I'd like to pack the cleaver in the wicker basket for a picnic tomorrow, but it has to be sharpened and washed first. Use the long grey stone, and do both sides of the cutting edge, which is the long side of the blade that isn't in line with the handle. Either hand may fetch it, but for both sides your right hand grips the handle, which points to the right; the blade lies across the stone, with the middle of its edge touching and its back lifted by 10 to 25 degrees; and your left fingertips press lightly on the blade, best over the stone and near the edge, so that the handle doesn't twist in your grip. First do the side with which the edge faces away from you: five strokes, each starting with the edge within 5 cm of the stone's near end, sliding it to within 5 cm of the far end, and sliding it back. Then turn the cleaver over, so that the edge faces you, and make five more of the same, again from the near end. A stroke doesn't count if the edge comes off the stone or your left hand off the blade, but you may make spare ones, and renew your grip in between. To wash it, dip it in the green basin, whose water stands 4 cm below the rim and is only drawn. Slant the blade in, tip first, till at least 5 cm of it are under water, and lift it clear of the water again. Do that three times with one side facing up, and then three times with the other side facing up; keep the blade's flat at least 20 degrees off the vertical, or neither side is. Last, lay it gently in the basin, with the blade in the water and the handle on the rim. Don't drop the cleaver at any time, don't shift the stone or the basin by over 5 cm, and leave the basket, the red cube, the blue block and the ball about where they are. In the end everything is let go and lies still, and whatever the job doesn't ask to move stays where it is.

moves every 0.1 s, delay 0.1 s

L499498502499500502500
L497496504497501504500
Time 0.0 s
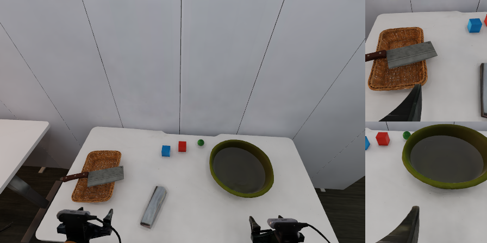C546 R578680302496555584600503503100 L427676305503552586600500497100

L494492509494503509500
L491487513491504513500
L488484518489505517492
L486483521488506518492
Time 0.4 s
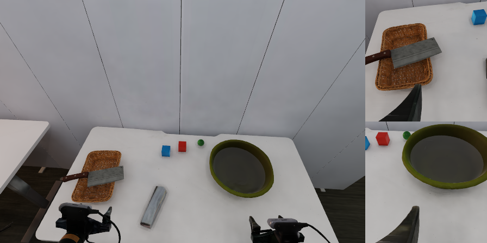C546 R578680302496555584600503503100 L425674309499559580599511493096

L484485525488507518493
L483487527487507517500
L481490529486508517495
L480492530486508516500
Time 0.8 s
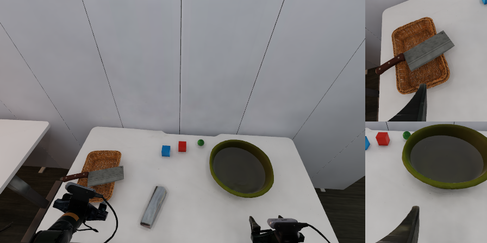C546 R578680302496555584600503503100 L419670317492570571594529482088

L479496531485510514494
L480497535485513513500
L480500538485514511494
L475503537485512512500
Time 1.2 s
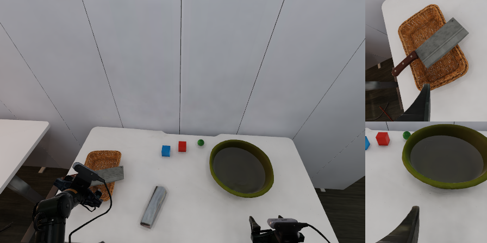C546 R578680302496555584600503503100 L412670327487580558585539465081

L473508535485512511495
L472511534486512510500
L479508524490509507500
L479511523490509506500
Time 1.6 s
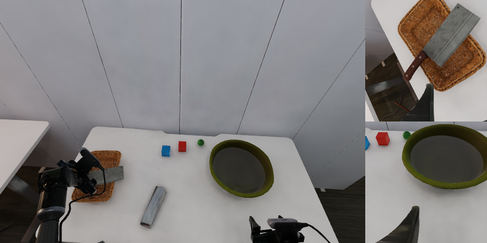C546 R578680302496555584600503503100 L404674337486588545575539448076

L476515525488510506500
L478512522490509506500
L477516521490509505492
L475519522489510505492
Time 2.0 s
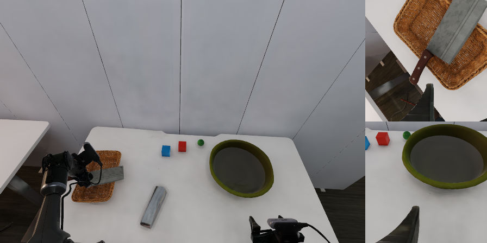C546 R578680302496555584600503503100 L398679344485592536567536436072

L476519520490509504500
L476522519489510504500
L474524519489510503500
L475524518490510503500
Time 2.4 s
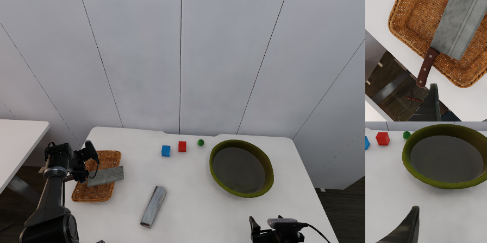C546 R578680302496555584600503503100 L390686351485595526559530425069

L475527516489511502493
L474529514489511501493
L474530513489511501500
L475532511489511501500
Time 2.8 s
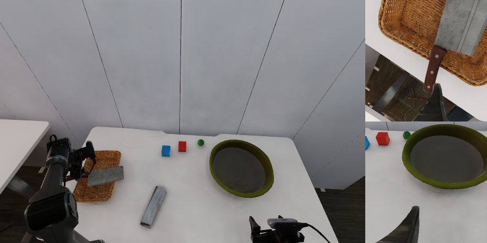C546 R578680302496555584600503503100 L382696356486598516549520415062

L475534510489511500500
L475534508490511500500
L483523505493508500500
L486520503494507500493
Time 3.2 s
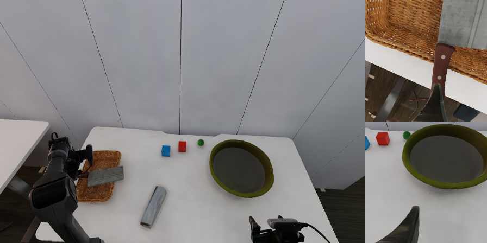C546 R578680302496555584600503503100 L375707359488599506538510408062

L487518503495506500493
L486519503495506499500
L487518502495505499500
L490514501496504499500
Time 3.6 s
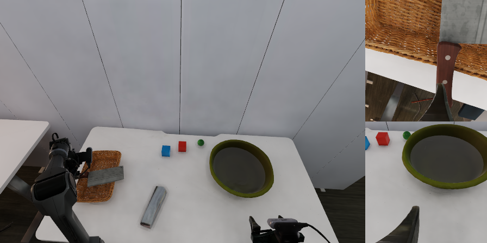C546 R578680302496555584600503503100 L372713360489599502533505406056

L492511501497503500500
L494509500497503500500
L494508500497503500500
L494508500497503500500
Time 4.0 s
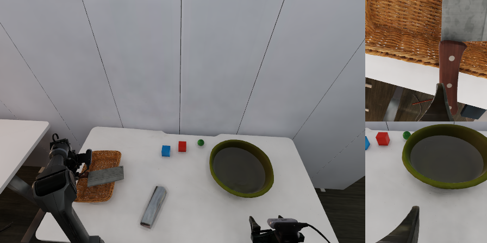C546 R578680302496555584600503503100 L370717360490599499530503404056

L493508500497502500500
L494508500498502499500
L495505499
L497503499
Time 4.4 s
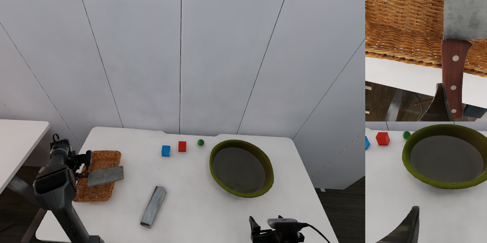C546 R578680302496555584600503503100 L368719360490599498527501404056

L498501499
hold
hold
L498503501499500500493
L498506503499500500493
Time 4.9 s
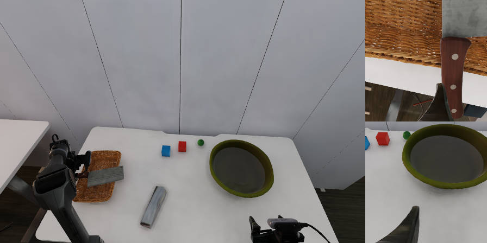C546 R578680302496555584600503503100 L368719360490599498527500404053

L498506503
L498507503
L498507504
L498506504
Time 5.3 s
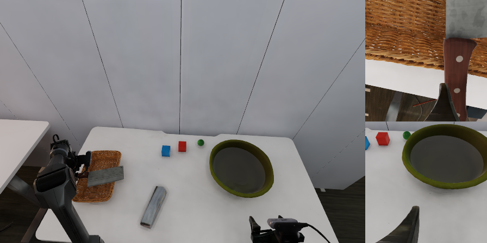C546 R578680302496555584600503503100 L367722361491600497527499404050

L498507504
L498507504
L499506504
L499507504500500501500
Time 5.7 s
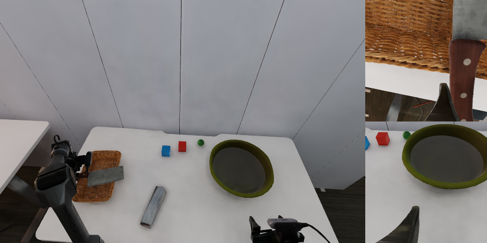C546 R578680302496555584600503503100 L367724362491600497527499404050

L498507504
L498507504
L499507503
L500508502
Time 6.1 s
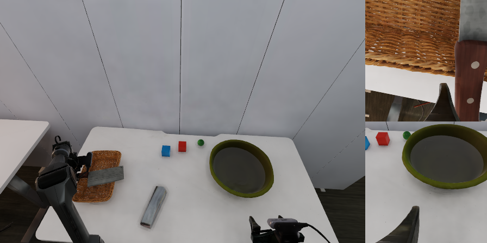C546 R578680302496555584600503503100 L366726363490599497526500404050

L501506501
L501507500
L502509499
L503509498
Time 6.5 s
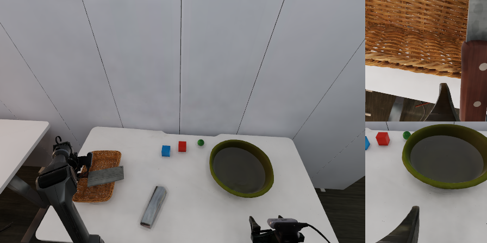C546 R578680302496555584600503503100 L365728364489599498526501403050

L503509497
L503508497
L503507497
L503507497
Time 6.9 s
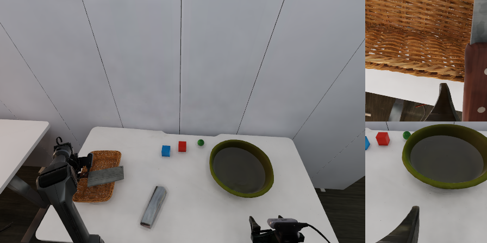C546 R578680302496555584600503503100 L365729364489599498526501404050

L503507497
L503508497
L503509497
L503510496
L503510496
L500500500500500500500
hold
L501500500
hold
L503500497499500500495
L505500495498499500495
L505501495498499500491
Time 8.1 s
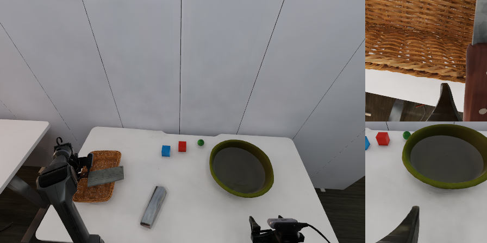C546 R578680302496555584600503503100 L365730364489599498526501404045

L505501496498499500491
L504501496499500500491
L503501496499500500491
L503501497499500500491
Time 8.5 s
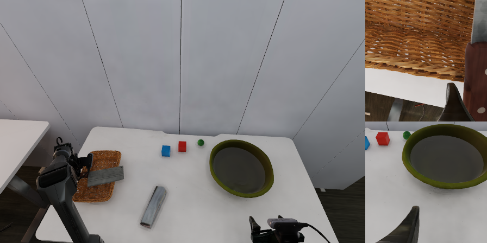C546 R578680302496555584600503503100 L365729363489599498527501404032

L504501497499500500491
L503501498499500500491
L503501498499500500491
L502501499499500500495
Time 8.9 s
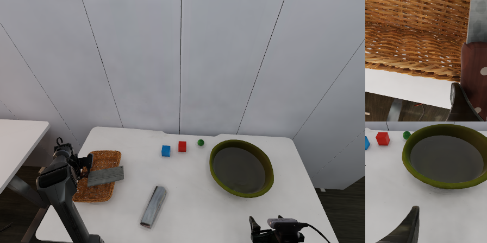C546 R578680302496555584600503503100 L365729363489599498527501404026

L502501499499500500495
L501501500500500500495
L501501500500500499505
hold
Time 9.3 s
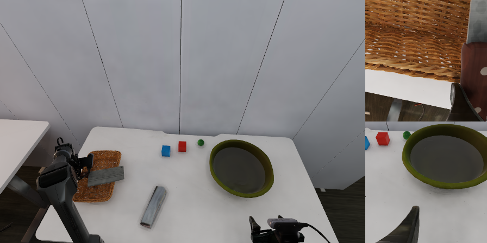C546 R578680302496555584600503503100 L366729363488599498527501404026

hold
L501498498500499498500
L503495496501497497500
L506489491502494494500
L510483486504491491500
L513476483505489490500
L513470484507488490500
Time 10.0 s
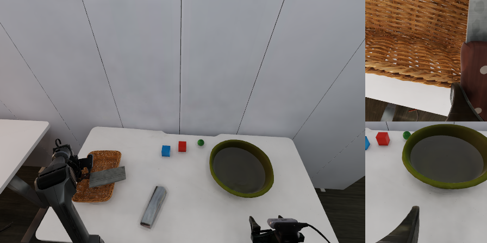C546 R578680302496555584600503503100 L369728359496600498534500406026

L514468485508487490500
L515469486508486490500
L517469487508486490500
L519470488508486491500
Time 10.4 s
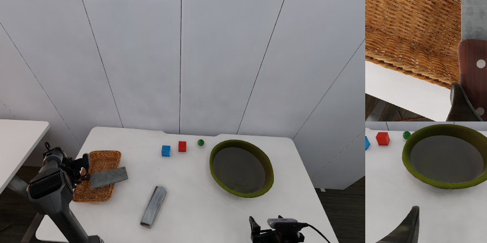C546 R578680302496555584600503503100 L375720353508600505548501412026

L521470490509485491500
L521471491510484491500
L522471493510484491500
L522471495510483491500
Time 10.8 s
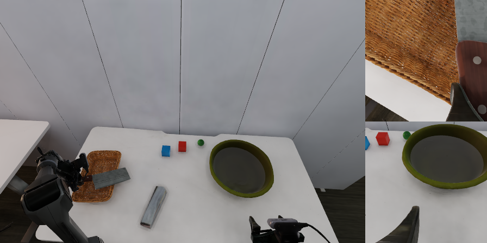C546 R578680302496555584600503503100 L383713348515598514561502421026

L523471498511483492500
L524472499511483492500
L523470501511484493500
L521468503511484494500
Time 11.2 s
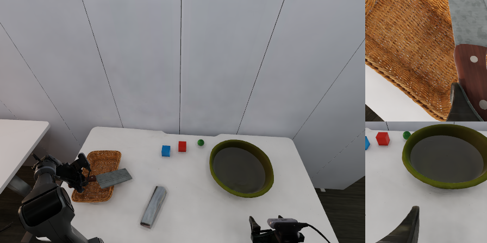C546 R578680302496555584600503503100 L391708346520595522571501430026

L517465504510487496500
L515462503508491497500
L512466502506494498500
L509471502505497498500
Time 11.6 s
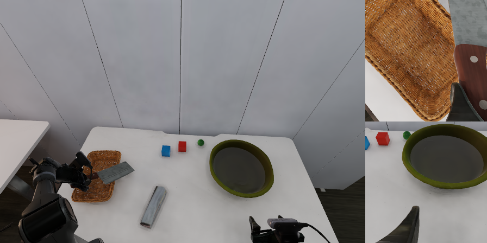C546 R578680302496555584600503503100 L396700344520594529578503438026

L506478504504498499500
L502482506505498500500
L500484508505498500500
L499485508505499500500
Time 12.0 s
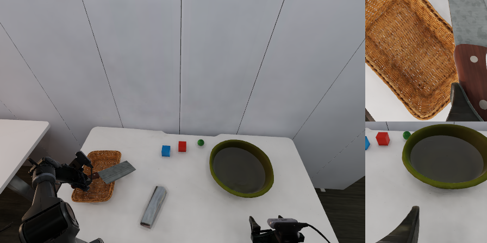C546 R578680302496555584600503503100 L397698343521593529579501438026

L499485508505499500500
L499485508505499500500
L499487507504499500500
L499491505503499500500
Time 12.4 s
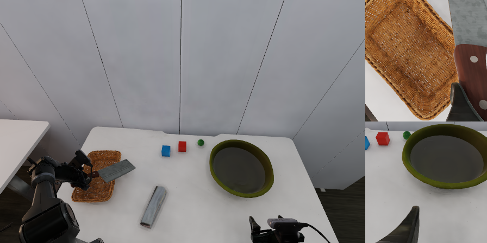C546 R578680302496555584600503503100 L397696345521593531579503438026

L500496503
hold
hold
hold
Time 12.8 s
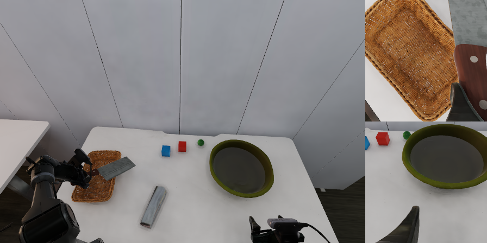C546 R578680302496555584600503503100 L397695346521592533579504439026

L506501501499498500500
L513503502498497501500
L526507503496495501500
L536511502494493501500
L531512501494493502500
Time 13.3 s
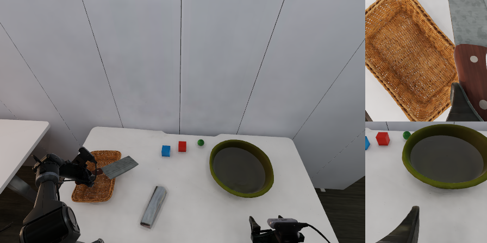C546 R578680302496555584600503503100 L405695347520593530582501442026

L531512501494492502500
L533512501495492503500
L532512502495492503500
L533511501496492503500
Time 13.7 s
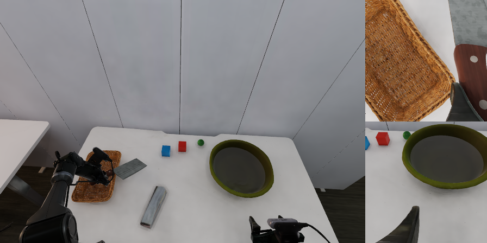C546 R578680302496555584600503503100 L418698346517595524586498449026

L534511501497491504500
L530510501498492504500
L531509501499492504500
L533508502499492504500
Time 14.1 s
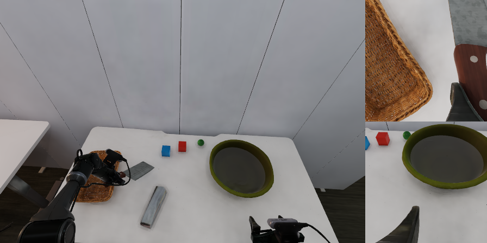C546 R578680302496555584600503503100 L430701345513597520590497457026

L530507503500493504500
L532507503501493504500
L534508503501492504500
L532508504502493504500
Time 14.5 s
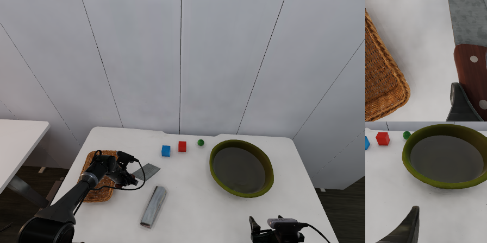C546 R578680302496555584600503503100 L442702343509598518594498466026

L533507504503493503500
L536505505504493503500
L537504506505493502500
L539503506506493502500
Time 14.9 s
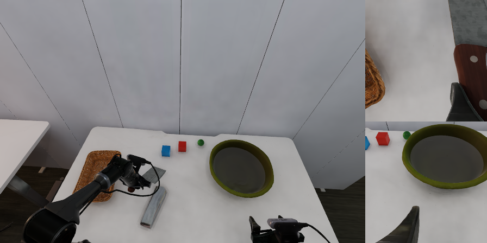C546 R578680302496555584600503503100 L455704341505598517597500475026

L540503505506493502500
L541503505507493501500
L542503503507493501500
L542503501507493501500
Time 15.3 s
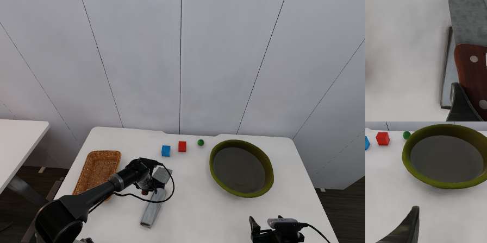C546 R578680302496555584600503503100 L470706338501598520599502487026

L543503500507493501500
L529502503506495501500
L528503501506495501500
L531505499506495502500
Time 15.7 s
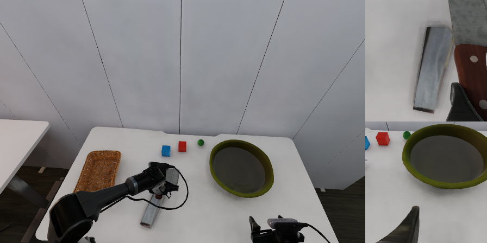C546 R578680302496555584600503503100 L480707336500597523600501495026

L538506496507494502500
L529504499506497502500
L528505499507496502500
L530506497507495502500
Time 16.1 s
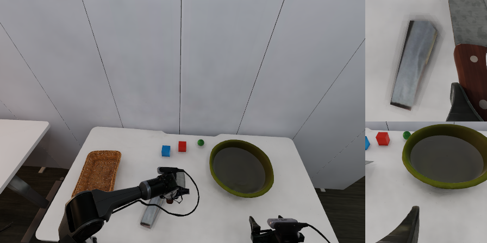C546 R578680302496555584600503503100 L490709333497597525600502503026

L536508494508494502500
L527506497507497502500
L525510497508497502500
L526515497508496502500
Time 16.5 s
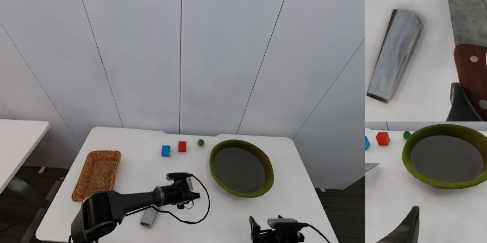C546 R578680302496555584600503503100 L502712328495596529599501513026

L524514498508496502500
L518520500507498502500
L511525503507500503500
L506532504505502502500
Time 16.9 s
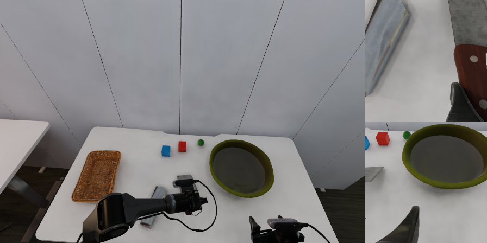C546 R578680302496555584600503503100 L507718325491595531598503519026

L504535503504503501500
L502537499502504501500
L499541494500504503500
L497543491498505503500
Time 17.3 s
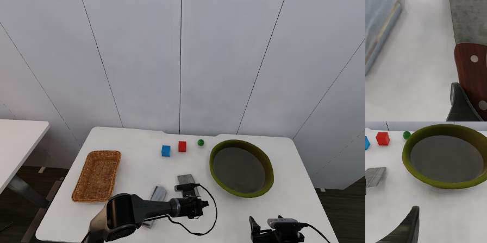C546 R578680302496555584600503503100 L510727325494595532598499520026

L497540492498505503500
L496533494498505503500
L495529495498504503500
L495525495498504503500
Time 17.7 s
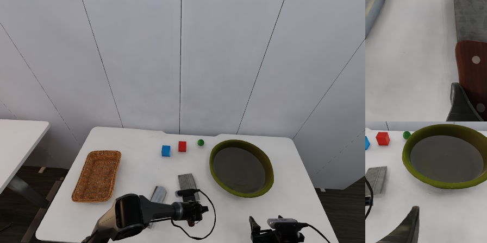C546 R578680302496555584600503503100 L510736323495596529598499519026

L494523496499504503500
L493521497499503503500
L493520498499503503500
L493517498499503503500
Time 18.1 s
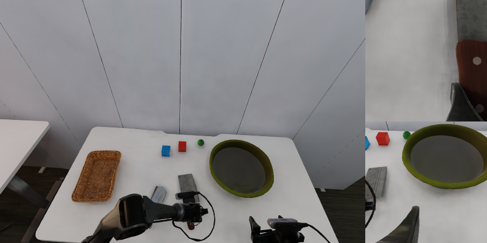C546 R578680302496555584600503503100 L511740321495596527598500519026

L492517498499503503500
L492518498498503503500
L492518498498503503500
L492515498499504503500
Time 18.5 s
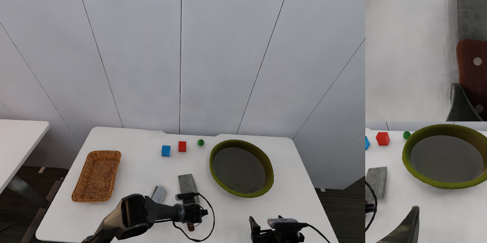C546 R578680302496555584600503503100 L511742321495597526598499519026

L492513499500504504500
L492511500500504504500
L492510500500504504500
L492510501500504503500
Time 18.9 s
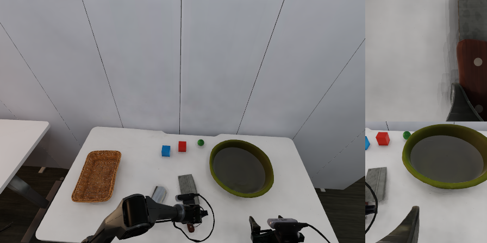C546 R578680302496555584600503503100 L511743320496597525598499519026

L492510501500504503500
L493509500500503503500
L494506500500503503500
L496502501
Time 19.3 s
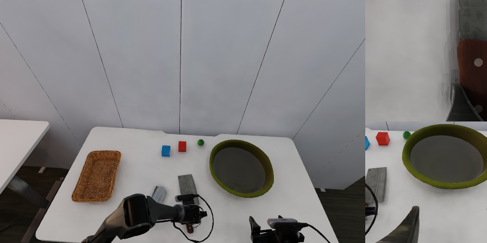C546 R578680302496555584600503503100 L510746320495597525598501517026

L498500501
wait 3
L500501501
L500503501
L500505500
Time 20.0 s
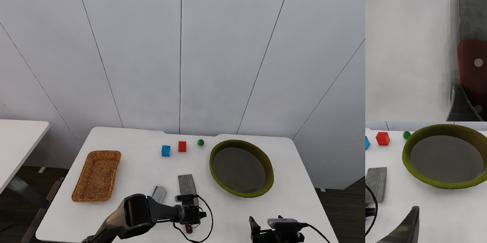C546 R578680302496555584600503503100 L509746320494597525599502516026

L501506500
L501507500
L500509500
L500510499
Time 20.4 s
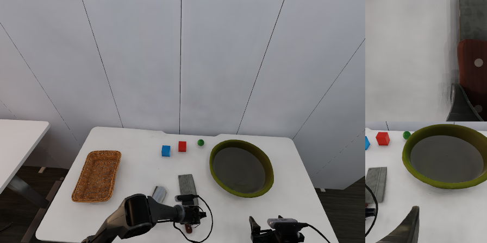C546 R578680302496555584600503503100 L509746320494597525599502515026

L500500500
L500500500500500500500
hold
hold
L501501500500500499514
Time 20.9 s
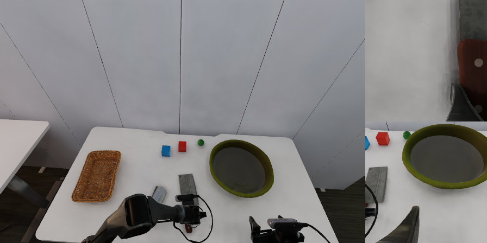C546 R578680302496555584600503503100 L509746321494596526599502514026

hold
L501501499500499499496
L500501499500499500491
hold
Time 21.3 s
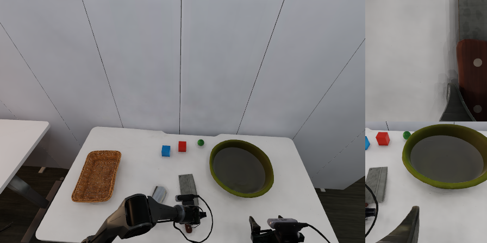C546 R578680302496555584600503503100 L509746321494596526599502514029

hold
hold
hold
L500501500500500500518
L500500500500500500518
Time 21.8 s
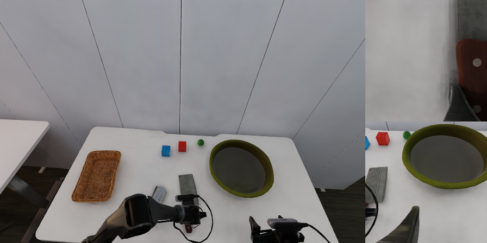C546 R578680302496555584600503503100 L509746321495596526599502515038

L500500500500500500508
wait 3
L500495500
L500490500
L499478501
L499466501
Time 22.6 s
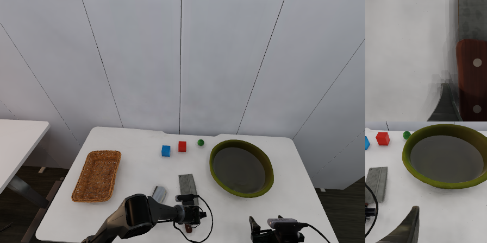C546 R578680302496555584600503503100 L509745321494596526599502514047

R499499504498500501500 L494459505497503498500
R497498508496499503500 L489458508494505497500
R493497517491498505494 L480462513491509495495
R489493526489498507494 L471468514490512495495
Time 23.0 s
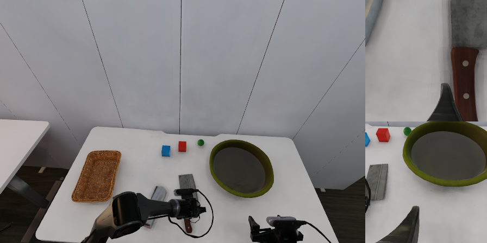C546 R577681304494560580600505504097 L507733324499598522599499510045

R490492523492499506500 L475479509492510496495
R485494527491498506494 L477482507492510495492
R479497531488498507494 L475482506492510493494
R480497530489497506500 L478483505493511493500
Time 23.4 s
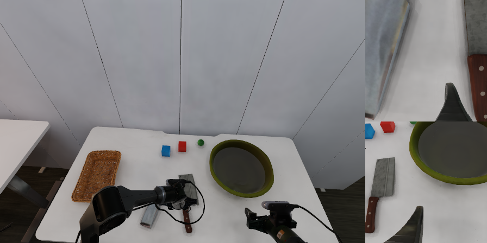C546 R573681311487571569599513505089 L497727327504599511600496500036

R477500530490498503493 L477484505495510493495
R473504530490500502494 L477484504495510492495
R474505532491502501500 L477484503495510492500
R472508531492501500495 L477485502496511491494
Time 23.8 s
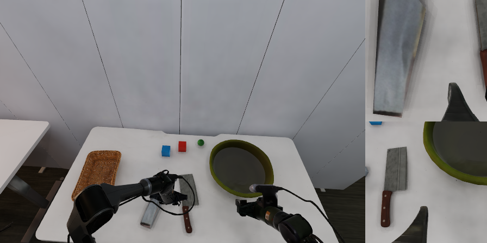C546 R564684320483580557598517506083 L488723330512599504599488491031

R469510528492499500495 L475487499496511491495
R467512525492498500500 L475488498497510491500
R466515522492499499495 L475489496497510491494
R465517519493499498495 L475490495497510490495
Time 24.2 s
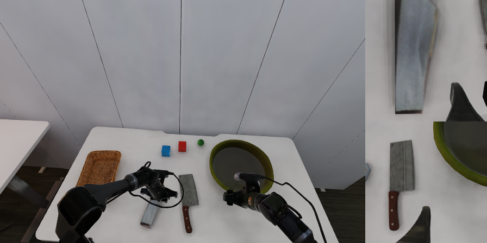C546 R554689327482587547598517506076 L479720331521598499596479483024

R465518518493499498500 L476491495498511490500
R465520515494499498495 L476492493498511490494
R465521513495498498495 L476492492499511489495
R465522511495498498500 L477493491499510489500
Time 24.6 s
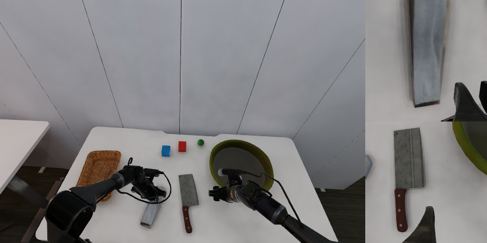C546 R543697331485592537599514506070 L470718330530595493592469474017

R465523508496498497500 L478494490500510489494
R465524505496498497500 L478495489501510488495
R466525504496499497500 L478495489501510488500
R467527502497499497493 L479496487502509487500
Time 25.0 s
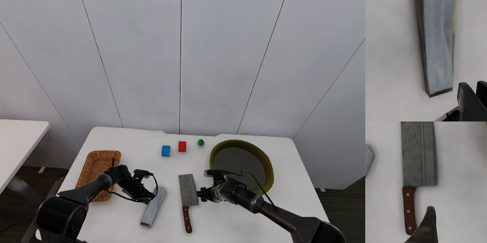C546 R532707332488595530599510508070 L460718327540591489585459467012

R468528500497498497493 L480497485502509487500
R469528498497498496500 L481497484503509487500
R470529496497498496500 L483497483503509487495
R471529494498498496500 L484497483504508487495
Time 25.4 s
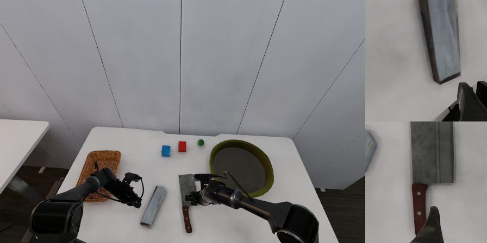C546 R521718330494597523599504510063 L451719322551585487576449460007

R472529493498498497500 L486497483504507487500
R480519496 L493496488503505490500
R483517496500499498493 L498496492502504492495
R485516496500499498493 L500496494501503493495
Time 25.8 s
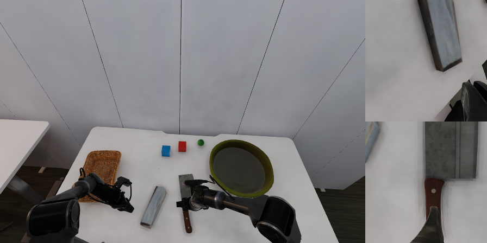C546 R515726327497598521599501511058 L447718318557581487569444455000

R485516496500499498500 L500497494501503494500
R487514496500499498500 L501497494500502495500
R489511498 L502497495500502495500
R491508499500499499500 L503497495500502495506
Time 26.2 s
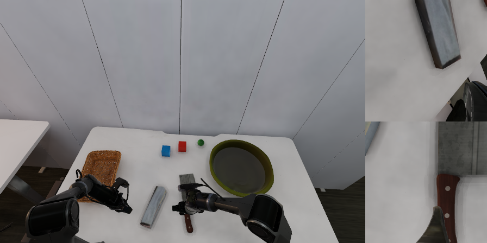C546 R512731325499598519599498512057 L446718317559580487567443453000

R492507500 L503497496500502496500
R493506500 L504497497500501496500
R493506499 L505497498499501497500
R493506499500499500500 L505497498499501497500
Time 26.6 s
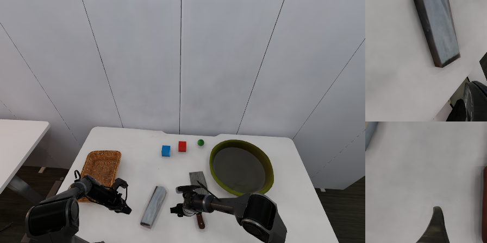C546 R510734324500598519599498512057 L445718317560579487566442453000

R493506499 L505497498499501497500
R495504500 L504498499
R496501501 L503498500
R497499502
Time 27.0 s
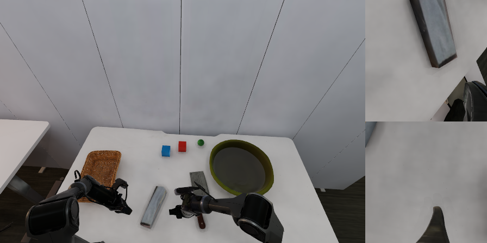C546 R510735323500598518599497513057 L446718316561578486565440453000

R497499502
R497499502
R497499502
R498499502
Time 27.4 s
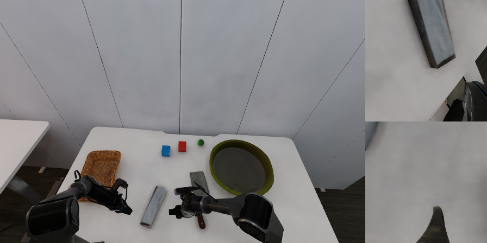C546 R509735323500598518599498513057 L447718316561578486565440453000

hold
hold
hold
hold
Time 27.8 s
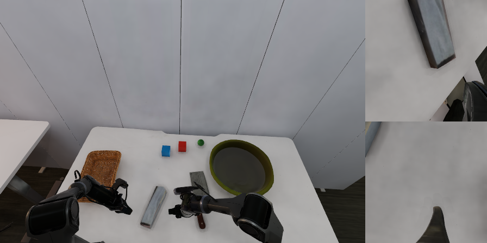C546 R509735324500598519599498513057 L447718316561578486565440453000

hold
R505500502
R510500503
R521501507
R529500508
R527499508
R523499507
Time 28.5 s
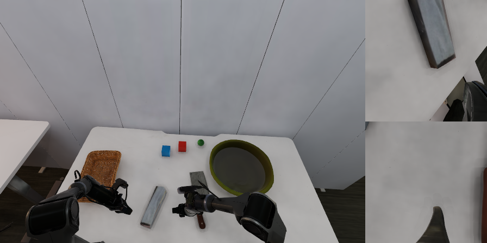C546 R515735325500598519599498513057 L447718316561578486565440453000

R521499506
R520499506
R518499505
R515498504
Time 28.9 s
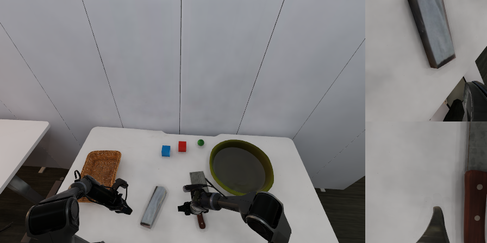C546 R520735327499598519599498513057 L447718316561578486565440453000

R512498502
R511499502
R512499502
R513499503
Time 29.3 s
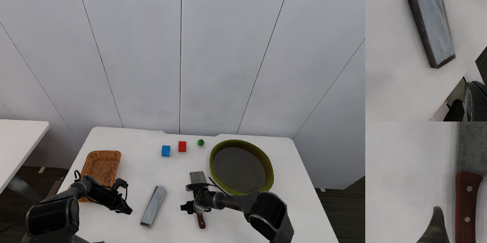C546 R523735328499598519599498513057 L447718316561578486565440453000

R511499502
R508499501
R506499500
R505499499
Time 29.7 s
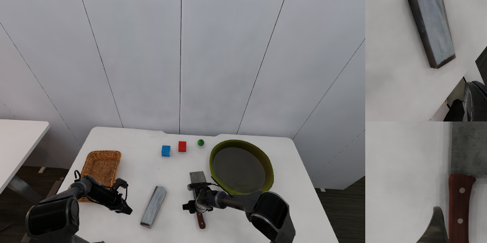C546 R524735329499598519599498513057 L447718316561578486565440453000

R505499499
R505500499
R504500499
R502500500
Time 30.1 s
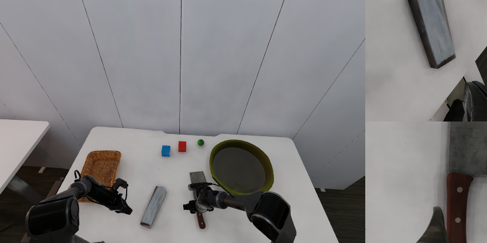C546 R525735328499598519599498514057 L447718317561578486565440453000

hold
hold
hold
hold
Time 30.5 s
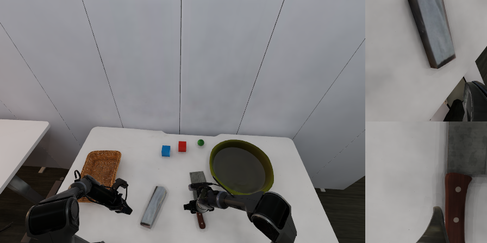C546 R525735329499598519599498514057 L447718317561578486565440453000

R499503500500500499491
R499506500500500499491
R499507500
R499510500
R499511500
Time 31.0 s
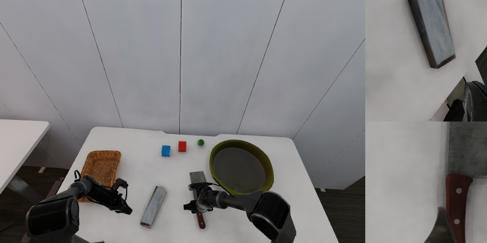C546 R525736329499598519599498514048 L447718317561578486565440453000

R500511499
R500512499
R500512499
R500511499
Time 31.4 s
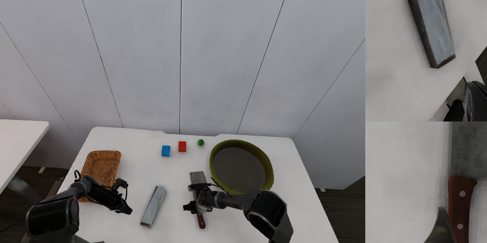C546 R525739329499598519599498514048 L447718317561578486565440453000

R500511499
R500512499500502499500
R500512499
R500511499
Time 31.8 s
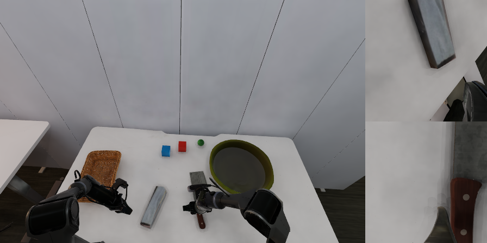C546 R525741330500598520599498513048 L447718317561578486565440453000

R500510499
R500510498
R501511498
R501511498
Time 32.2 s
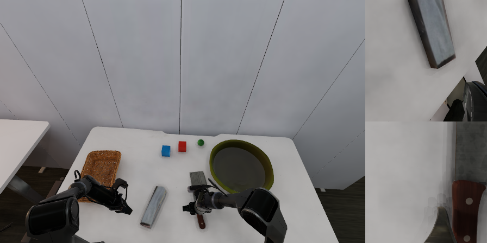C546 R524743330500598520599498512048 L447718317561578486565440453000

R501511498
R501511498
R501511498
R501510498
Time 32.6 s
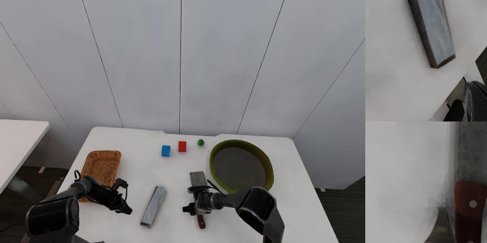C546 R524745330500598520599498513048 L447718317561578486565440453000

R501510498
R501511498
R502511498
R502512498
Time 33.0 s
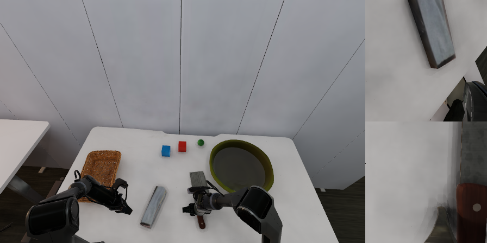C546 R524746330499598521599498512048 L447718317561578486565440453000

R500500500500500500500
R500500500
hold
hold
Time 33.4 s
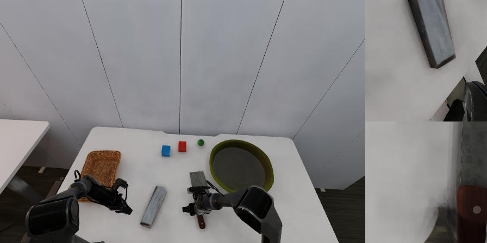C546 R524746330499598521599498513048 L447718317561578486565440453000

hold
R501502496498501499495
R502501494497501499495
R502501494498501499491
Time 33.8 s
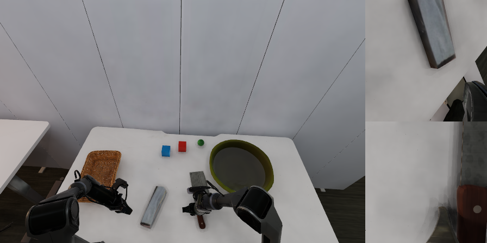C546 R524746330499598520599498513044 L447718317561578486565440453000

R502501496498501499491
R502501498499501499491
R503502498499501498491
R502501498500501499491
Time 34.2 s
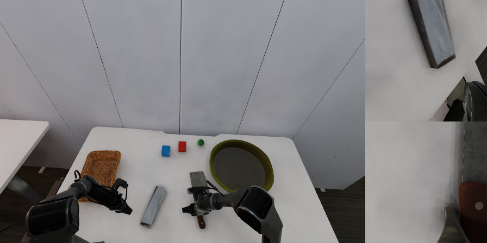C546 R524746329499598519599499513030 L447718317561578486565440453000

R502501499500501499491
R502501499500501499491
R502501499500501499495
R502501499500501499495
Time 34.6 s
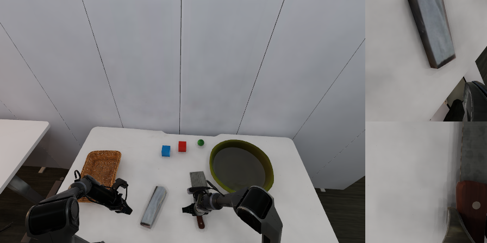C546 R524746329499598519599499512028 L447718317561578486565440453000

R502497499500500499495
R502493500501499499505
R501484502502499499500
R499474504504499500500
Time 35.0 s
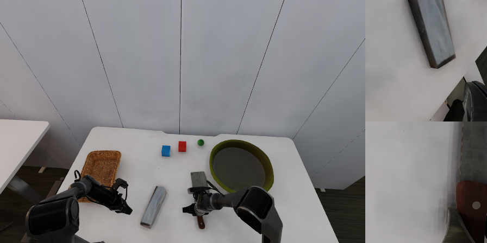C546 R525746329501598519599497511028 L447718317561578486565440453000

R496465507506499501500
R493460510507499503500
R492459513507498503500
R491458516507498503500
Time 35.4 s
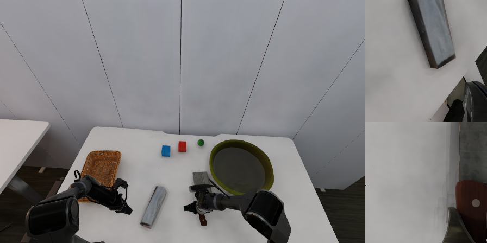C546 R526737330502597524599496510028 L447718317561578486565440453000

R490458519507498503500
R489458520508498504500
R489460521508498504500
R490462522508498504500
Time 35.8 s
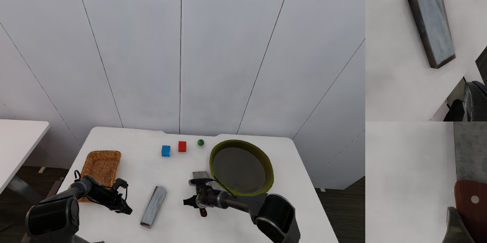C546 R525727335501596529599496510028 L447718317561578486565440453000

R491468520507498503500
R491473517506498503500
R493479513504498503500
R494484510504498503500
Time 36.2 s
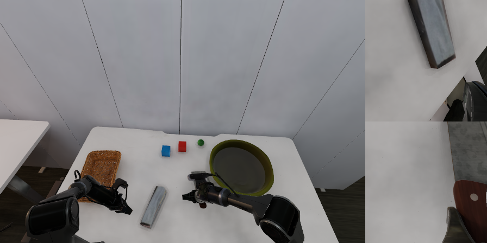C546 R524721338501595532599496510028 L447718317561578486565440453000

R494486509503498503500
R493486509503498503500
R493487509503498503500
R493487508504499504500
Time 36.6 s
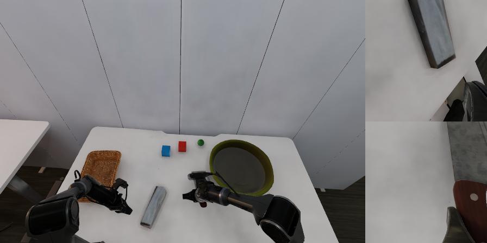C546 R524721338502595532599495511028 L447718317561578486565440453000

R494489507503499503500
R494492505503499503500
R495495504
R497498502
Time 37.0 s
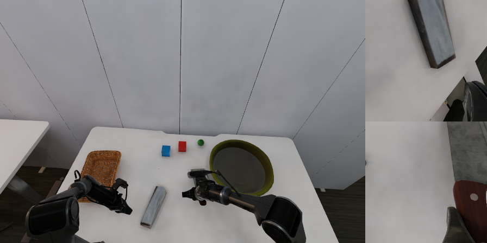C546 R523719339499594534599497511028 L447718317561578486565440453000

R498499502
R499499501
hold
hold
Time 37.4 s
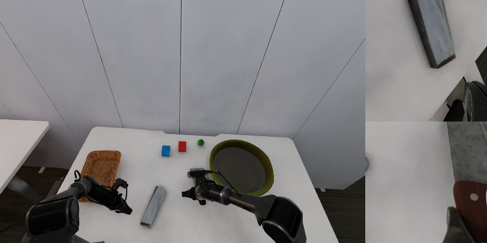C546 R523718340498594535599497512028 L447718317561578486565440453000

hold
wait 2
R497499497500498501490 L501500499501500500490
R494498494501496502490
R488497486503491504490 L503500499
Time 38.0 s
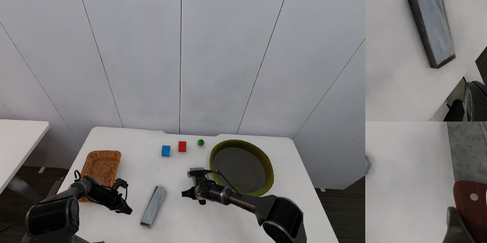C546 R522717340496593536599499513027 L447718317562578486565440453000

R483497479503486506490 L506500498501502500500
R479497474504482509490 L507500497
R477498472503480510490 L508499497502503501500
R477499471503478511490 L508499497
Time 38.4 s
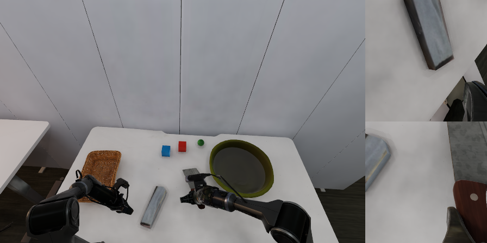C546 R516716333481591538595507531027 L449717316561578485563441450000

R478501471503478511490 L508499498501502501500
R478502469503479512490 L508499498
R477502468503479513490 L507498498501501500500
R476503467503479513490 L508497498501501500500
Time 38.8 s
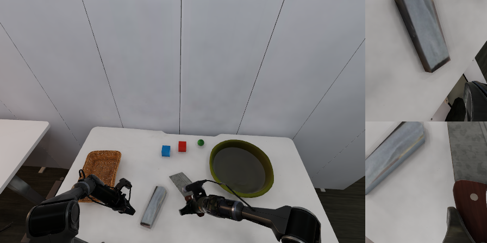C546 R511717325464587535585515550027 L451717316561578484562441448000

R475503467504479513490 L508496498501502500500
R474505465505479513490 L509495497501502500500
R474506463505480514490 L509495497502502500500
R473508462504480513490 L508495496
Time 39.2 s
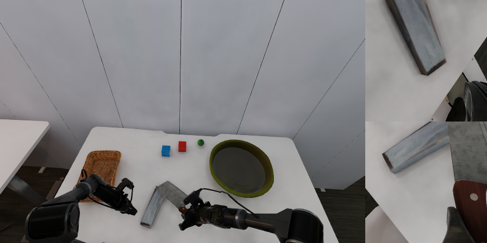C546 R505719314447580528569522569027 L453715315560578483560442445000

R473510461503481512490 L508496495501502500500
R478508470502486510490 L506498495
R479507471502487510490 L505500494499502500500
R480506472502488510490 L505501493
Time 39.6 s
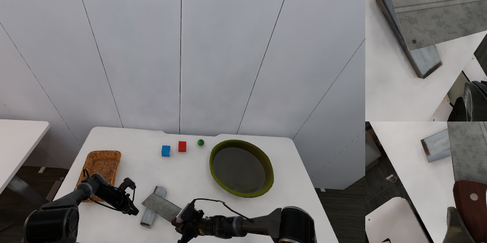C546 R498723303435574519552526581027 L455715315560578483559443443000

R480506472502489510490 L505502492499502499500
R485503481501492508490 L504502493
R487500485502494508490 L503503494499501500500
R488499487502495508490 L502504494499502500500
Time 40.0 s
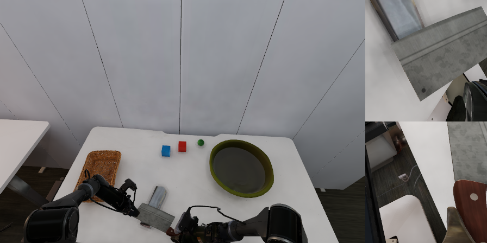C546 R494725296429569512542528586027 L456715313560578481558442443000

R488499486502495508490 L502504494
R489499488502496507490 L501505495
R490499491502497507490 L501505495499502500500
R491498493501497506490 L501505496
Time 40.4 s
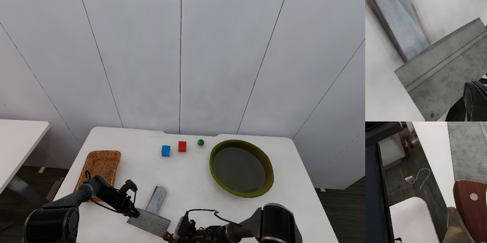C546 R491726292424565508534528590027 L456715312560577480557441442000

R492498493501497506490 L501505495498502501500
R492497493502498507490 L501506495
R492497492502497507490 L501506495
R493496495502498505490 L500505496
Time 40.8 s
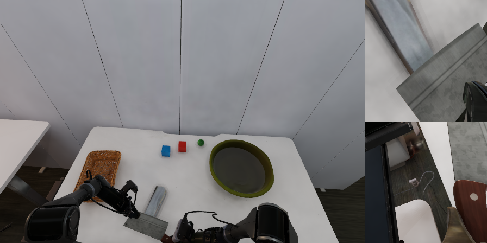C546 R489726289421561506530529591027 L456716312560577479556441442000

R495496499501500504490 L500504496
R496497500501500503490 L500504496
R496497501501501503490 L500504496
R497497501501501503490 L500504497
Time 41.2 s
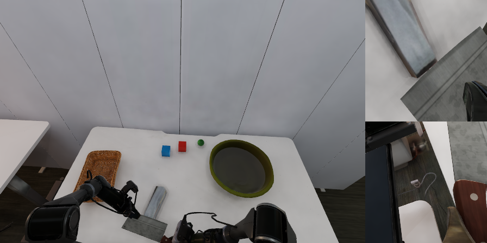C546 R489726289421561506529529591027 L456717311559578478556441442000

R497497501501501503490 L500503498
R497497501 L500501499
R498498500
hold
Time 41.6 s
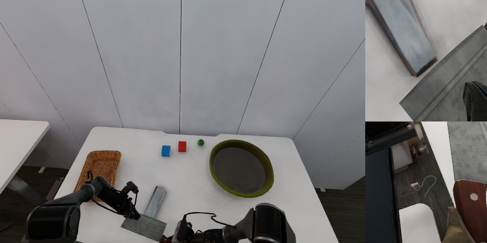C546 R488725290420559507529529591027 L456717311559578478556441442000

hold
hold
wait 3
R500507500 L502506499
R500513500 L504512499
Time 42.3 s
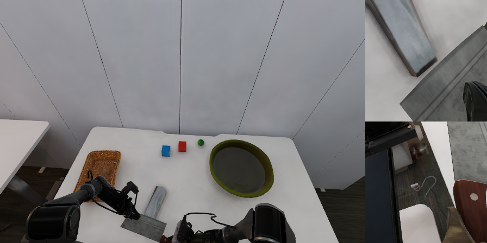C546 R488725289420559507529529591027 L456717311559578478556441442000

R501523500 L510524500
R501528501 L514532502
R500521502 L512526503
R500514503 L511523504
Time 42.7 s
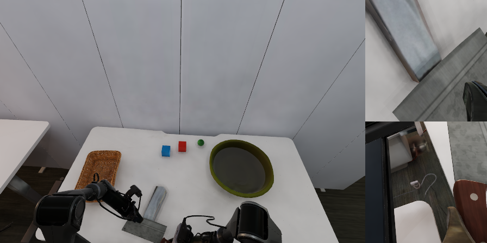C546 R488734288420560506528529591027 L460726310558578476556440443000

R499509503 L511521503
R499508503 L510521502
R500506503 L508515502
R500503504 L506513502
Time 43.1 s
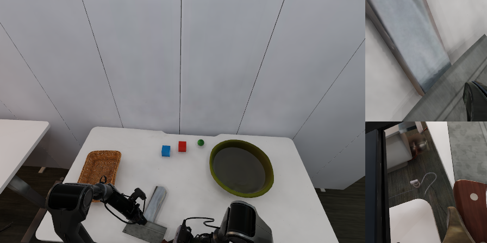C546 R488737288420560506528529592027 L463733310558578477557441443000

R500501504 L505511502
R500501504 L504510501
R500501503 L503509501
R500500503 L503509501
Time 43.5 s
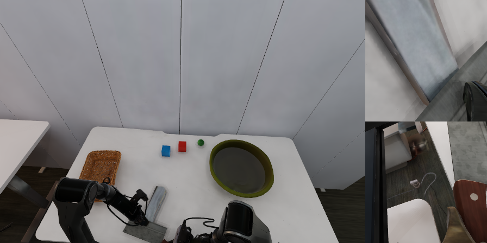C546 R488737288420559506528529592027 L464736310558578477557441443000

R500500503 L503509501
R500500503 L503509501
R500500503 L502506501
R499499503 L501503501
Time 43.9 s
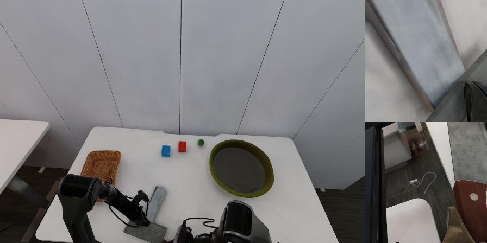C546 R489738288420560506529529591027 L465739310559578478557441443000

R499497502
R498497502
R499498502
R499498501
R499498501
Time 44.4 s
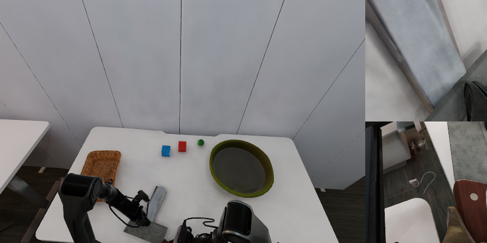C546 R489738289420560507529529591027 L465739311559578478557441443000

R499498501
R499498501
R499498501
R499498501
R499498501
R499498501
R499498500
R499498500
R499498500
R499498500
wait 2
R497499507 L500499502
R496499515 L501498504
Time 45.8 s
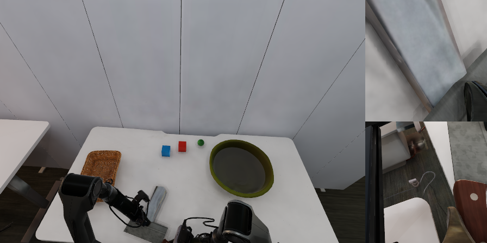C546 R489738289420560506529529591027 L465739311559578478556441442000

R499499524 L502499508
R501498530 L504499512
R503498530 L505499514
R503498529 L506500514
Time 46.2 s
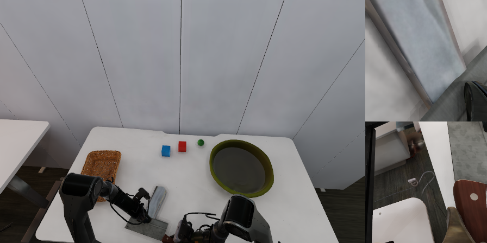C546 R490738296420560505527528592027 L466739316559578480557442442000

R503498527 L506500514497501500500
R502497527 L506500515497501500500
R502497527 L506501515
R502497527 L506501515
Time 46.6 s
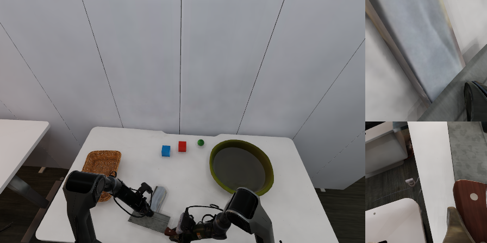C546 R492738302420560505527528592027 L468739322559578480557442442000

R502497527 L505501515
R502497527 L505501515
R503496527 L505501514
R503496527 L505501514
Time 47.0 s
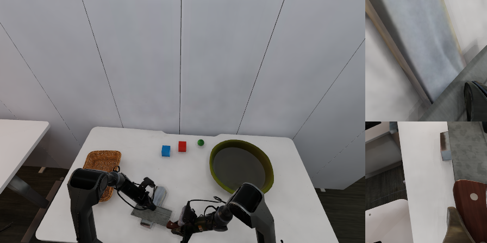C546 R494738309420560505527529592027 L470739329560578480557442442000

R503496527 L505501514
R503496527 L505502514
R502496527 L505502514
R502496527 L505502515
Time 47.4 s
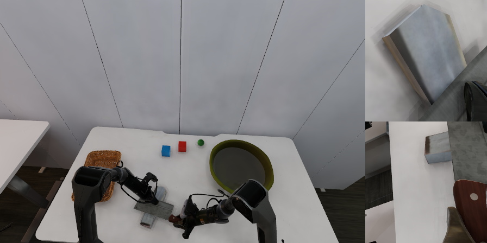C546 R496738315420560505528530591027 L473739336560578480557441442000

R502496528 L504502514498502500500
R502496528 L504502514497502500500
R502496527 L504502513497502501500
R502496527 L504503513497501501500
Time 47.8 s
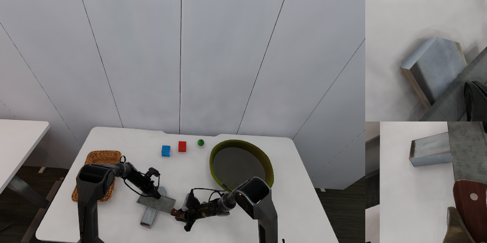C546 R498738322420560505528530591027 L475739343560577480556441442000

R500496519 L502503506497501501500
R497497512 L500503500497501501500
R494497499 L498503490497502501500
R491497490 L496503484497502501500
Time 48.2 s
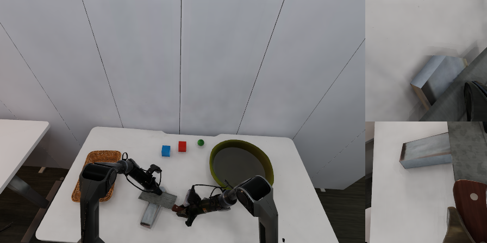C546 R499738325420560505528530591027 L476739346560577480557441442000

R490497484 L494503479497502501500
R489497479 L493502475
R489497479 L492502474
R490498480 L492502475
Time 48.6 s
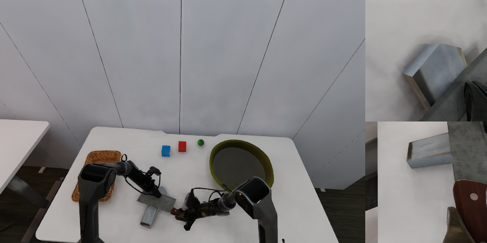C546 R497738320420560506530530591027 L474739341559577478556441442000

R491498482 L492502477
R491498482 L493502478
R491498482 L492502478
R492498482 L492502478
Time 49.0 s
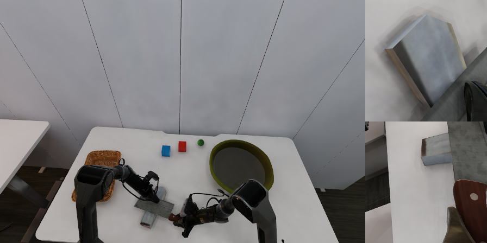C546 R495738314420560506529530591027 L473739335559577478556441442000

R492498481 L492501477
R492499481 L492501477
R492499482 L492501478
R493499483 L492501479
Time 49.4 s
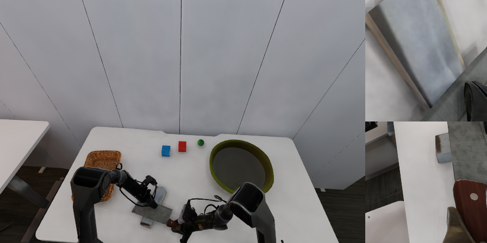C546 R493738307420560506529530591027 L471739327559577477556440442000

R493499483 L492501479
R493499482 L492501479
R493500482 L492501479
R493500483 L492501479
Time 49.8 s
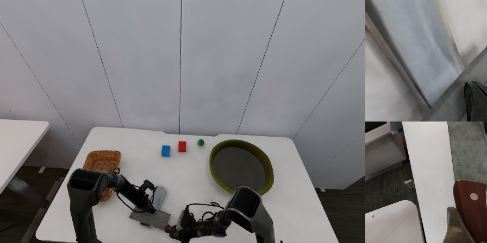C546 R491738301420560506529529591027 L469739322559577477555440442000

R493500483 L492501479
R493500484 L492501480
R494500489 L493501485
R495500491 L494501487
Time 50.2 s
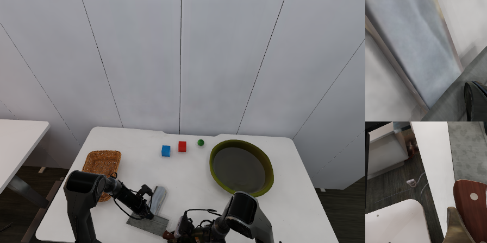C546 R490738296420560506529529591027 L468739316559577477555440442000

R495501491 L494500488
R496501491 L494500488
R496501493 L495500489
R496501493 L495500489
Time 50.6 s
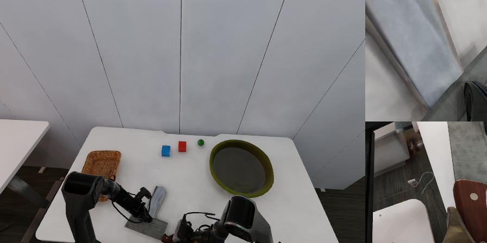C546 R489738293420560506528529591027 L467739313559577477555440442000

R497501494 L495501490
R497501495 L495501490
R498501497 L496501493
R498501499 L497501495
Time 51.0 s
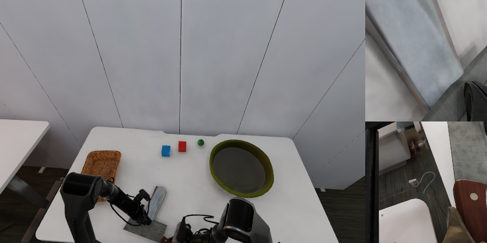C546 R488738291420560506528529592027 L466739311560577477555440442000

L497500496
L497501497
L497501497
L497500497
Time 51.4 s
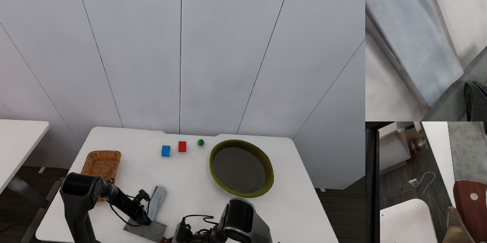C546 R488738291420560506528529592027 L466739311559577477555440442000

L497500497
L497500498
L498500498
L498500497
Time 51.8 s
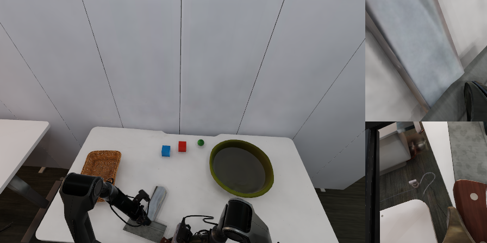C546 R488738291420560506528529592027 L466739311559577478556441442000

R501500505 L499500499
R502500509 L499500501
R504500517 L500500506
R506500523 L501500512
R507499527 L503500516
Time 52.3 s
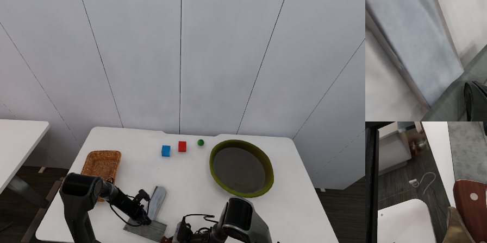C546 R489738293420559505527528592027 L466739313559577479556441442000

R506499528 L504501517
R506499526 L505501516
R506498525 L505502516
R506498525 L506502516
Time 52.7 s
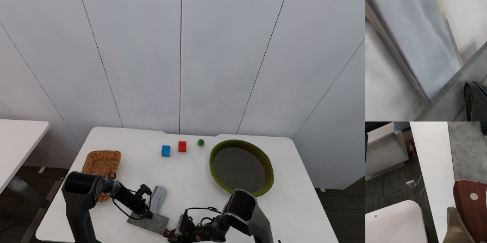C546 R491738301419559505527529592027 L468738321560578479556441442000

R506498526 L506502516
R506498526 L505502516
R506497526 L505502516
R506497526 L505503516
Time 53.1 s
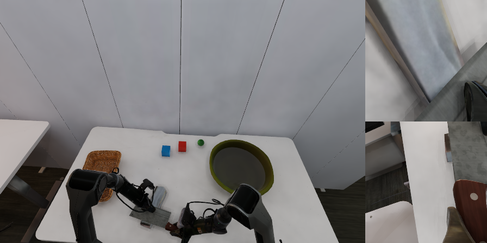C546 R493738308419559505527530592027 L470738328560578480557441442000

R506498526 L506503516
R506498526 L506503516
R506497526 L505503515
R506497526 L505503515
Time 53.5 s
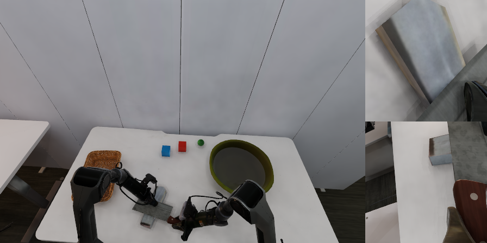C546 R494738314419559505528530591027 L472739334560578480557441442000

R507498526 L505503515
R507497527 L505503515
R507497527 L505503514
R506498526 L504503514
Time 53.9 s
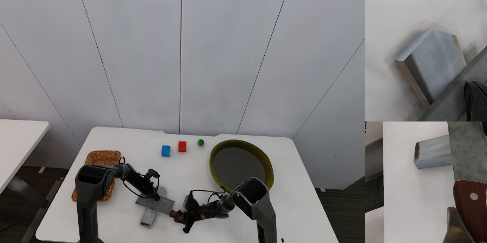C546 R496738321419559505528531591027 L474739341560577480557441442000

R506498526 L504504514
R504498519 L503504508497501501500
R503498512 L501504501
R499498499 L498504491497502501500
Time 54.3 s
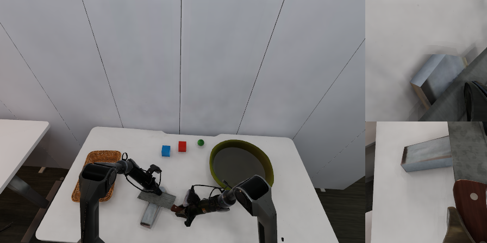C546 R498737325419558505528532591027 L476739346560578480557441443000

R496498491 L496504485498502500500
R495499483 L495504479498502500500
R494499478 L494503476
R494499478 L493503475
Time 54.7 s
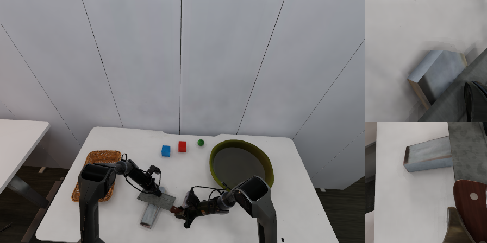C546 R496738322419559506529531590027 L475739343560577480556441442000

R495499480 L493503476
R495499480 L493503477
R495499480 L493502477
R495499480 L493502476
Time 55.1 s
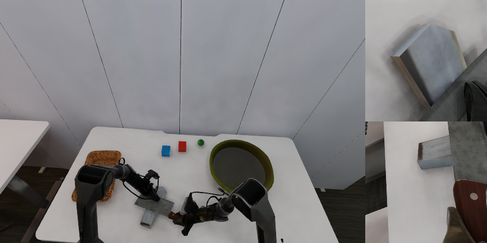C546 R494738315419559506530531590027 L473739337560577479556441442000

R496500481 L493502477
R496500481 L493502477
R496500481 L493502477
R496500480 L493502477
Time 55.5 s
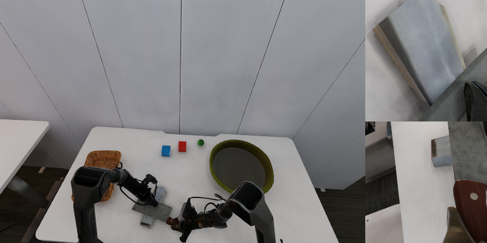C546 R492738310419559507529530591027 L471739330560577479556441442000

R497500480 L493502477
R497500480 L493502477
R497500480 L492502478
R497501480 L492502478
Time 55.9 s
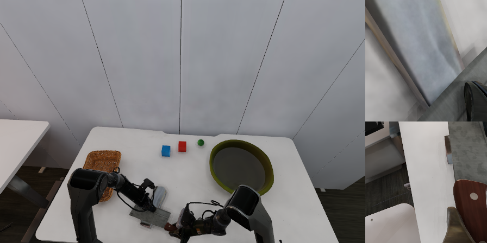C546 R491738303419559507529530591027 L470739324560577479556440442000

R496501481 L492502478
R496501481 L492502478
R497501482 L493502480
R499501487 L494501485
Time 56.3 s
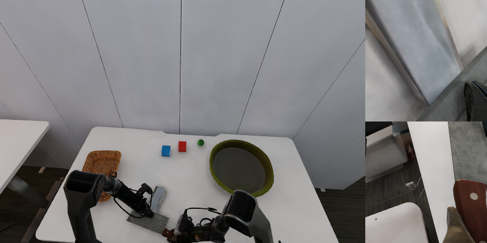C546 R489738298419559507529529591027 L468739318560577479556440442000

R499502488 L495501487
R499502489 L495502488
R499502489 L495502488
R500501490 L495501488
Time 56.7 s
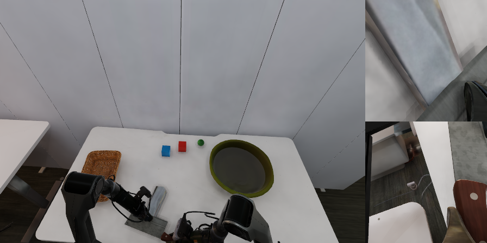C546 R488738294419559507529529591027 L467739315560577479556440442000

R500502491 L495501488
R500502491 L495501488
R501502493 L495501490
R501501495 L496501493
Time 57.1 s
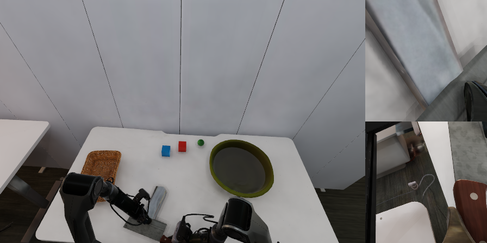C546 R487738292419559507529529591027 L466739312560577479556440442000

R502501497 L497501495
R502502499 L498501497
R503502499 L498501497
R503501499 L498501497
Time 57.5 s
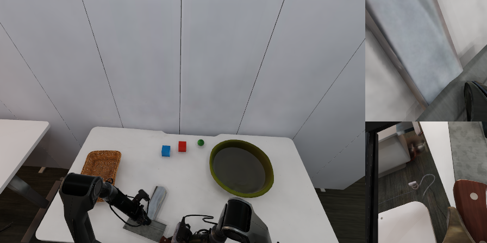C546 R487738291419559507528529592027 L466739312560577479556440442000

R502501499 L498501497
R502502499 L498501497
R502501499 L497501497
R503501503 L498501499
R504501507 L499500501
R506500514 L500500506
R507500520 L501500511
R508500525 L503501515
R507499526 L504501517
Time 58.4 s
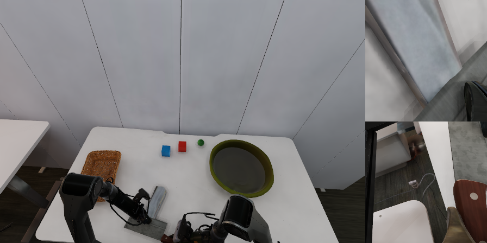C546 R489738295419559505527528592027 L466738314560577479556441442000

R506499526 L505502518
R505499526 L505502519
R504499526 L505502519
R504498526 L505503519
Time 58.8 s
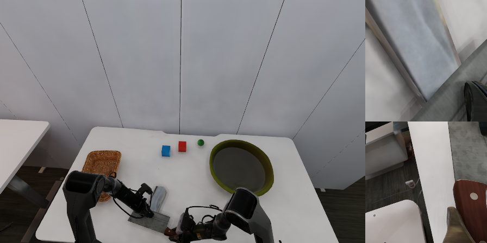C546 R492738303419559505527528592027 L469738322560577479556441442000

R504498526 L505503518
R504498526 L505503518
R504498526 L505503518
R504498527 L505503518
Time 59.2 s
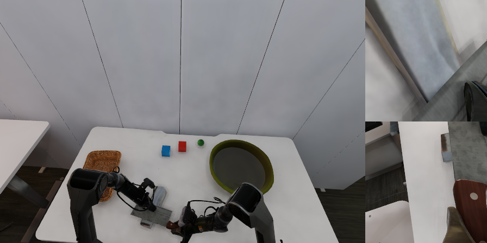C546 R494738309419559505527529592027 L471738328560577480556441442000

R504497527 L505503518
R504497527 L505503518
R504497527 L505503518
R504497528 L504503517498501502500
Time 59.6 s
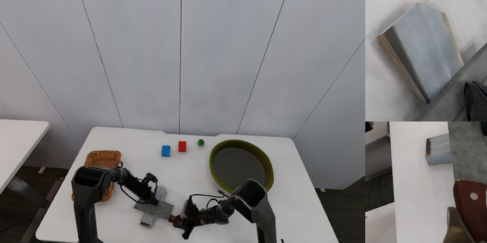C546 R496738315419559505528530591027 L473738335561577480556441442000

R504498528 L504504517498501502500
R504498527 L504504517498501501500
R504498527 L505504516497501501500
R504498527 L504504516497502501500
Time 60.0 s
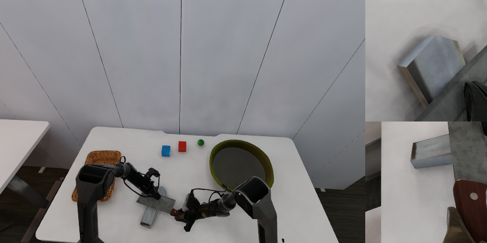C546 R497737322419559505528531591027 L475738343560577480556441442000

R502498520 L503504509497502501500
R499498513 L501504503
R496499500 L498504492
R493499491 L496504486
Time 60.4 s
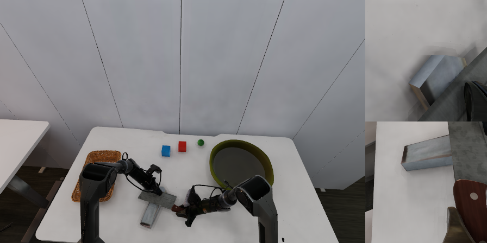C546 R498737325419559505528531591027 L476739346560577479556441443000

R492499485 L495504480
R491499480 L494503477
R492499479 L493503475
R492500480 L493503476
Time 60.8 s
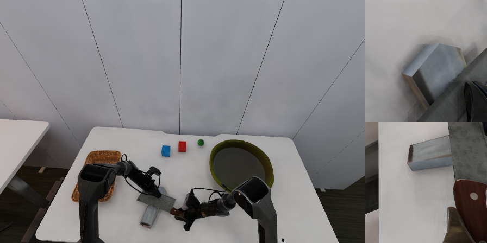C546 R496737319419559507530531590027 L474739340560577478556441442000

R493500480 L493503477
R493500481 L493503477
R493500481 L493503477
R493500481 L492503478
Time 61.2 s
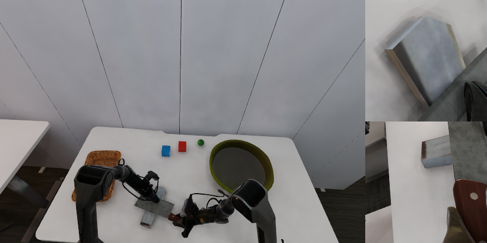C546 R494737314419559507530530591027 L473739335560577478556440442000

R493500481 L492502478
R493500481 L492502477
R494500481 L493502478
R494501481 L493502478
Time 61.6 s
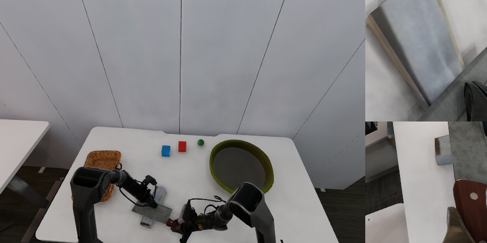C546 R492737307420559507529530591027 L471739328560577478556440442000

R494501481 L493502478
R494501481 L492502478
R494501481 L493502479
R494501481 L492502479
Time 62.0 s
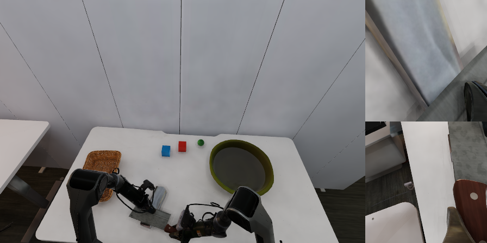C546 R491738302420559507529529591027 L469739322560577478556440442000

R494501481 L492502479
R494501482 L492502480
R495502487 L494502485
R496502489 L495502488
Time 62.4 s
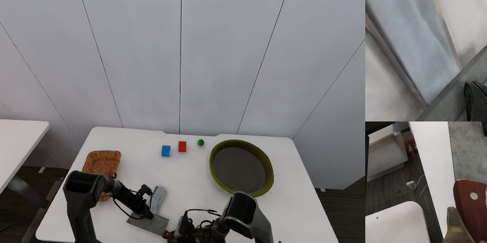C546 R489738296420559507529529591027 L468738317560577477555440442000

R496502490 L495502489
R496502489 L495502488
R496502490 L495502489
R497502492 L495502489
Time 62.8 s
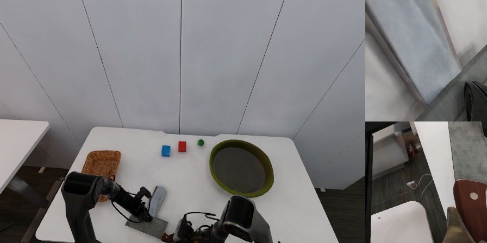C546 R489738294420559507530529591027 L467738314560577478555440442000

R497502493 L495502488
R498502494 L495502489
R498502496 L496502491
R499502498 L496502494
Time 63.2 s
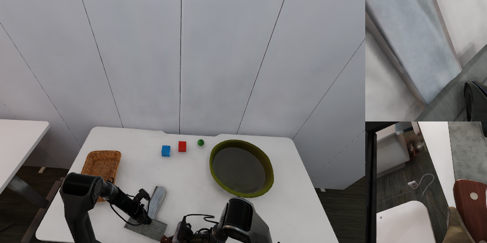C546 R488738292420559507529529591027 L466738312560577478555440442000

R499502498 L497502495
R499502498 L497502496
R499502498 L497502496
R499502499 L497502496
R499502500 L497502496
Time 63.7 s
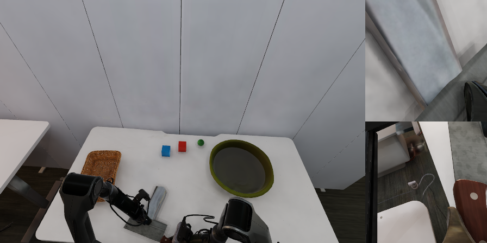C546 R488738292420559507529529591027 L466738312560577478556440442000

L497502496
L497501496
R501499504 L498500497
R502497509 L498499499
R504497515 L500499504
R506497522 L501499509
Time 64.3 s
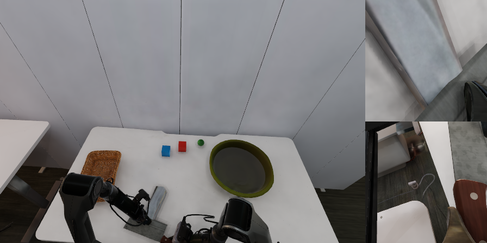C546 R488738293419559505527528592027 L466738312560577478556440443000

R507497526 L503500515
R507497529 L505500518
R507497528 L506500519
R507496527 L506501518
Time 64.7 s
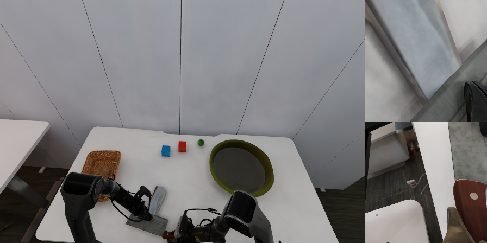C546 R490738299420559505526528592027 L467738318560578479556441442000

R507496527 L506501518
R507496527 L506501518
R507495527 L506501518
R507495526 L506502517
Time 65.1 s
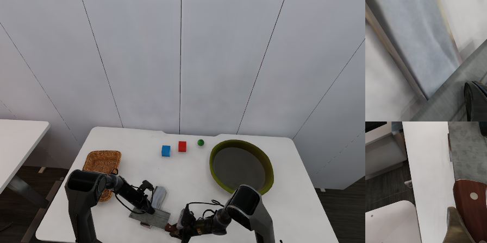C546 R492738306420559505527529592027 L469738325560577479556441442000

R507495526 L506502517
R506495527 L506502517
R506495527 L506502518
R506495527 L506502517
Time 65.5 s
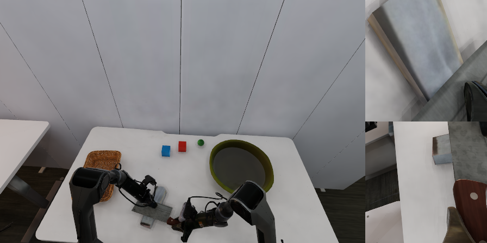C546 R494738313420559505527530592027 L472738332560577479556441442000

R507495527 L506502517
R507495527 L506503516
R506495527 L505503516
R506495527 L505503516
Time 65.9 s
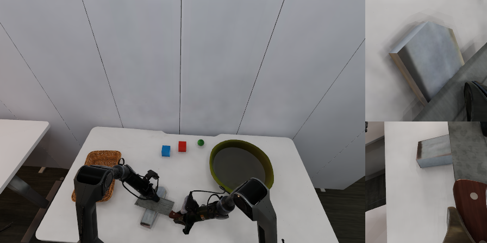C546 R496737320420559505528530591027 L474738339560577480556441442000

R506495527 L505503515
R506495527 L505503515
R504495519 L503503508
R502495512 L502503502
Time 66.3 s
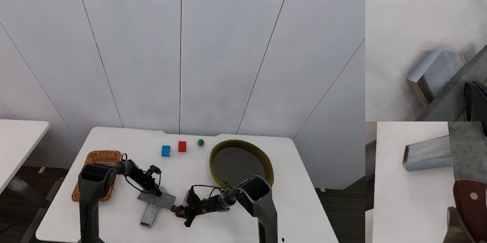C546 R498737326420559504528531591027 L476738346560577480557441442000

R499496499 L499503491
R496496490 L497503485
R494496483 L495503479
R494496479 L494503476
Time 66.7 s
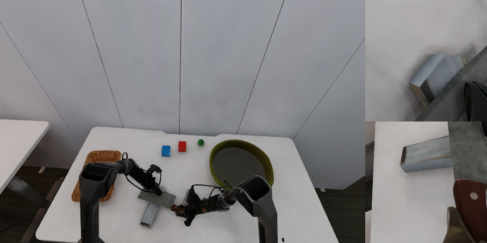C546 R497737324420559506529531590027 L475738344560577479556441442000

R494496479 L494503475
R494496480 L493502476
R495497480 L493502476
R495497480 L493502476
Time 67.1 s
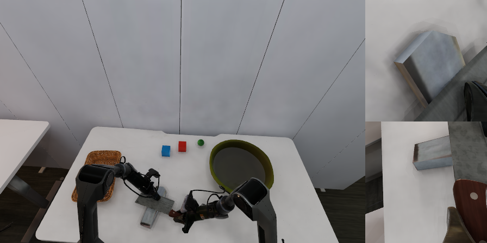C546 R495737317420559506530531590027 L473738338560577478556441442000

R495497480 L493502477
R495497481 L493502477
R496497481 L493502478
R496497480 L493502478
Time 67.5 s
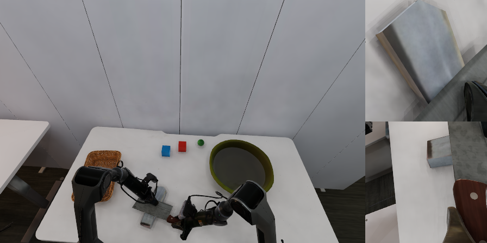C546 R493737311420559506529530591027 L472738332560577478556441442000

R496497480 L493502477
R496497480 L493502478
R496498480 L493502478
R496498481 L492502478
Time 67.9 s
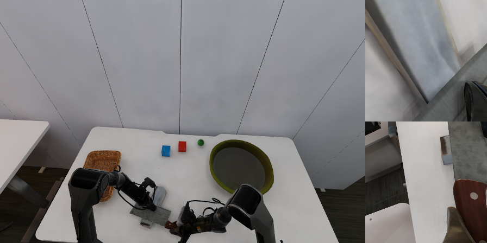C546 R491738305420559507530530591027 L470738325560577478556440442000

R496498481 L492501478
R496498480 L492502479
R496498480 L493501479
R497498482 L493501481
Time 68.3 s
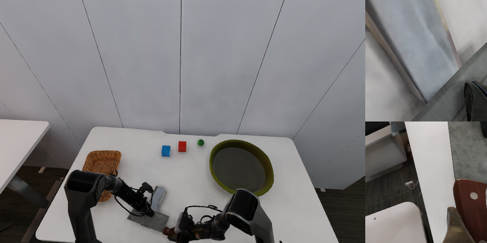C546 R489738299420560507529529591027 L468738319560577477555440442000

R498498487 L494501486
R499499489 L495501488
R498499490 L495501489
R499499490 L495501489
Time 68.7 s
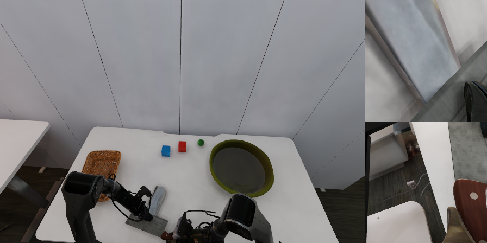C546 R488738295420560507529529591027 L467738315560577477555440442000

R499499491 L495501489
R499500491 L496502490
R500502492 L496502490
R500502493 L496502491
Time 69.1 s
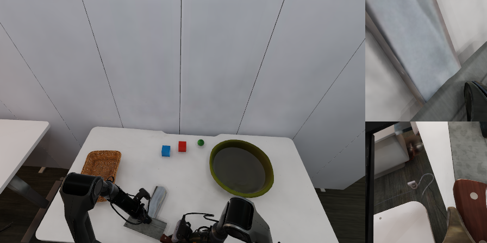C546 R487738293420559507530529591027 L466738312560577478555440442000

R501502495 L496502492
R501501496 L497502494
R502501497 L497502495
R502501497 L497502495
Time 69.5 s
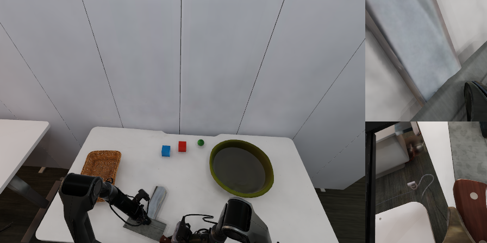C546 R487738292420559508529528591027 L466738312560577478555440442000

R502501497 L497502495
R502501497 L497502495
R502501498 L497502496
R502501498 L497502496
R502501498 L498502496
R502501499 L498502496
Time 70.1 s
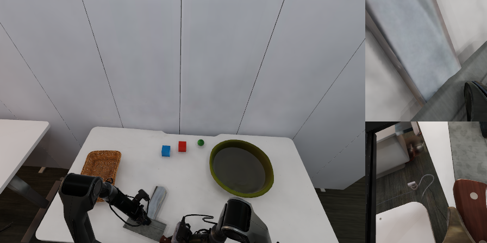C546 R487738292419559507529529591027 L466738311560577478555440442000

L497502497
L497502497
L497502497
R502498505 L498501499
R504496510 L499500501
R506496518 L500500506
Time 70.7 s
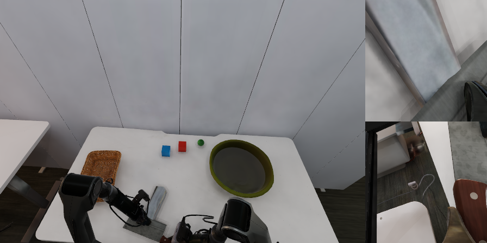C546 R488738292420559505527529592027 L466738311560577478556440443000

R507497525 L501500512
R507497529 L503500516
R506496531 L504500520
R505496531 L505501520
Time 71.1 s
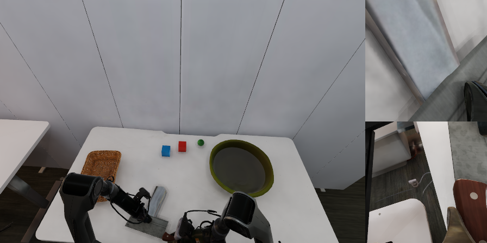C546 R490738297420559504526529592027 L467738315560577478556440442000

R504496531 L505502521
R503496531 L505502520
R503495532 L505502520
R503495532 L505502520
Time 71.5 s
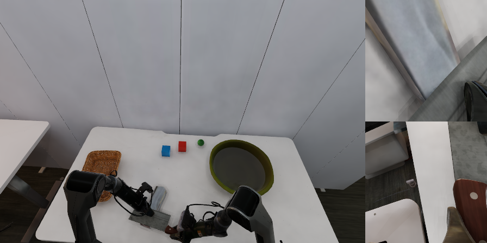C546 R493738304420559504526530592027 L469738322560577478556440442000

R503495532 L506502520
R503495532 L506502520
R503495533 L506502520
R503495533 L505502519
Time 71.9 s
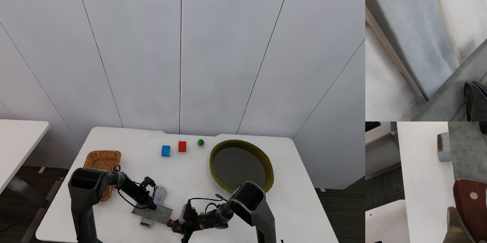C546 R494738310420560504527531591027 L471738330560577479556441442000

R503494533 L505502519
R503494533 L505502518
R504494533 L506502518
R504495533 L506502518
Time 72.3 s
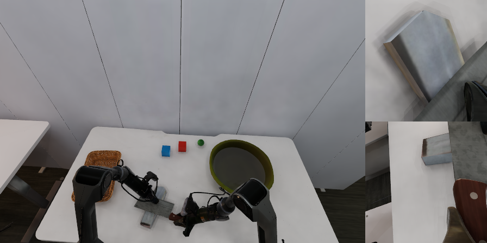C546 R496737317420560503527532591027 L473738337560577479556441442000

R504495534502502501490 L506502517
R503495534502502501490 L505502517
R503495533503502501490 L505502516
R502495526503502501490 L504503509
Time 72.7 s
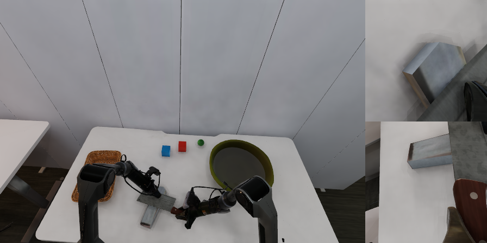C546 R498737324419559503527533591027 L475739344560577479556441442000

R500495518503502501490 L502502502
R496495505503502501490 L499502492
R494495496503502501490 L497502486
R492495490503502501490 L495502480
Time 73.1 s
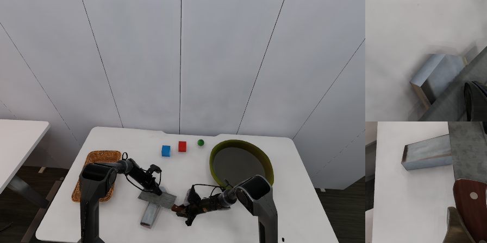C546 R498737325419559504528532590027 L475739346560577479557441443000

R491496485503501501490 L494502477
R492496485503500501490 L494502476
R492496486503500501490 L494501477
R492496486 L493501477
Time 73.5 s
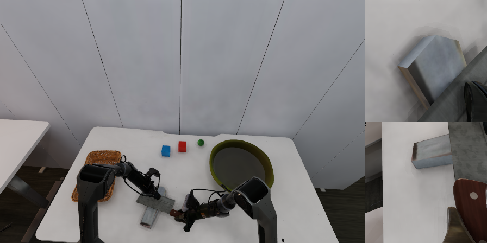C546 R496737318419559504528532590027 L474739339559577478556441442000

R492496486 L493501478
R492496487503501501490 L493501478
R493496487 L493501479
R493496487 L493501479
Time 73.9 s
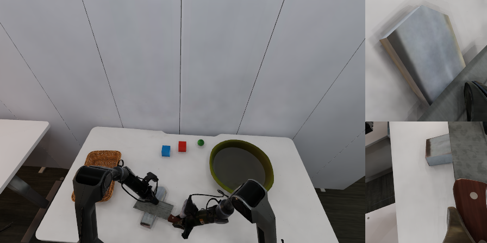C546 R494738312420559504528532591027 L472739333559577478556440442000

R493496487 L493501479
R492496487 L493501479
R492497487 L493501478
R492497487 L493501479
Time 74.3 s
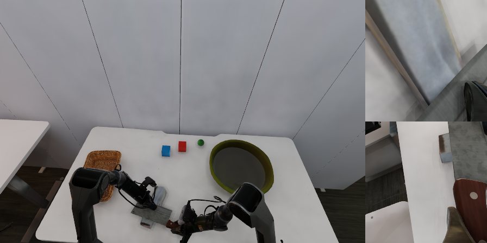C546 R493738306420559505528531591027 L470738326559577477556440442000

R492497486 L493501479
R492497486 L493501479
R492497486 L493501479
R492497486 L493501479
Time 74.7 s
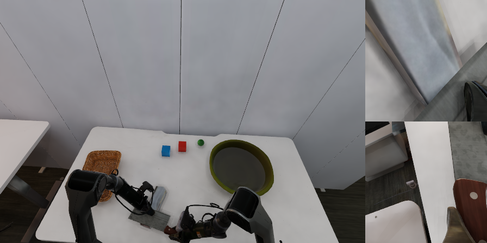C546 R491738300420560505529531591027 L468738320560577477555440442000

R492497487 L493501480
R494497493 L494501486
R494498494 L494501488
R494498494 L495501489
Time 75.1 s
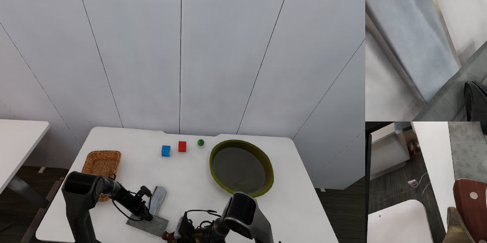C546 R489738295420560505529530591027 L467738315560577477555440442000

R494497494 L495501488
R495497496 L496500490
R495499497 L496501491
R495500496 L496501492
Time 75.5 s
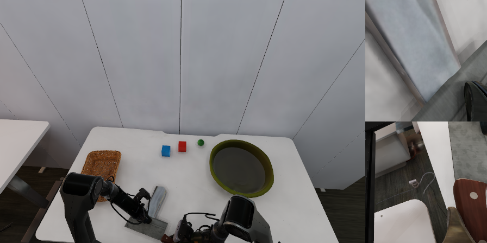C546 R489738293420560506529530591027 L466738312560577477555440442000

R495500496 L496501492
R495501496 L496502493
R496500498 L497502495
R497500500 L498501496
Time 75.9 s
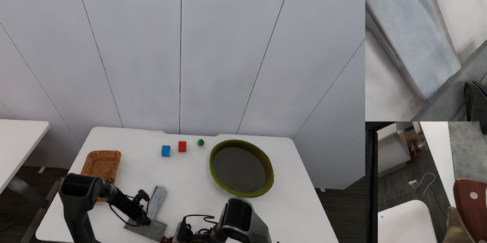C546 R488738291420559507529529591027 L466738311560577477555440442000

R497500500 L498501497
R497500501 L498501497
R497500501 L498501497
R497500501 L498501497
R498500501 L498501497
R498499501 L498501497
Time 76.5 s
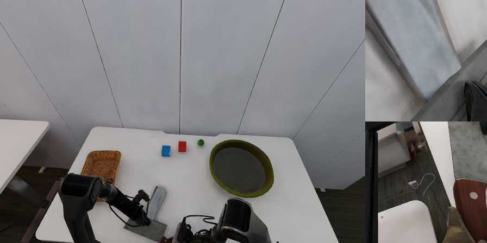C546 R488738291420559507529529591027 L465738311560577478555440442000

R498499501 L498501497
R498499501 L498501497
R498499501 L498501497
R498499501 L498501497
L498501497
L498501498
L498501498
L499501498
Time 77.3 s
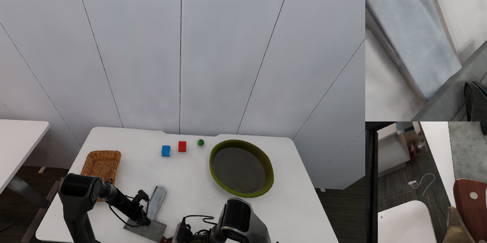C546 R487738291420559507529529591027 L465738311560577478555440442000

L499501498
R501495505 L499500500
R503491510 L500498501
R505492517 L501498507
R507493524 L503498512
R507493528 L504499516
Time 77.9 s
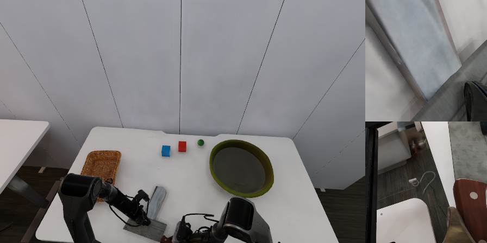C546 R489738294420560504526528592027 L465738312559577478556441443000

R507493529 L506499518
R506493528 L507500518
R506493527 L507500518
R506492526 L507500518
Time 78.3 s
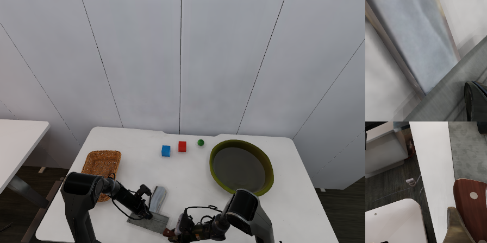C546 R491738302421561505527529592027 L468738320559578479557441442000

R506492526 L507501518
R506492526 L507501518
R505492526 L506501517
R505492526 L506501517
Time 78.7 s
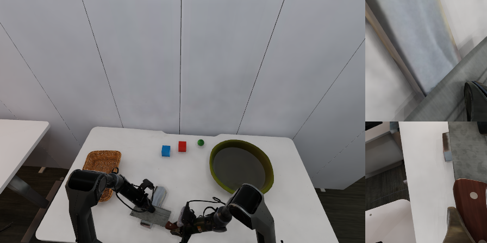C546 R493738308421561505527529592027 L470738327560578479556441442000

R505491526 L506501517
R506492526 L506501517
R506492526 L506502517
R505491526 L506502517
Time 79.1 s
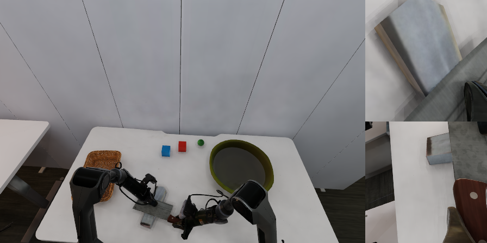C546 R495738316421561505528530591027 L472738335560577479556441442000

R505491526 L506502517
R505492526 L506502516
R505492526 L506503516
R505491526 L505503515
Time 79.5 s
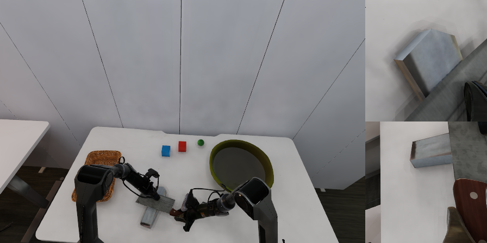C546 R497737322421561505528530591027 L474738341560577480556441442000

R505491526 L505503515
R502491518 L503503508
R500492511 L502503502
R497492497 L499503491498501501500
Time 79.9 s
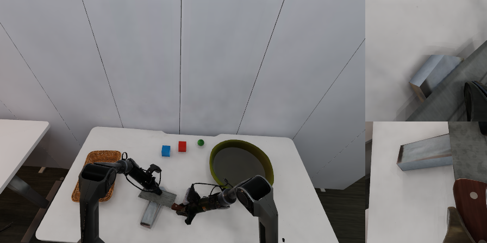C546 R498737327421561505529531591027 L476738346560577480557441443000

R494492488 L497503485
R492493481 L495503479
R492493477 L494502476
R492493477 L494502476
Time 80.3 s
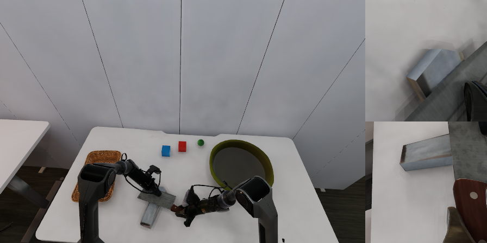C546 R497737323421560506530530590027 L475738343559578480557441442000

R493493478 L494502476
R493493478 L494502477
R494493478 L494502477
R494493478 L493502477
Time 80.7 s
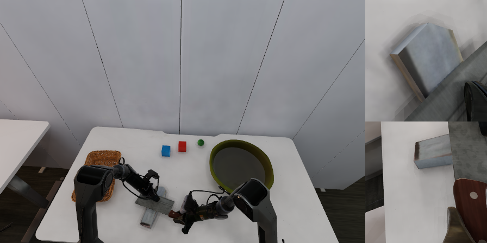C546 R495737317421561506530530590027 L473738336559578479557441442000

R494494479 L493502477
R494494479 L493502478
R494494479 L493501478
R495494479 L493501478
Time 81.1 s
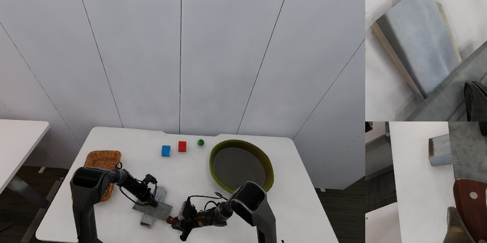C546 R493738310421560506530530591027 L471738330560578479556441442000

R495494479 L493501478
R495494480 L493501479
R495495480 L493501479
R495495480 L493501479
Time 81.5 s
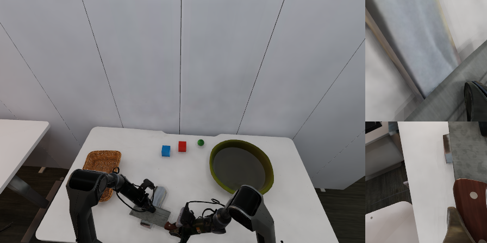C546 R491738303421561506529530591027 L469738322559577478556441442000

R496495480 L493501479
R496495480 L493501480
R496495481 L493501481
R497495487 L495501487
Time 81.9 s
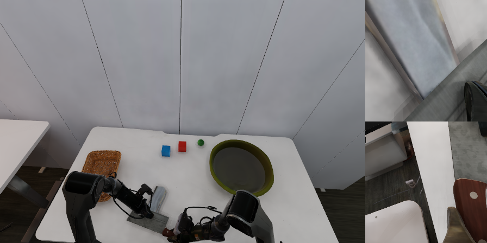C546 R489738298421561506529529591027 L468738317559577478556441442000

R498496489 L495501488
R498496489 L495501488
R498496489 L495501488
R499496492 L496501490
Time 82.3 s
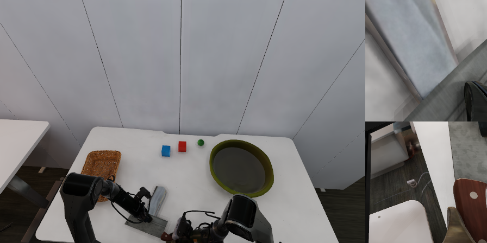C546 R488738294421561506529529591027 L467738313560577478556441442000

R499498493 L496501492
R499500493 L496501493
R500501493 L496501493
R500502493 L497502493
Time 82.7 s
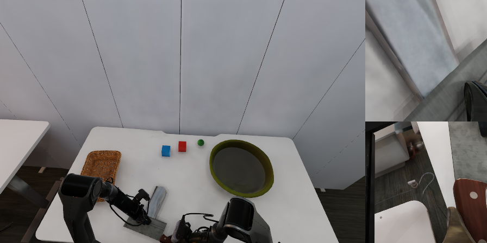C546 R487738293420560507530529591027 L466738311559577478556441442000

R501501495 L497501494
R502500496 L498501496
R503500497 L498501496
R503500497 L498501497
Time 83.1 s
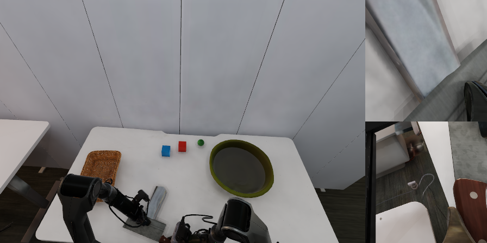C546 R487738292420559507529529591027 L465738311560577479556441442000

R503500497 L498501497
R503500497 L498501497
R503500497 L498501497
R502499498 L498501498
R502499499 L498501499
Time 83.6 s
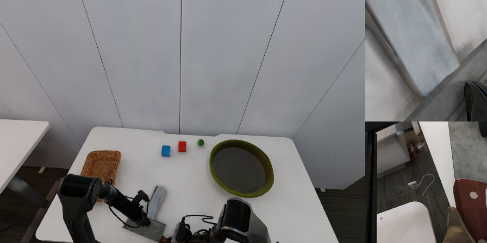C546 R487738291419559507529529591027 L465738310560577478556440442000

hold
hold
hold
hold
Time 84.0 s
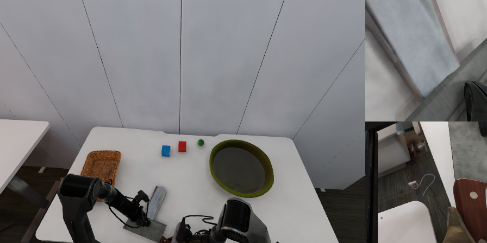C546 R487738291419559507529529591027 L465738310560577478556440442000

R500499500 L495496499
R500498500 L492490499
R500491501 L485478498500500500514
R499486501 L481467498499500499506
R500488500 L486470497
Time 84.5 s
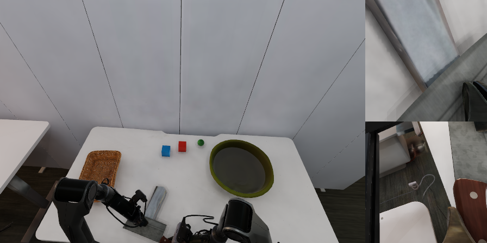C546 R487736292419558507529529591027 L460734310558579479557443441007

R499488505501500499490 L488467500499498498519
R498488511502500499490 L489462506500495497523
R497489511 L492464509501495497512
R494493520504501500490 L494463517502491496520
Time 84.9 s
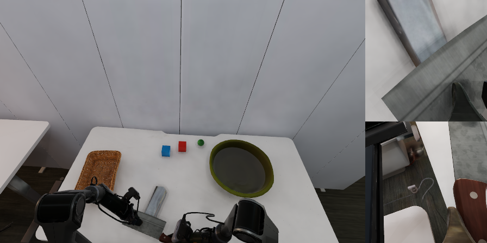C546 R487730294418557510530528591027 L455725310558579481559443443025

R493498529505502499490 L496461524503487495520
R495501525504502499490 L498467522503488495510
R495504529504502499490 L497470524502485495505
R496508532503503500490 L496470527502482494500
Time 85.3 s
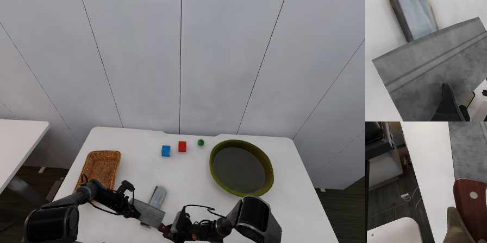C546 R485728303417554516534525591027 L453717316562578491565443449046

R494509535503504501490 L493470532502478493506
R493508538501505503490 L492471534502476492500
R490505538501505506490 L491474533502476491506
R487502537500504507490 L491476533502477490500
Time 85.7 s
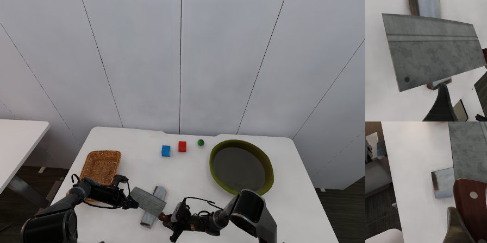C546 R484729316417550523539525589027 L449712325565576508574441467054

R483498537500503509490 L491477533502477490506
R481496537500502510490 L491477533502477489500
R478492536502501512490 L491477533502479489507
R476489534503500512490 L492477532503480489505
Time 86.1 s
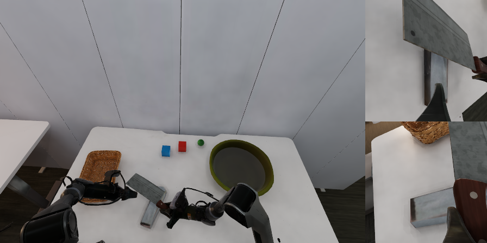C546 R477727331412538529541529587027 L446708335567569527574434487062

R480491526502499509490 L494480527503484491500
R479488525504497509490 L494479526504485490506
R477487525505496510490 L494477526504485490506
R476486524506496509490 L494476526504486490500
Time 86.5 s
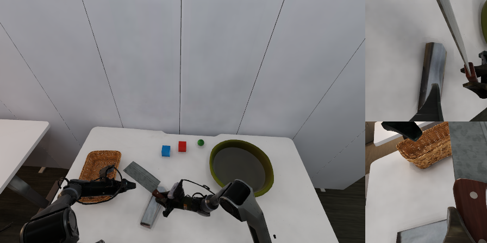C546 R471723339408527529537530588027 L444705341566565538571429497069

R476483526507496509490 L490473528505485490506
R476482528508496509490 L484468530506484489506
R480485524507496508490 L485470527506486491500
R483489521506496506490 L482470526506486492500
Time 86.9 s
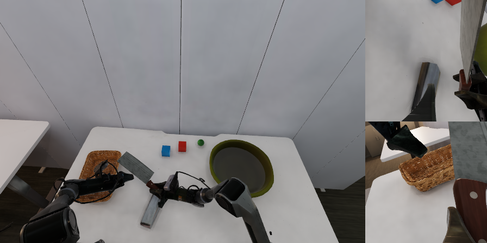C546 R464716349405513528530526592027 L439699349563558552564423508074

R486492520506497504490 L479469525506487492500
R490496515504497502490 L482474523505490494505
R493499509502498501490 L489479519505493495505
R496502504 L498485514504497496500
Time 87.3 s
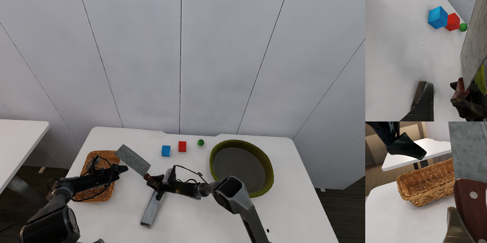C546 R461714354404508526528523593027 L434695354559555559560421513079

R497504502 L502489512503498497500
R497503502 L505492513503499498500
R497502502 L509494515503500498500
R498502502 L515498520504500497496
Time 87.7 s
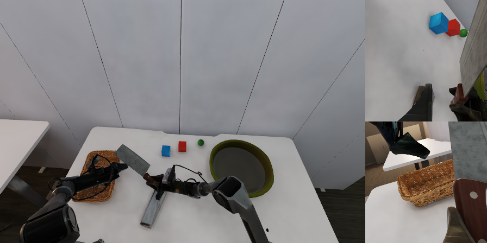C546 R461714354404508526527523594027 L434697356558555560559421515079

R499502501 L518501523504501498500
R500503501 L515499520504501498500
R500502501 L513498518504501498495
L512496518504501498495
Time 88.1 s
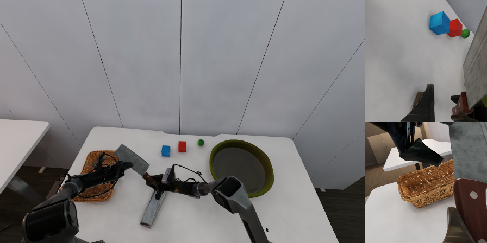C546 R460714354404508525527523594027 L439701361558555560559421515073

L512495518504501498500
L511493517505500498500
L509491515505500498500
L508490513505501498500
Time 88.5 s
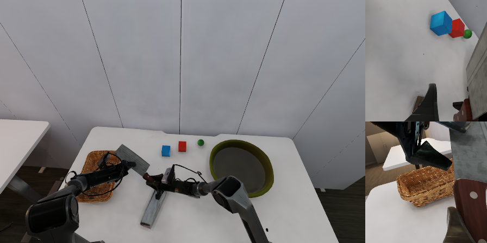C546 R460715354404509526527523594027 L442703364558555560559421515071

L508491512504501498500
L508491513504501498500
L508490514504501498500
L507489513505501498500
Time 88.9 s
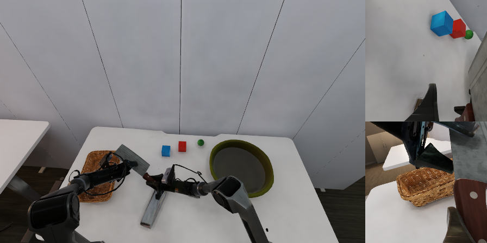C546 R460715354404509526527523594027 L443705365557556560560421516071

L506488511505501497460
L505487509505501497460
L504486508504501497460
L503487507504501498463
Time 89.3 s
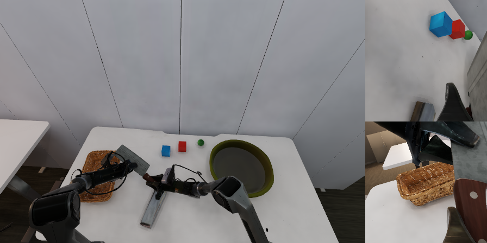C546 R460716354404510525527523594027 L445705366558555560559421514024

R500496501 L502487507504501498476
R500493501 L498491507503499499494
R500493501 L497493506
R500495500 L497495505
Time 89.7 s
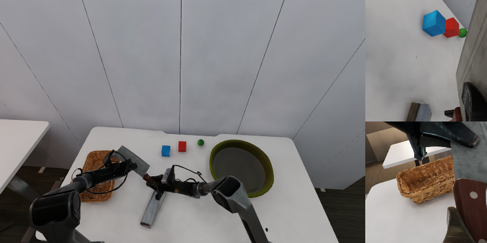C546 R460716354404510525527524593027 L446703366561552560559420510002

R500496500 L497496504
R500497500 L497497503
R500498499 L497498503
R500498499 L497498503
R500498499 L497499502
L497499502
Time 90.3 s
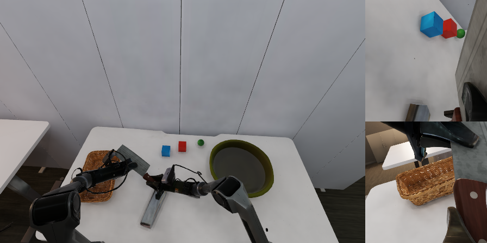C546 R460715354404509526527524593027 L446702367561552560559420509002

L498499501
L498500501
L498500501
L498500501
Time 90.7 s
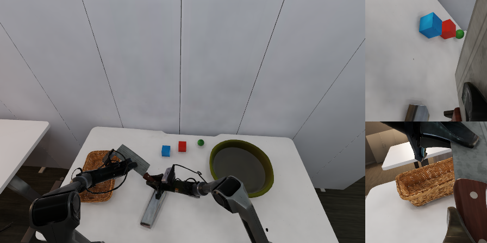C546 R460715354404509526527523593027 L446702367561551560559419509002

hold
hold
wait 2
R500501499500500500539
R500501499500500500539
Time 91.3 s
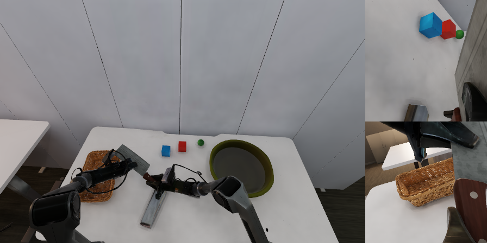C546 R460713354404506526527521594038 L445702368559552562557419514002

R500507499497500498527 L504499499502503502498
R500522501493501494507 L515495495504510501498
R501526501493501493500 L517494494504510500498
R501523501494501494500 L515495494503509500498
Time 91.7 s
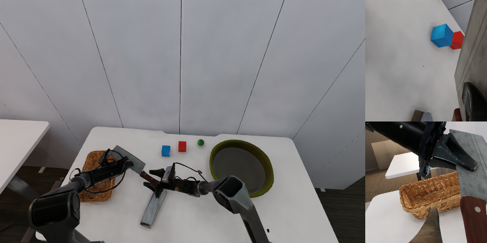C546 R460710354403503525525520595065 L442703369557553563558420516002

R501518500496501495500 L511498495502506500498
R507512499498503494508 L509500496498502500498
R513507497500505492508 L509502496495499499498
R524504494503509488516 L513504495489495498498
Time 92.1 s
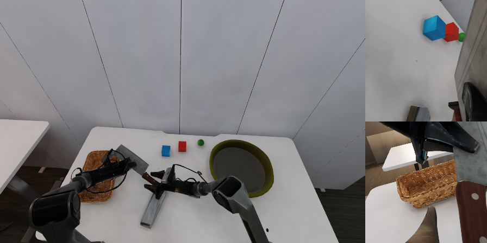C546 R462715353404511527529522593072 L446703367560553560558420513002

R531499493506512484512 L516504494485493498498
R535495492508513482507 L517504493483491498498
R536493492509512480500 L517504493482490498498
R536492492510510479500 L517505493482490498498
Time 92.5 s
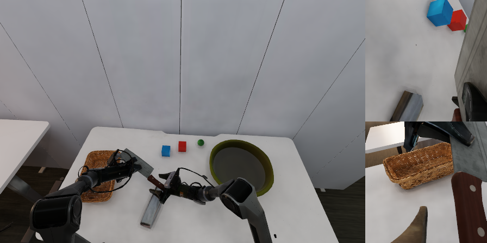C546 R472715350412527539543509590085 L453705364558562553555422530002

R535492493510509479500 L517505493482489498498
R533493493511507478500 L516505493482489498498
R531494493511506478500 L516504493483488498498
R530495493512504478500 L516504494483488498498
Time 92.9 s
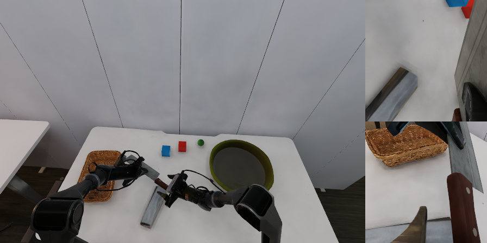C546 R483712347424542549549488586085 L461707360557570543550429550002

R529496493512502478500 L516503494483488499498
R529497494513500478500 L516503494483487499498
R529497494514498478500 L516505494482487499498
R530497494515496479500 L516506494482486499498
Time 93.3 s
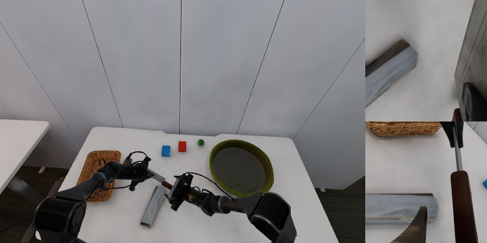C546 R491710345436552556543465583085 L469708355555577532543441568002

R530496493515495480500 L517507493481486498498
R530496493516494482500 L520507491480486498498
R531496494517494483500 L522507490480486497498
R531496494518493485500 L523506490480486497498
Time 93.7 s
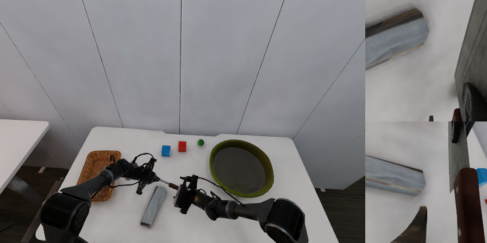C546 R501710342443556560527444578085 L477710350554582520533458584002

R531494496520492486500 L523505490480486497498
R531493497521491488500 L524504490479486498498
R531492498522490489500 L524504489479485498498
R530493499522489490500 L525504489479485497498
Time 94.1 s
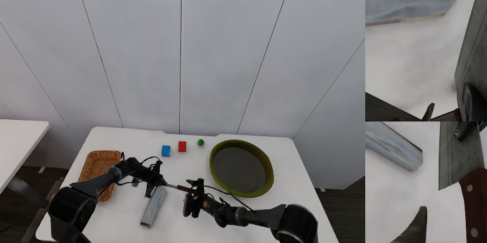C546 R512709339444552565507425566085 L486711344555583504520482596002

R528493499522488491500 L526504488479485497498
R526493499523487493496 L527503488479485497498
R523494499522487495500 L527501489481486497498
R515493498516490497500 L520501493486488497498
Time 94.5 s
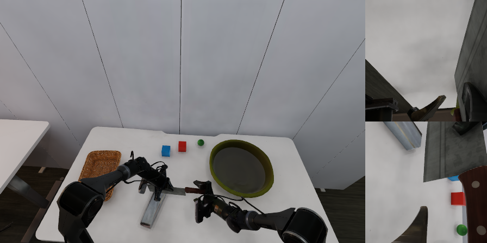C546 R520708339439542567493413548082 L495712338557582491508505600002

R511494498513491498500 L517500495488490498498
R511497498511492498500 L515500497490490498498
R512498498511492499500 L514500498490491498498
R509498497509492499500 L513500498492491498498
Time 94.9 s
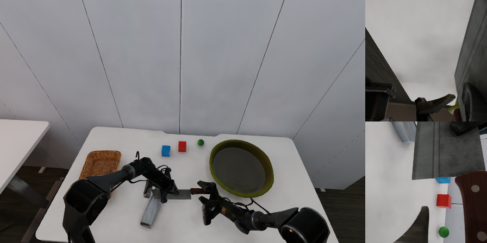C546 R524707339435537566488409539082 L499712336559580486503515599002

R507498497508494500500 L511500499493492498498
R506499497507495500500 L510500500494493499498
R507499497506495500500 L509500500494493499498
R507499497506495500500 L509500500494493499498
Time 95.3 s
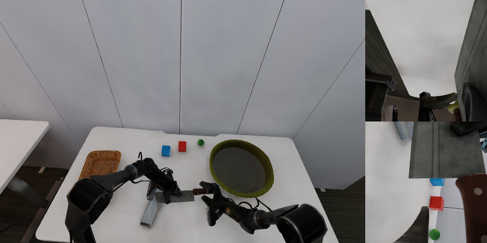C546 R526707339431532565486406531082 L502712334560578483499522597002

R506499496505495500500 L509500500494494499498
R504500496504497500500 L506500502496495499498
R502500496 L504500503498495499498
R501500497 L502501504499496500498
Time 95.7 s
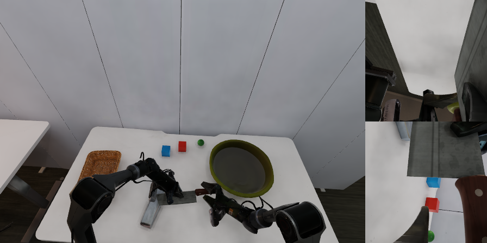C546 R527706338429530564484405527082 L504712333562576481497527596002

R501500498 L501501504500496500498
R501500498 L501501504500496500498
R501500498 L501501504500496500498
L500501504500496500498
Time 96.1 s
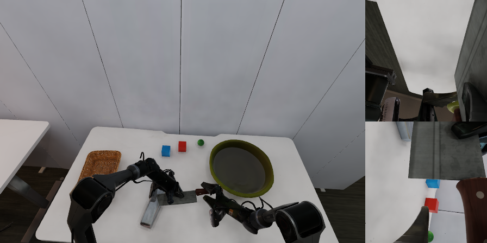C546 R527706338428529563484405526082 L504712333562576481496527596002

L500501503
L499502502
hold
hold
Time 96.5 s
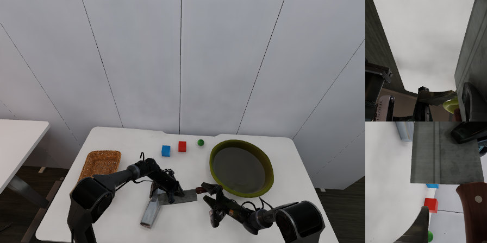C546 R527706338428529564485405526082 L504712334562576483493527596002

hold
hold
hold
hold
R499497506499499499489
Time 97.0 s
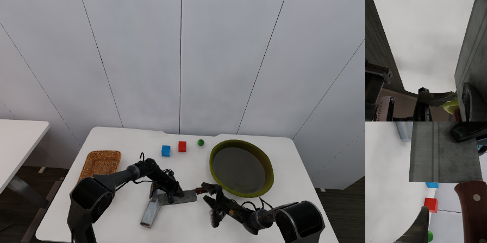C546 R527706338428529564485405526082 L504712334562576483493527596002

R496495512498498499489
R496496514497498499486
R496498513498498499491
R498498509499499499482
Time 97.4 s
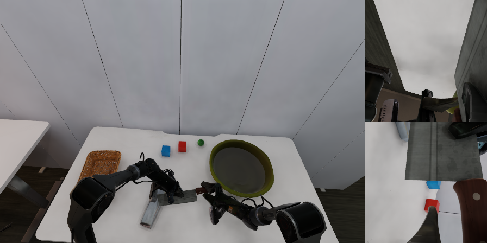C546 R526706341428531561483405528063 L504712334562576483493527596002

R498498505500499499485
R499499503499500499492
R499499503
R499499503
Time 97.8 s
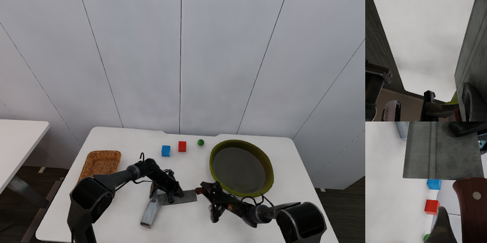C546 R526707342428532561482406529048 L504712334562576483493527596002

R499497503
R499497502
R499498501500500501460
R500499500500500500460
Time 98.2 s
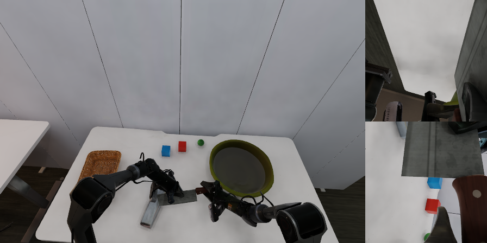C546 R526706342428532561482406529033 L504712334562576483493527596002

R500499500501500500467
R500501499501499499475
R500501499501499499475
R500501499501499499475
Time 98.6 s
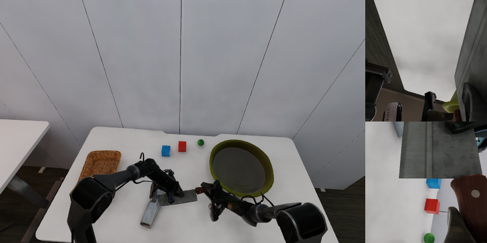C546 R526705343428532561484406529026 L504712334563576483493528596002

L500500500500501500523
L500500500500501500523
L500500500500501500515
R499494502499501505490
R498491504500502506490
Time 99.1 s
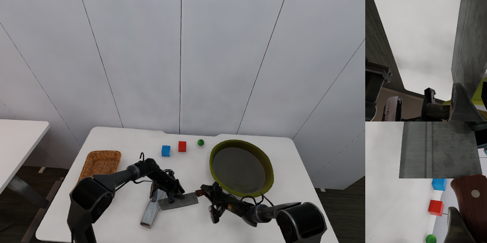C546 R526708341428536559477407528026 L505712334563576483493527596023

R499491504500502505490
R499493503501501504490 L496497500
R500495503 L492493501
R500496502 L483483503500500501507
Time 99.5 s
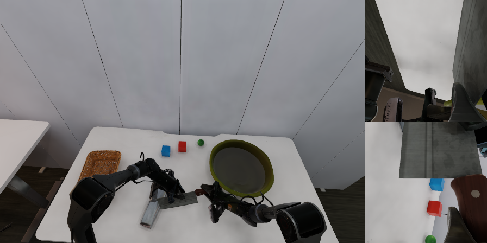C546 R526707342427533560481406528026 L504711334563576482494528596023

R500499502 L476475505501500501507
R499504502497502500490 L472474503502502500505
R497508501494503501490 L470477500504505500500
R494513500488504501490 L472488495507510499500
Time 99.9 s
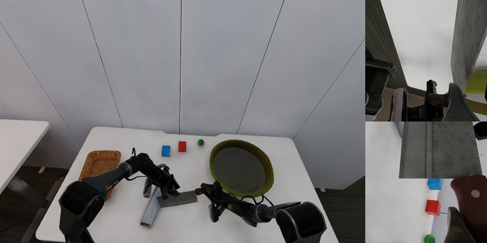C546 R526707342428533561483406531026 L497702335564575483496525597031

R490517499485505501490 L473497491511515498500
R487518498482505502490 L475506488513517498494
R486518497481506503490 L475512485513519498494
R485515496481507504490 L476515486514519497493
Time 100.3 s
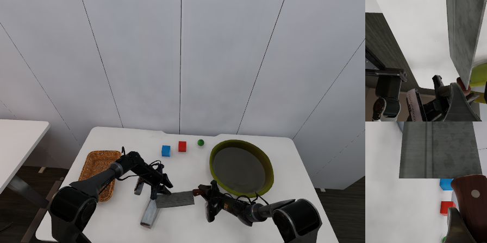C546 R522712342430541559489413547026 L489701333564575483513512598026

R484513495481507504490 L477516487514519497500
R483511493482507504490 L477517488514519497494
R482511491481507504490 L478517488514519497500
R481511489481507504490 L477517489514518497494
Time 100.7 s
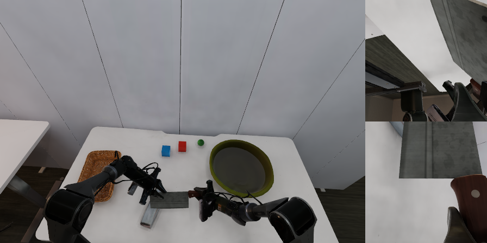C546 R517715339432548555499424565026 L481705330563575481534495594019

R481512488481506503490 L477516489514518496500
R481513486481506503490 L476515489515518496494
R482514485481506503490 L476514489515519496500
R482515484482507502490 L477514489515519496495
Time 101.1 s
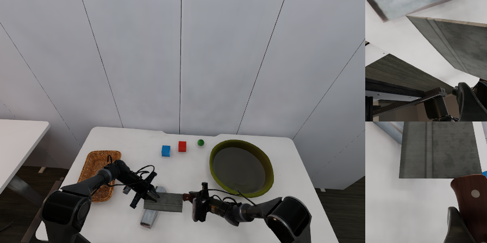C546 R511719335434556550508439579026 L474709327563575482551477583011

R482515484482507502490 L476514489515519496500
R483514484483506502490 L477513488514518497500
R484511486485506502490 L479512488512516497500
R487508488488504501490 L484510489509513498500
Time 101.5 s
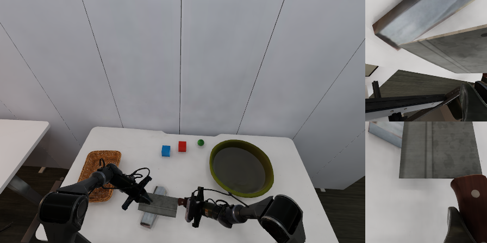C546 R506724330436563544518456588026 L467713325564575482564461567007

R488506491491503500490 L487509489508511498500
R490504492492503500490 L489509489506510499500
R490503492493502500490 L490509490505509499500
R491502493494502500490 L491508491505508499500
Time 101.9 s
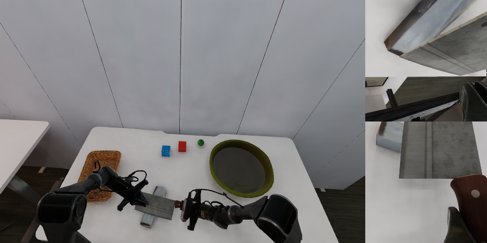C546 R503726328437566541524466591026 L463714324564575482569454555007

R492501494496501500490 L493507491503506499500
R492501494496500500490 L493508491503506500492
R491500494496500500490 L493508491503506500492
R493500495 L494507492502505500500
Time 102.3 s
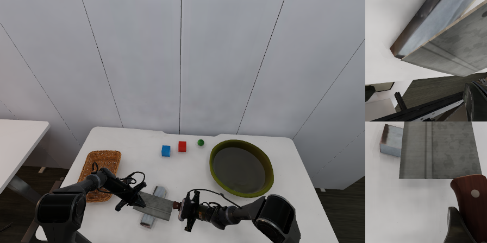C546 R501726327438567539528472592026 L461715323564575482572450548000

R495499496 L496506493
R497499497 L497506494
R497499498 L498505494
R497499498 L498505495
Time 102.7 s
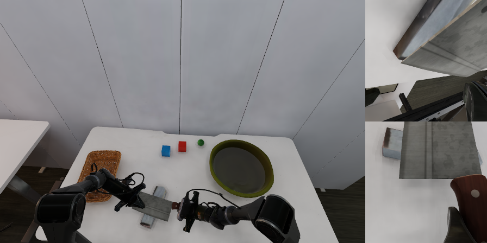C546 R500726326438568539528474592026 L461716322564575482573448545000

R497499498 L498505495
R498499498 L498504496
L498504498
L499503499
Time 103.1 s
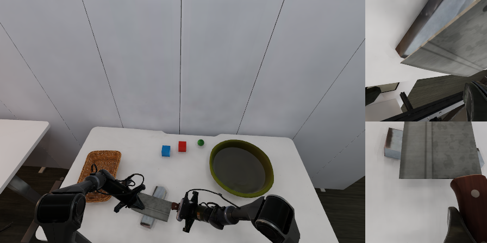C546 R500726326438568538527473593026 L460716321564575481573449545000

hold
hold
hold
hold
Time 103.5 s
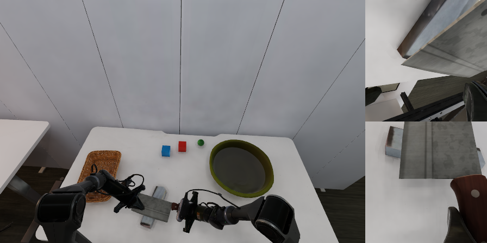C546 R500726326438569538526472593026 L460717321563575481573450546000

R500505501 L502504500
R500511501 L504509500499499500500
R500523501 L510521499
R501530501 L516528500
R502524500 L514522500
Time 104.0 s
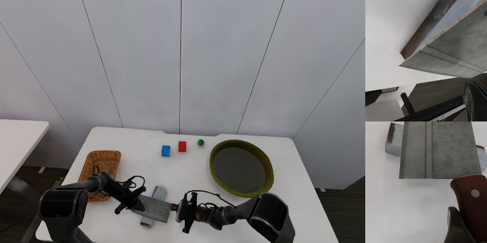C546 R498732326437568537525472593026 L462723320563575480573451547000

R504519500 L513520502
R504514500 L512519502
R504513500 L513519501
R505511500 L510514501
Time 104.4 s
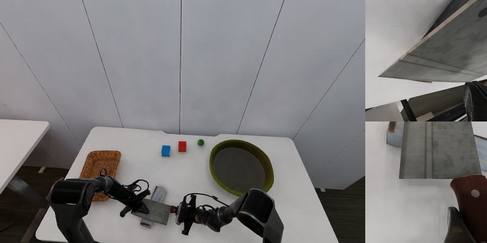C546 R498736325437568537525472593026 L466731320563575481573451547000

R505508500 L508511501
R506506500 L506510501
R506505500 L506510500
R506505500 L506509500
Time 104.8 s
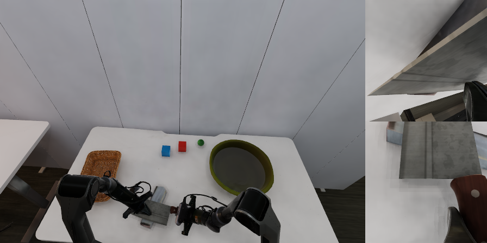C546 R498738325437568537525472593026 L467734320563575481573450547000

R505504500 L505508500
R503502500 L505508501
R502500501 L504509501
R500498501 L503507501
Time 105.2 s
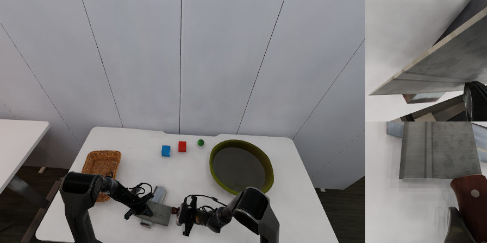C546 R500739325438569537525473593026 L468736320564574481573450547000

R499497501 L501505501
R498497501 L500505501
R498497502 L500505500
R498497502 L499505500
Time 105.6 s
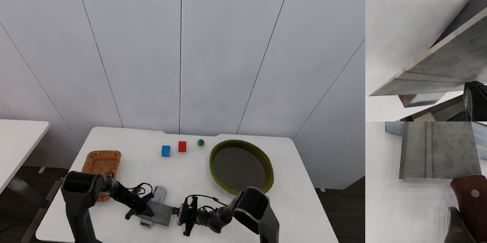C546 R500739325438569537526473593026 L469736320565574481572449547000

R498498501 L499505500
R498498501 L499505500
R498498501 L499505500
R498498501 L499505500
R496497503 L500505502
R493497505 L500506503
R494497509 L501506507
R496497513 L502505512
R499498515 L504505518
R501498515 L504505521
R502499516 L504505521
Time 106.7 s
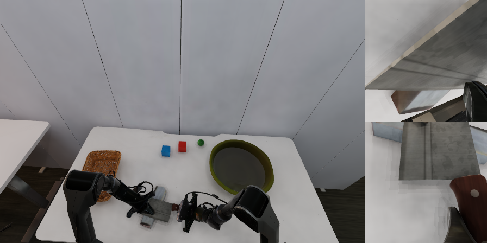C546 R500738330438568539528472592026 L470736324565574481572449547000

R502500516 L504505521
R502500516 L504505521
R502500515 L504505521
R502499515 L504505521
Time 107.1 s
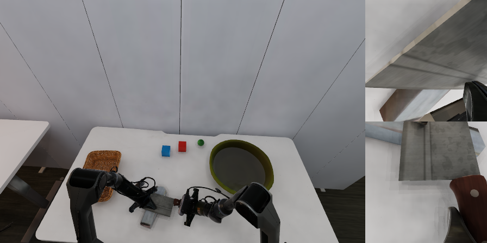C546 R502738337438568539528473592026 L472736330565573481572449547000

R502499515 L504505521
R502499515 L504505521
R502499515 L504505521
R502499516 L504506522
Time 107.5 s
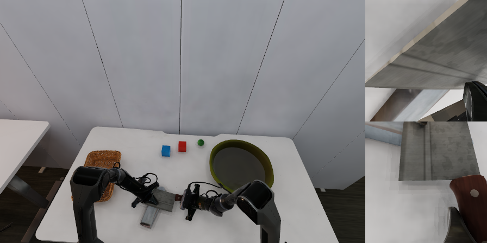C546 R504738342438568539528473592026 L474736335565573480572449547000

R502499516 L504506522
R502499516 L504505522
R501498515 L504505521
R502498516 L504505521
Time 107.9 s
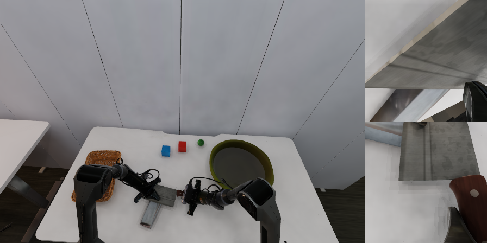C546 R505738347438568538528473592026 L475736340565573480572449547000

R502498516 L504505522
R502498516 L504505522
R502498516 L504506522
R501498515 L504506520
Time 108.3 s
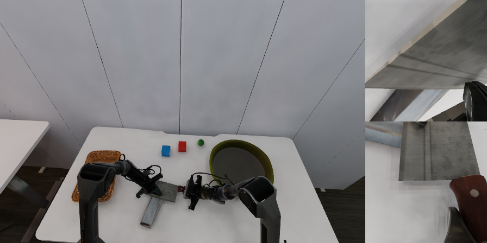C546 R507738354438568538528473592026 L477736346565573479572449547000

R501497513 L503506519
R500497511 L503506516
R499498506 L501506512
R498498506 L500506510
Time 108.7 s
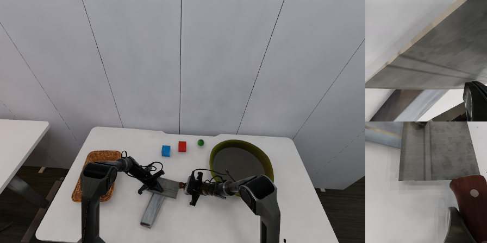C546 R508738357438569538527474592026 L478736350565573479572449547000

R498498506 L500506510
R499498508 L501506510
R500498509 L501506510
R499498507 L501506508
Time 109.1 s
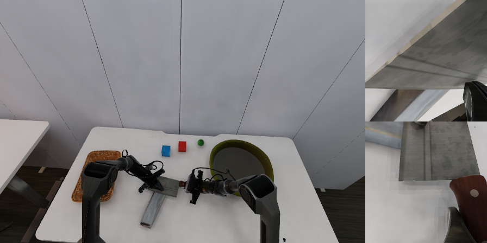C546 R508738359438568538527473593026 L478736351565573480572449547000

R499499504 L500507506
R498499502 L500507505
R498498501 L500506504
R498499501 L500507504
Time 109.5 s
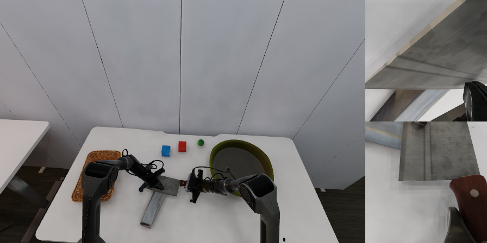C546 R508738360437568538526473593026 L479736352565573480572449547000

R498499501 L500506504
R498498501 L500506504
R498499501 L500506504
L500507504
L500507503
L500506502
L500506502
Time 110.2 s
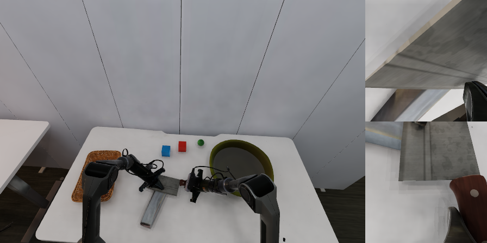C546 R508738360438569538527473593026 L479736352565573480572449547000

L500506502
R498499495 L499505500
R497499492 L499504499
R495500485 L497504494
R494500478 L496504489
R493500474 L495504484
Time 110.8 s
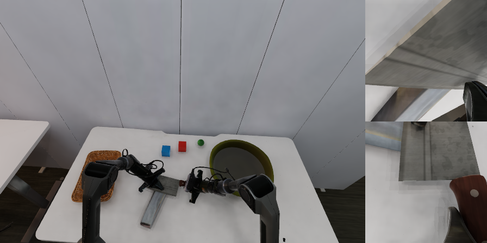C546 R507738358439569538530475592026 L478737351564574479572450547000

R493499473502497499490 L494504482
R492499473502497500490 L494504482
R493500473502496500490 L493503482
R493500473502496500490 L493503483
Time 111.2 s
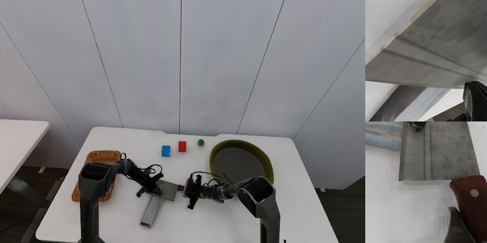C546 R505738351439569539531476592026 L476737343564573478573450547000

R493499474503496499490 L493503483
R493499474503496499490 L492503484
R493500474503496499490 L492502485
R494500474502496499490 L493502485
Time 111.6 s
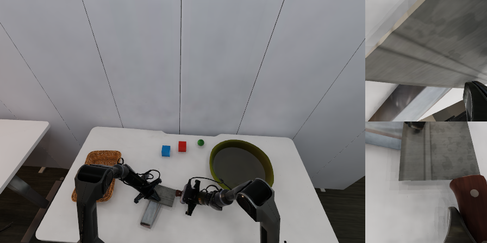C546 R503738344439569539530475592026 L475737336564573478573450547000

R495500474502496499490 L493502485
R495500473502496499490 L493502485
R495501473503496499490 L492501485
R495501474503496499490 L492501486502498501500
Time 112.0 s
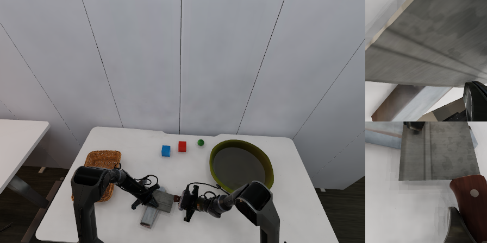C546 R501739337439569538530476592026 L473737329564573477573451547000

R495501475503496499490 L492501487503498501500
R496501475502497499490 L492501488503498501500
R497501474502497498490 L492501488503498501500
R497501474502497498490 L492500488503498501500
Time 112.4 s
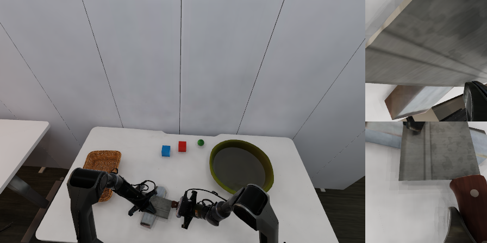C546 R498739329439568539530475592026 L470737321564573476573451547000

R497501475502496498490 L492500488503498502500
R499501482502496498490 L494500494504498502500
R502501489502496498490 L496500501504497501500
R506501501501497498490 L499500511504497501500
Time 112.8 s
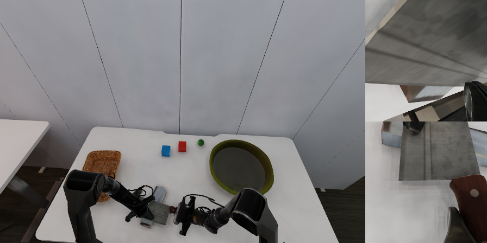C546 R497739325438568539530474592026 L469737316564573476573451547000

R508501509501497498490 L501500518503497501500
R510501515501497498490 L502500523503498501500
R510501519 L503500527503498501500
R509501518 L503501527502498502500
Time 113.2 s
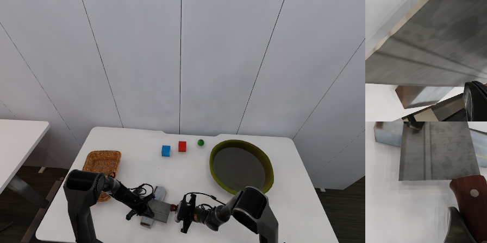C546 R499738331438568539529473592026 L470737322565573479573450547000

R509501517 L504501525502498502500
R509501516 L504501525
R508501516 L504501525
R508501516 L504501525
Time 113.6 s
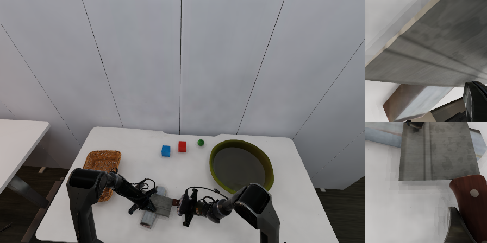C546 R501738336438568539528473592026 L472737327564574479573450547000

R507501516 L504501525
R507501516 L504501524
R507501517 L504501525
R507500517 L504502524
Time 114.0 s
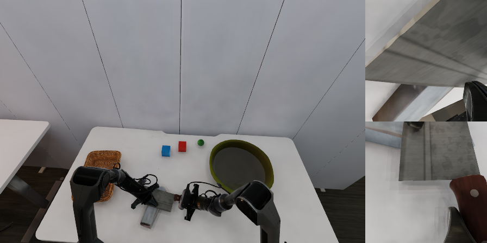C546 R502738342438569539528473592026 L473737333564574479573450547000

R507500516 L504502524
R507500516 L505501524
R507500516 L505501524
R507500517 L505501524
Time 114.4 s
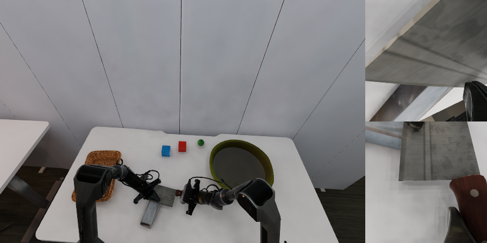C546 R504738348439569538528474592026 L475737340565573479573450547000

R506500517 L504502524
R506500516 L504502524
R506500515 L504502523
R505500510 L503502518
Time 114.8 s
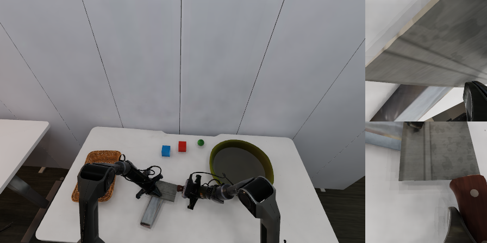C546 R506738354439569538528474592026 L477737345565573479572450547000

R504500509 L503502516
R504500508 L502502515
R504500508 L502502516
R504500506 L502502514
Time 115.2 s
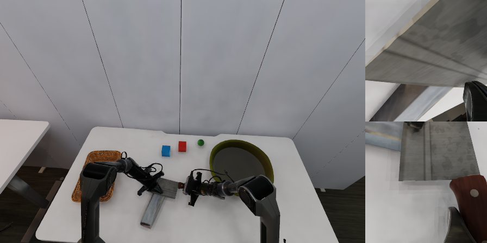C546 R507738357438569538528474592026 L478737348565573479572450548000

R504500506 L502502513
R504500507 L502503513
R504500507 L502503514
R503500504 L501503511
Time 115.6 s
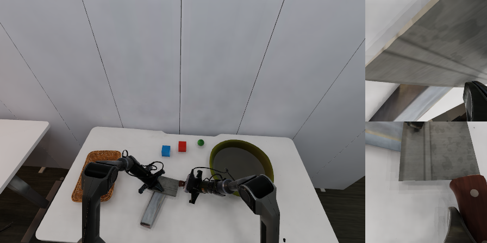C546 R508738360438569538528474592026 L479737351565573479572450548000

R502500502 L500503508
L499503506
L499503506
L499503506
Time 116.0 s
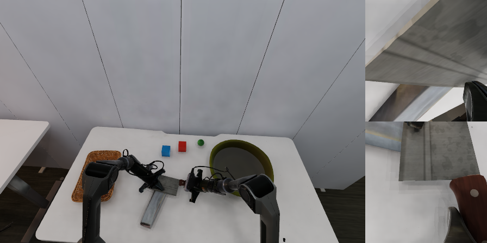C546 R508738360438569538528474592026 L479737351565573479572450548000

L499503506
L499503506
L499503506
L499503506
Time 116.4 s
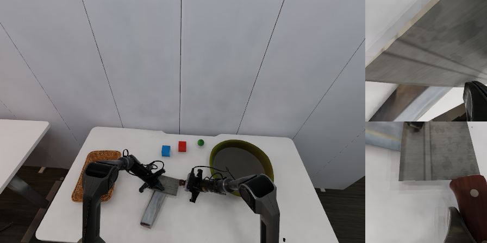C546 R508738360438569538527473592026 L479737351565573479572450548000

L499503506
L499503506
L498503506
L498503505
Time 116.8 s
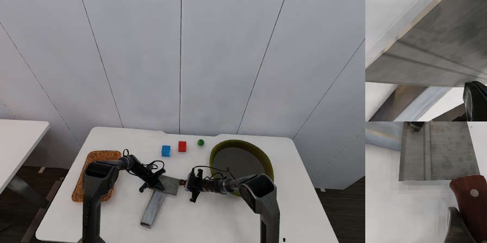C546 R508738360438569538527473592026 L479737351565573479572450547000

L498503504
L499503504
R498500494 L498502502
R497500491 L497501501
R495500484 L496501496
R493500478 L495502491
R491500475 L494502486
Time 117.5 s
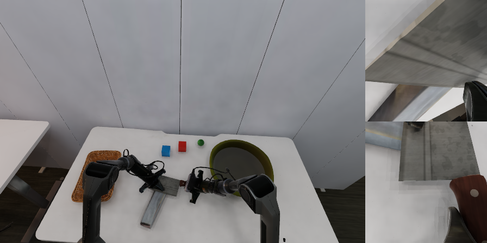C546 R508738358438569538529475592026 L479737350564573478573451548000

R490500474 L493502484
R490499474502497499490 L493501483
R490499474502497499490 L492501483
R490499474502497499490 L492501484
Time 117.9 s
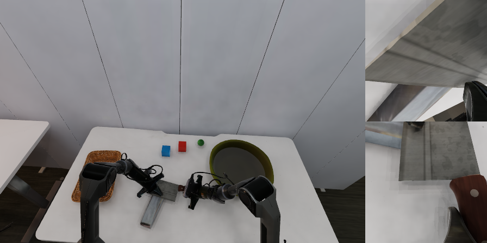C546 R506738351438569539530475592026 L477737343564573477573451547000

R490500475501497499490 L492501484
R491500475501497499490 L492501484
R491500475501497499490 L493500484
R491500474501497499490 L493500484
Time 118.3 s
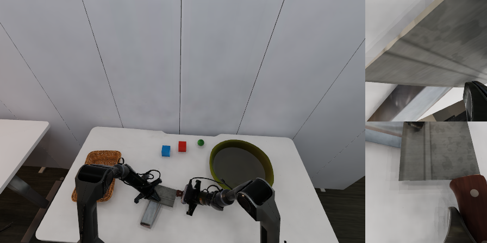C546 R504738344438568539530475592026 L475737336564573477573451547000

R491500474501497499490 L493500485
R492500474501498498490 L492500485503498500500
R492500474501497498490 L493500485503498500500
R492501475501497498490 L493499485503498501500
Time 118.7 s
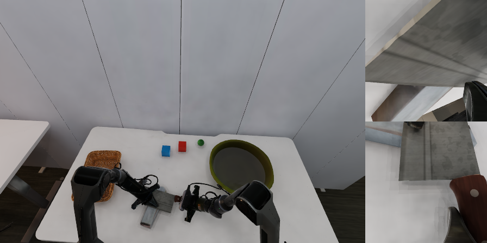C546 R502738337438568539530474592026 L473737329564573477573451547000

R492501475501497499490 L493499485503498501500
R493501474501497498490 L493499485503499501500
R493501474501497498490 L493499485
R493502474501497498490 L493499486503498500500
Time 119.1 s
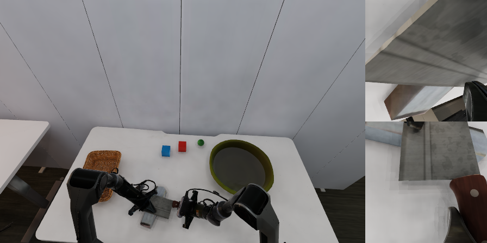C546 R500738331438568539529473592026 L471737322564574477574451547000

R494502474500497498490 L493499486503498500500
R496502481500498498490 L495499492503498500500
R498502487500498498490 L496499498503498501500
R501502499500498498490 L499498508503498501500
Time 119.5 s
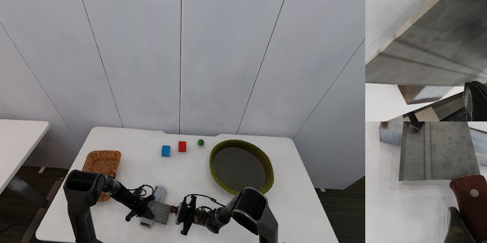C546 R498738326438567540529473592026 L469737317564573477573451547000

R504502508499497498490 L501498514503498501500
R506502514499498498490 L503498520502498501500
R506502518 L504498524502498500500
R506502518 L505499524
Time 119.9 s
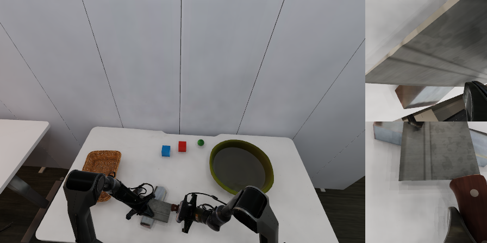C546 R499738330438567540528472592026 L470737321564574479573451547000

R505502517 L505499522
R505502516 L505499522
R505502516 L505499522
R504501516 L506499522
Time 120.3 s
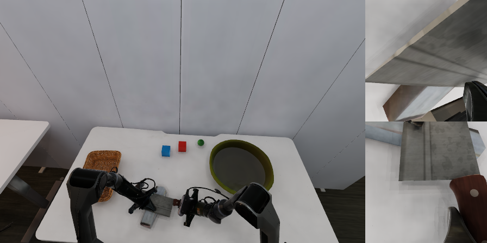C546 R501738336438568540528472592026 L471737328564573479573450547000

R504501517 L506499522
R504501517 L505499521
R504501517 L505500522
R504501517 L506500522
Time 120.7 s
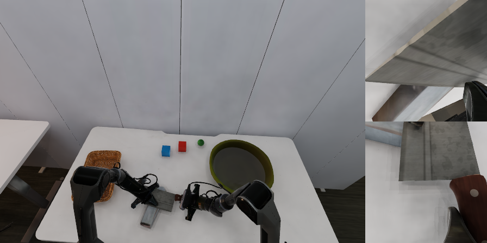C546 R503738342438568539528473592026 L473737333564573478573450548000

R504501517 L506500522
R504500517 L505500522
R503500517 L505500522
R503500517 L505500522
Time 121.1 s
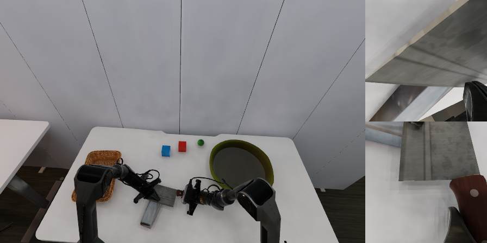C546 R505738348438568539528473592026 L475737339565573478573450548000

R503500517 L505500522
R504500517 L505500522
R503499517 L505501521
R502500512 L504501516
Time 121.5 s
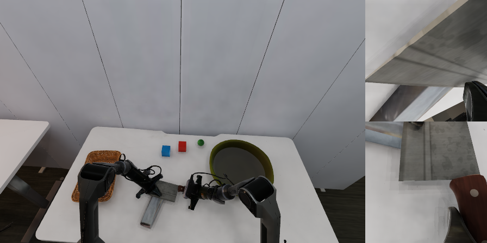C546 R507738353438568539528473592026 L477737345565573478573450548000

R501500510 L503501514
R501499509 L503501513
R501499509 L503501513
R500499509 L503501513
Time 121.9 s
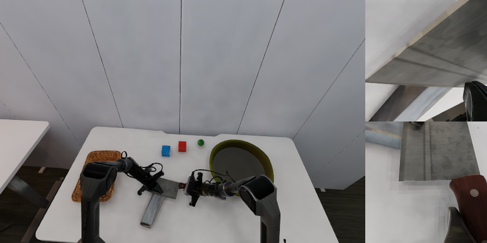C546 R508738357438568538528474592026 L478737349565573478573450548000

R500499508 L502501512
R500499508 L502501513
R499499507 L502501511
R499499504 L501501509
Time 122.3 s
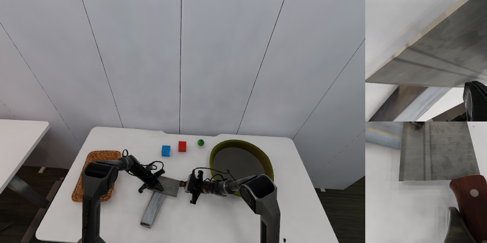C546 R509738359438568538528474592026 L478737351564573478573450548000

R498499502 L501502506
R498499501 L500502505
R498499501 L500502505
R498499501 L500502505
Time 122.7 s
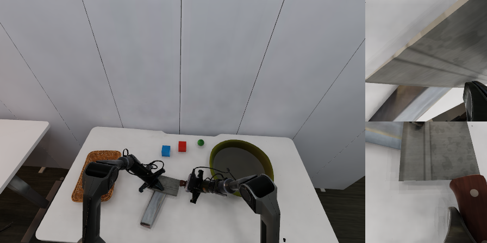C546 R509738359438569538528474592026 L479737351564573478573451548000

R498499501 L500502505
R498500501 L500502505
L500502505
L500502504
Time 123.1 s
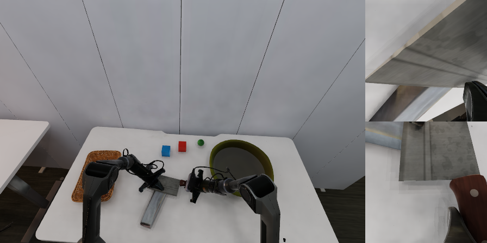C546 R509738360438569538528473592026 L479737352564573478573450547000

L501502504
L501502504
R498500496 L500501502
R497500493 L500501500
R495501486 L498501495
R494501480 L497501490
R494501476 L496501484
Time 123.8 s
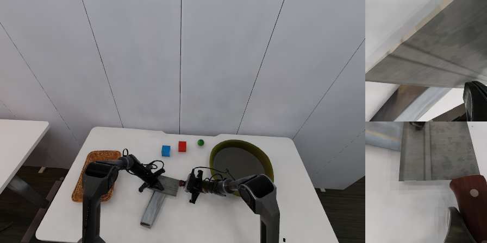C546 R508738358439569539530475592026 L478737350564574478573451548000

R494500474502497499490 L495501482
R494500474502497499490 L495501481
R495500475502497499490 L494501482
R495501475502497499490 L494501482
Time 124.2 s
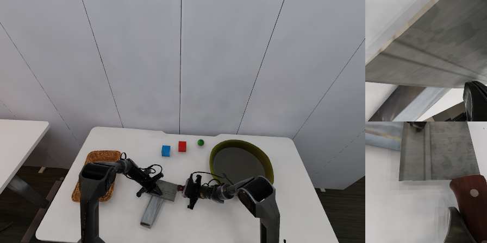C546 R505738351439569538530475592026 L476737343564573477573451548000

R495501475502497499490 L494501482
R496501475502497499490 L494500482
R496501474 L494500483
R496501475 L494500483503499501500
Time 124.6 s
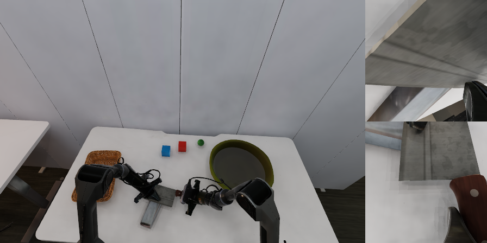C546 R503738344438568538529475592026 L475737336564573477573451547000

R497501475 L493500484503498501500
R497501475 L493500484503498501500
R498501476 L493500484503498500500
R498501476 L493499485503498500500
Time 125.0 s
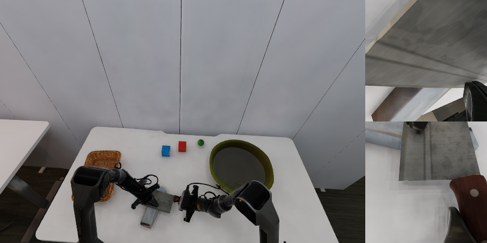C546 R501739337438568538529475592026 L473737329564573477573451547000

R498501476 L493499485503498500500
R498501476 L493499485503498501500
R499502476 L493499486503498501500
R499502477 L493499486503498501500
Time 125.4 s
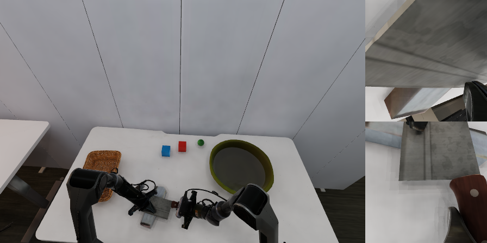C546 R498739330438568539529474592026 L471737322564573477573451547000

R499502477 L493499486503498500500
R501502484 L495499492503498500500
R504502491 L497498498503498500500
R507501502501498497490 L500498508503498501500
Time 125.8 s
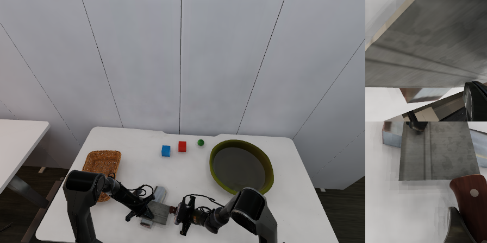C546 R497739326437568539529473592026 L469737317564573477573451547000

R510501510 L502498515503498501500
R512501517 L503498521503498501500
R513501521 L504498525503498500500
R512502521 L505499524
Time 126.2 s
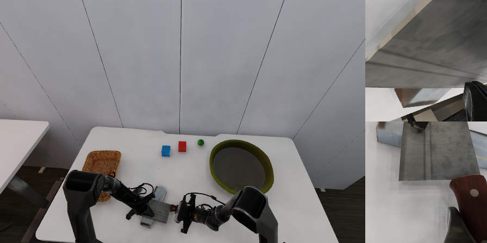C546 R498738330437567539527472592026 L470737322564574479573450547000

R511502519 L505499523
R511502519 L505499522
R511502519 L505499522
R511502519 L506499522
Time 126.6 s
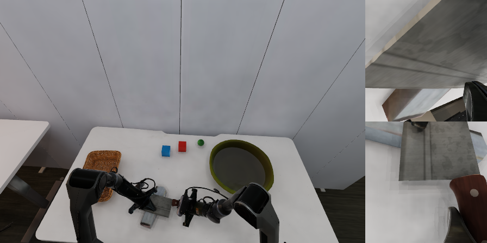C546 R500738336437568538527472592026 L471736328565573479573450547000

R511502519 L506500522
R510502519 L505500522
R510501518 L505500522
R510501518 L505500522
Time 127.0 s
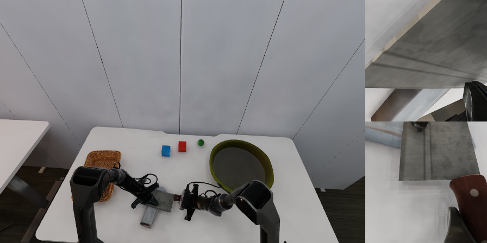C546 R502738342437568538527473592026 L474736334565573479572450547000

R510501519 L505500522
R510501519 L505500522
R510501519 L505500522
R510501519 L505501522
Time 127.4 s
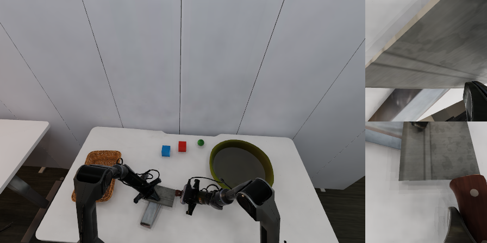C546 R504738348438568538527473593026 L475736339565573479572450547000

R510501519 L505501522
R510500519 L505501522
R509500517 L505501520
R508500512 L503501515
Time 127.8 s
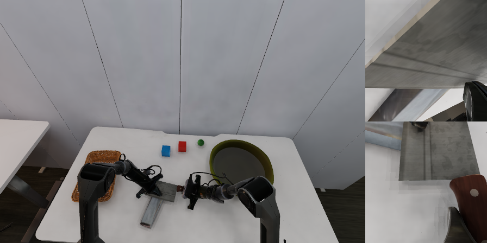C546 R506738354438568538526473593026 L477736346565573479572450547000

R507500511 L502501513
R507500510 L502501513
R507500511 L503501513
R507500510 L502502512
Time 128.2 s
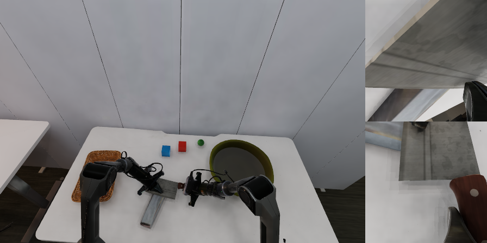C546 R507738357438569538526473593026 L478736349565573479572450548000

R506500508 L502502512
R506500507 L502502512
R505500506 L502502511
R504500504 L501502509
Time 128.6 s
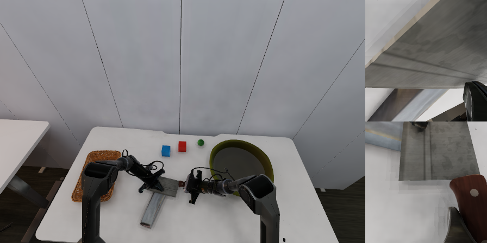C546 R507738359438569538527473593026 L479736351565573478572450548000

R504500502 L500502507
R503500501 L500502505
R503500501 L500502505
R503500501 L500502505
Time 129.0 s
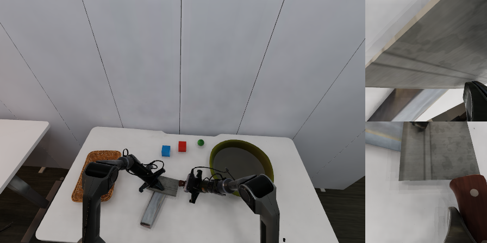C546 R508738359438569538527473593026 L479736351565573478572450548000

R503500501 L500502505
R503501500 L500502505
R502501500 L499502505
L499502505
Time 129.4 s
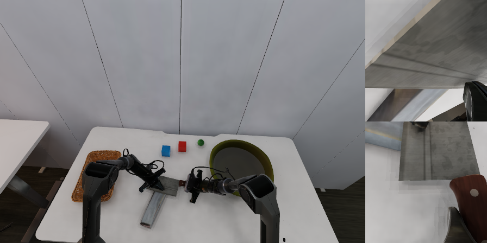C546 R508738359438569538526473593026 L479736351565573478573450547000

L499502505
R500501496 L499502503
R499501492 L498501501
R497501486 L497501496
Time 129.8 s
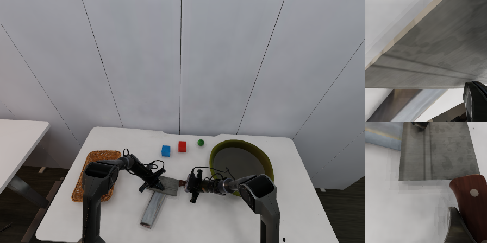C546 R508738359438568538527473592026 L479736351565573478573450547000

R495501480 L495502491
R493501476 L494502485
R491501475 L493501483
R491501474 L492501482
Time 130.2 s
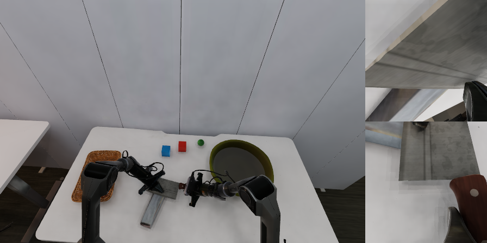C546 R507738354438569538529474592026 L478736346564573477573451547000

R490501474 L492501482
R491501474 L492501483
R491501475 L493501483
R491501475 L493500483
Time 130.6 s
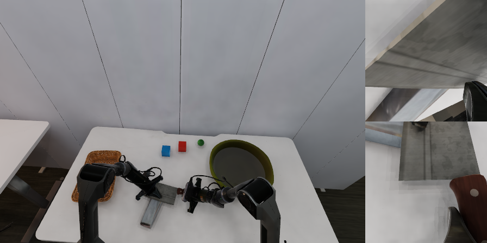C546 R505738347438568539529474592026 L476736339564573477573451547000

R491501475 L492500483
R492501474 L492500483
R492501474 L493500483
R492502474 L493500484
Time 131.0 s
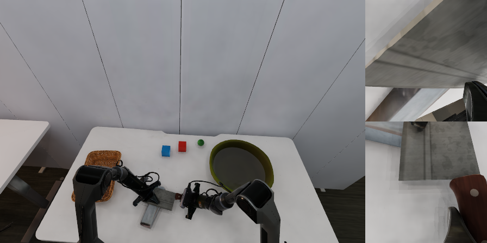C546 R503738340438568539529474592026 L474737332564573477573451547000

R492502474 L493499484503498501500
R493502474 L493499484502498501500
R493502474 L493499484
R493502474 L493499485
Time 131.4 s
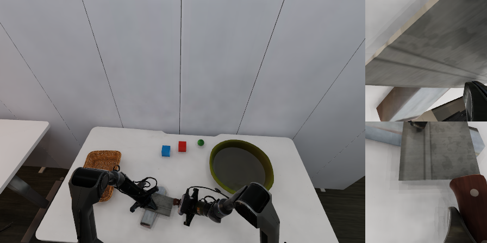C546 R501738333438568539529473592026 L472737326564573477573451547000

R493503474 L493499484503499500500
R494503474 L493498485503499500500
R494503474 L493498485503498500500
R496503481 L495498491503498500500
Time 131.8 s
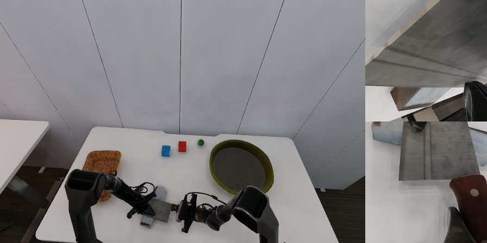C546 R498738327438568540528472592026 L470737319564573476573451547000

R499503488 L497498498503498500500
R502503500 L500498508503498500500
R504503508 L502498514503498500500
R506503514 L503498520503498500500
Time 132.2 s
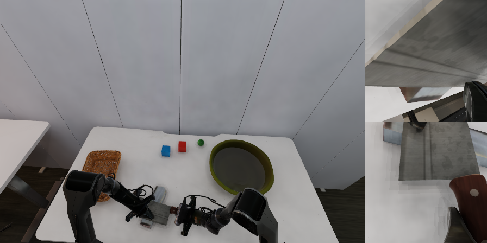C546 R498738326437567540527471592026 L469737318564573477573451547000

R507503518 L505498524502498500500
R507503518497500499490 L505498523
R506503516497500499490 L505498522
R505502515 L505498521
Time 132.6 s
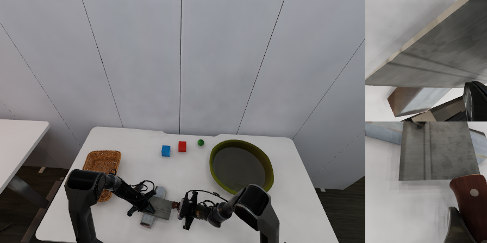C546 R501738333438567540527471592026 L471737325564574479573450547000

R504502516 L506499521
R504502516 L506499521
R503502517 L506498521
R503502517 L506498521
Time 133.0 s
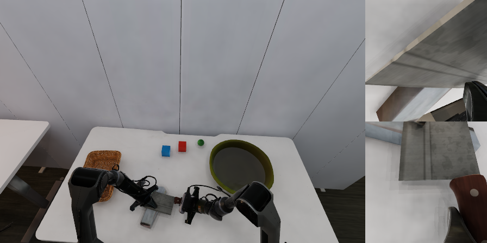C546 R503738338438568539528472592026 L472737331564574479573450547000

R503502517 L506499521
R503501516 L506499521
R503501516 L506499521
R503501517 L506499521
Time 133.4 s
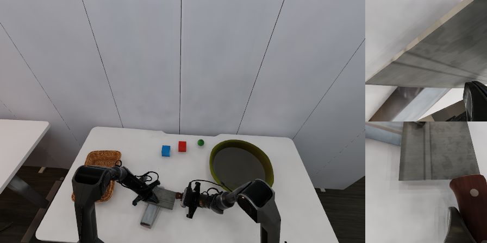C546 R504738344438568539528473592026 L474737337564574479573450548000

R503501517 L506499521
R503500517 L506499521
R503500517 L506499521
R503500517 L506499521
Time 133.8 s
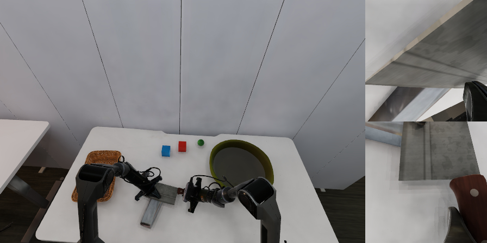C546 R506738350438568539528473592026 L476737343564573479572450548000

R502500516 L505499520
R500500511 L504500515
R500500509 L503500513
R500500509 L503500512
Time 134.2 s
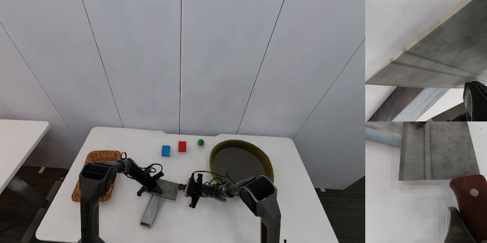C546 R508738355438568538527473592026 L477737347564573479572450548000

R500500509 L503500513
R499500508 L503500512
R499500508 L503500512
R499500508 L502500512
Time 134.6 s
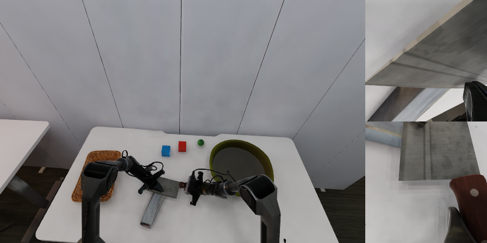C546 R509738357438568538527473592026 L478737350564573478572451548000

R499500507 L502500510
R498500504 L502500508
R497500502 L501500505
R497500501 L501500504
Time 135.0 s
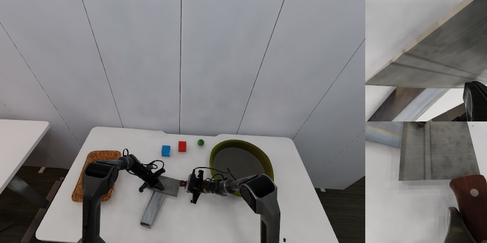C546 R509738359438568538527473592026 L479737352564573478572451548000

R497500500 L501501504
R497500500 L501500504
R497500500 L501500504
R497499500 L501500503
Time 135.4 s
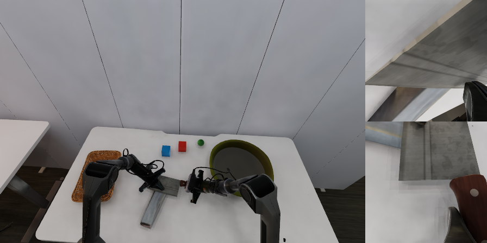C546 R509738359438568538527473592026 L479737352564574479573451548000

R498500500 L501500503
R498500499 L501501502
R498499499 L501500502
R497500496 L500500500
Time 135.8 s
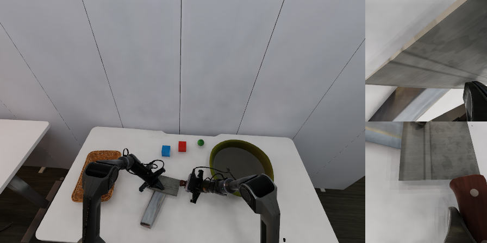C546 R509738360438569538528474592026 L479737352564574479573451548000

R497500493 L500500498
R495501487 L498500493
R494501481 L497500488
R493500477 L496500482
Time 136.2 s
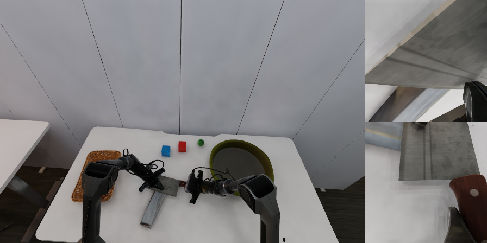C546 R508738357439569539530475592026 L478737350564574479573451548000

R494500475502497499490 L495500479
R494500474502497499490 L494500478
R494500475502497499490 L493500478
R495500475502497499490 L493500478
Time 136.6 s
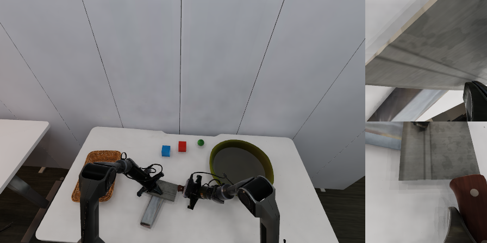C546 R505739350438569538530476592026 L477736343564574479573451548000

R495500475503497499490 L493499479
R496500475503497499490 L493499479
R496500476503497499490 L494499479
R496500477502497498490 L494499479
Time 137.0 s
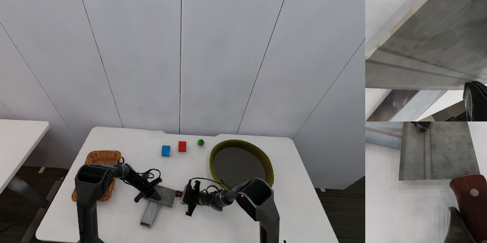C546 R503739343438568538530475592026 L475736336564574478573451547000

R496500477502497498490 L493499480
R497500476502498498490 L493499480
R497501476502498498490 L493499480
R498501477502498498490 L493499480
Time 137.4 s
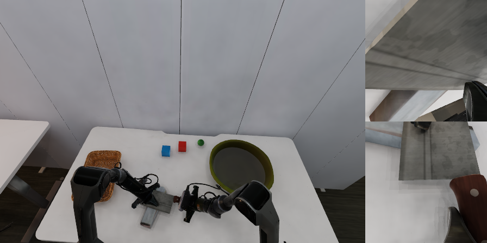C546 R500739336438569538530475592026 L473736329564574478573451547000

R498501477502497498490 L493499481
R498501477502497498490 L493498481
R499502477502498498490 L493498481
R499501477502498498490 L493498481
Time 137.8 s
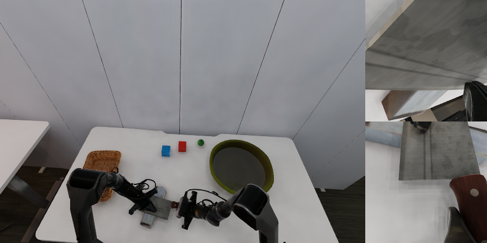C546 R498739330438568538529475592026 L471736323564574477573451547000

R499502478502498498490 L493498482
R501502485502498498490 L495498489
R504501492501498498490 L497498495
R507501504501498498490 L499497505503499500500
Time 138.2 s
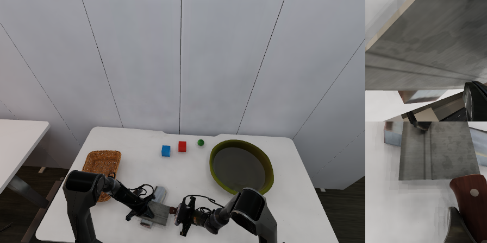C546 R497739325438568539529474592026 L470736318564573477573451547000

R509501512501498497490 L501498511
R511501518501498498490 L502498517
R512501522 L504497521
R512501522 L505498522
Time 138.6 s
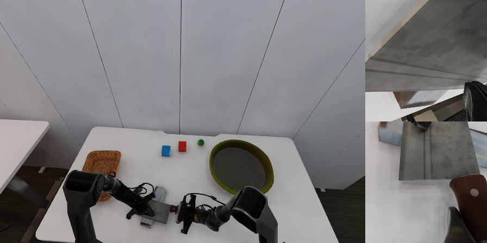C546 R498739329437567539527473592026 L470736322564574479573450547000

R511502520 L505498520
R510501520 L505498519
R510501519 L505498519
R510501519 L505498519
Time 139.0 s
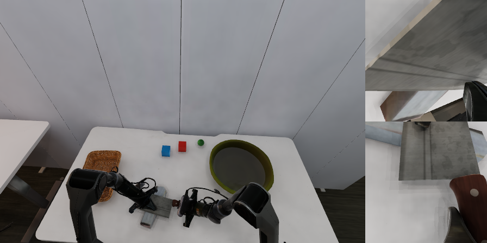C546 R501738335437568538527473592026 L472736328564574480573450547000

R509501520 L505499519
R509501520 L505499519
R509501520 L505499519
R509500519 L505499519
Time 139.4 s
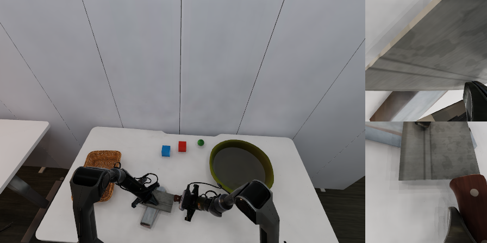C546 R502738341437568538527473592026 L474736334564574480573450547000

R509500519 L505499518
R509500519 L505499518
R509500520 L505499519
R509500520 L505499519
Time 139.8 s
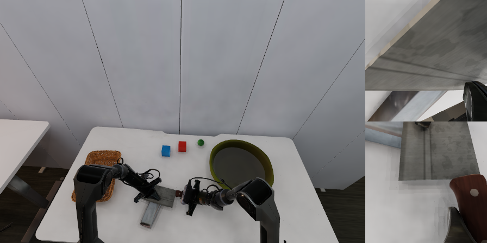C546 R504738347437568538527474593026 L475736340564574480573450547000

R509499520 L505500519
R509499519 L505500518
R509499518 L504500517
R507499513 L503500512
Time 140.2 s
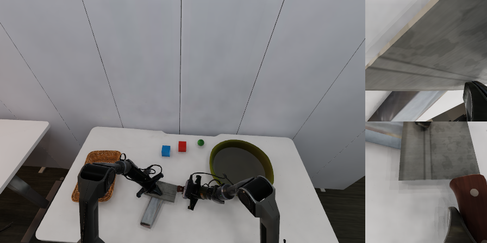C546 R506738353437568538527474593026 L477736346564574480573450547000

R506500511 L502500510
R506499511 L502500509
R506499511 L502500510
R506499510 L502500509
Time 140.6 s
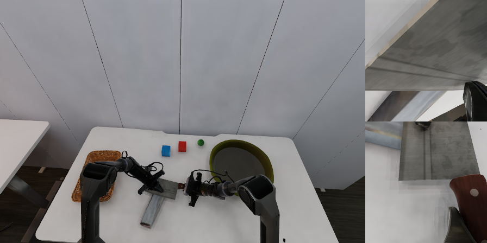C546 R507738356437568538527474593026 L478736350564574480573450547000

R505499509 L501501508
R505499508 L501501508
R504499506 L501501508
R504499504 L501501505
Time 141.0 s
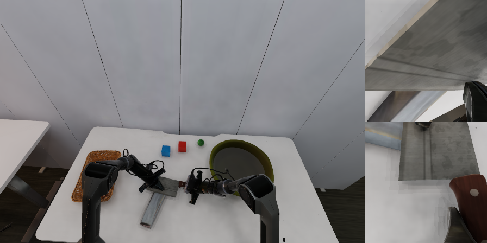C546 R508738359438569538527474593026 L479736352564574479573450547000

R503499502 L500501503
R503499502 L499501502
R502499501
R502499502
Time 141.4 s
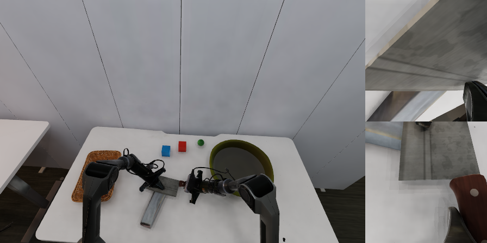C546 R508738359438569538527474593026 L479736352564574479573450547000

R502499501
R502500501
R502500501
hold
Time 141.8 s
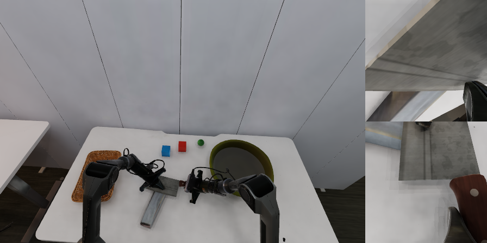C546 R508738359438568538527474593026 L479736352564574479573450547000

L499501501
L499501501
L498501501
R500501497 L498501499
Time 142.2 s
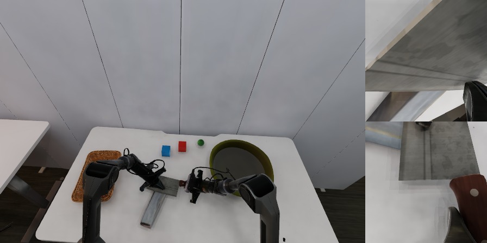C546 R508738359437568538527473593026 L480736352564574479573450547000

R499501494 L497501498
R497501488 L496501493
R496501483 L495501489
R494501479 L493501483
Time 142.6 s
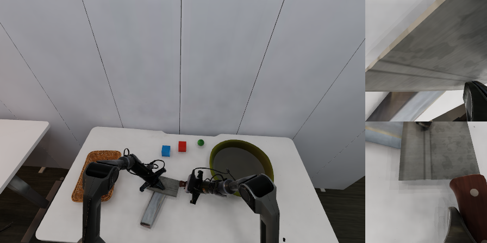C546 R508738357437568538528474592026 L479736351564574479573450547000

R493501478 L493500481
R492501477 L492500480
R492500477 L492500480
R492501477 L492500481
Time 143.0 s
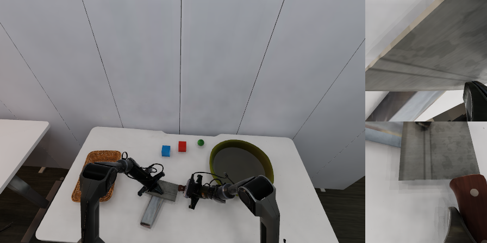C546 R506739351437568538528474592026 L477736344564574478573451547000

R493501477 L492500481
R493501477 L492500481
R493501477 L493499481
R493501477 L492499481
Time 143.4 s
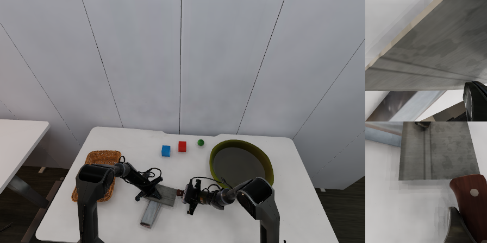C546 R504739345437568539529474592026 L476736339564574478573451547000

R493501477 L492499481
R494502476 L493499481
R494502476 L493499481
R494502477 L493498482
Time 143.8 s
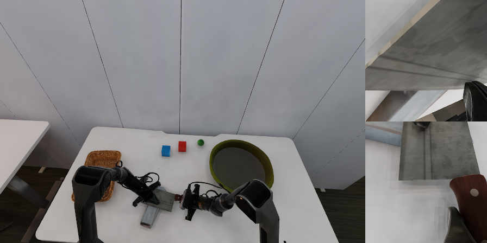C546 R502739339437568539529474592026 L474736332564574478573451547000

R494502477 L493498482
R495503476 L493498482
R495503477 L493498483
R497503482 L495498488
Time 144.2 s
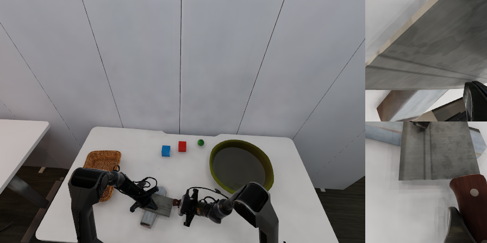C546 R500739333437567539528473592026 L472736326564574478574451547000

R498503484499499497490 L495497491
R498503485499499497490 L496497492
R499503485499499497490 L496497491
R499504485499498498490 L497497492
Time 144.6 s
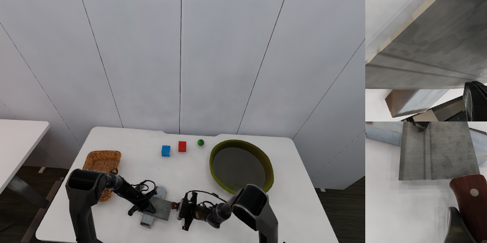C546 R499739330438567540529472592026 L471736323563574478574451547000

R500504486499498498490 L497497492
R500504487499498498490 L497497492
R500504489499499498490 L496497494
R500504491498499497490 L497497497
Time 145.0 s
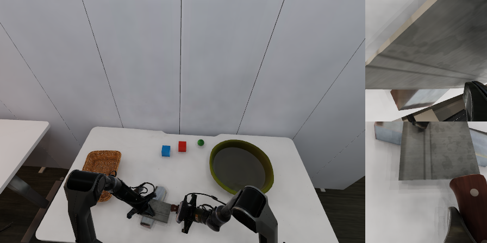C546 R498739328437567540528472592026 L470736320563574478574451547000

R501504493498499497490 L498497499
R502504494498499498490 L499497500
R502504494498499498490 L499497500
R502504495498499498490 L499497500
R502504495498499498490 L499497500
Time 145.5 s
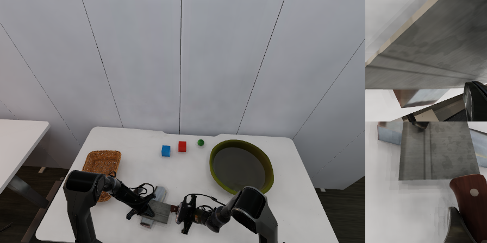C546 R498739327437567540528472592026 L470736319563574478574451547000

R502504495 L499497501
R502504496 L500497501
R502504497 L500498501
R502504498 L501498501
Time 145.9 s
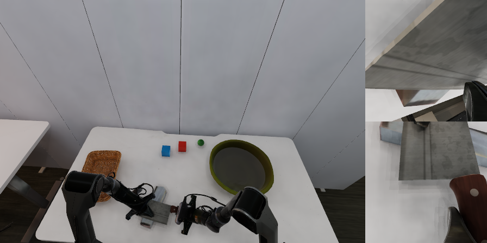C546 R498739327437567539528473592026 L469736320563575480573451547000

R502503498
R502503498
R502503499
R502503499
R502503499
R502503499
R502502499
R502502499
R502502499
R502502499
R501502499
R501502499
R501502499
R501502499
R501502499
R501502500
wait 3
R501500500 L497494501
R501499500 L493489501
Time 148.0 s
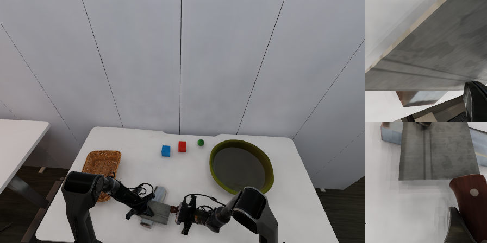C546 R498739326437567538527473592026 L469735321563575481573450547000

R501493500 L485478501
R502487501 L479470499
R501487502 L483475497
R504481511499505500490 L485475496497500501514
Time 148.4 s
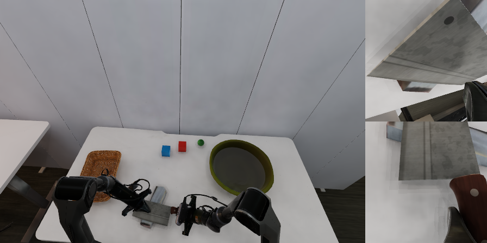C546 R499737325438570536523472593026 L464727323564575482572450547002

R508474520500508500490 L487473497495498501506
R515472531499512499490 L493475498493495501505
R519473541499516500490 L500481498491494501500
R518475544498517501490 L504487498491494501500
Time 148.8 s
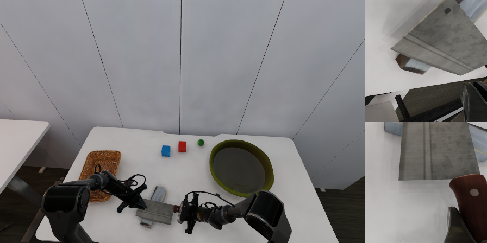C546 R504733328444574538524471593026 L462720324564575482570452554007

R521474543497517501490 L508488499491492502508
R523473541497517501490 L511488499490491502507
R525472539496518502490 L512488499489491502500
R527471537497518502490 L513488499489490502508
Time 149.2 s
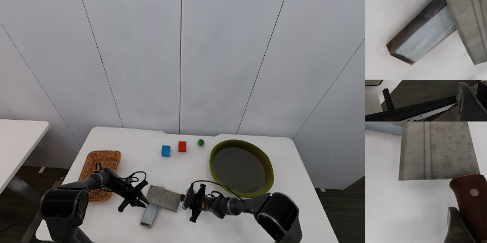C546 R513728338454578542535473590026 L465716325564574482564460565014

R529470536497518502490 L514488500489490502508
R529470535497518502490 L514488500489490501500
R530470534497519502490 L515488501489490501508
R531470534498519502490 L514488501489490501508
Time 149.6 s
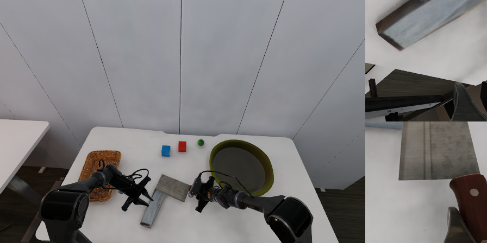C546 R525722347466583545548474584026 L469712327565574482555470578027

R532470534498519502490 L514488501489490501500
R521476526500515503490 L510491499493493501500
R522476525500515504490 L510492499493493501507
R526475527500516504490 L511491500492493501507
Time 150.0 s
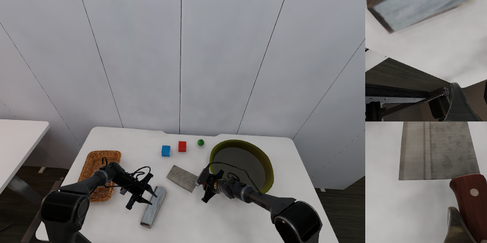C546 R533718352473585546555475579026 L472710327565574482548477584032

R531472530499518503490 L512490502491491501500
R522475525500515504490 L509493500493494501500
R523475523499516505490 L509493500493494501508
R527475524499517506490 L510492501492493501508
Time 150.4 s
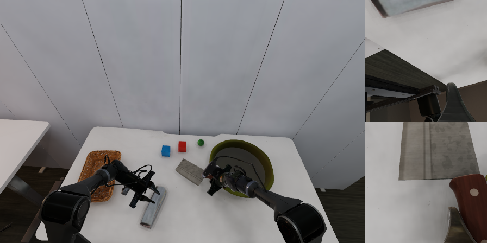C546 R543715358481587546563475573026 L475708329566573483541485590039

R533472526498518506490 L512490502491491502500
R523476521500515506490 L509493500493493501500
R523475519499514507490 L510493500492493501508
R527475519498514508490 L511492502491492502508
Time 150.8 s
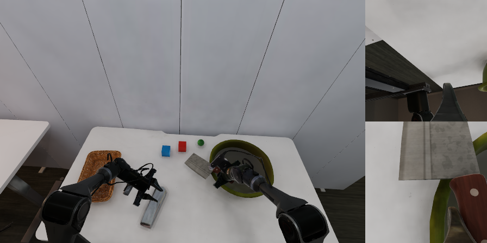C546 R552711362486588545572478565026 L478705330566573483532492594046

R533472521497515509490 L513490503490490502500
R538472518497515510490 L514491503489489502508
R538472515497514511490 L514492503488489503508
R537474511496513512490 L513492504488489503500
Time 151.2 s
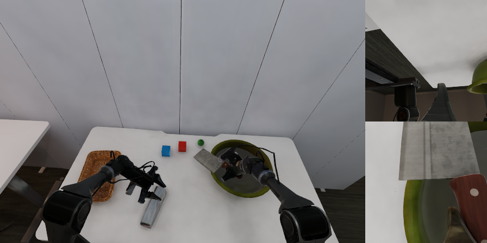C546 R566705366487591540582487556026 L483701333566573485518504598057

R536475505497512511490 L513493504489489503508
R536477500497512510490 L512496502489490503508
R536478497497512509490 L511497502489491503500
R535479491497512507490 L509498502490491503505
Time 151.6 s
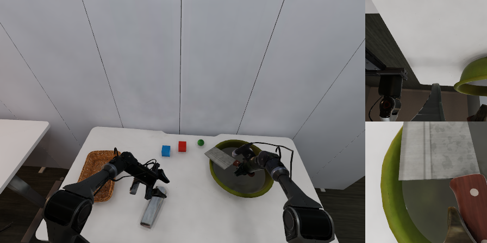C546 R578702365485592535587495549026 L487698335567573485507513599064

R534481485497513505490 L508498501490492503505
R532484482497512504490 L508499500491493503500
R521486488499510504490 L505501499494496503500
R517489488498509502490 L504502498495497503500
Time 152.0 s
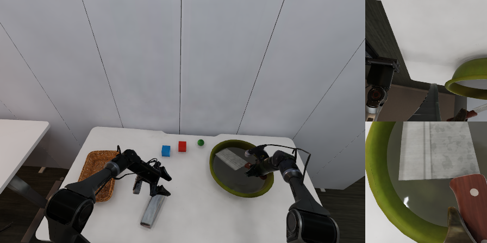C546 R589699359487594532592499540026 L490695336567573486498521598069

R515491487498509501490 L503503499495498503500
R515493485497509501490 L502503499495498502500
R515493486498510501490 L502503499496498502500
R512493489499509501490 L502504497496499502500
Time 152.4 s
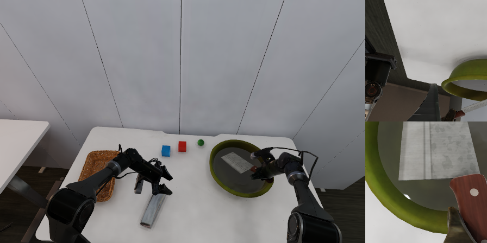C546 R594699354491595529593497537026 L491695337567573486494524597069

R508493493499508502490 L502504497497500502500
R506493495500507502490 L501504497497500502505
R505493495500507503490 L500504497497500502505
R505492495500507502490 L500504497497500502500
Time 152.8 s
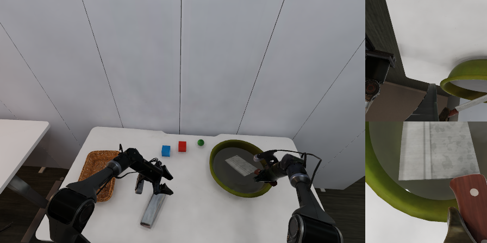C546 R597699351494596526594497534026 L492694337567573486492526596073

R505493495500508502490 L500504497498500502500
R505493495500508502490 L501503498
R504493497501507503490 L501503498
R502493499501506503490 L500503499
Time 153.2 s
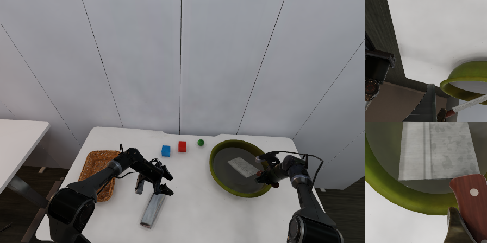C546 R598699349496597525595496532026 L492695337566573485492527596073

R500493501502505503490 L500503499
R499493502502505503490 L499503499
R499493502502505503490 L500503499
R499492502502505503490 L500502499
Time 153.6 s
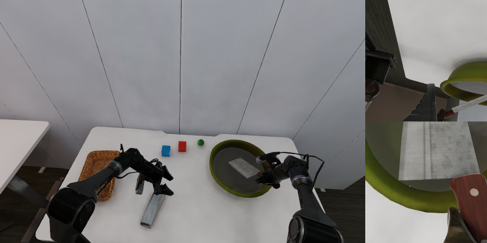C546 R599699348496597525595496531026 L492695336566574485492527596073

R499493502502504503490
R498494503502503502490
R498495504
R499496503
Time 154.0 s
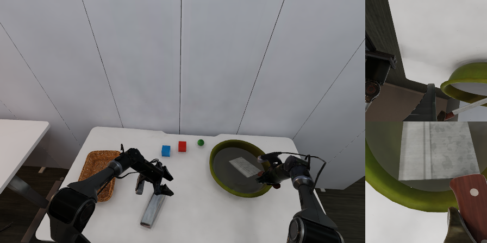C546 R599698348495596526596498527026 L492695336566574485492527596073

R499498502
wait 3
R500506502
R499512503499500500490
R498525507497500499490
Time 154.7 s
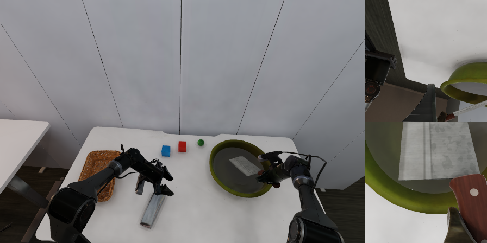C546 R599698349495596527596498527026 L492695336566574485492527596073

R496539511496500499490
R497537509496500499490
R498538508495499498490
R499540509495499497490
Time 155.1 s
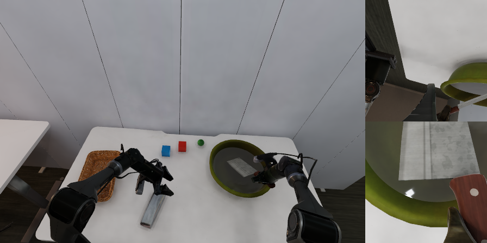C546 R597707352494597523596499526026 L492695336566574485492527596073

R499533507496499497490
R500524503498499498490
R502503497
R504488493501499499490
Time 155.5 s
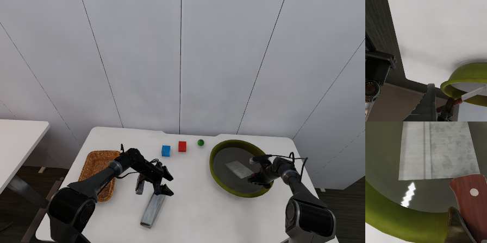C546 R596714354496598521597499526026 L492695336566574485492527596073

R505472488502499500490
R506459485504499500490
R506459485504499500490
R505464487503499501490
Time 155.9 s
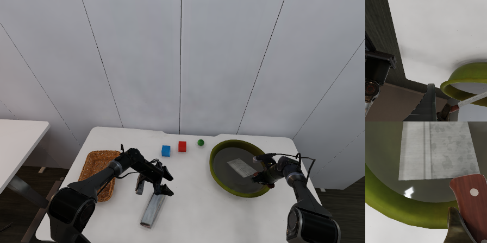C546 R598701350495596526597498526026 L492695336566574485492527596073

R503482492
R501496496
R499516503498498499490
R498531507496499498490
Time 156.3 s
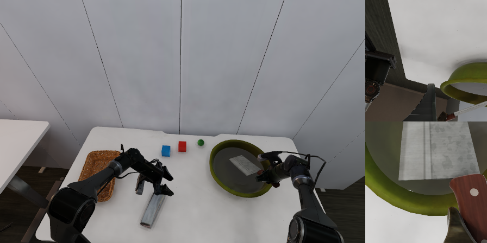C546 R598699350494596527597498526026 L492695336566574485492527596073

R497543510495499498490
R497549511494499498490
R498539508496499498490
R500529506497499497490
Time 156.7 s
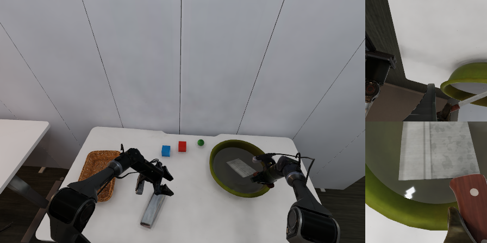C546 R597711353495597522596499526026 L492695336566574485492527596073

R500523504498499497490
R501511501
R502501496499499499490
R504483490501499500490
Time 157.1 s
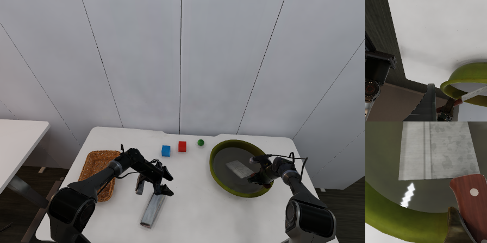C546 R597714354496598521597498526026 L492695336566574485492527596073

R505468486503499500490
R506460484503499500490
R506458486504499501490
R504471490
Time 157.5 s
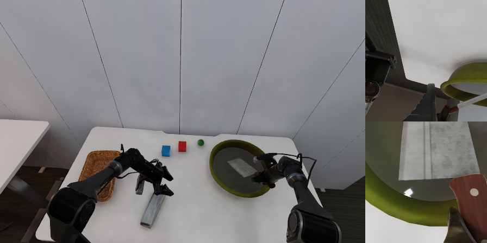C546 R598702350495597526597498526026 L492695336566574485492527596073

R502484493
R500506499499498500490
R499521503497499499490
R498534508496499498490
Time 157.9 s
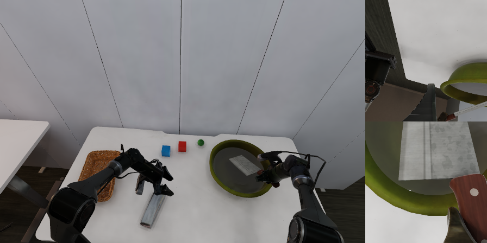C546 R598699350495596527597498526026 L492695336566574485492527596073

R497545511495499498490
R498539508496499498490
R499536507496499498490
R499534507496499497490
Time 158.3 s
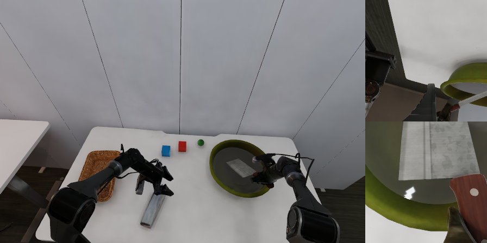C546 R597710353495597523596499526026 L492695336566574485492527596073

R500523505497499498490
R501513500
R503492493501499499490
R505477489
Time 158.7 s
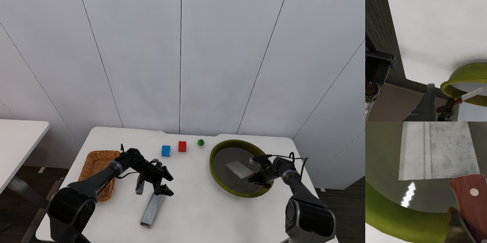C546 R597714354496598521596499526026 L492695336566574485492527596073

R505464485503499500490
R506458483503499501490
R505465487503499501490
R503474490
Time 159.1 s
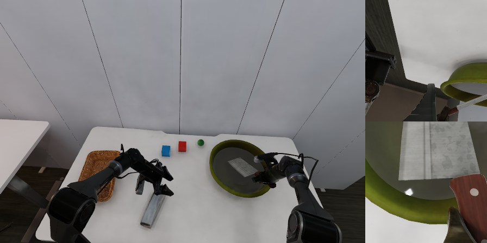C546 R598701350495596526597498526026 L492695336566574485492527596073

R502488494
R501497496
R501500498
hold
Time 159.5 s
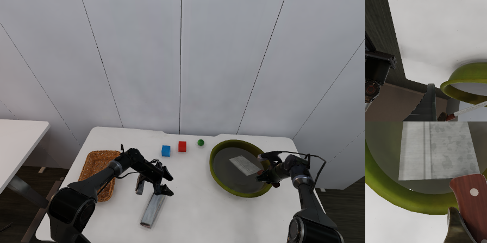C546 R598698349495596526597498526026 L492695336566574485492527596073

hold
hold
hold
hold
hold
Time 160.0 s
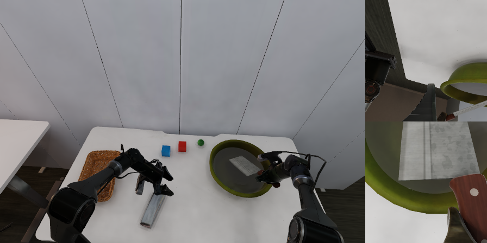C546 R598698349495596526596498527026 L492695336566574485492527596073

hold
R496501498503499499490
R492502497505499497490
R484505494510497494490
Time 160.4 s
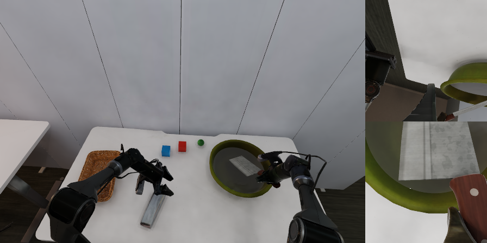C546 R597697348496596529596496527026 L492695336566574485492527596073

R477508493514496491490
R476509493518495489490
R477508495520494488490
R480506498522492489490
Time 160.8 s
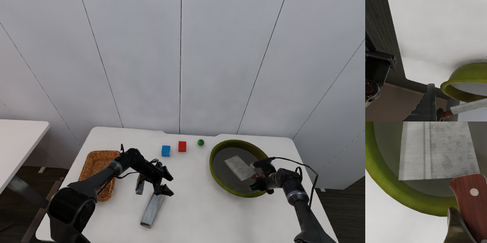C546 R590700344502591542593483532026 L492695336566574485492527596073

R481504501523490490490
R481503504523488492490
R479501506522486493490
R476500507521484494490
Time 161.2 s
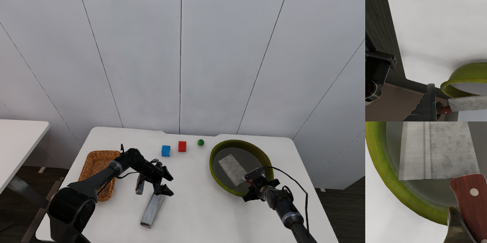C546 R584703342504580560586467538026 L492695336566574485492527596073

R474498508521482494490
R471498507520480495490
R469497507519479495490
R467498506517477496490
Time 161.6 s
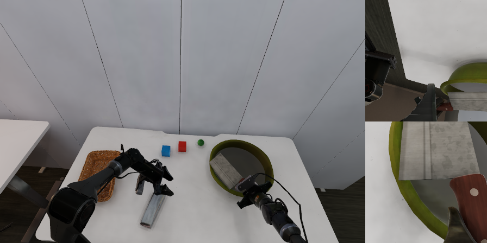C546 R576705343496568573576454547026 L492695336566574485492527596073

R465499505515476496490
R460502503512474498490
R457505500510473500490
R456508498508473501490
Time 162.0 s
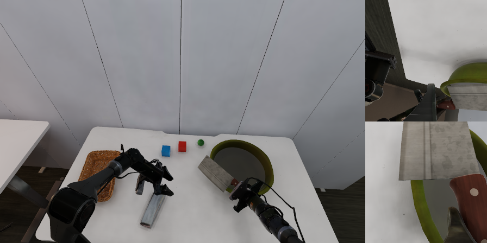C546 R565707344478558579556441559026 L492695336566574485492527596073

R457509497507474501490
R456510496507474501490
R457511494508474501490
R457511493509474501490
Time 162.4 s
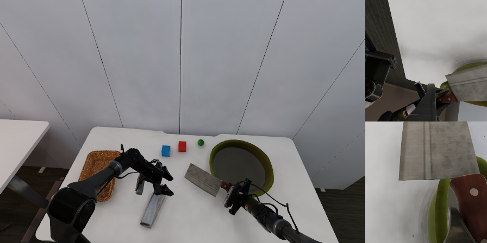C546 R555710344462555574540437567026 L492695336566574485492527596073

R457511493510474501490
R459509493512476500490
R460507492513477500490
R463501492516480499490 L500500500499500500505
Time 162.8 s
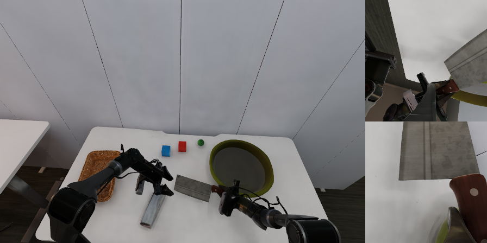C546 R543715344444549567515427566026 L492695336566574485492527596074

R467497492517482498490 L500500500499500500505
R470490492518485498490
R473485491519486498490
R475478490519486498490
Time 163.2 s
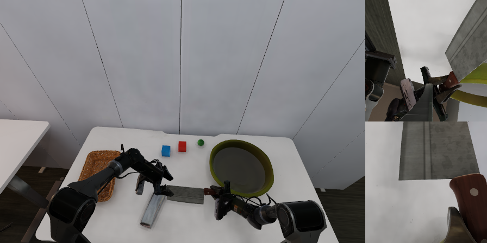C546 R536714343436541565500415553026 L492695336566574485492527596078

R476474489519486498490
R479471488517487499490
R480468489517487500490 L500500500
R484473490512489502490 L502501501
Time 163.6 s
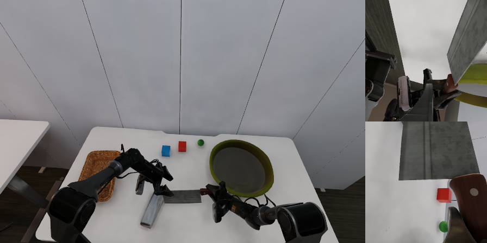C546 R531707342431533564488407535026 L492696336566574484492528596078

R486479491508491503490 L503502501
R489487492504493504490 L505504500
R492491493502495504490 L506504500
R493493494501497504490 L509507500
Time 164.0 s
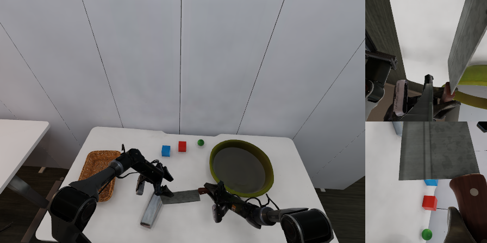C546 R529704341428530562484405527026 L493697336565574483492529595078

R493493494500497505490 L510509500
R494493495500497505490 L516516498
R494494495499498505490 L519521497
R494494495499498505490 L517518497
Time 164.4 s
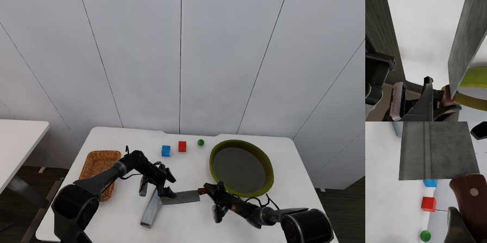C546 R528703341427529561484405527026 L497701335565574483492529595078

R496496497499499504490 L515516498501500499493
R498498497 L513514498502500499493
R498500498 L512514498
R499502498 L510512498
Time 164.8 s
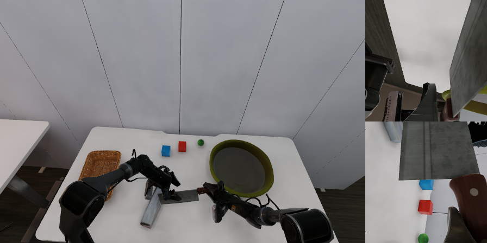C546 R528701340425526561488404526026 L501705334565574483492528596072

R500502498 L509510498
R500502499 L507508499
R500502499 L506508499
R500502499 L506508499
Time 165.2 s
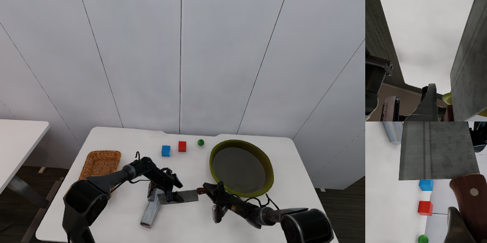C546 R527701340425526561488404527026 L503708334565574484492528596072

R501502499 L506508498
L505507498
L503505499500499500460
L502503499501499500460
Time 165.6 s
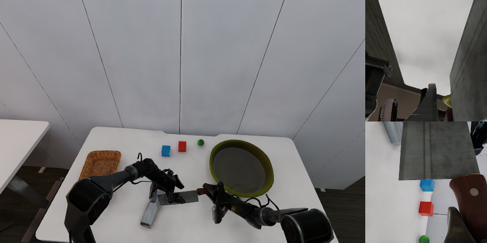C546 R527702340425527560488404527026 L505710333565574484492528596047

L501503499501500500460
L501502499501500500463
L501502499501500500476
L499502502501499500494
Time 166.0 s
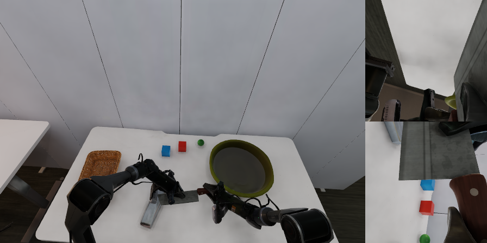C546 R528702340426528561488405528026 L506710332565574482495527596002

R499498500 L499501503499497500500
R499497500 L499500503499497501500
R499497500 L499500503498497500500
R499498500 L499500502498497500498
R499498500 L499500502498497500498
R499498500 L499500502498497500498
R499498500 L499500502498497500498
R499498500 L499500502498497500498
R499498500
R499498500
R499498500
R499498500
R499498500
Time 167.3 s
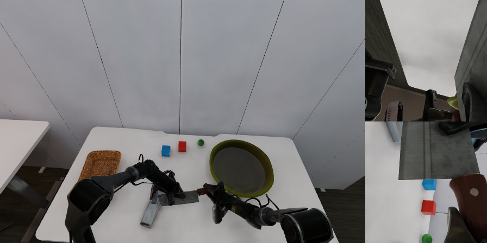C546 R528703340426528561488405529026 L506710332565574482495527596002

R499498500
R499498500
R499498500501499500540
R499498500501499500540 L500500502
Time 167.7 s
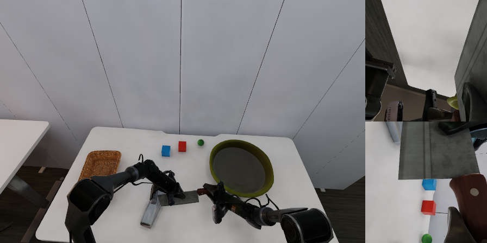C546 R527700340424524561490404525043 L505711333566574484488531594002

R500501500500500499531
R504512500496501496511 L505497494507510499498
R505517500494502495500 L506494488506513498498
R505516500494502495500 L506494489506512498498
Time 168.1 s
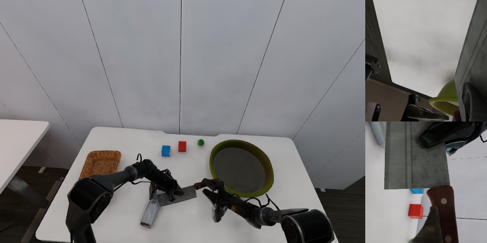C546 R526698340423521561491403522064 L504712335565575487483532593002

R505514500495502496500 L504494492505510498498
R501511499493504497509 L498495500508508500498
R496508498492505499509 L492495506510507501498
R491507497487509500516 L483496513515507502498
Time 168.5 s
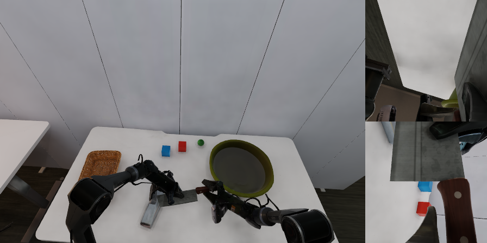C546 R526702339425528561487405528072 L504712333564575484493527596002

R488505497484513501512 L476496519519508503498
R486503498482515502506 L471497523521509504498
R485500500481516503500 L468500524522509505498
R482499501481516505500 L468500523523509506498
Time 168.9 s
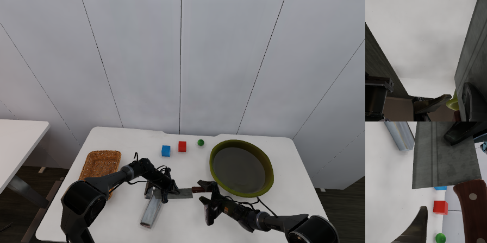C546 R521704338434539564491411546084 L497710338560579492504507600002

R480499501481516506500 L468500523523508506498
R478499502481514507500 L469498523523508505498
R476500502482513508500 L469498524523508505498
R474504502481512509500 L469497524523509505498
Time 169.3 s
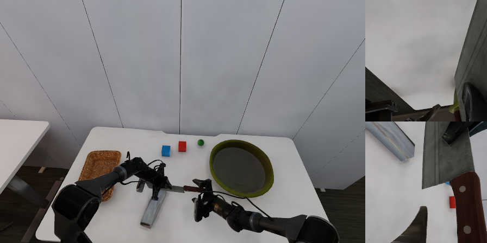C546 R514703338440548565506423563084 L488710343557582504516485597002

R472506502481512510500 L469496523523509506498
R472506503481511511500 L469496523524509506498
R471506503481510512500 L470495522524508505498
R471507503481509514500 L470495523524508505498
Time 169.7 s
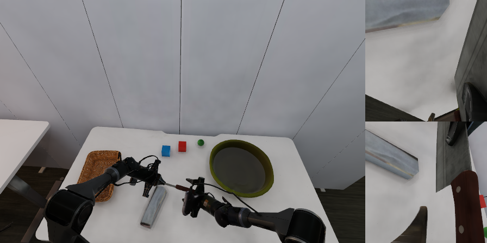C546 R504705339442554562523438575084 L479709348555582515530464588002

R470507502482507515500 L471493523524507504498
R470507502483505516500 L471492523524507504498
R468507502484503517500 L471492522524507504498
R468507503484502518500 L471492521524508505498
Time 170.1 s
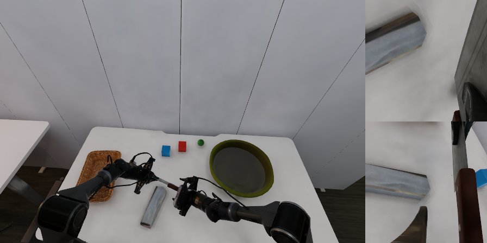C546 R494708339437555554539462584084 L470707354555578530541443571002

R468506505485501518500 L471491520524508505498
R468504507486500520500 L471491519523508505498
R467503508487499521500 L470491518523507505498
R466504509488497521500 L471491517523507505498
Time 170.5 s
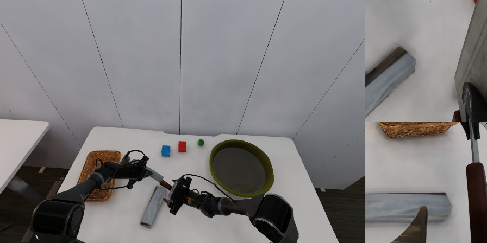C546 R485712341428551547545483588084 L463705359556572541550431553002

R464504509489496521500 L472491515523508504498
R463504510489494521496 L474490513522509504498
R464503509490493520500 L476491511521509503498
R474500507493495516500 L483494507515506502498
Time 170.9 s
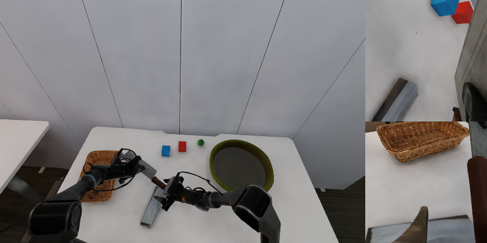C546 R473716344417540538543504590081 L454702364558563552557423529002

R478499505495495513500 L486497505512505502498
R480499505497495512500 L488498504509504501498
R481499506497495511500 L489499503509504501498
R485499505497496510500 L490499503507503500498
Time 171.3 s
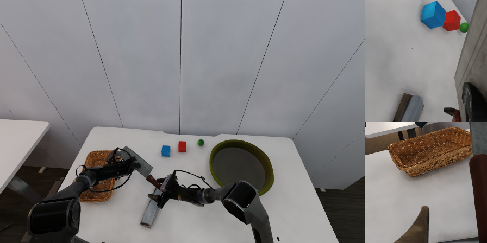C546 R466717346410531531537516592081 L450700365560557557561422514002

R488498504498497508500 L492499502506503500498
R489497504499497507500 L493499502505502499498
R490497504499497506500 L494499502505502499498
R491497504499497506500 L494499502504502499498
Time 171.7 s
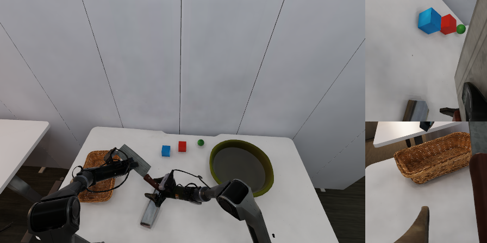C546 R463718347408527528534520592081 L448700366561554558562422507002

R491498504499497506500 L494500501504502499498
R493497503499498506500 L495500501503501498498
R496496502500498504500 L497500501
R498495502501499503500
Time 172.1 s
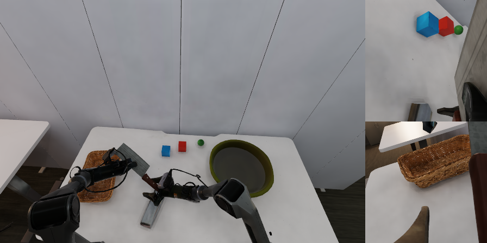C546 R460719347406524525531524592081 L446699366562552559563422502002

R499495502
R499496502
R499496502
R500497502
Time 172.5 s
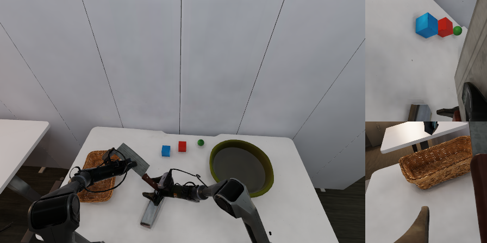C546 R460718347406523525530524592081 L446699366563551559562422502002

R500498501
hold
hold
hold
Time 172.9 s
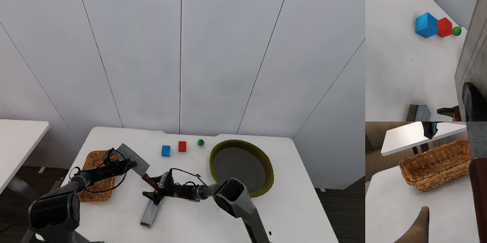C546 R460718348406522525530524592081 L446699366563551559561421503002

R498498509500500500489
R496496518499500500489
R494494517498500499487
R495496512497501498491
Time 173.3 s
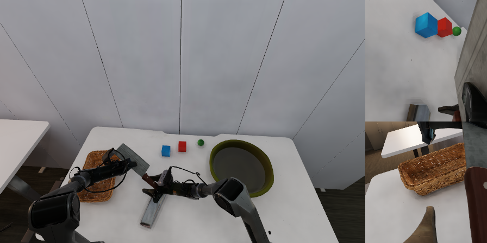C546 R459715352405520525529523593067 L446699366563551559561421503002

R497500505497501497482
R498502500498500498485
R499502499499500498493
R499502499
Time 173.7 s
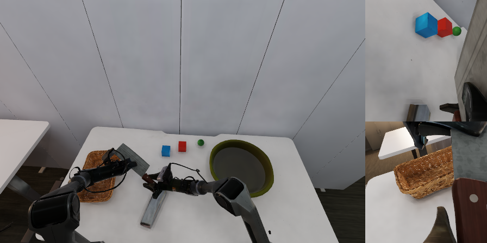C546 R458715354406521525530524592048 L446699366563551559561421503002

R499502499
R499502499
R499501498499500499460
R499500498499500500460
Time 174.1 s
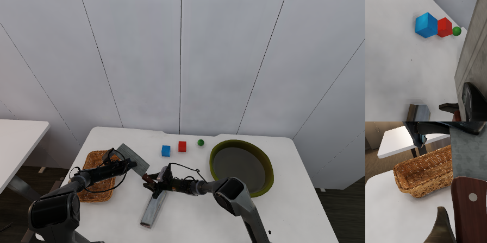C546 R458716354406522525531524592034 L446699366563551559561421503002

R499499498500500500467
R501500501500501500475
R501500501500500500475
R501500501500500500475
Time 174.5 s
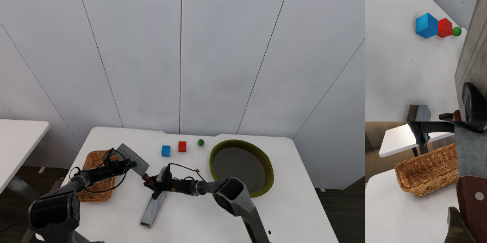C546 R458716353406522524530524592026 L446700367563551559561421503002

L500500500500500500523
L500499500500500500523
L500500500500500501515
R499493500 L499501500
R499492500 L498501501
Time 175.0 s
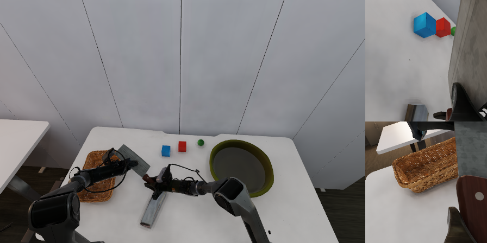C546 R458718353406525525531525592026 L447699366563550559560420503024

R499493500 L498501501
R499493500 L498501501
R499493500 L494499497
R499493499 L491496494
R499494499 L484490485499500501507
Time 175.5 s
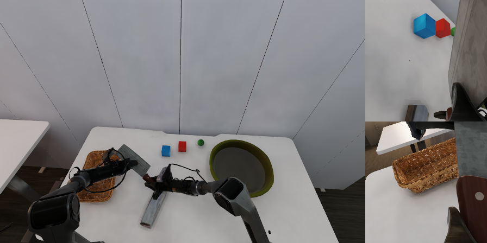C546 R459718353406524525531525592026 L445698366562550560561421502024

R499495499 L479486478499500500507
R507496500500503498490 L480486476499501499507
R514497501499506495490 L483488476
R528497504499511491490 L491495482498502499500
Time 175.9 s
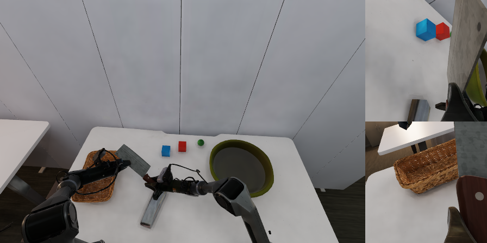C546 R460717352407526525532525591026 L438692361562550561562421501033

R538497508499514488490 L496499488497501499500
R530497508499512490490 L500502493
R532497510499512489490 L501503496
R537498511500513488490 L501503497
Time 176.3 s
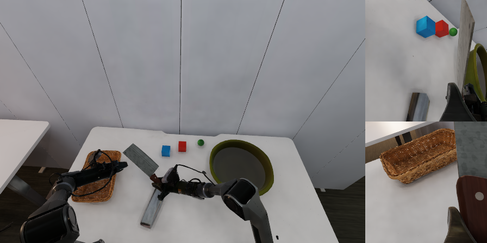C546 R470716353414536536545521587026 L437691359562550560562421502033

R536499510500512488490 L501503497
R538498510500512488490 L501503497
R542498512499512487490 L501503497
R540497511499511487490 L501503498
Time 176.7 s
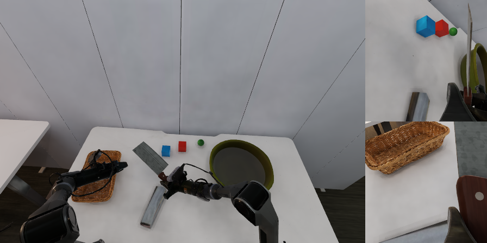C546 R482715355424546545557514581026 L437691358562550560561421502033

R542497511498511487490 L501502498
R544497510498512487490 L500502499
R545497509498512487490
R545497508497511487490
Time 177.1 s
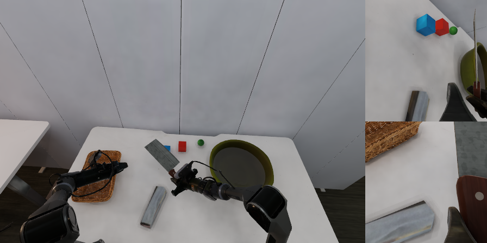C546 R496712358437556553567505574026 L437691358563550559561421503033

R546496507496511488490
R547496506495511488490
R533498504496508492490
R533498502495507492490
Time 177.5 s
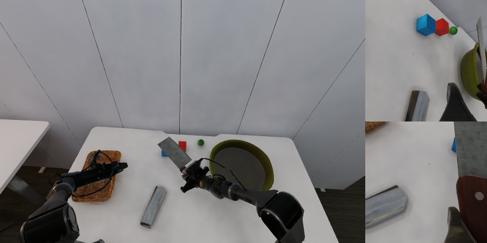C546 R510710360450564558575499566026 L437691358563550559561421503033

R537496501493508492490
R544494501492509490490
R533497500494506493490
R533495500493506494490
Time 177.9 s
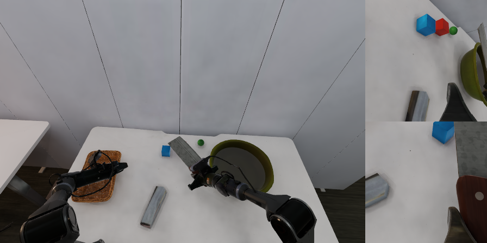C546 R522708361460572558579495561026 L437691358563550559561421503033

R535492499493506495490
R540489498491507494490
R529492499493506496490
R529491498492505497490
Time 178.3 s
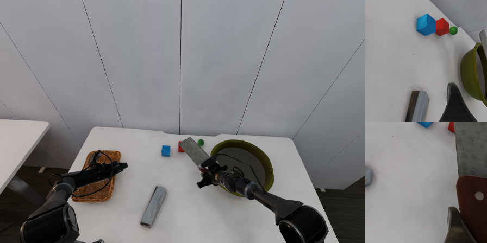C546 R533706360468577555583494556026 L437691358563550559561421503033

R533490496492505497490
R540487495490506497490
R528490496492505498490
R528491494492504499490
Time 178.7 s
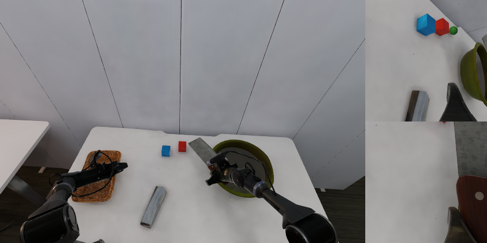C546 R545702360474583550586495551026 L437691358563550559561421503033

R532491492491504499490
R539490491490504499490
R527492493492503500490
R527494491492502500490
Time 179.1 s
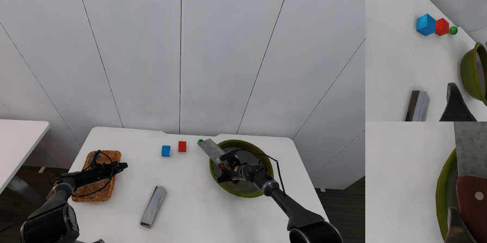C546 R556700358478586545588497548026 L437691358563550559561421503033

R530495490491502499490
R537494488490503499490
R526495490492503500490
R526498488492502500490
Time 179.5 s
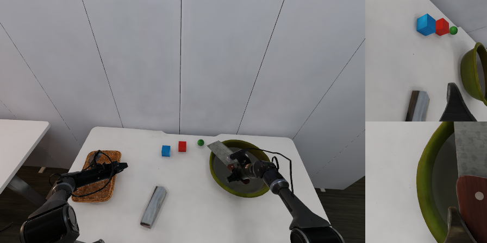C546 R567698356481590541589498546026 L437691358563550559561421503033

R529500486491502500490
R534501483489503499490
R524501486491502500490
R520502486492502500490
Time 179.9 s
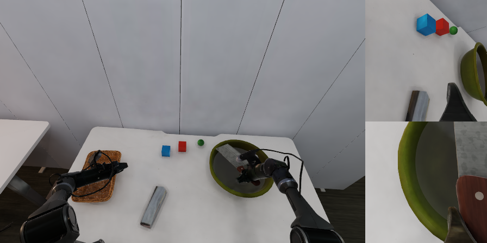C546 R577699353485592535590499543026 L437691358563550559561421503033

R519503486492501500490
R519504485492501500490
R516503486492501500490
R512504488493501500490
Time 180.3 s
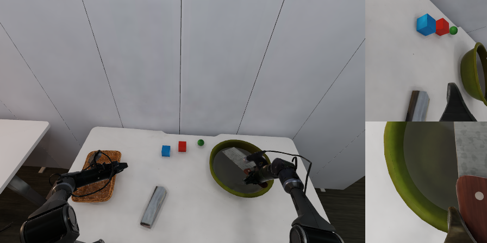C546 R584699350487594532591499542026 L437691358563550559561421503033

R509503489493501500490
R507503490493501501490
R505504490493500501490
R505504490493500501490
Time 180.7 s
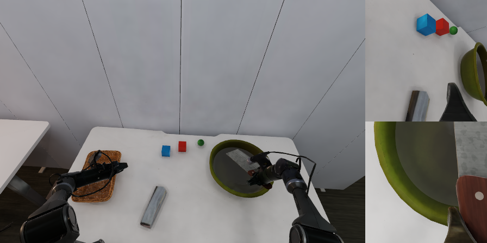C546 R587699349489595530591498541026 L437691358563550559561421503033

R505505489493500501490
R505505489493501501490
R502505491494501502490
R500504492494500502490
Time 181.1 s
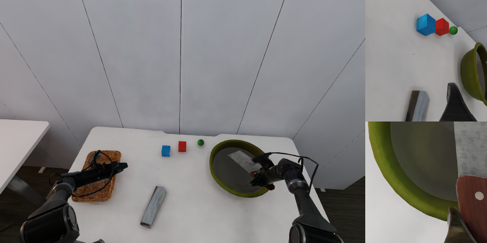C546 R590700348490595528591497541026 L437691358563550559561421503033

R498504493495500503490
R497504493495500503490
R496504493495500503490
R495504493495500503490
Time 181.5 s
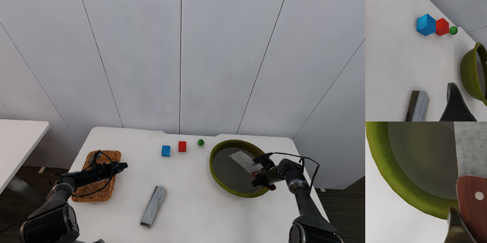C546 R590700347490596528591498541026 L437691358563550559561421503033

R496503494495501503490
R497501497497501502490
R498500499
hold
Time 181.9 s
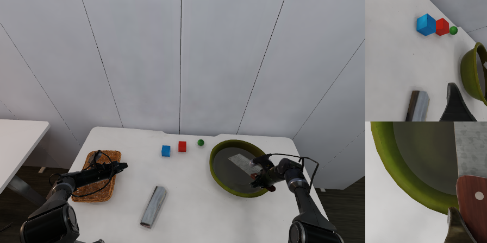C546 R590701346488596524591501542026 L437691358563550559561421503033

hold
hold
hold
R502505499499500500490
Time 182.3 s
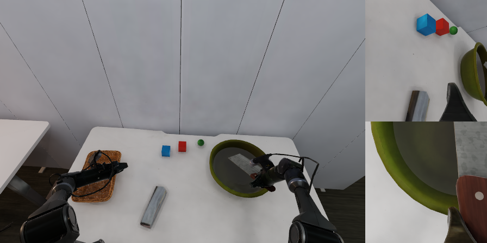C546 R589701346488596524591501541026 L437691358563550559561421503033

R505510498498500499490
R503524502496500498490
R500536506496499498490
R499533506497499498490
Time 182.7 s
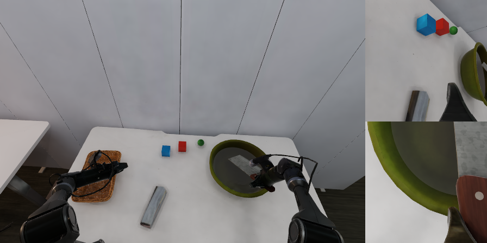C546 R590706347488597521592503539026 L437691358563550559561421503033

R498535507497499497490
R497536509497499496490
R498530507498499496490
R499520503499499497490
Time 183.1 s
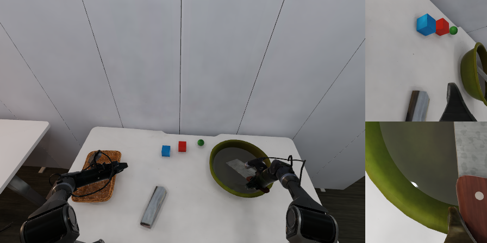C546 R589717350490598517592503539026 L437691358563550559561421503033

R502499497
R504484493502498499490
R506468488503498500490
R507456486505498500490
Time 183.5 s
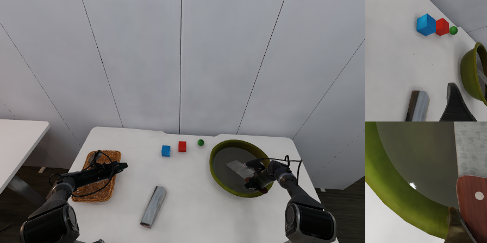C546 R589714348490598518592503539026 L437691358563550559561421503033

R506456487505498501490
R505461488504498501490
R502478492
R500492496
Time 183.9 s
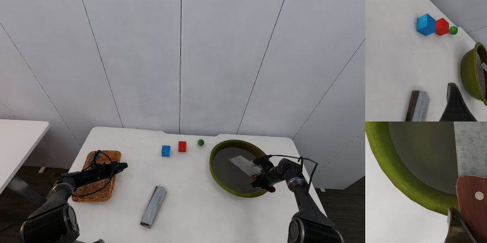C546 R591702345488597522592502539026 L437691358563550559561421503033

R498513502499498499490
R497528507498499498490
R496540510497499497490
R495546511496499497490
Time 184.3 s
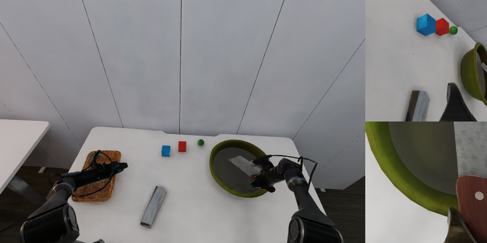C546 R590709348488597520592503539026 L437691358563550559561421503033

R497535507497499497490
R499525505498499497490
R499519504499499497490
R500507501500498497490
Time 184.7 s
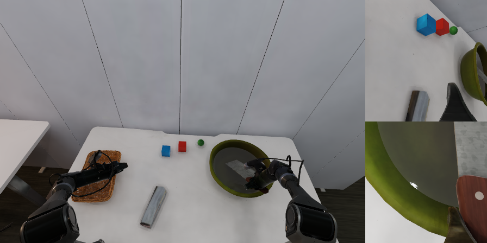C546 R589717350489598517592503539026 L437691358563550559561421503033

R502497497
R504479491502498499490
R506464486504498500490
R507456485504498500490
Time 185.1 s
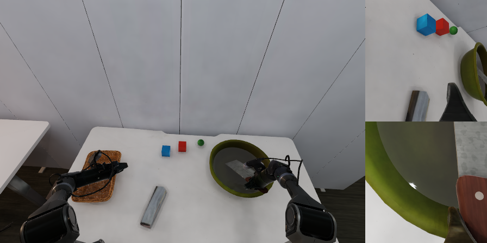C546 R589713348490598518592502539026 L437691358563550559561421503033

R507455486505498501490
R504468490503498501490
R502481493
R499503499
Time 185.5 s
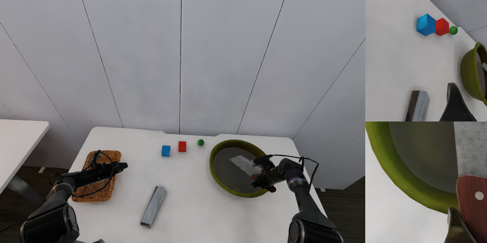C546 R591701345488597522592502540026 L437691358563550559561421503033

R498517503499499498490
R496531507498499498490
R495541510496499497490
R497536508497499497490
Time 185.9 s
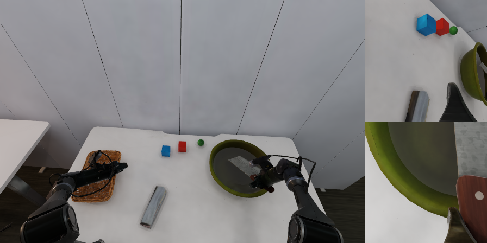C546 R590708347488597520592503539026 L437691358563550559561421503033

R498532507497499497490
R498530507498499497490
R499520504499499497490
R500509500
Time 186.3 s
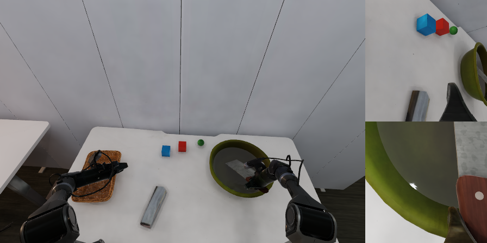C546 R589717350490598517592503539026 L437691358563550559561421503033

R503488494501498499490
R505474490503498499490
R506460486504498500490
R507453485505498501490
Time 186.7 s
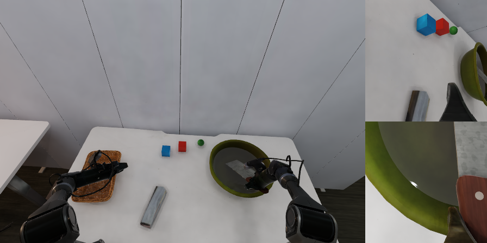C546 R589712348490598518592502539026 L437691358563550559561421503033

R506461488504498501490
R504471490503498500490
R499499498503498500490
R497521505503498501490
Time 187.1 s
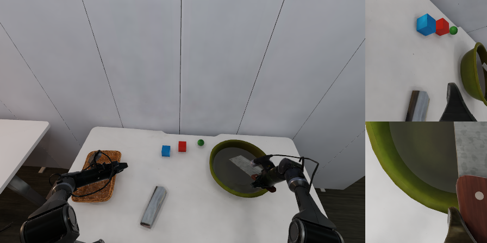C546 R591703346488597523592502540026 L437691358563550559561421503033

R495534509503499501490
R497530508
R497526507503499500490
R497522507503498499490
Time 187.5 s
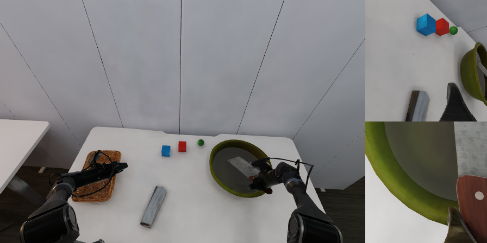C546 R590712348487596525592503539026 L437691358563550559561421503033

R496521506503498499490
R497519505
R497516504
R497514503
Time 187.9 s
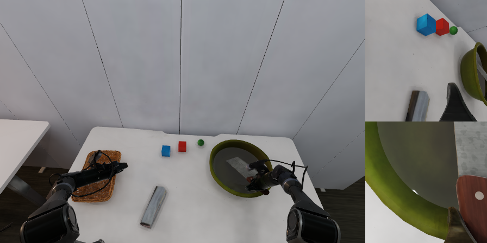C546 R589717350487596526592502539026 L437691358563550559561421503033

R497512502502498500490
R497512501
R497511501
R498511501
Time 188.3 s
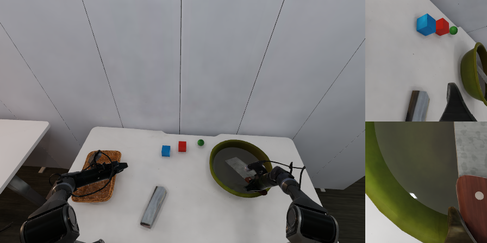C546 R589720351486595528592503539026 L437691358563550559561421503033

R499508500
R499506499
R499504498
R498504498
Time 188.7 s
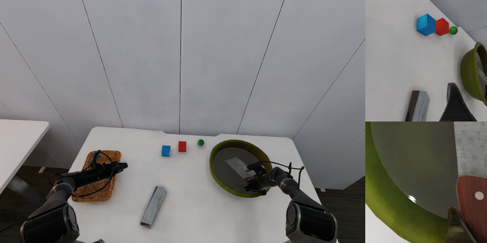C546 R589721351486595528592502539026 L437691358563550559561421503033

R498504498
R499504498
R499503498
hold
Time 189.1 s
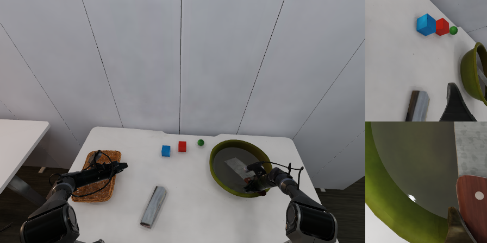C546 R588722351486595528592502540026 L437691358563550559561421503033

hold
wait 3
R500503500
R500506500
R500507501
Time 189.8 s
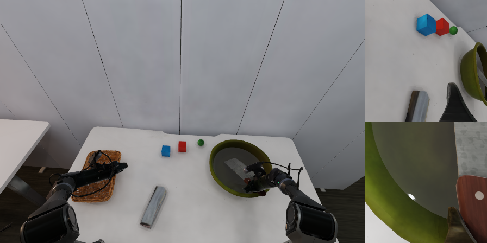C546 R588722351486595528592501540026 L437691358563550559561421503033

R500508500
R500508500
R500506500
R500506500
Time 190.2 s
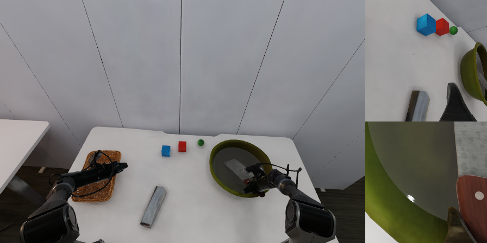C546 R588725351486595528591501540026 L437691358563550559561421503033

R500507500
R500506500
R500507500
R500508500
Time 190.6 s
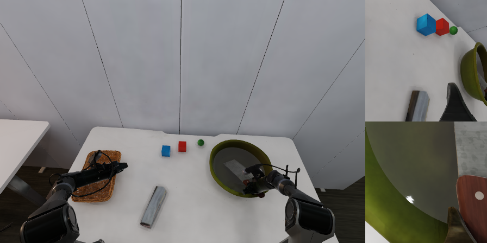C546 R588727351486595528592501540026 L437691358563550559561421503033

R500506500
R500507500
R500508499
R499508498
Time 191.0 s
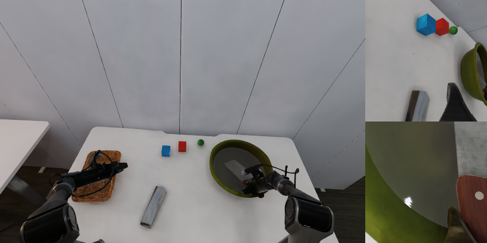C546 R589728352487595529592500540026 L437691358563550559561421503033

R499509497
R498511495
R498511494
R498513493497499501490
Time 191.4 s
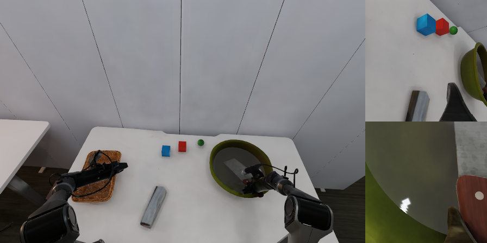C546 R589729353487594532592499540026 L437691358563550559561421503033

R498516491496499501490
R498516490496499501490
R497518488495500501490
R500500500500500500490
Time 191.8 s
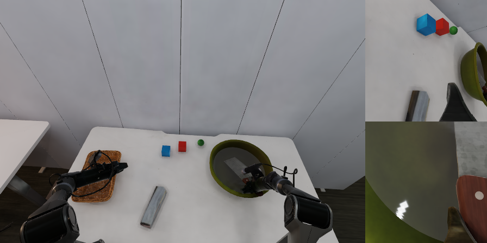C546 R589730355488593534592497540026 L437691358563550559561421503033

R500500500
R499502498
R499502497
R499502497499500500521
R499502498499500500521
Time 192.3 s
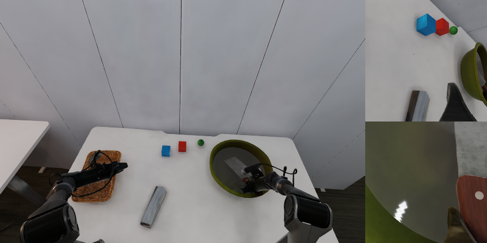C546 R589730355488593535592497540028 L437691358563550559561421503033

R500502498499500500517
R499502496
R499502496
R499502496
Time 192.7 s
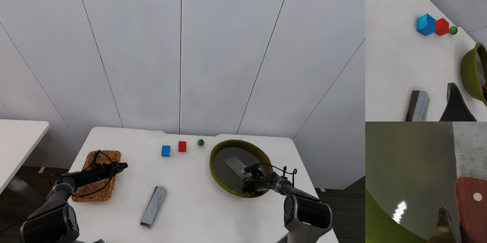C546 R589729356489593535592496539045 L437691358563550559561421503033

R499502496
R499498495
R500494494
R501485491
R502478488
R504470486499500501506
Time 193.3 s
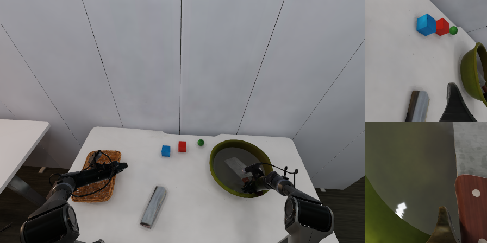C546 R589725354488593535592496540045 L437691358563550559561421503033

R506465485499500500506
R507460486500500500516
R507457486500500500513
R506464489500501500513
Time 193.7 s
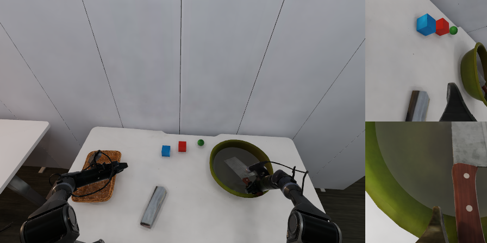C546 R590712348487593534591498541065 L437691358563550559561421503033

R505472492500501500507
R504485495
R503492498
R503496500
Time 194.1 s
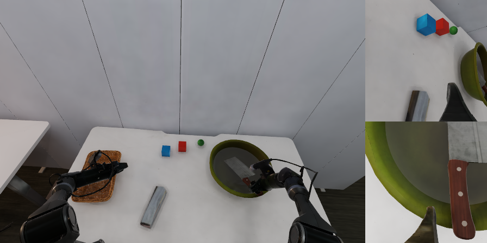C546 R591707347487593533591498541070 L437691358563550559561421503033

R503497501
R503497501
R503497501
R502498501
R501498501
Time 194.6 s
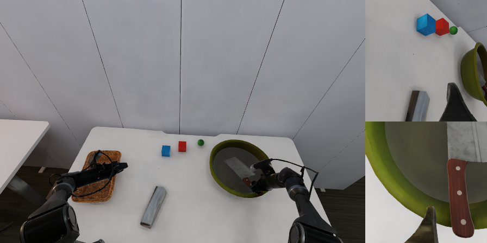C546 R591707347487593534591498540070 L437691358563550559561421503033

hold
hold
hold
hold
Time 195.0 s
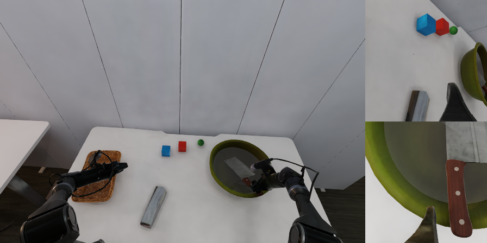C546 R591707347487593534592498540070 L437691358563550559561421503033

hold
hold
hold
hold
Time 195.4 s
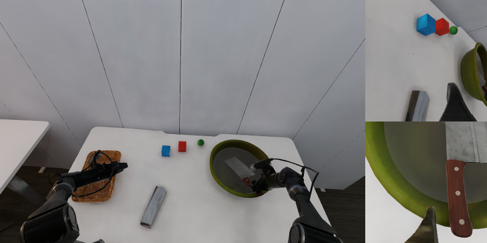C546 R591707347487593534592498540070 L437691358563550559561421503033

hold
hold
hold
hold
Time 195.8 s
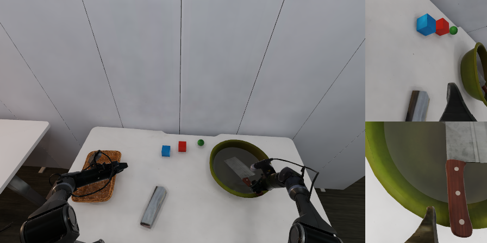C546 R591707347487593534592498540070 L437691358563550559561421503033

hold
hold
hold
hold
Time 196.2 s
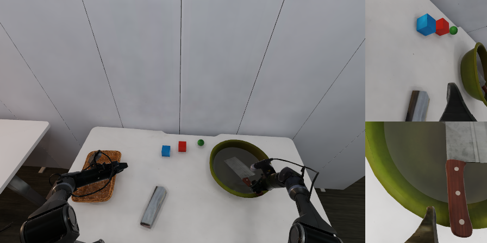C546 R591707347487593534592498540070 L437691358563550559561421503033

done
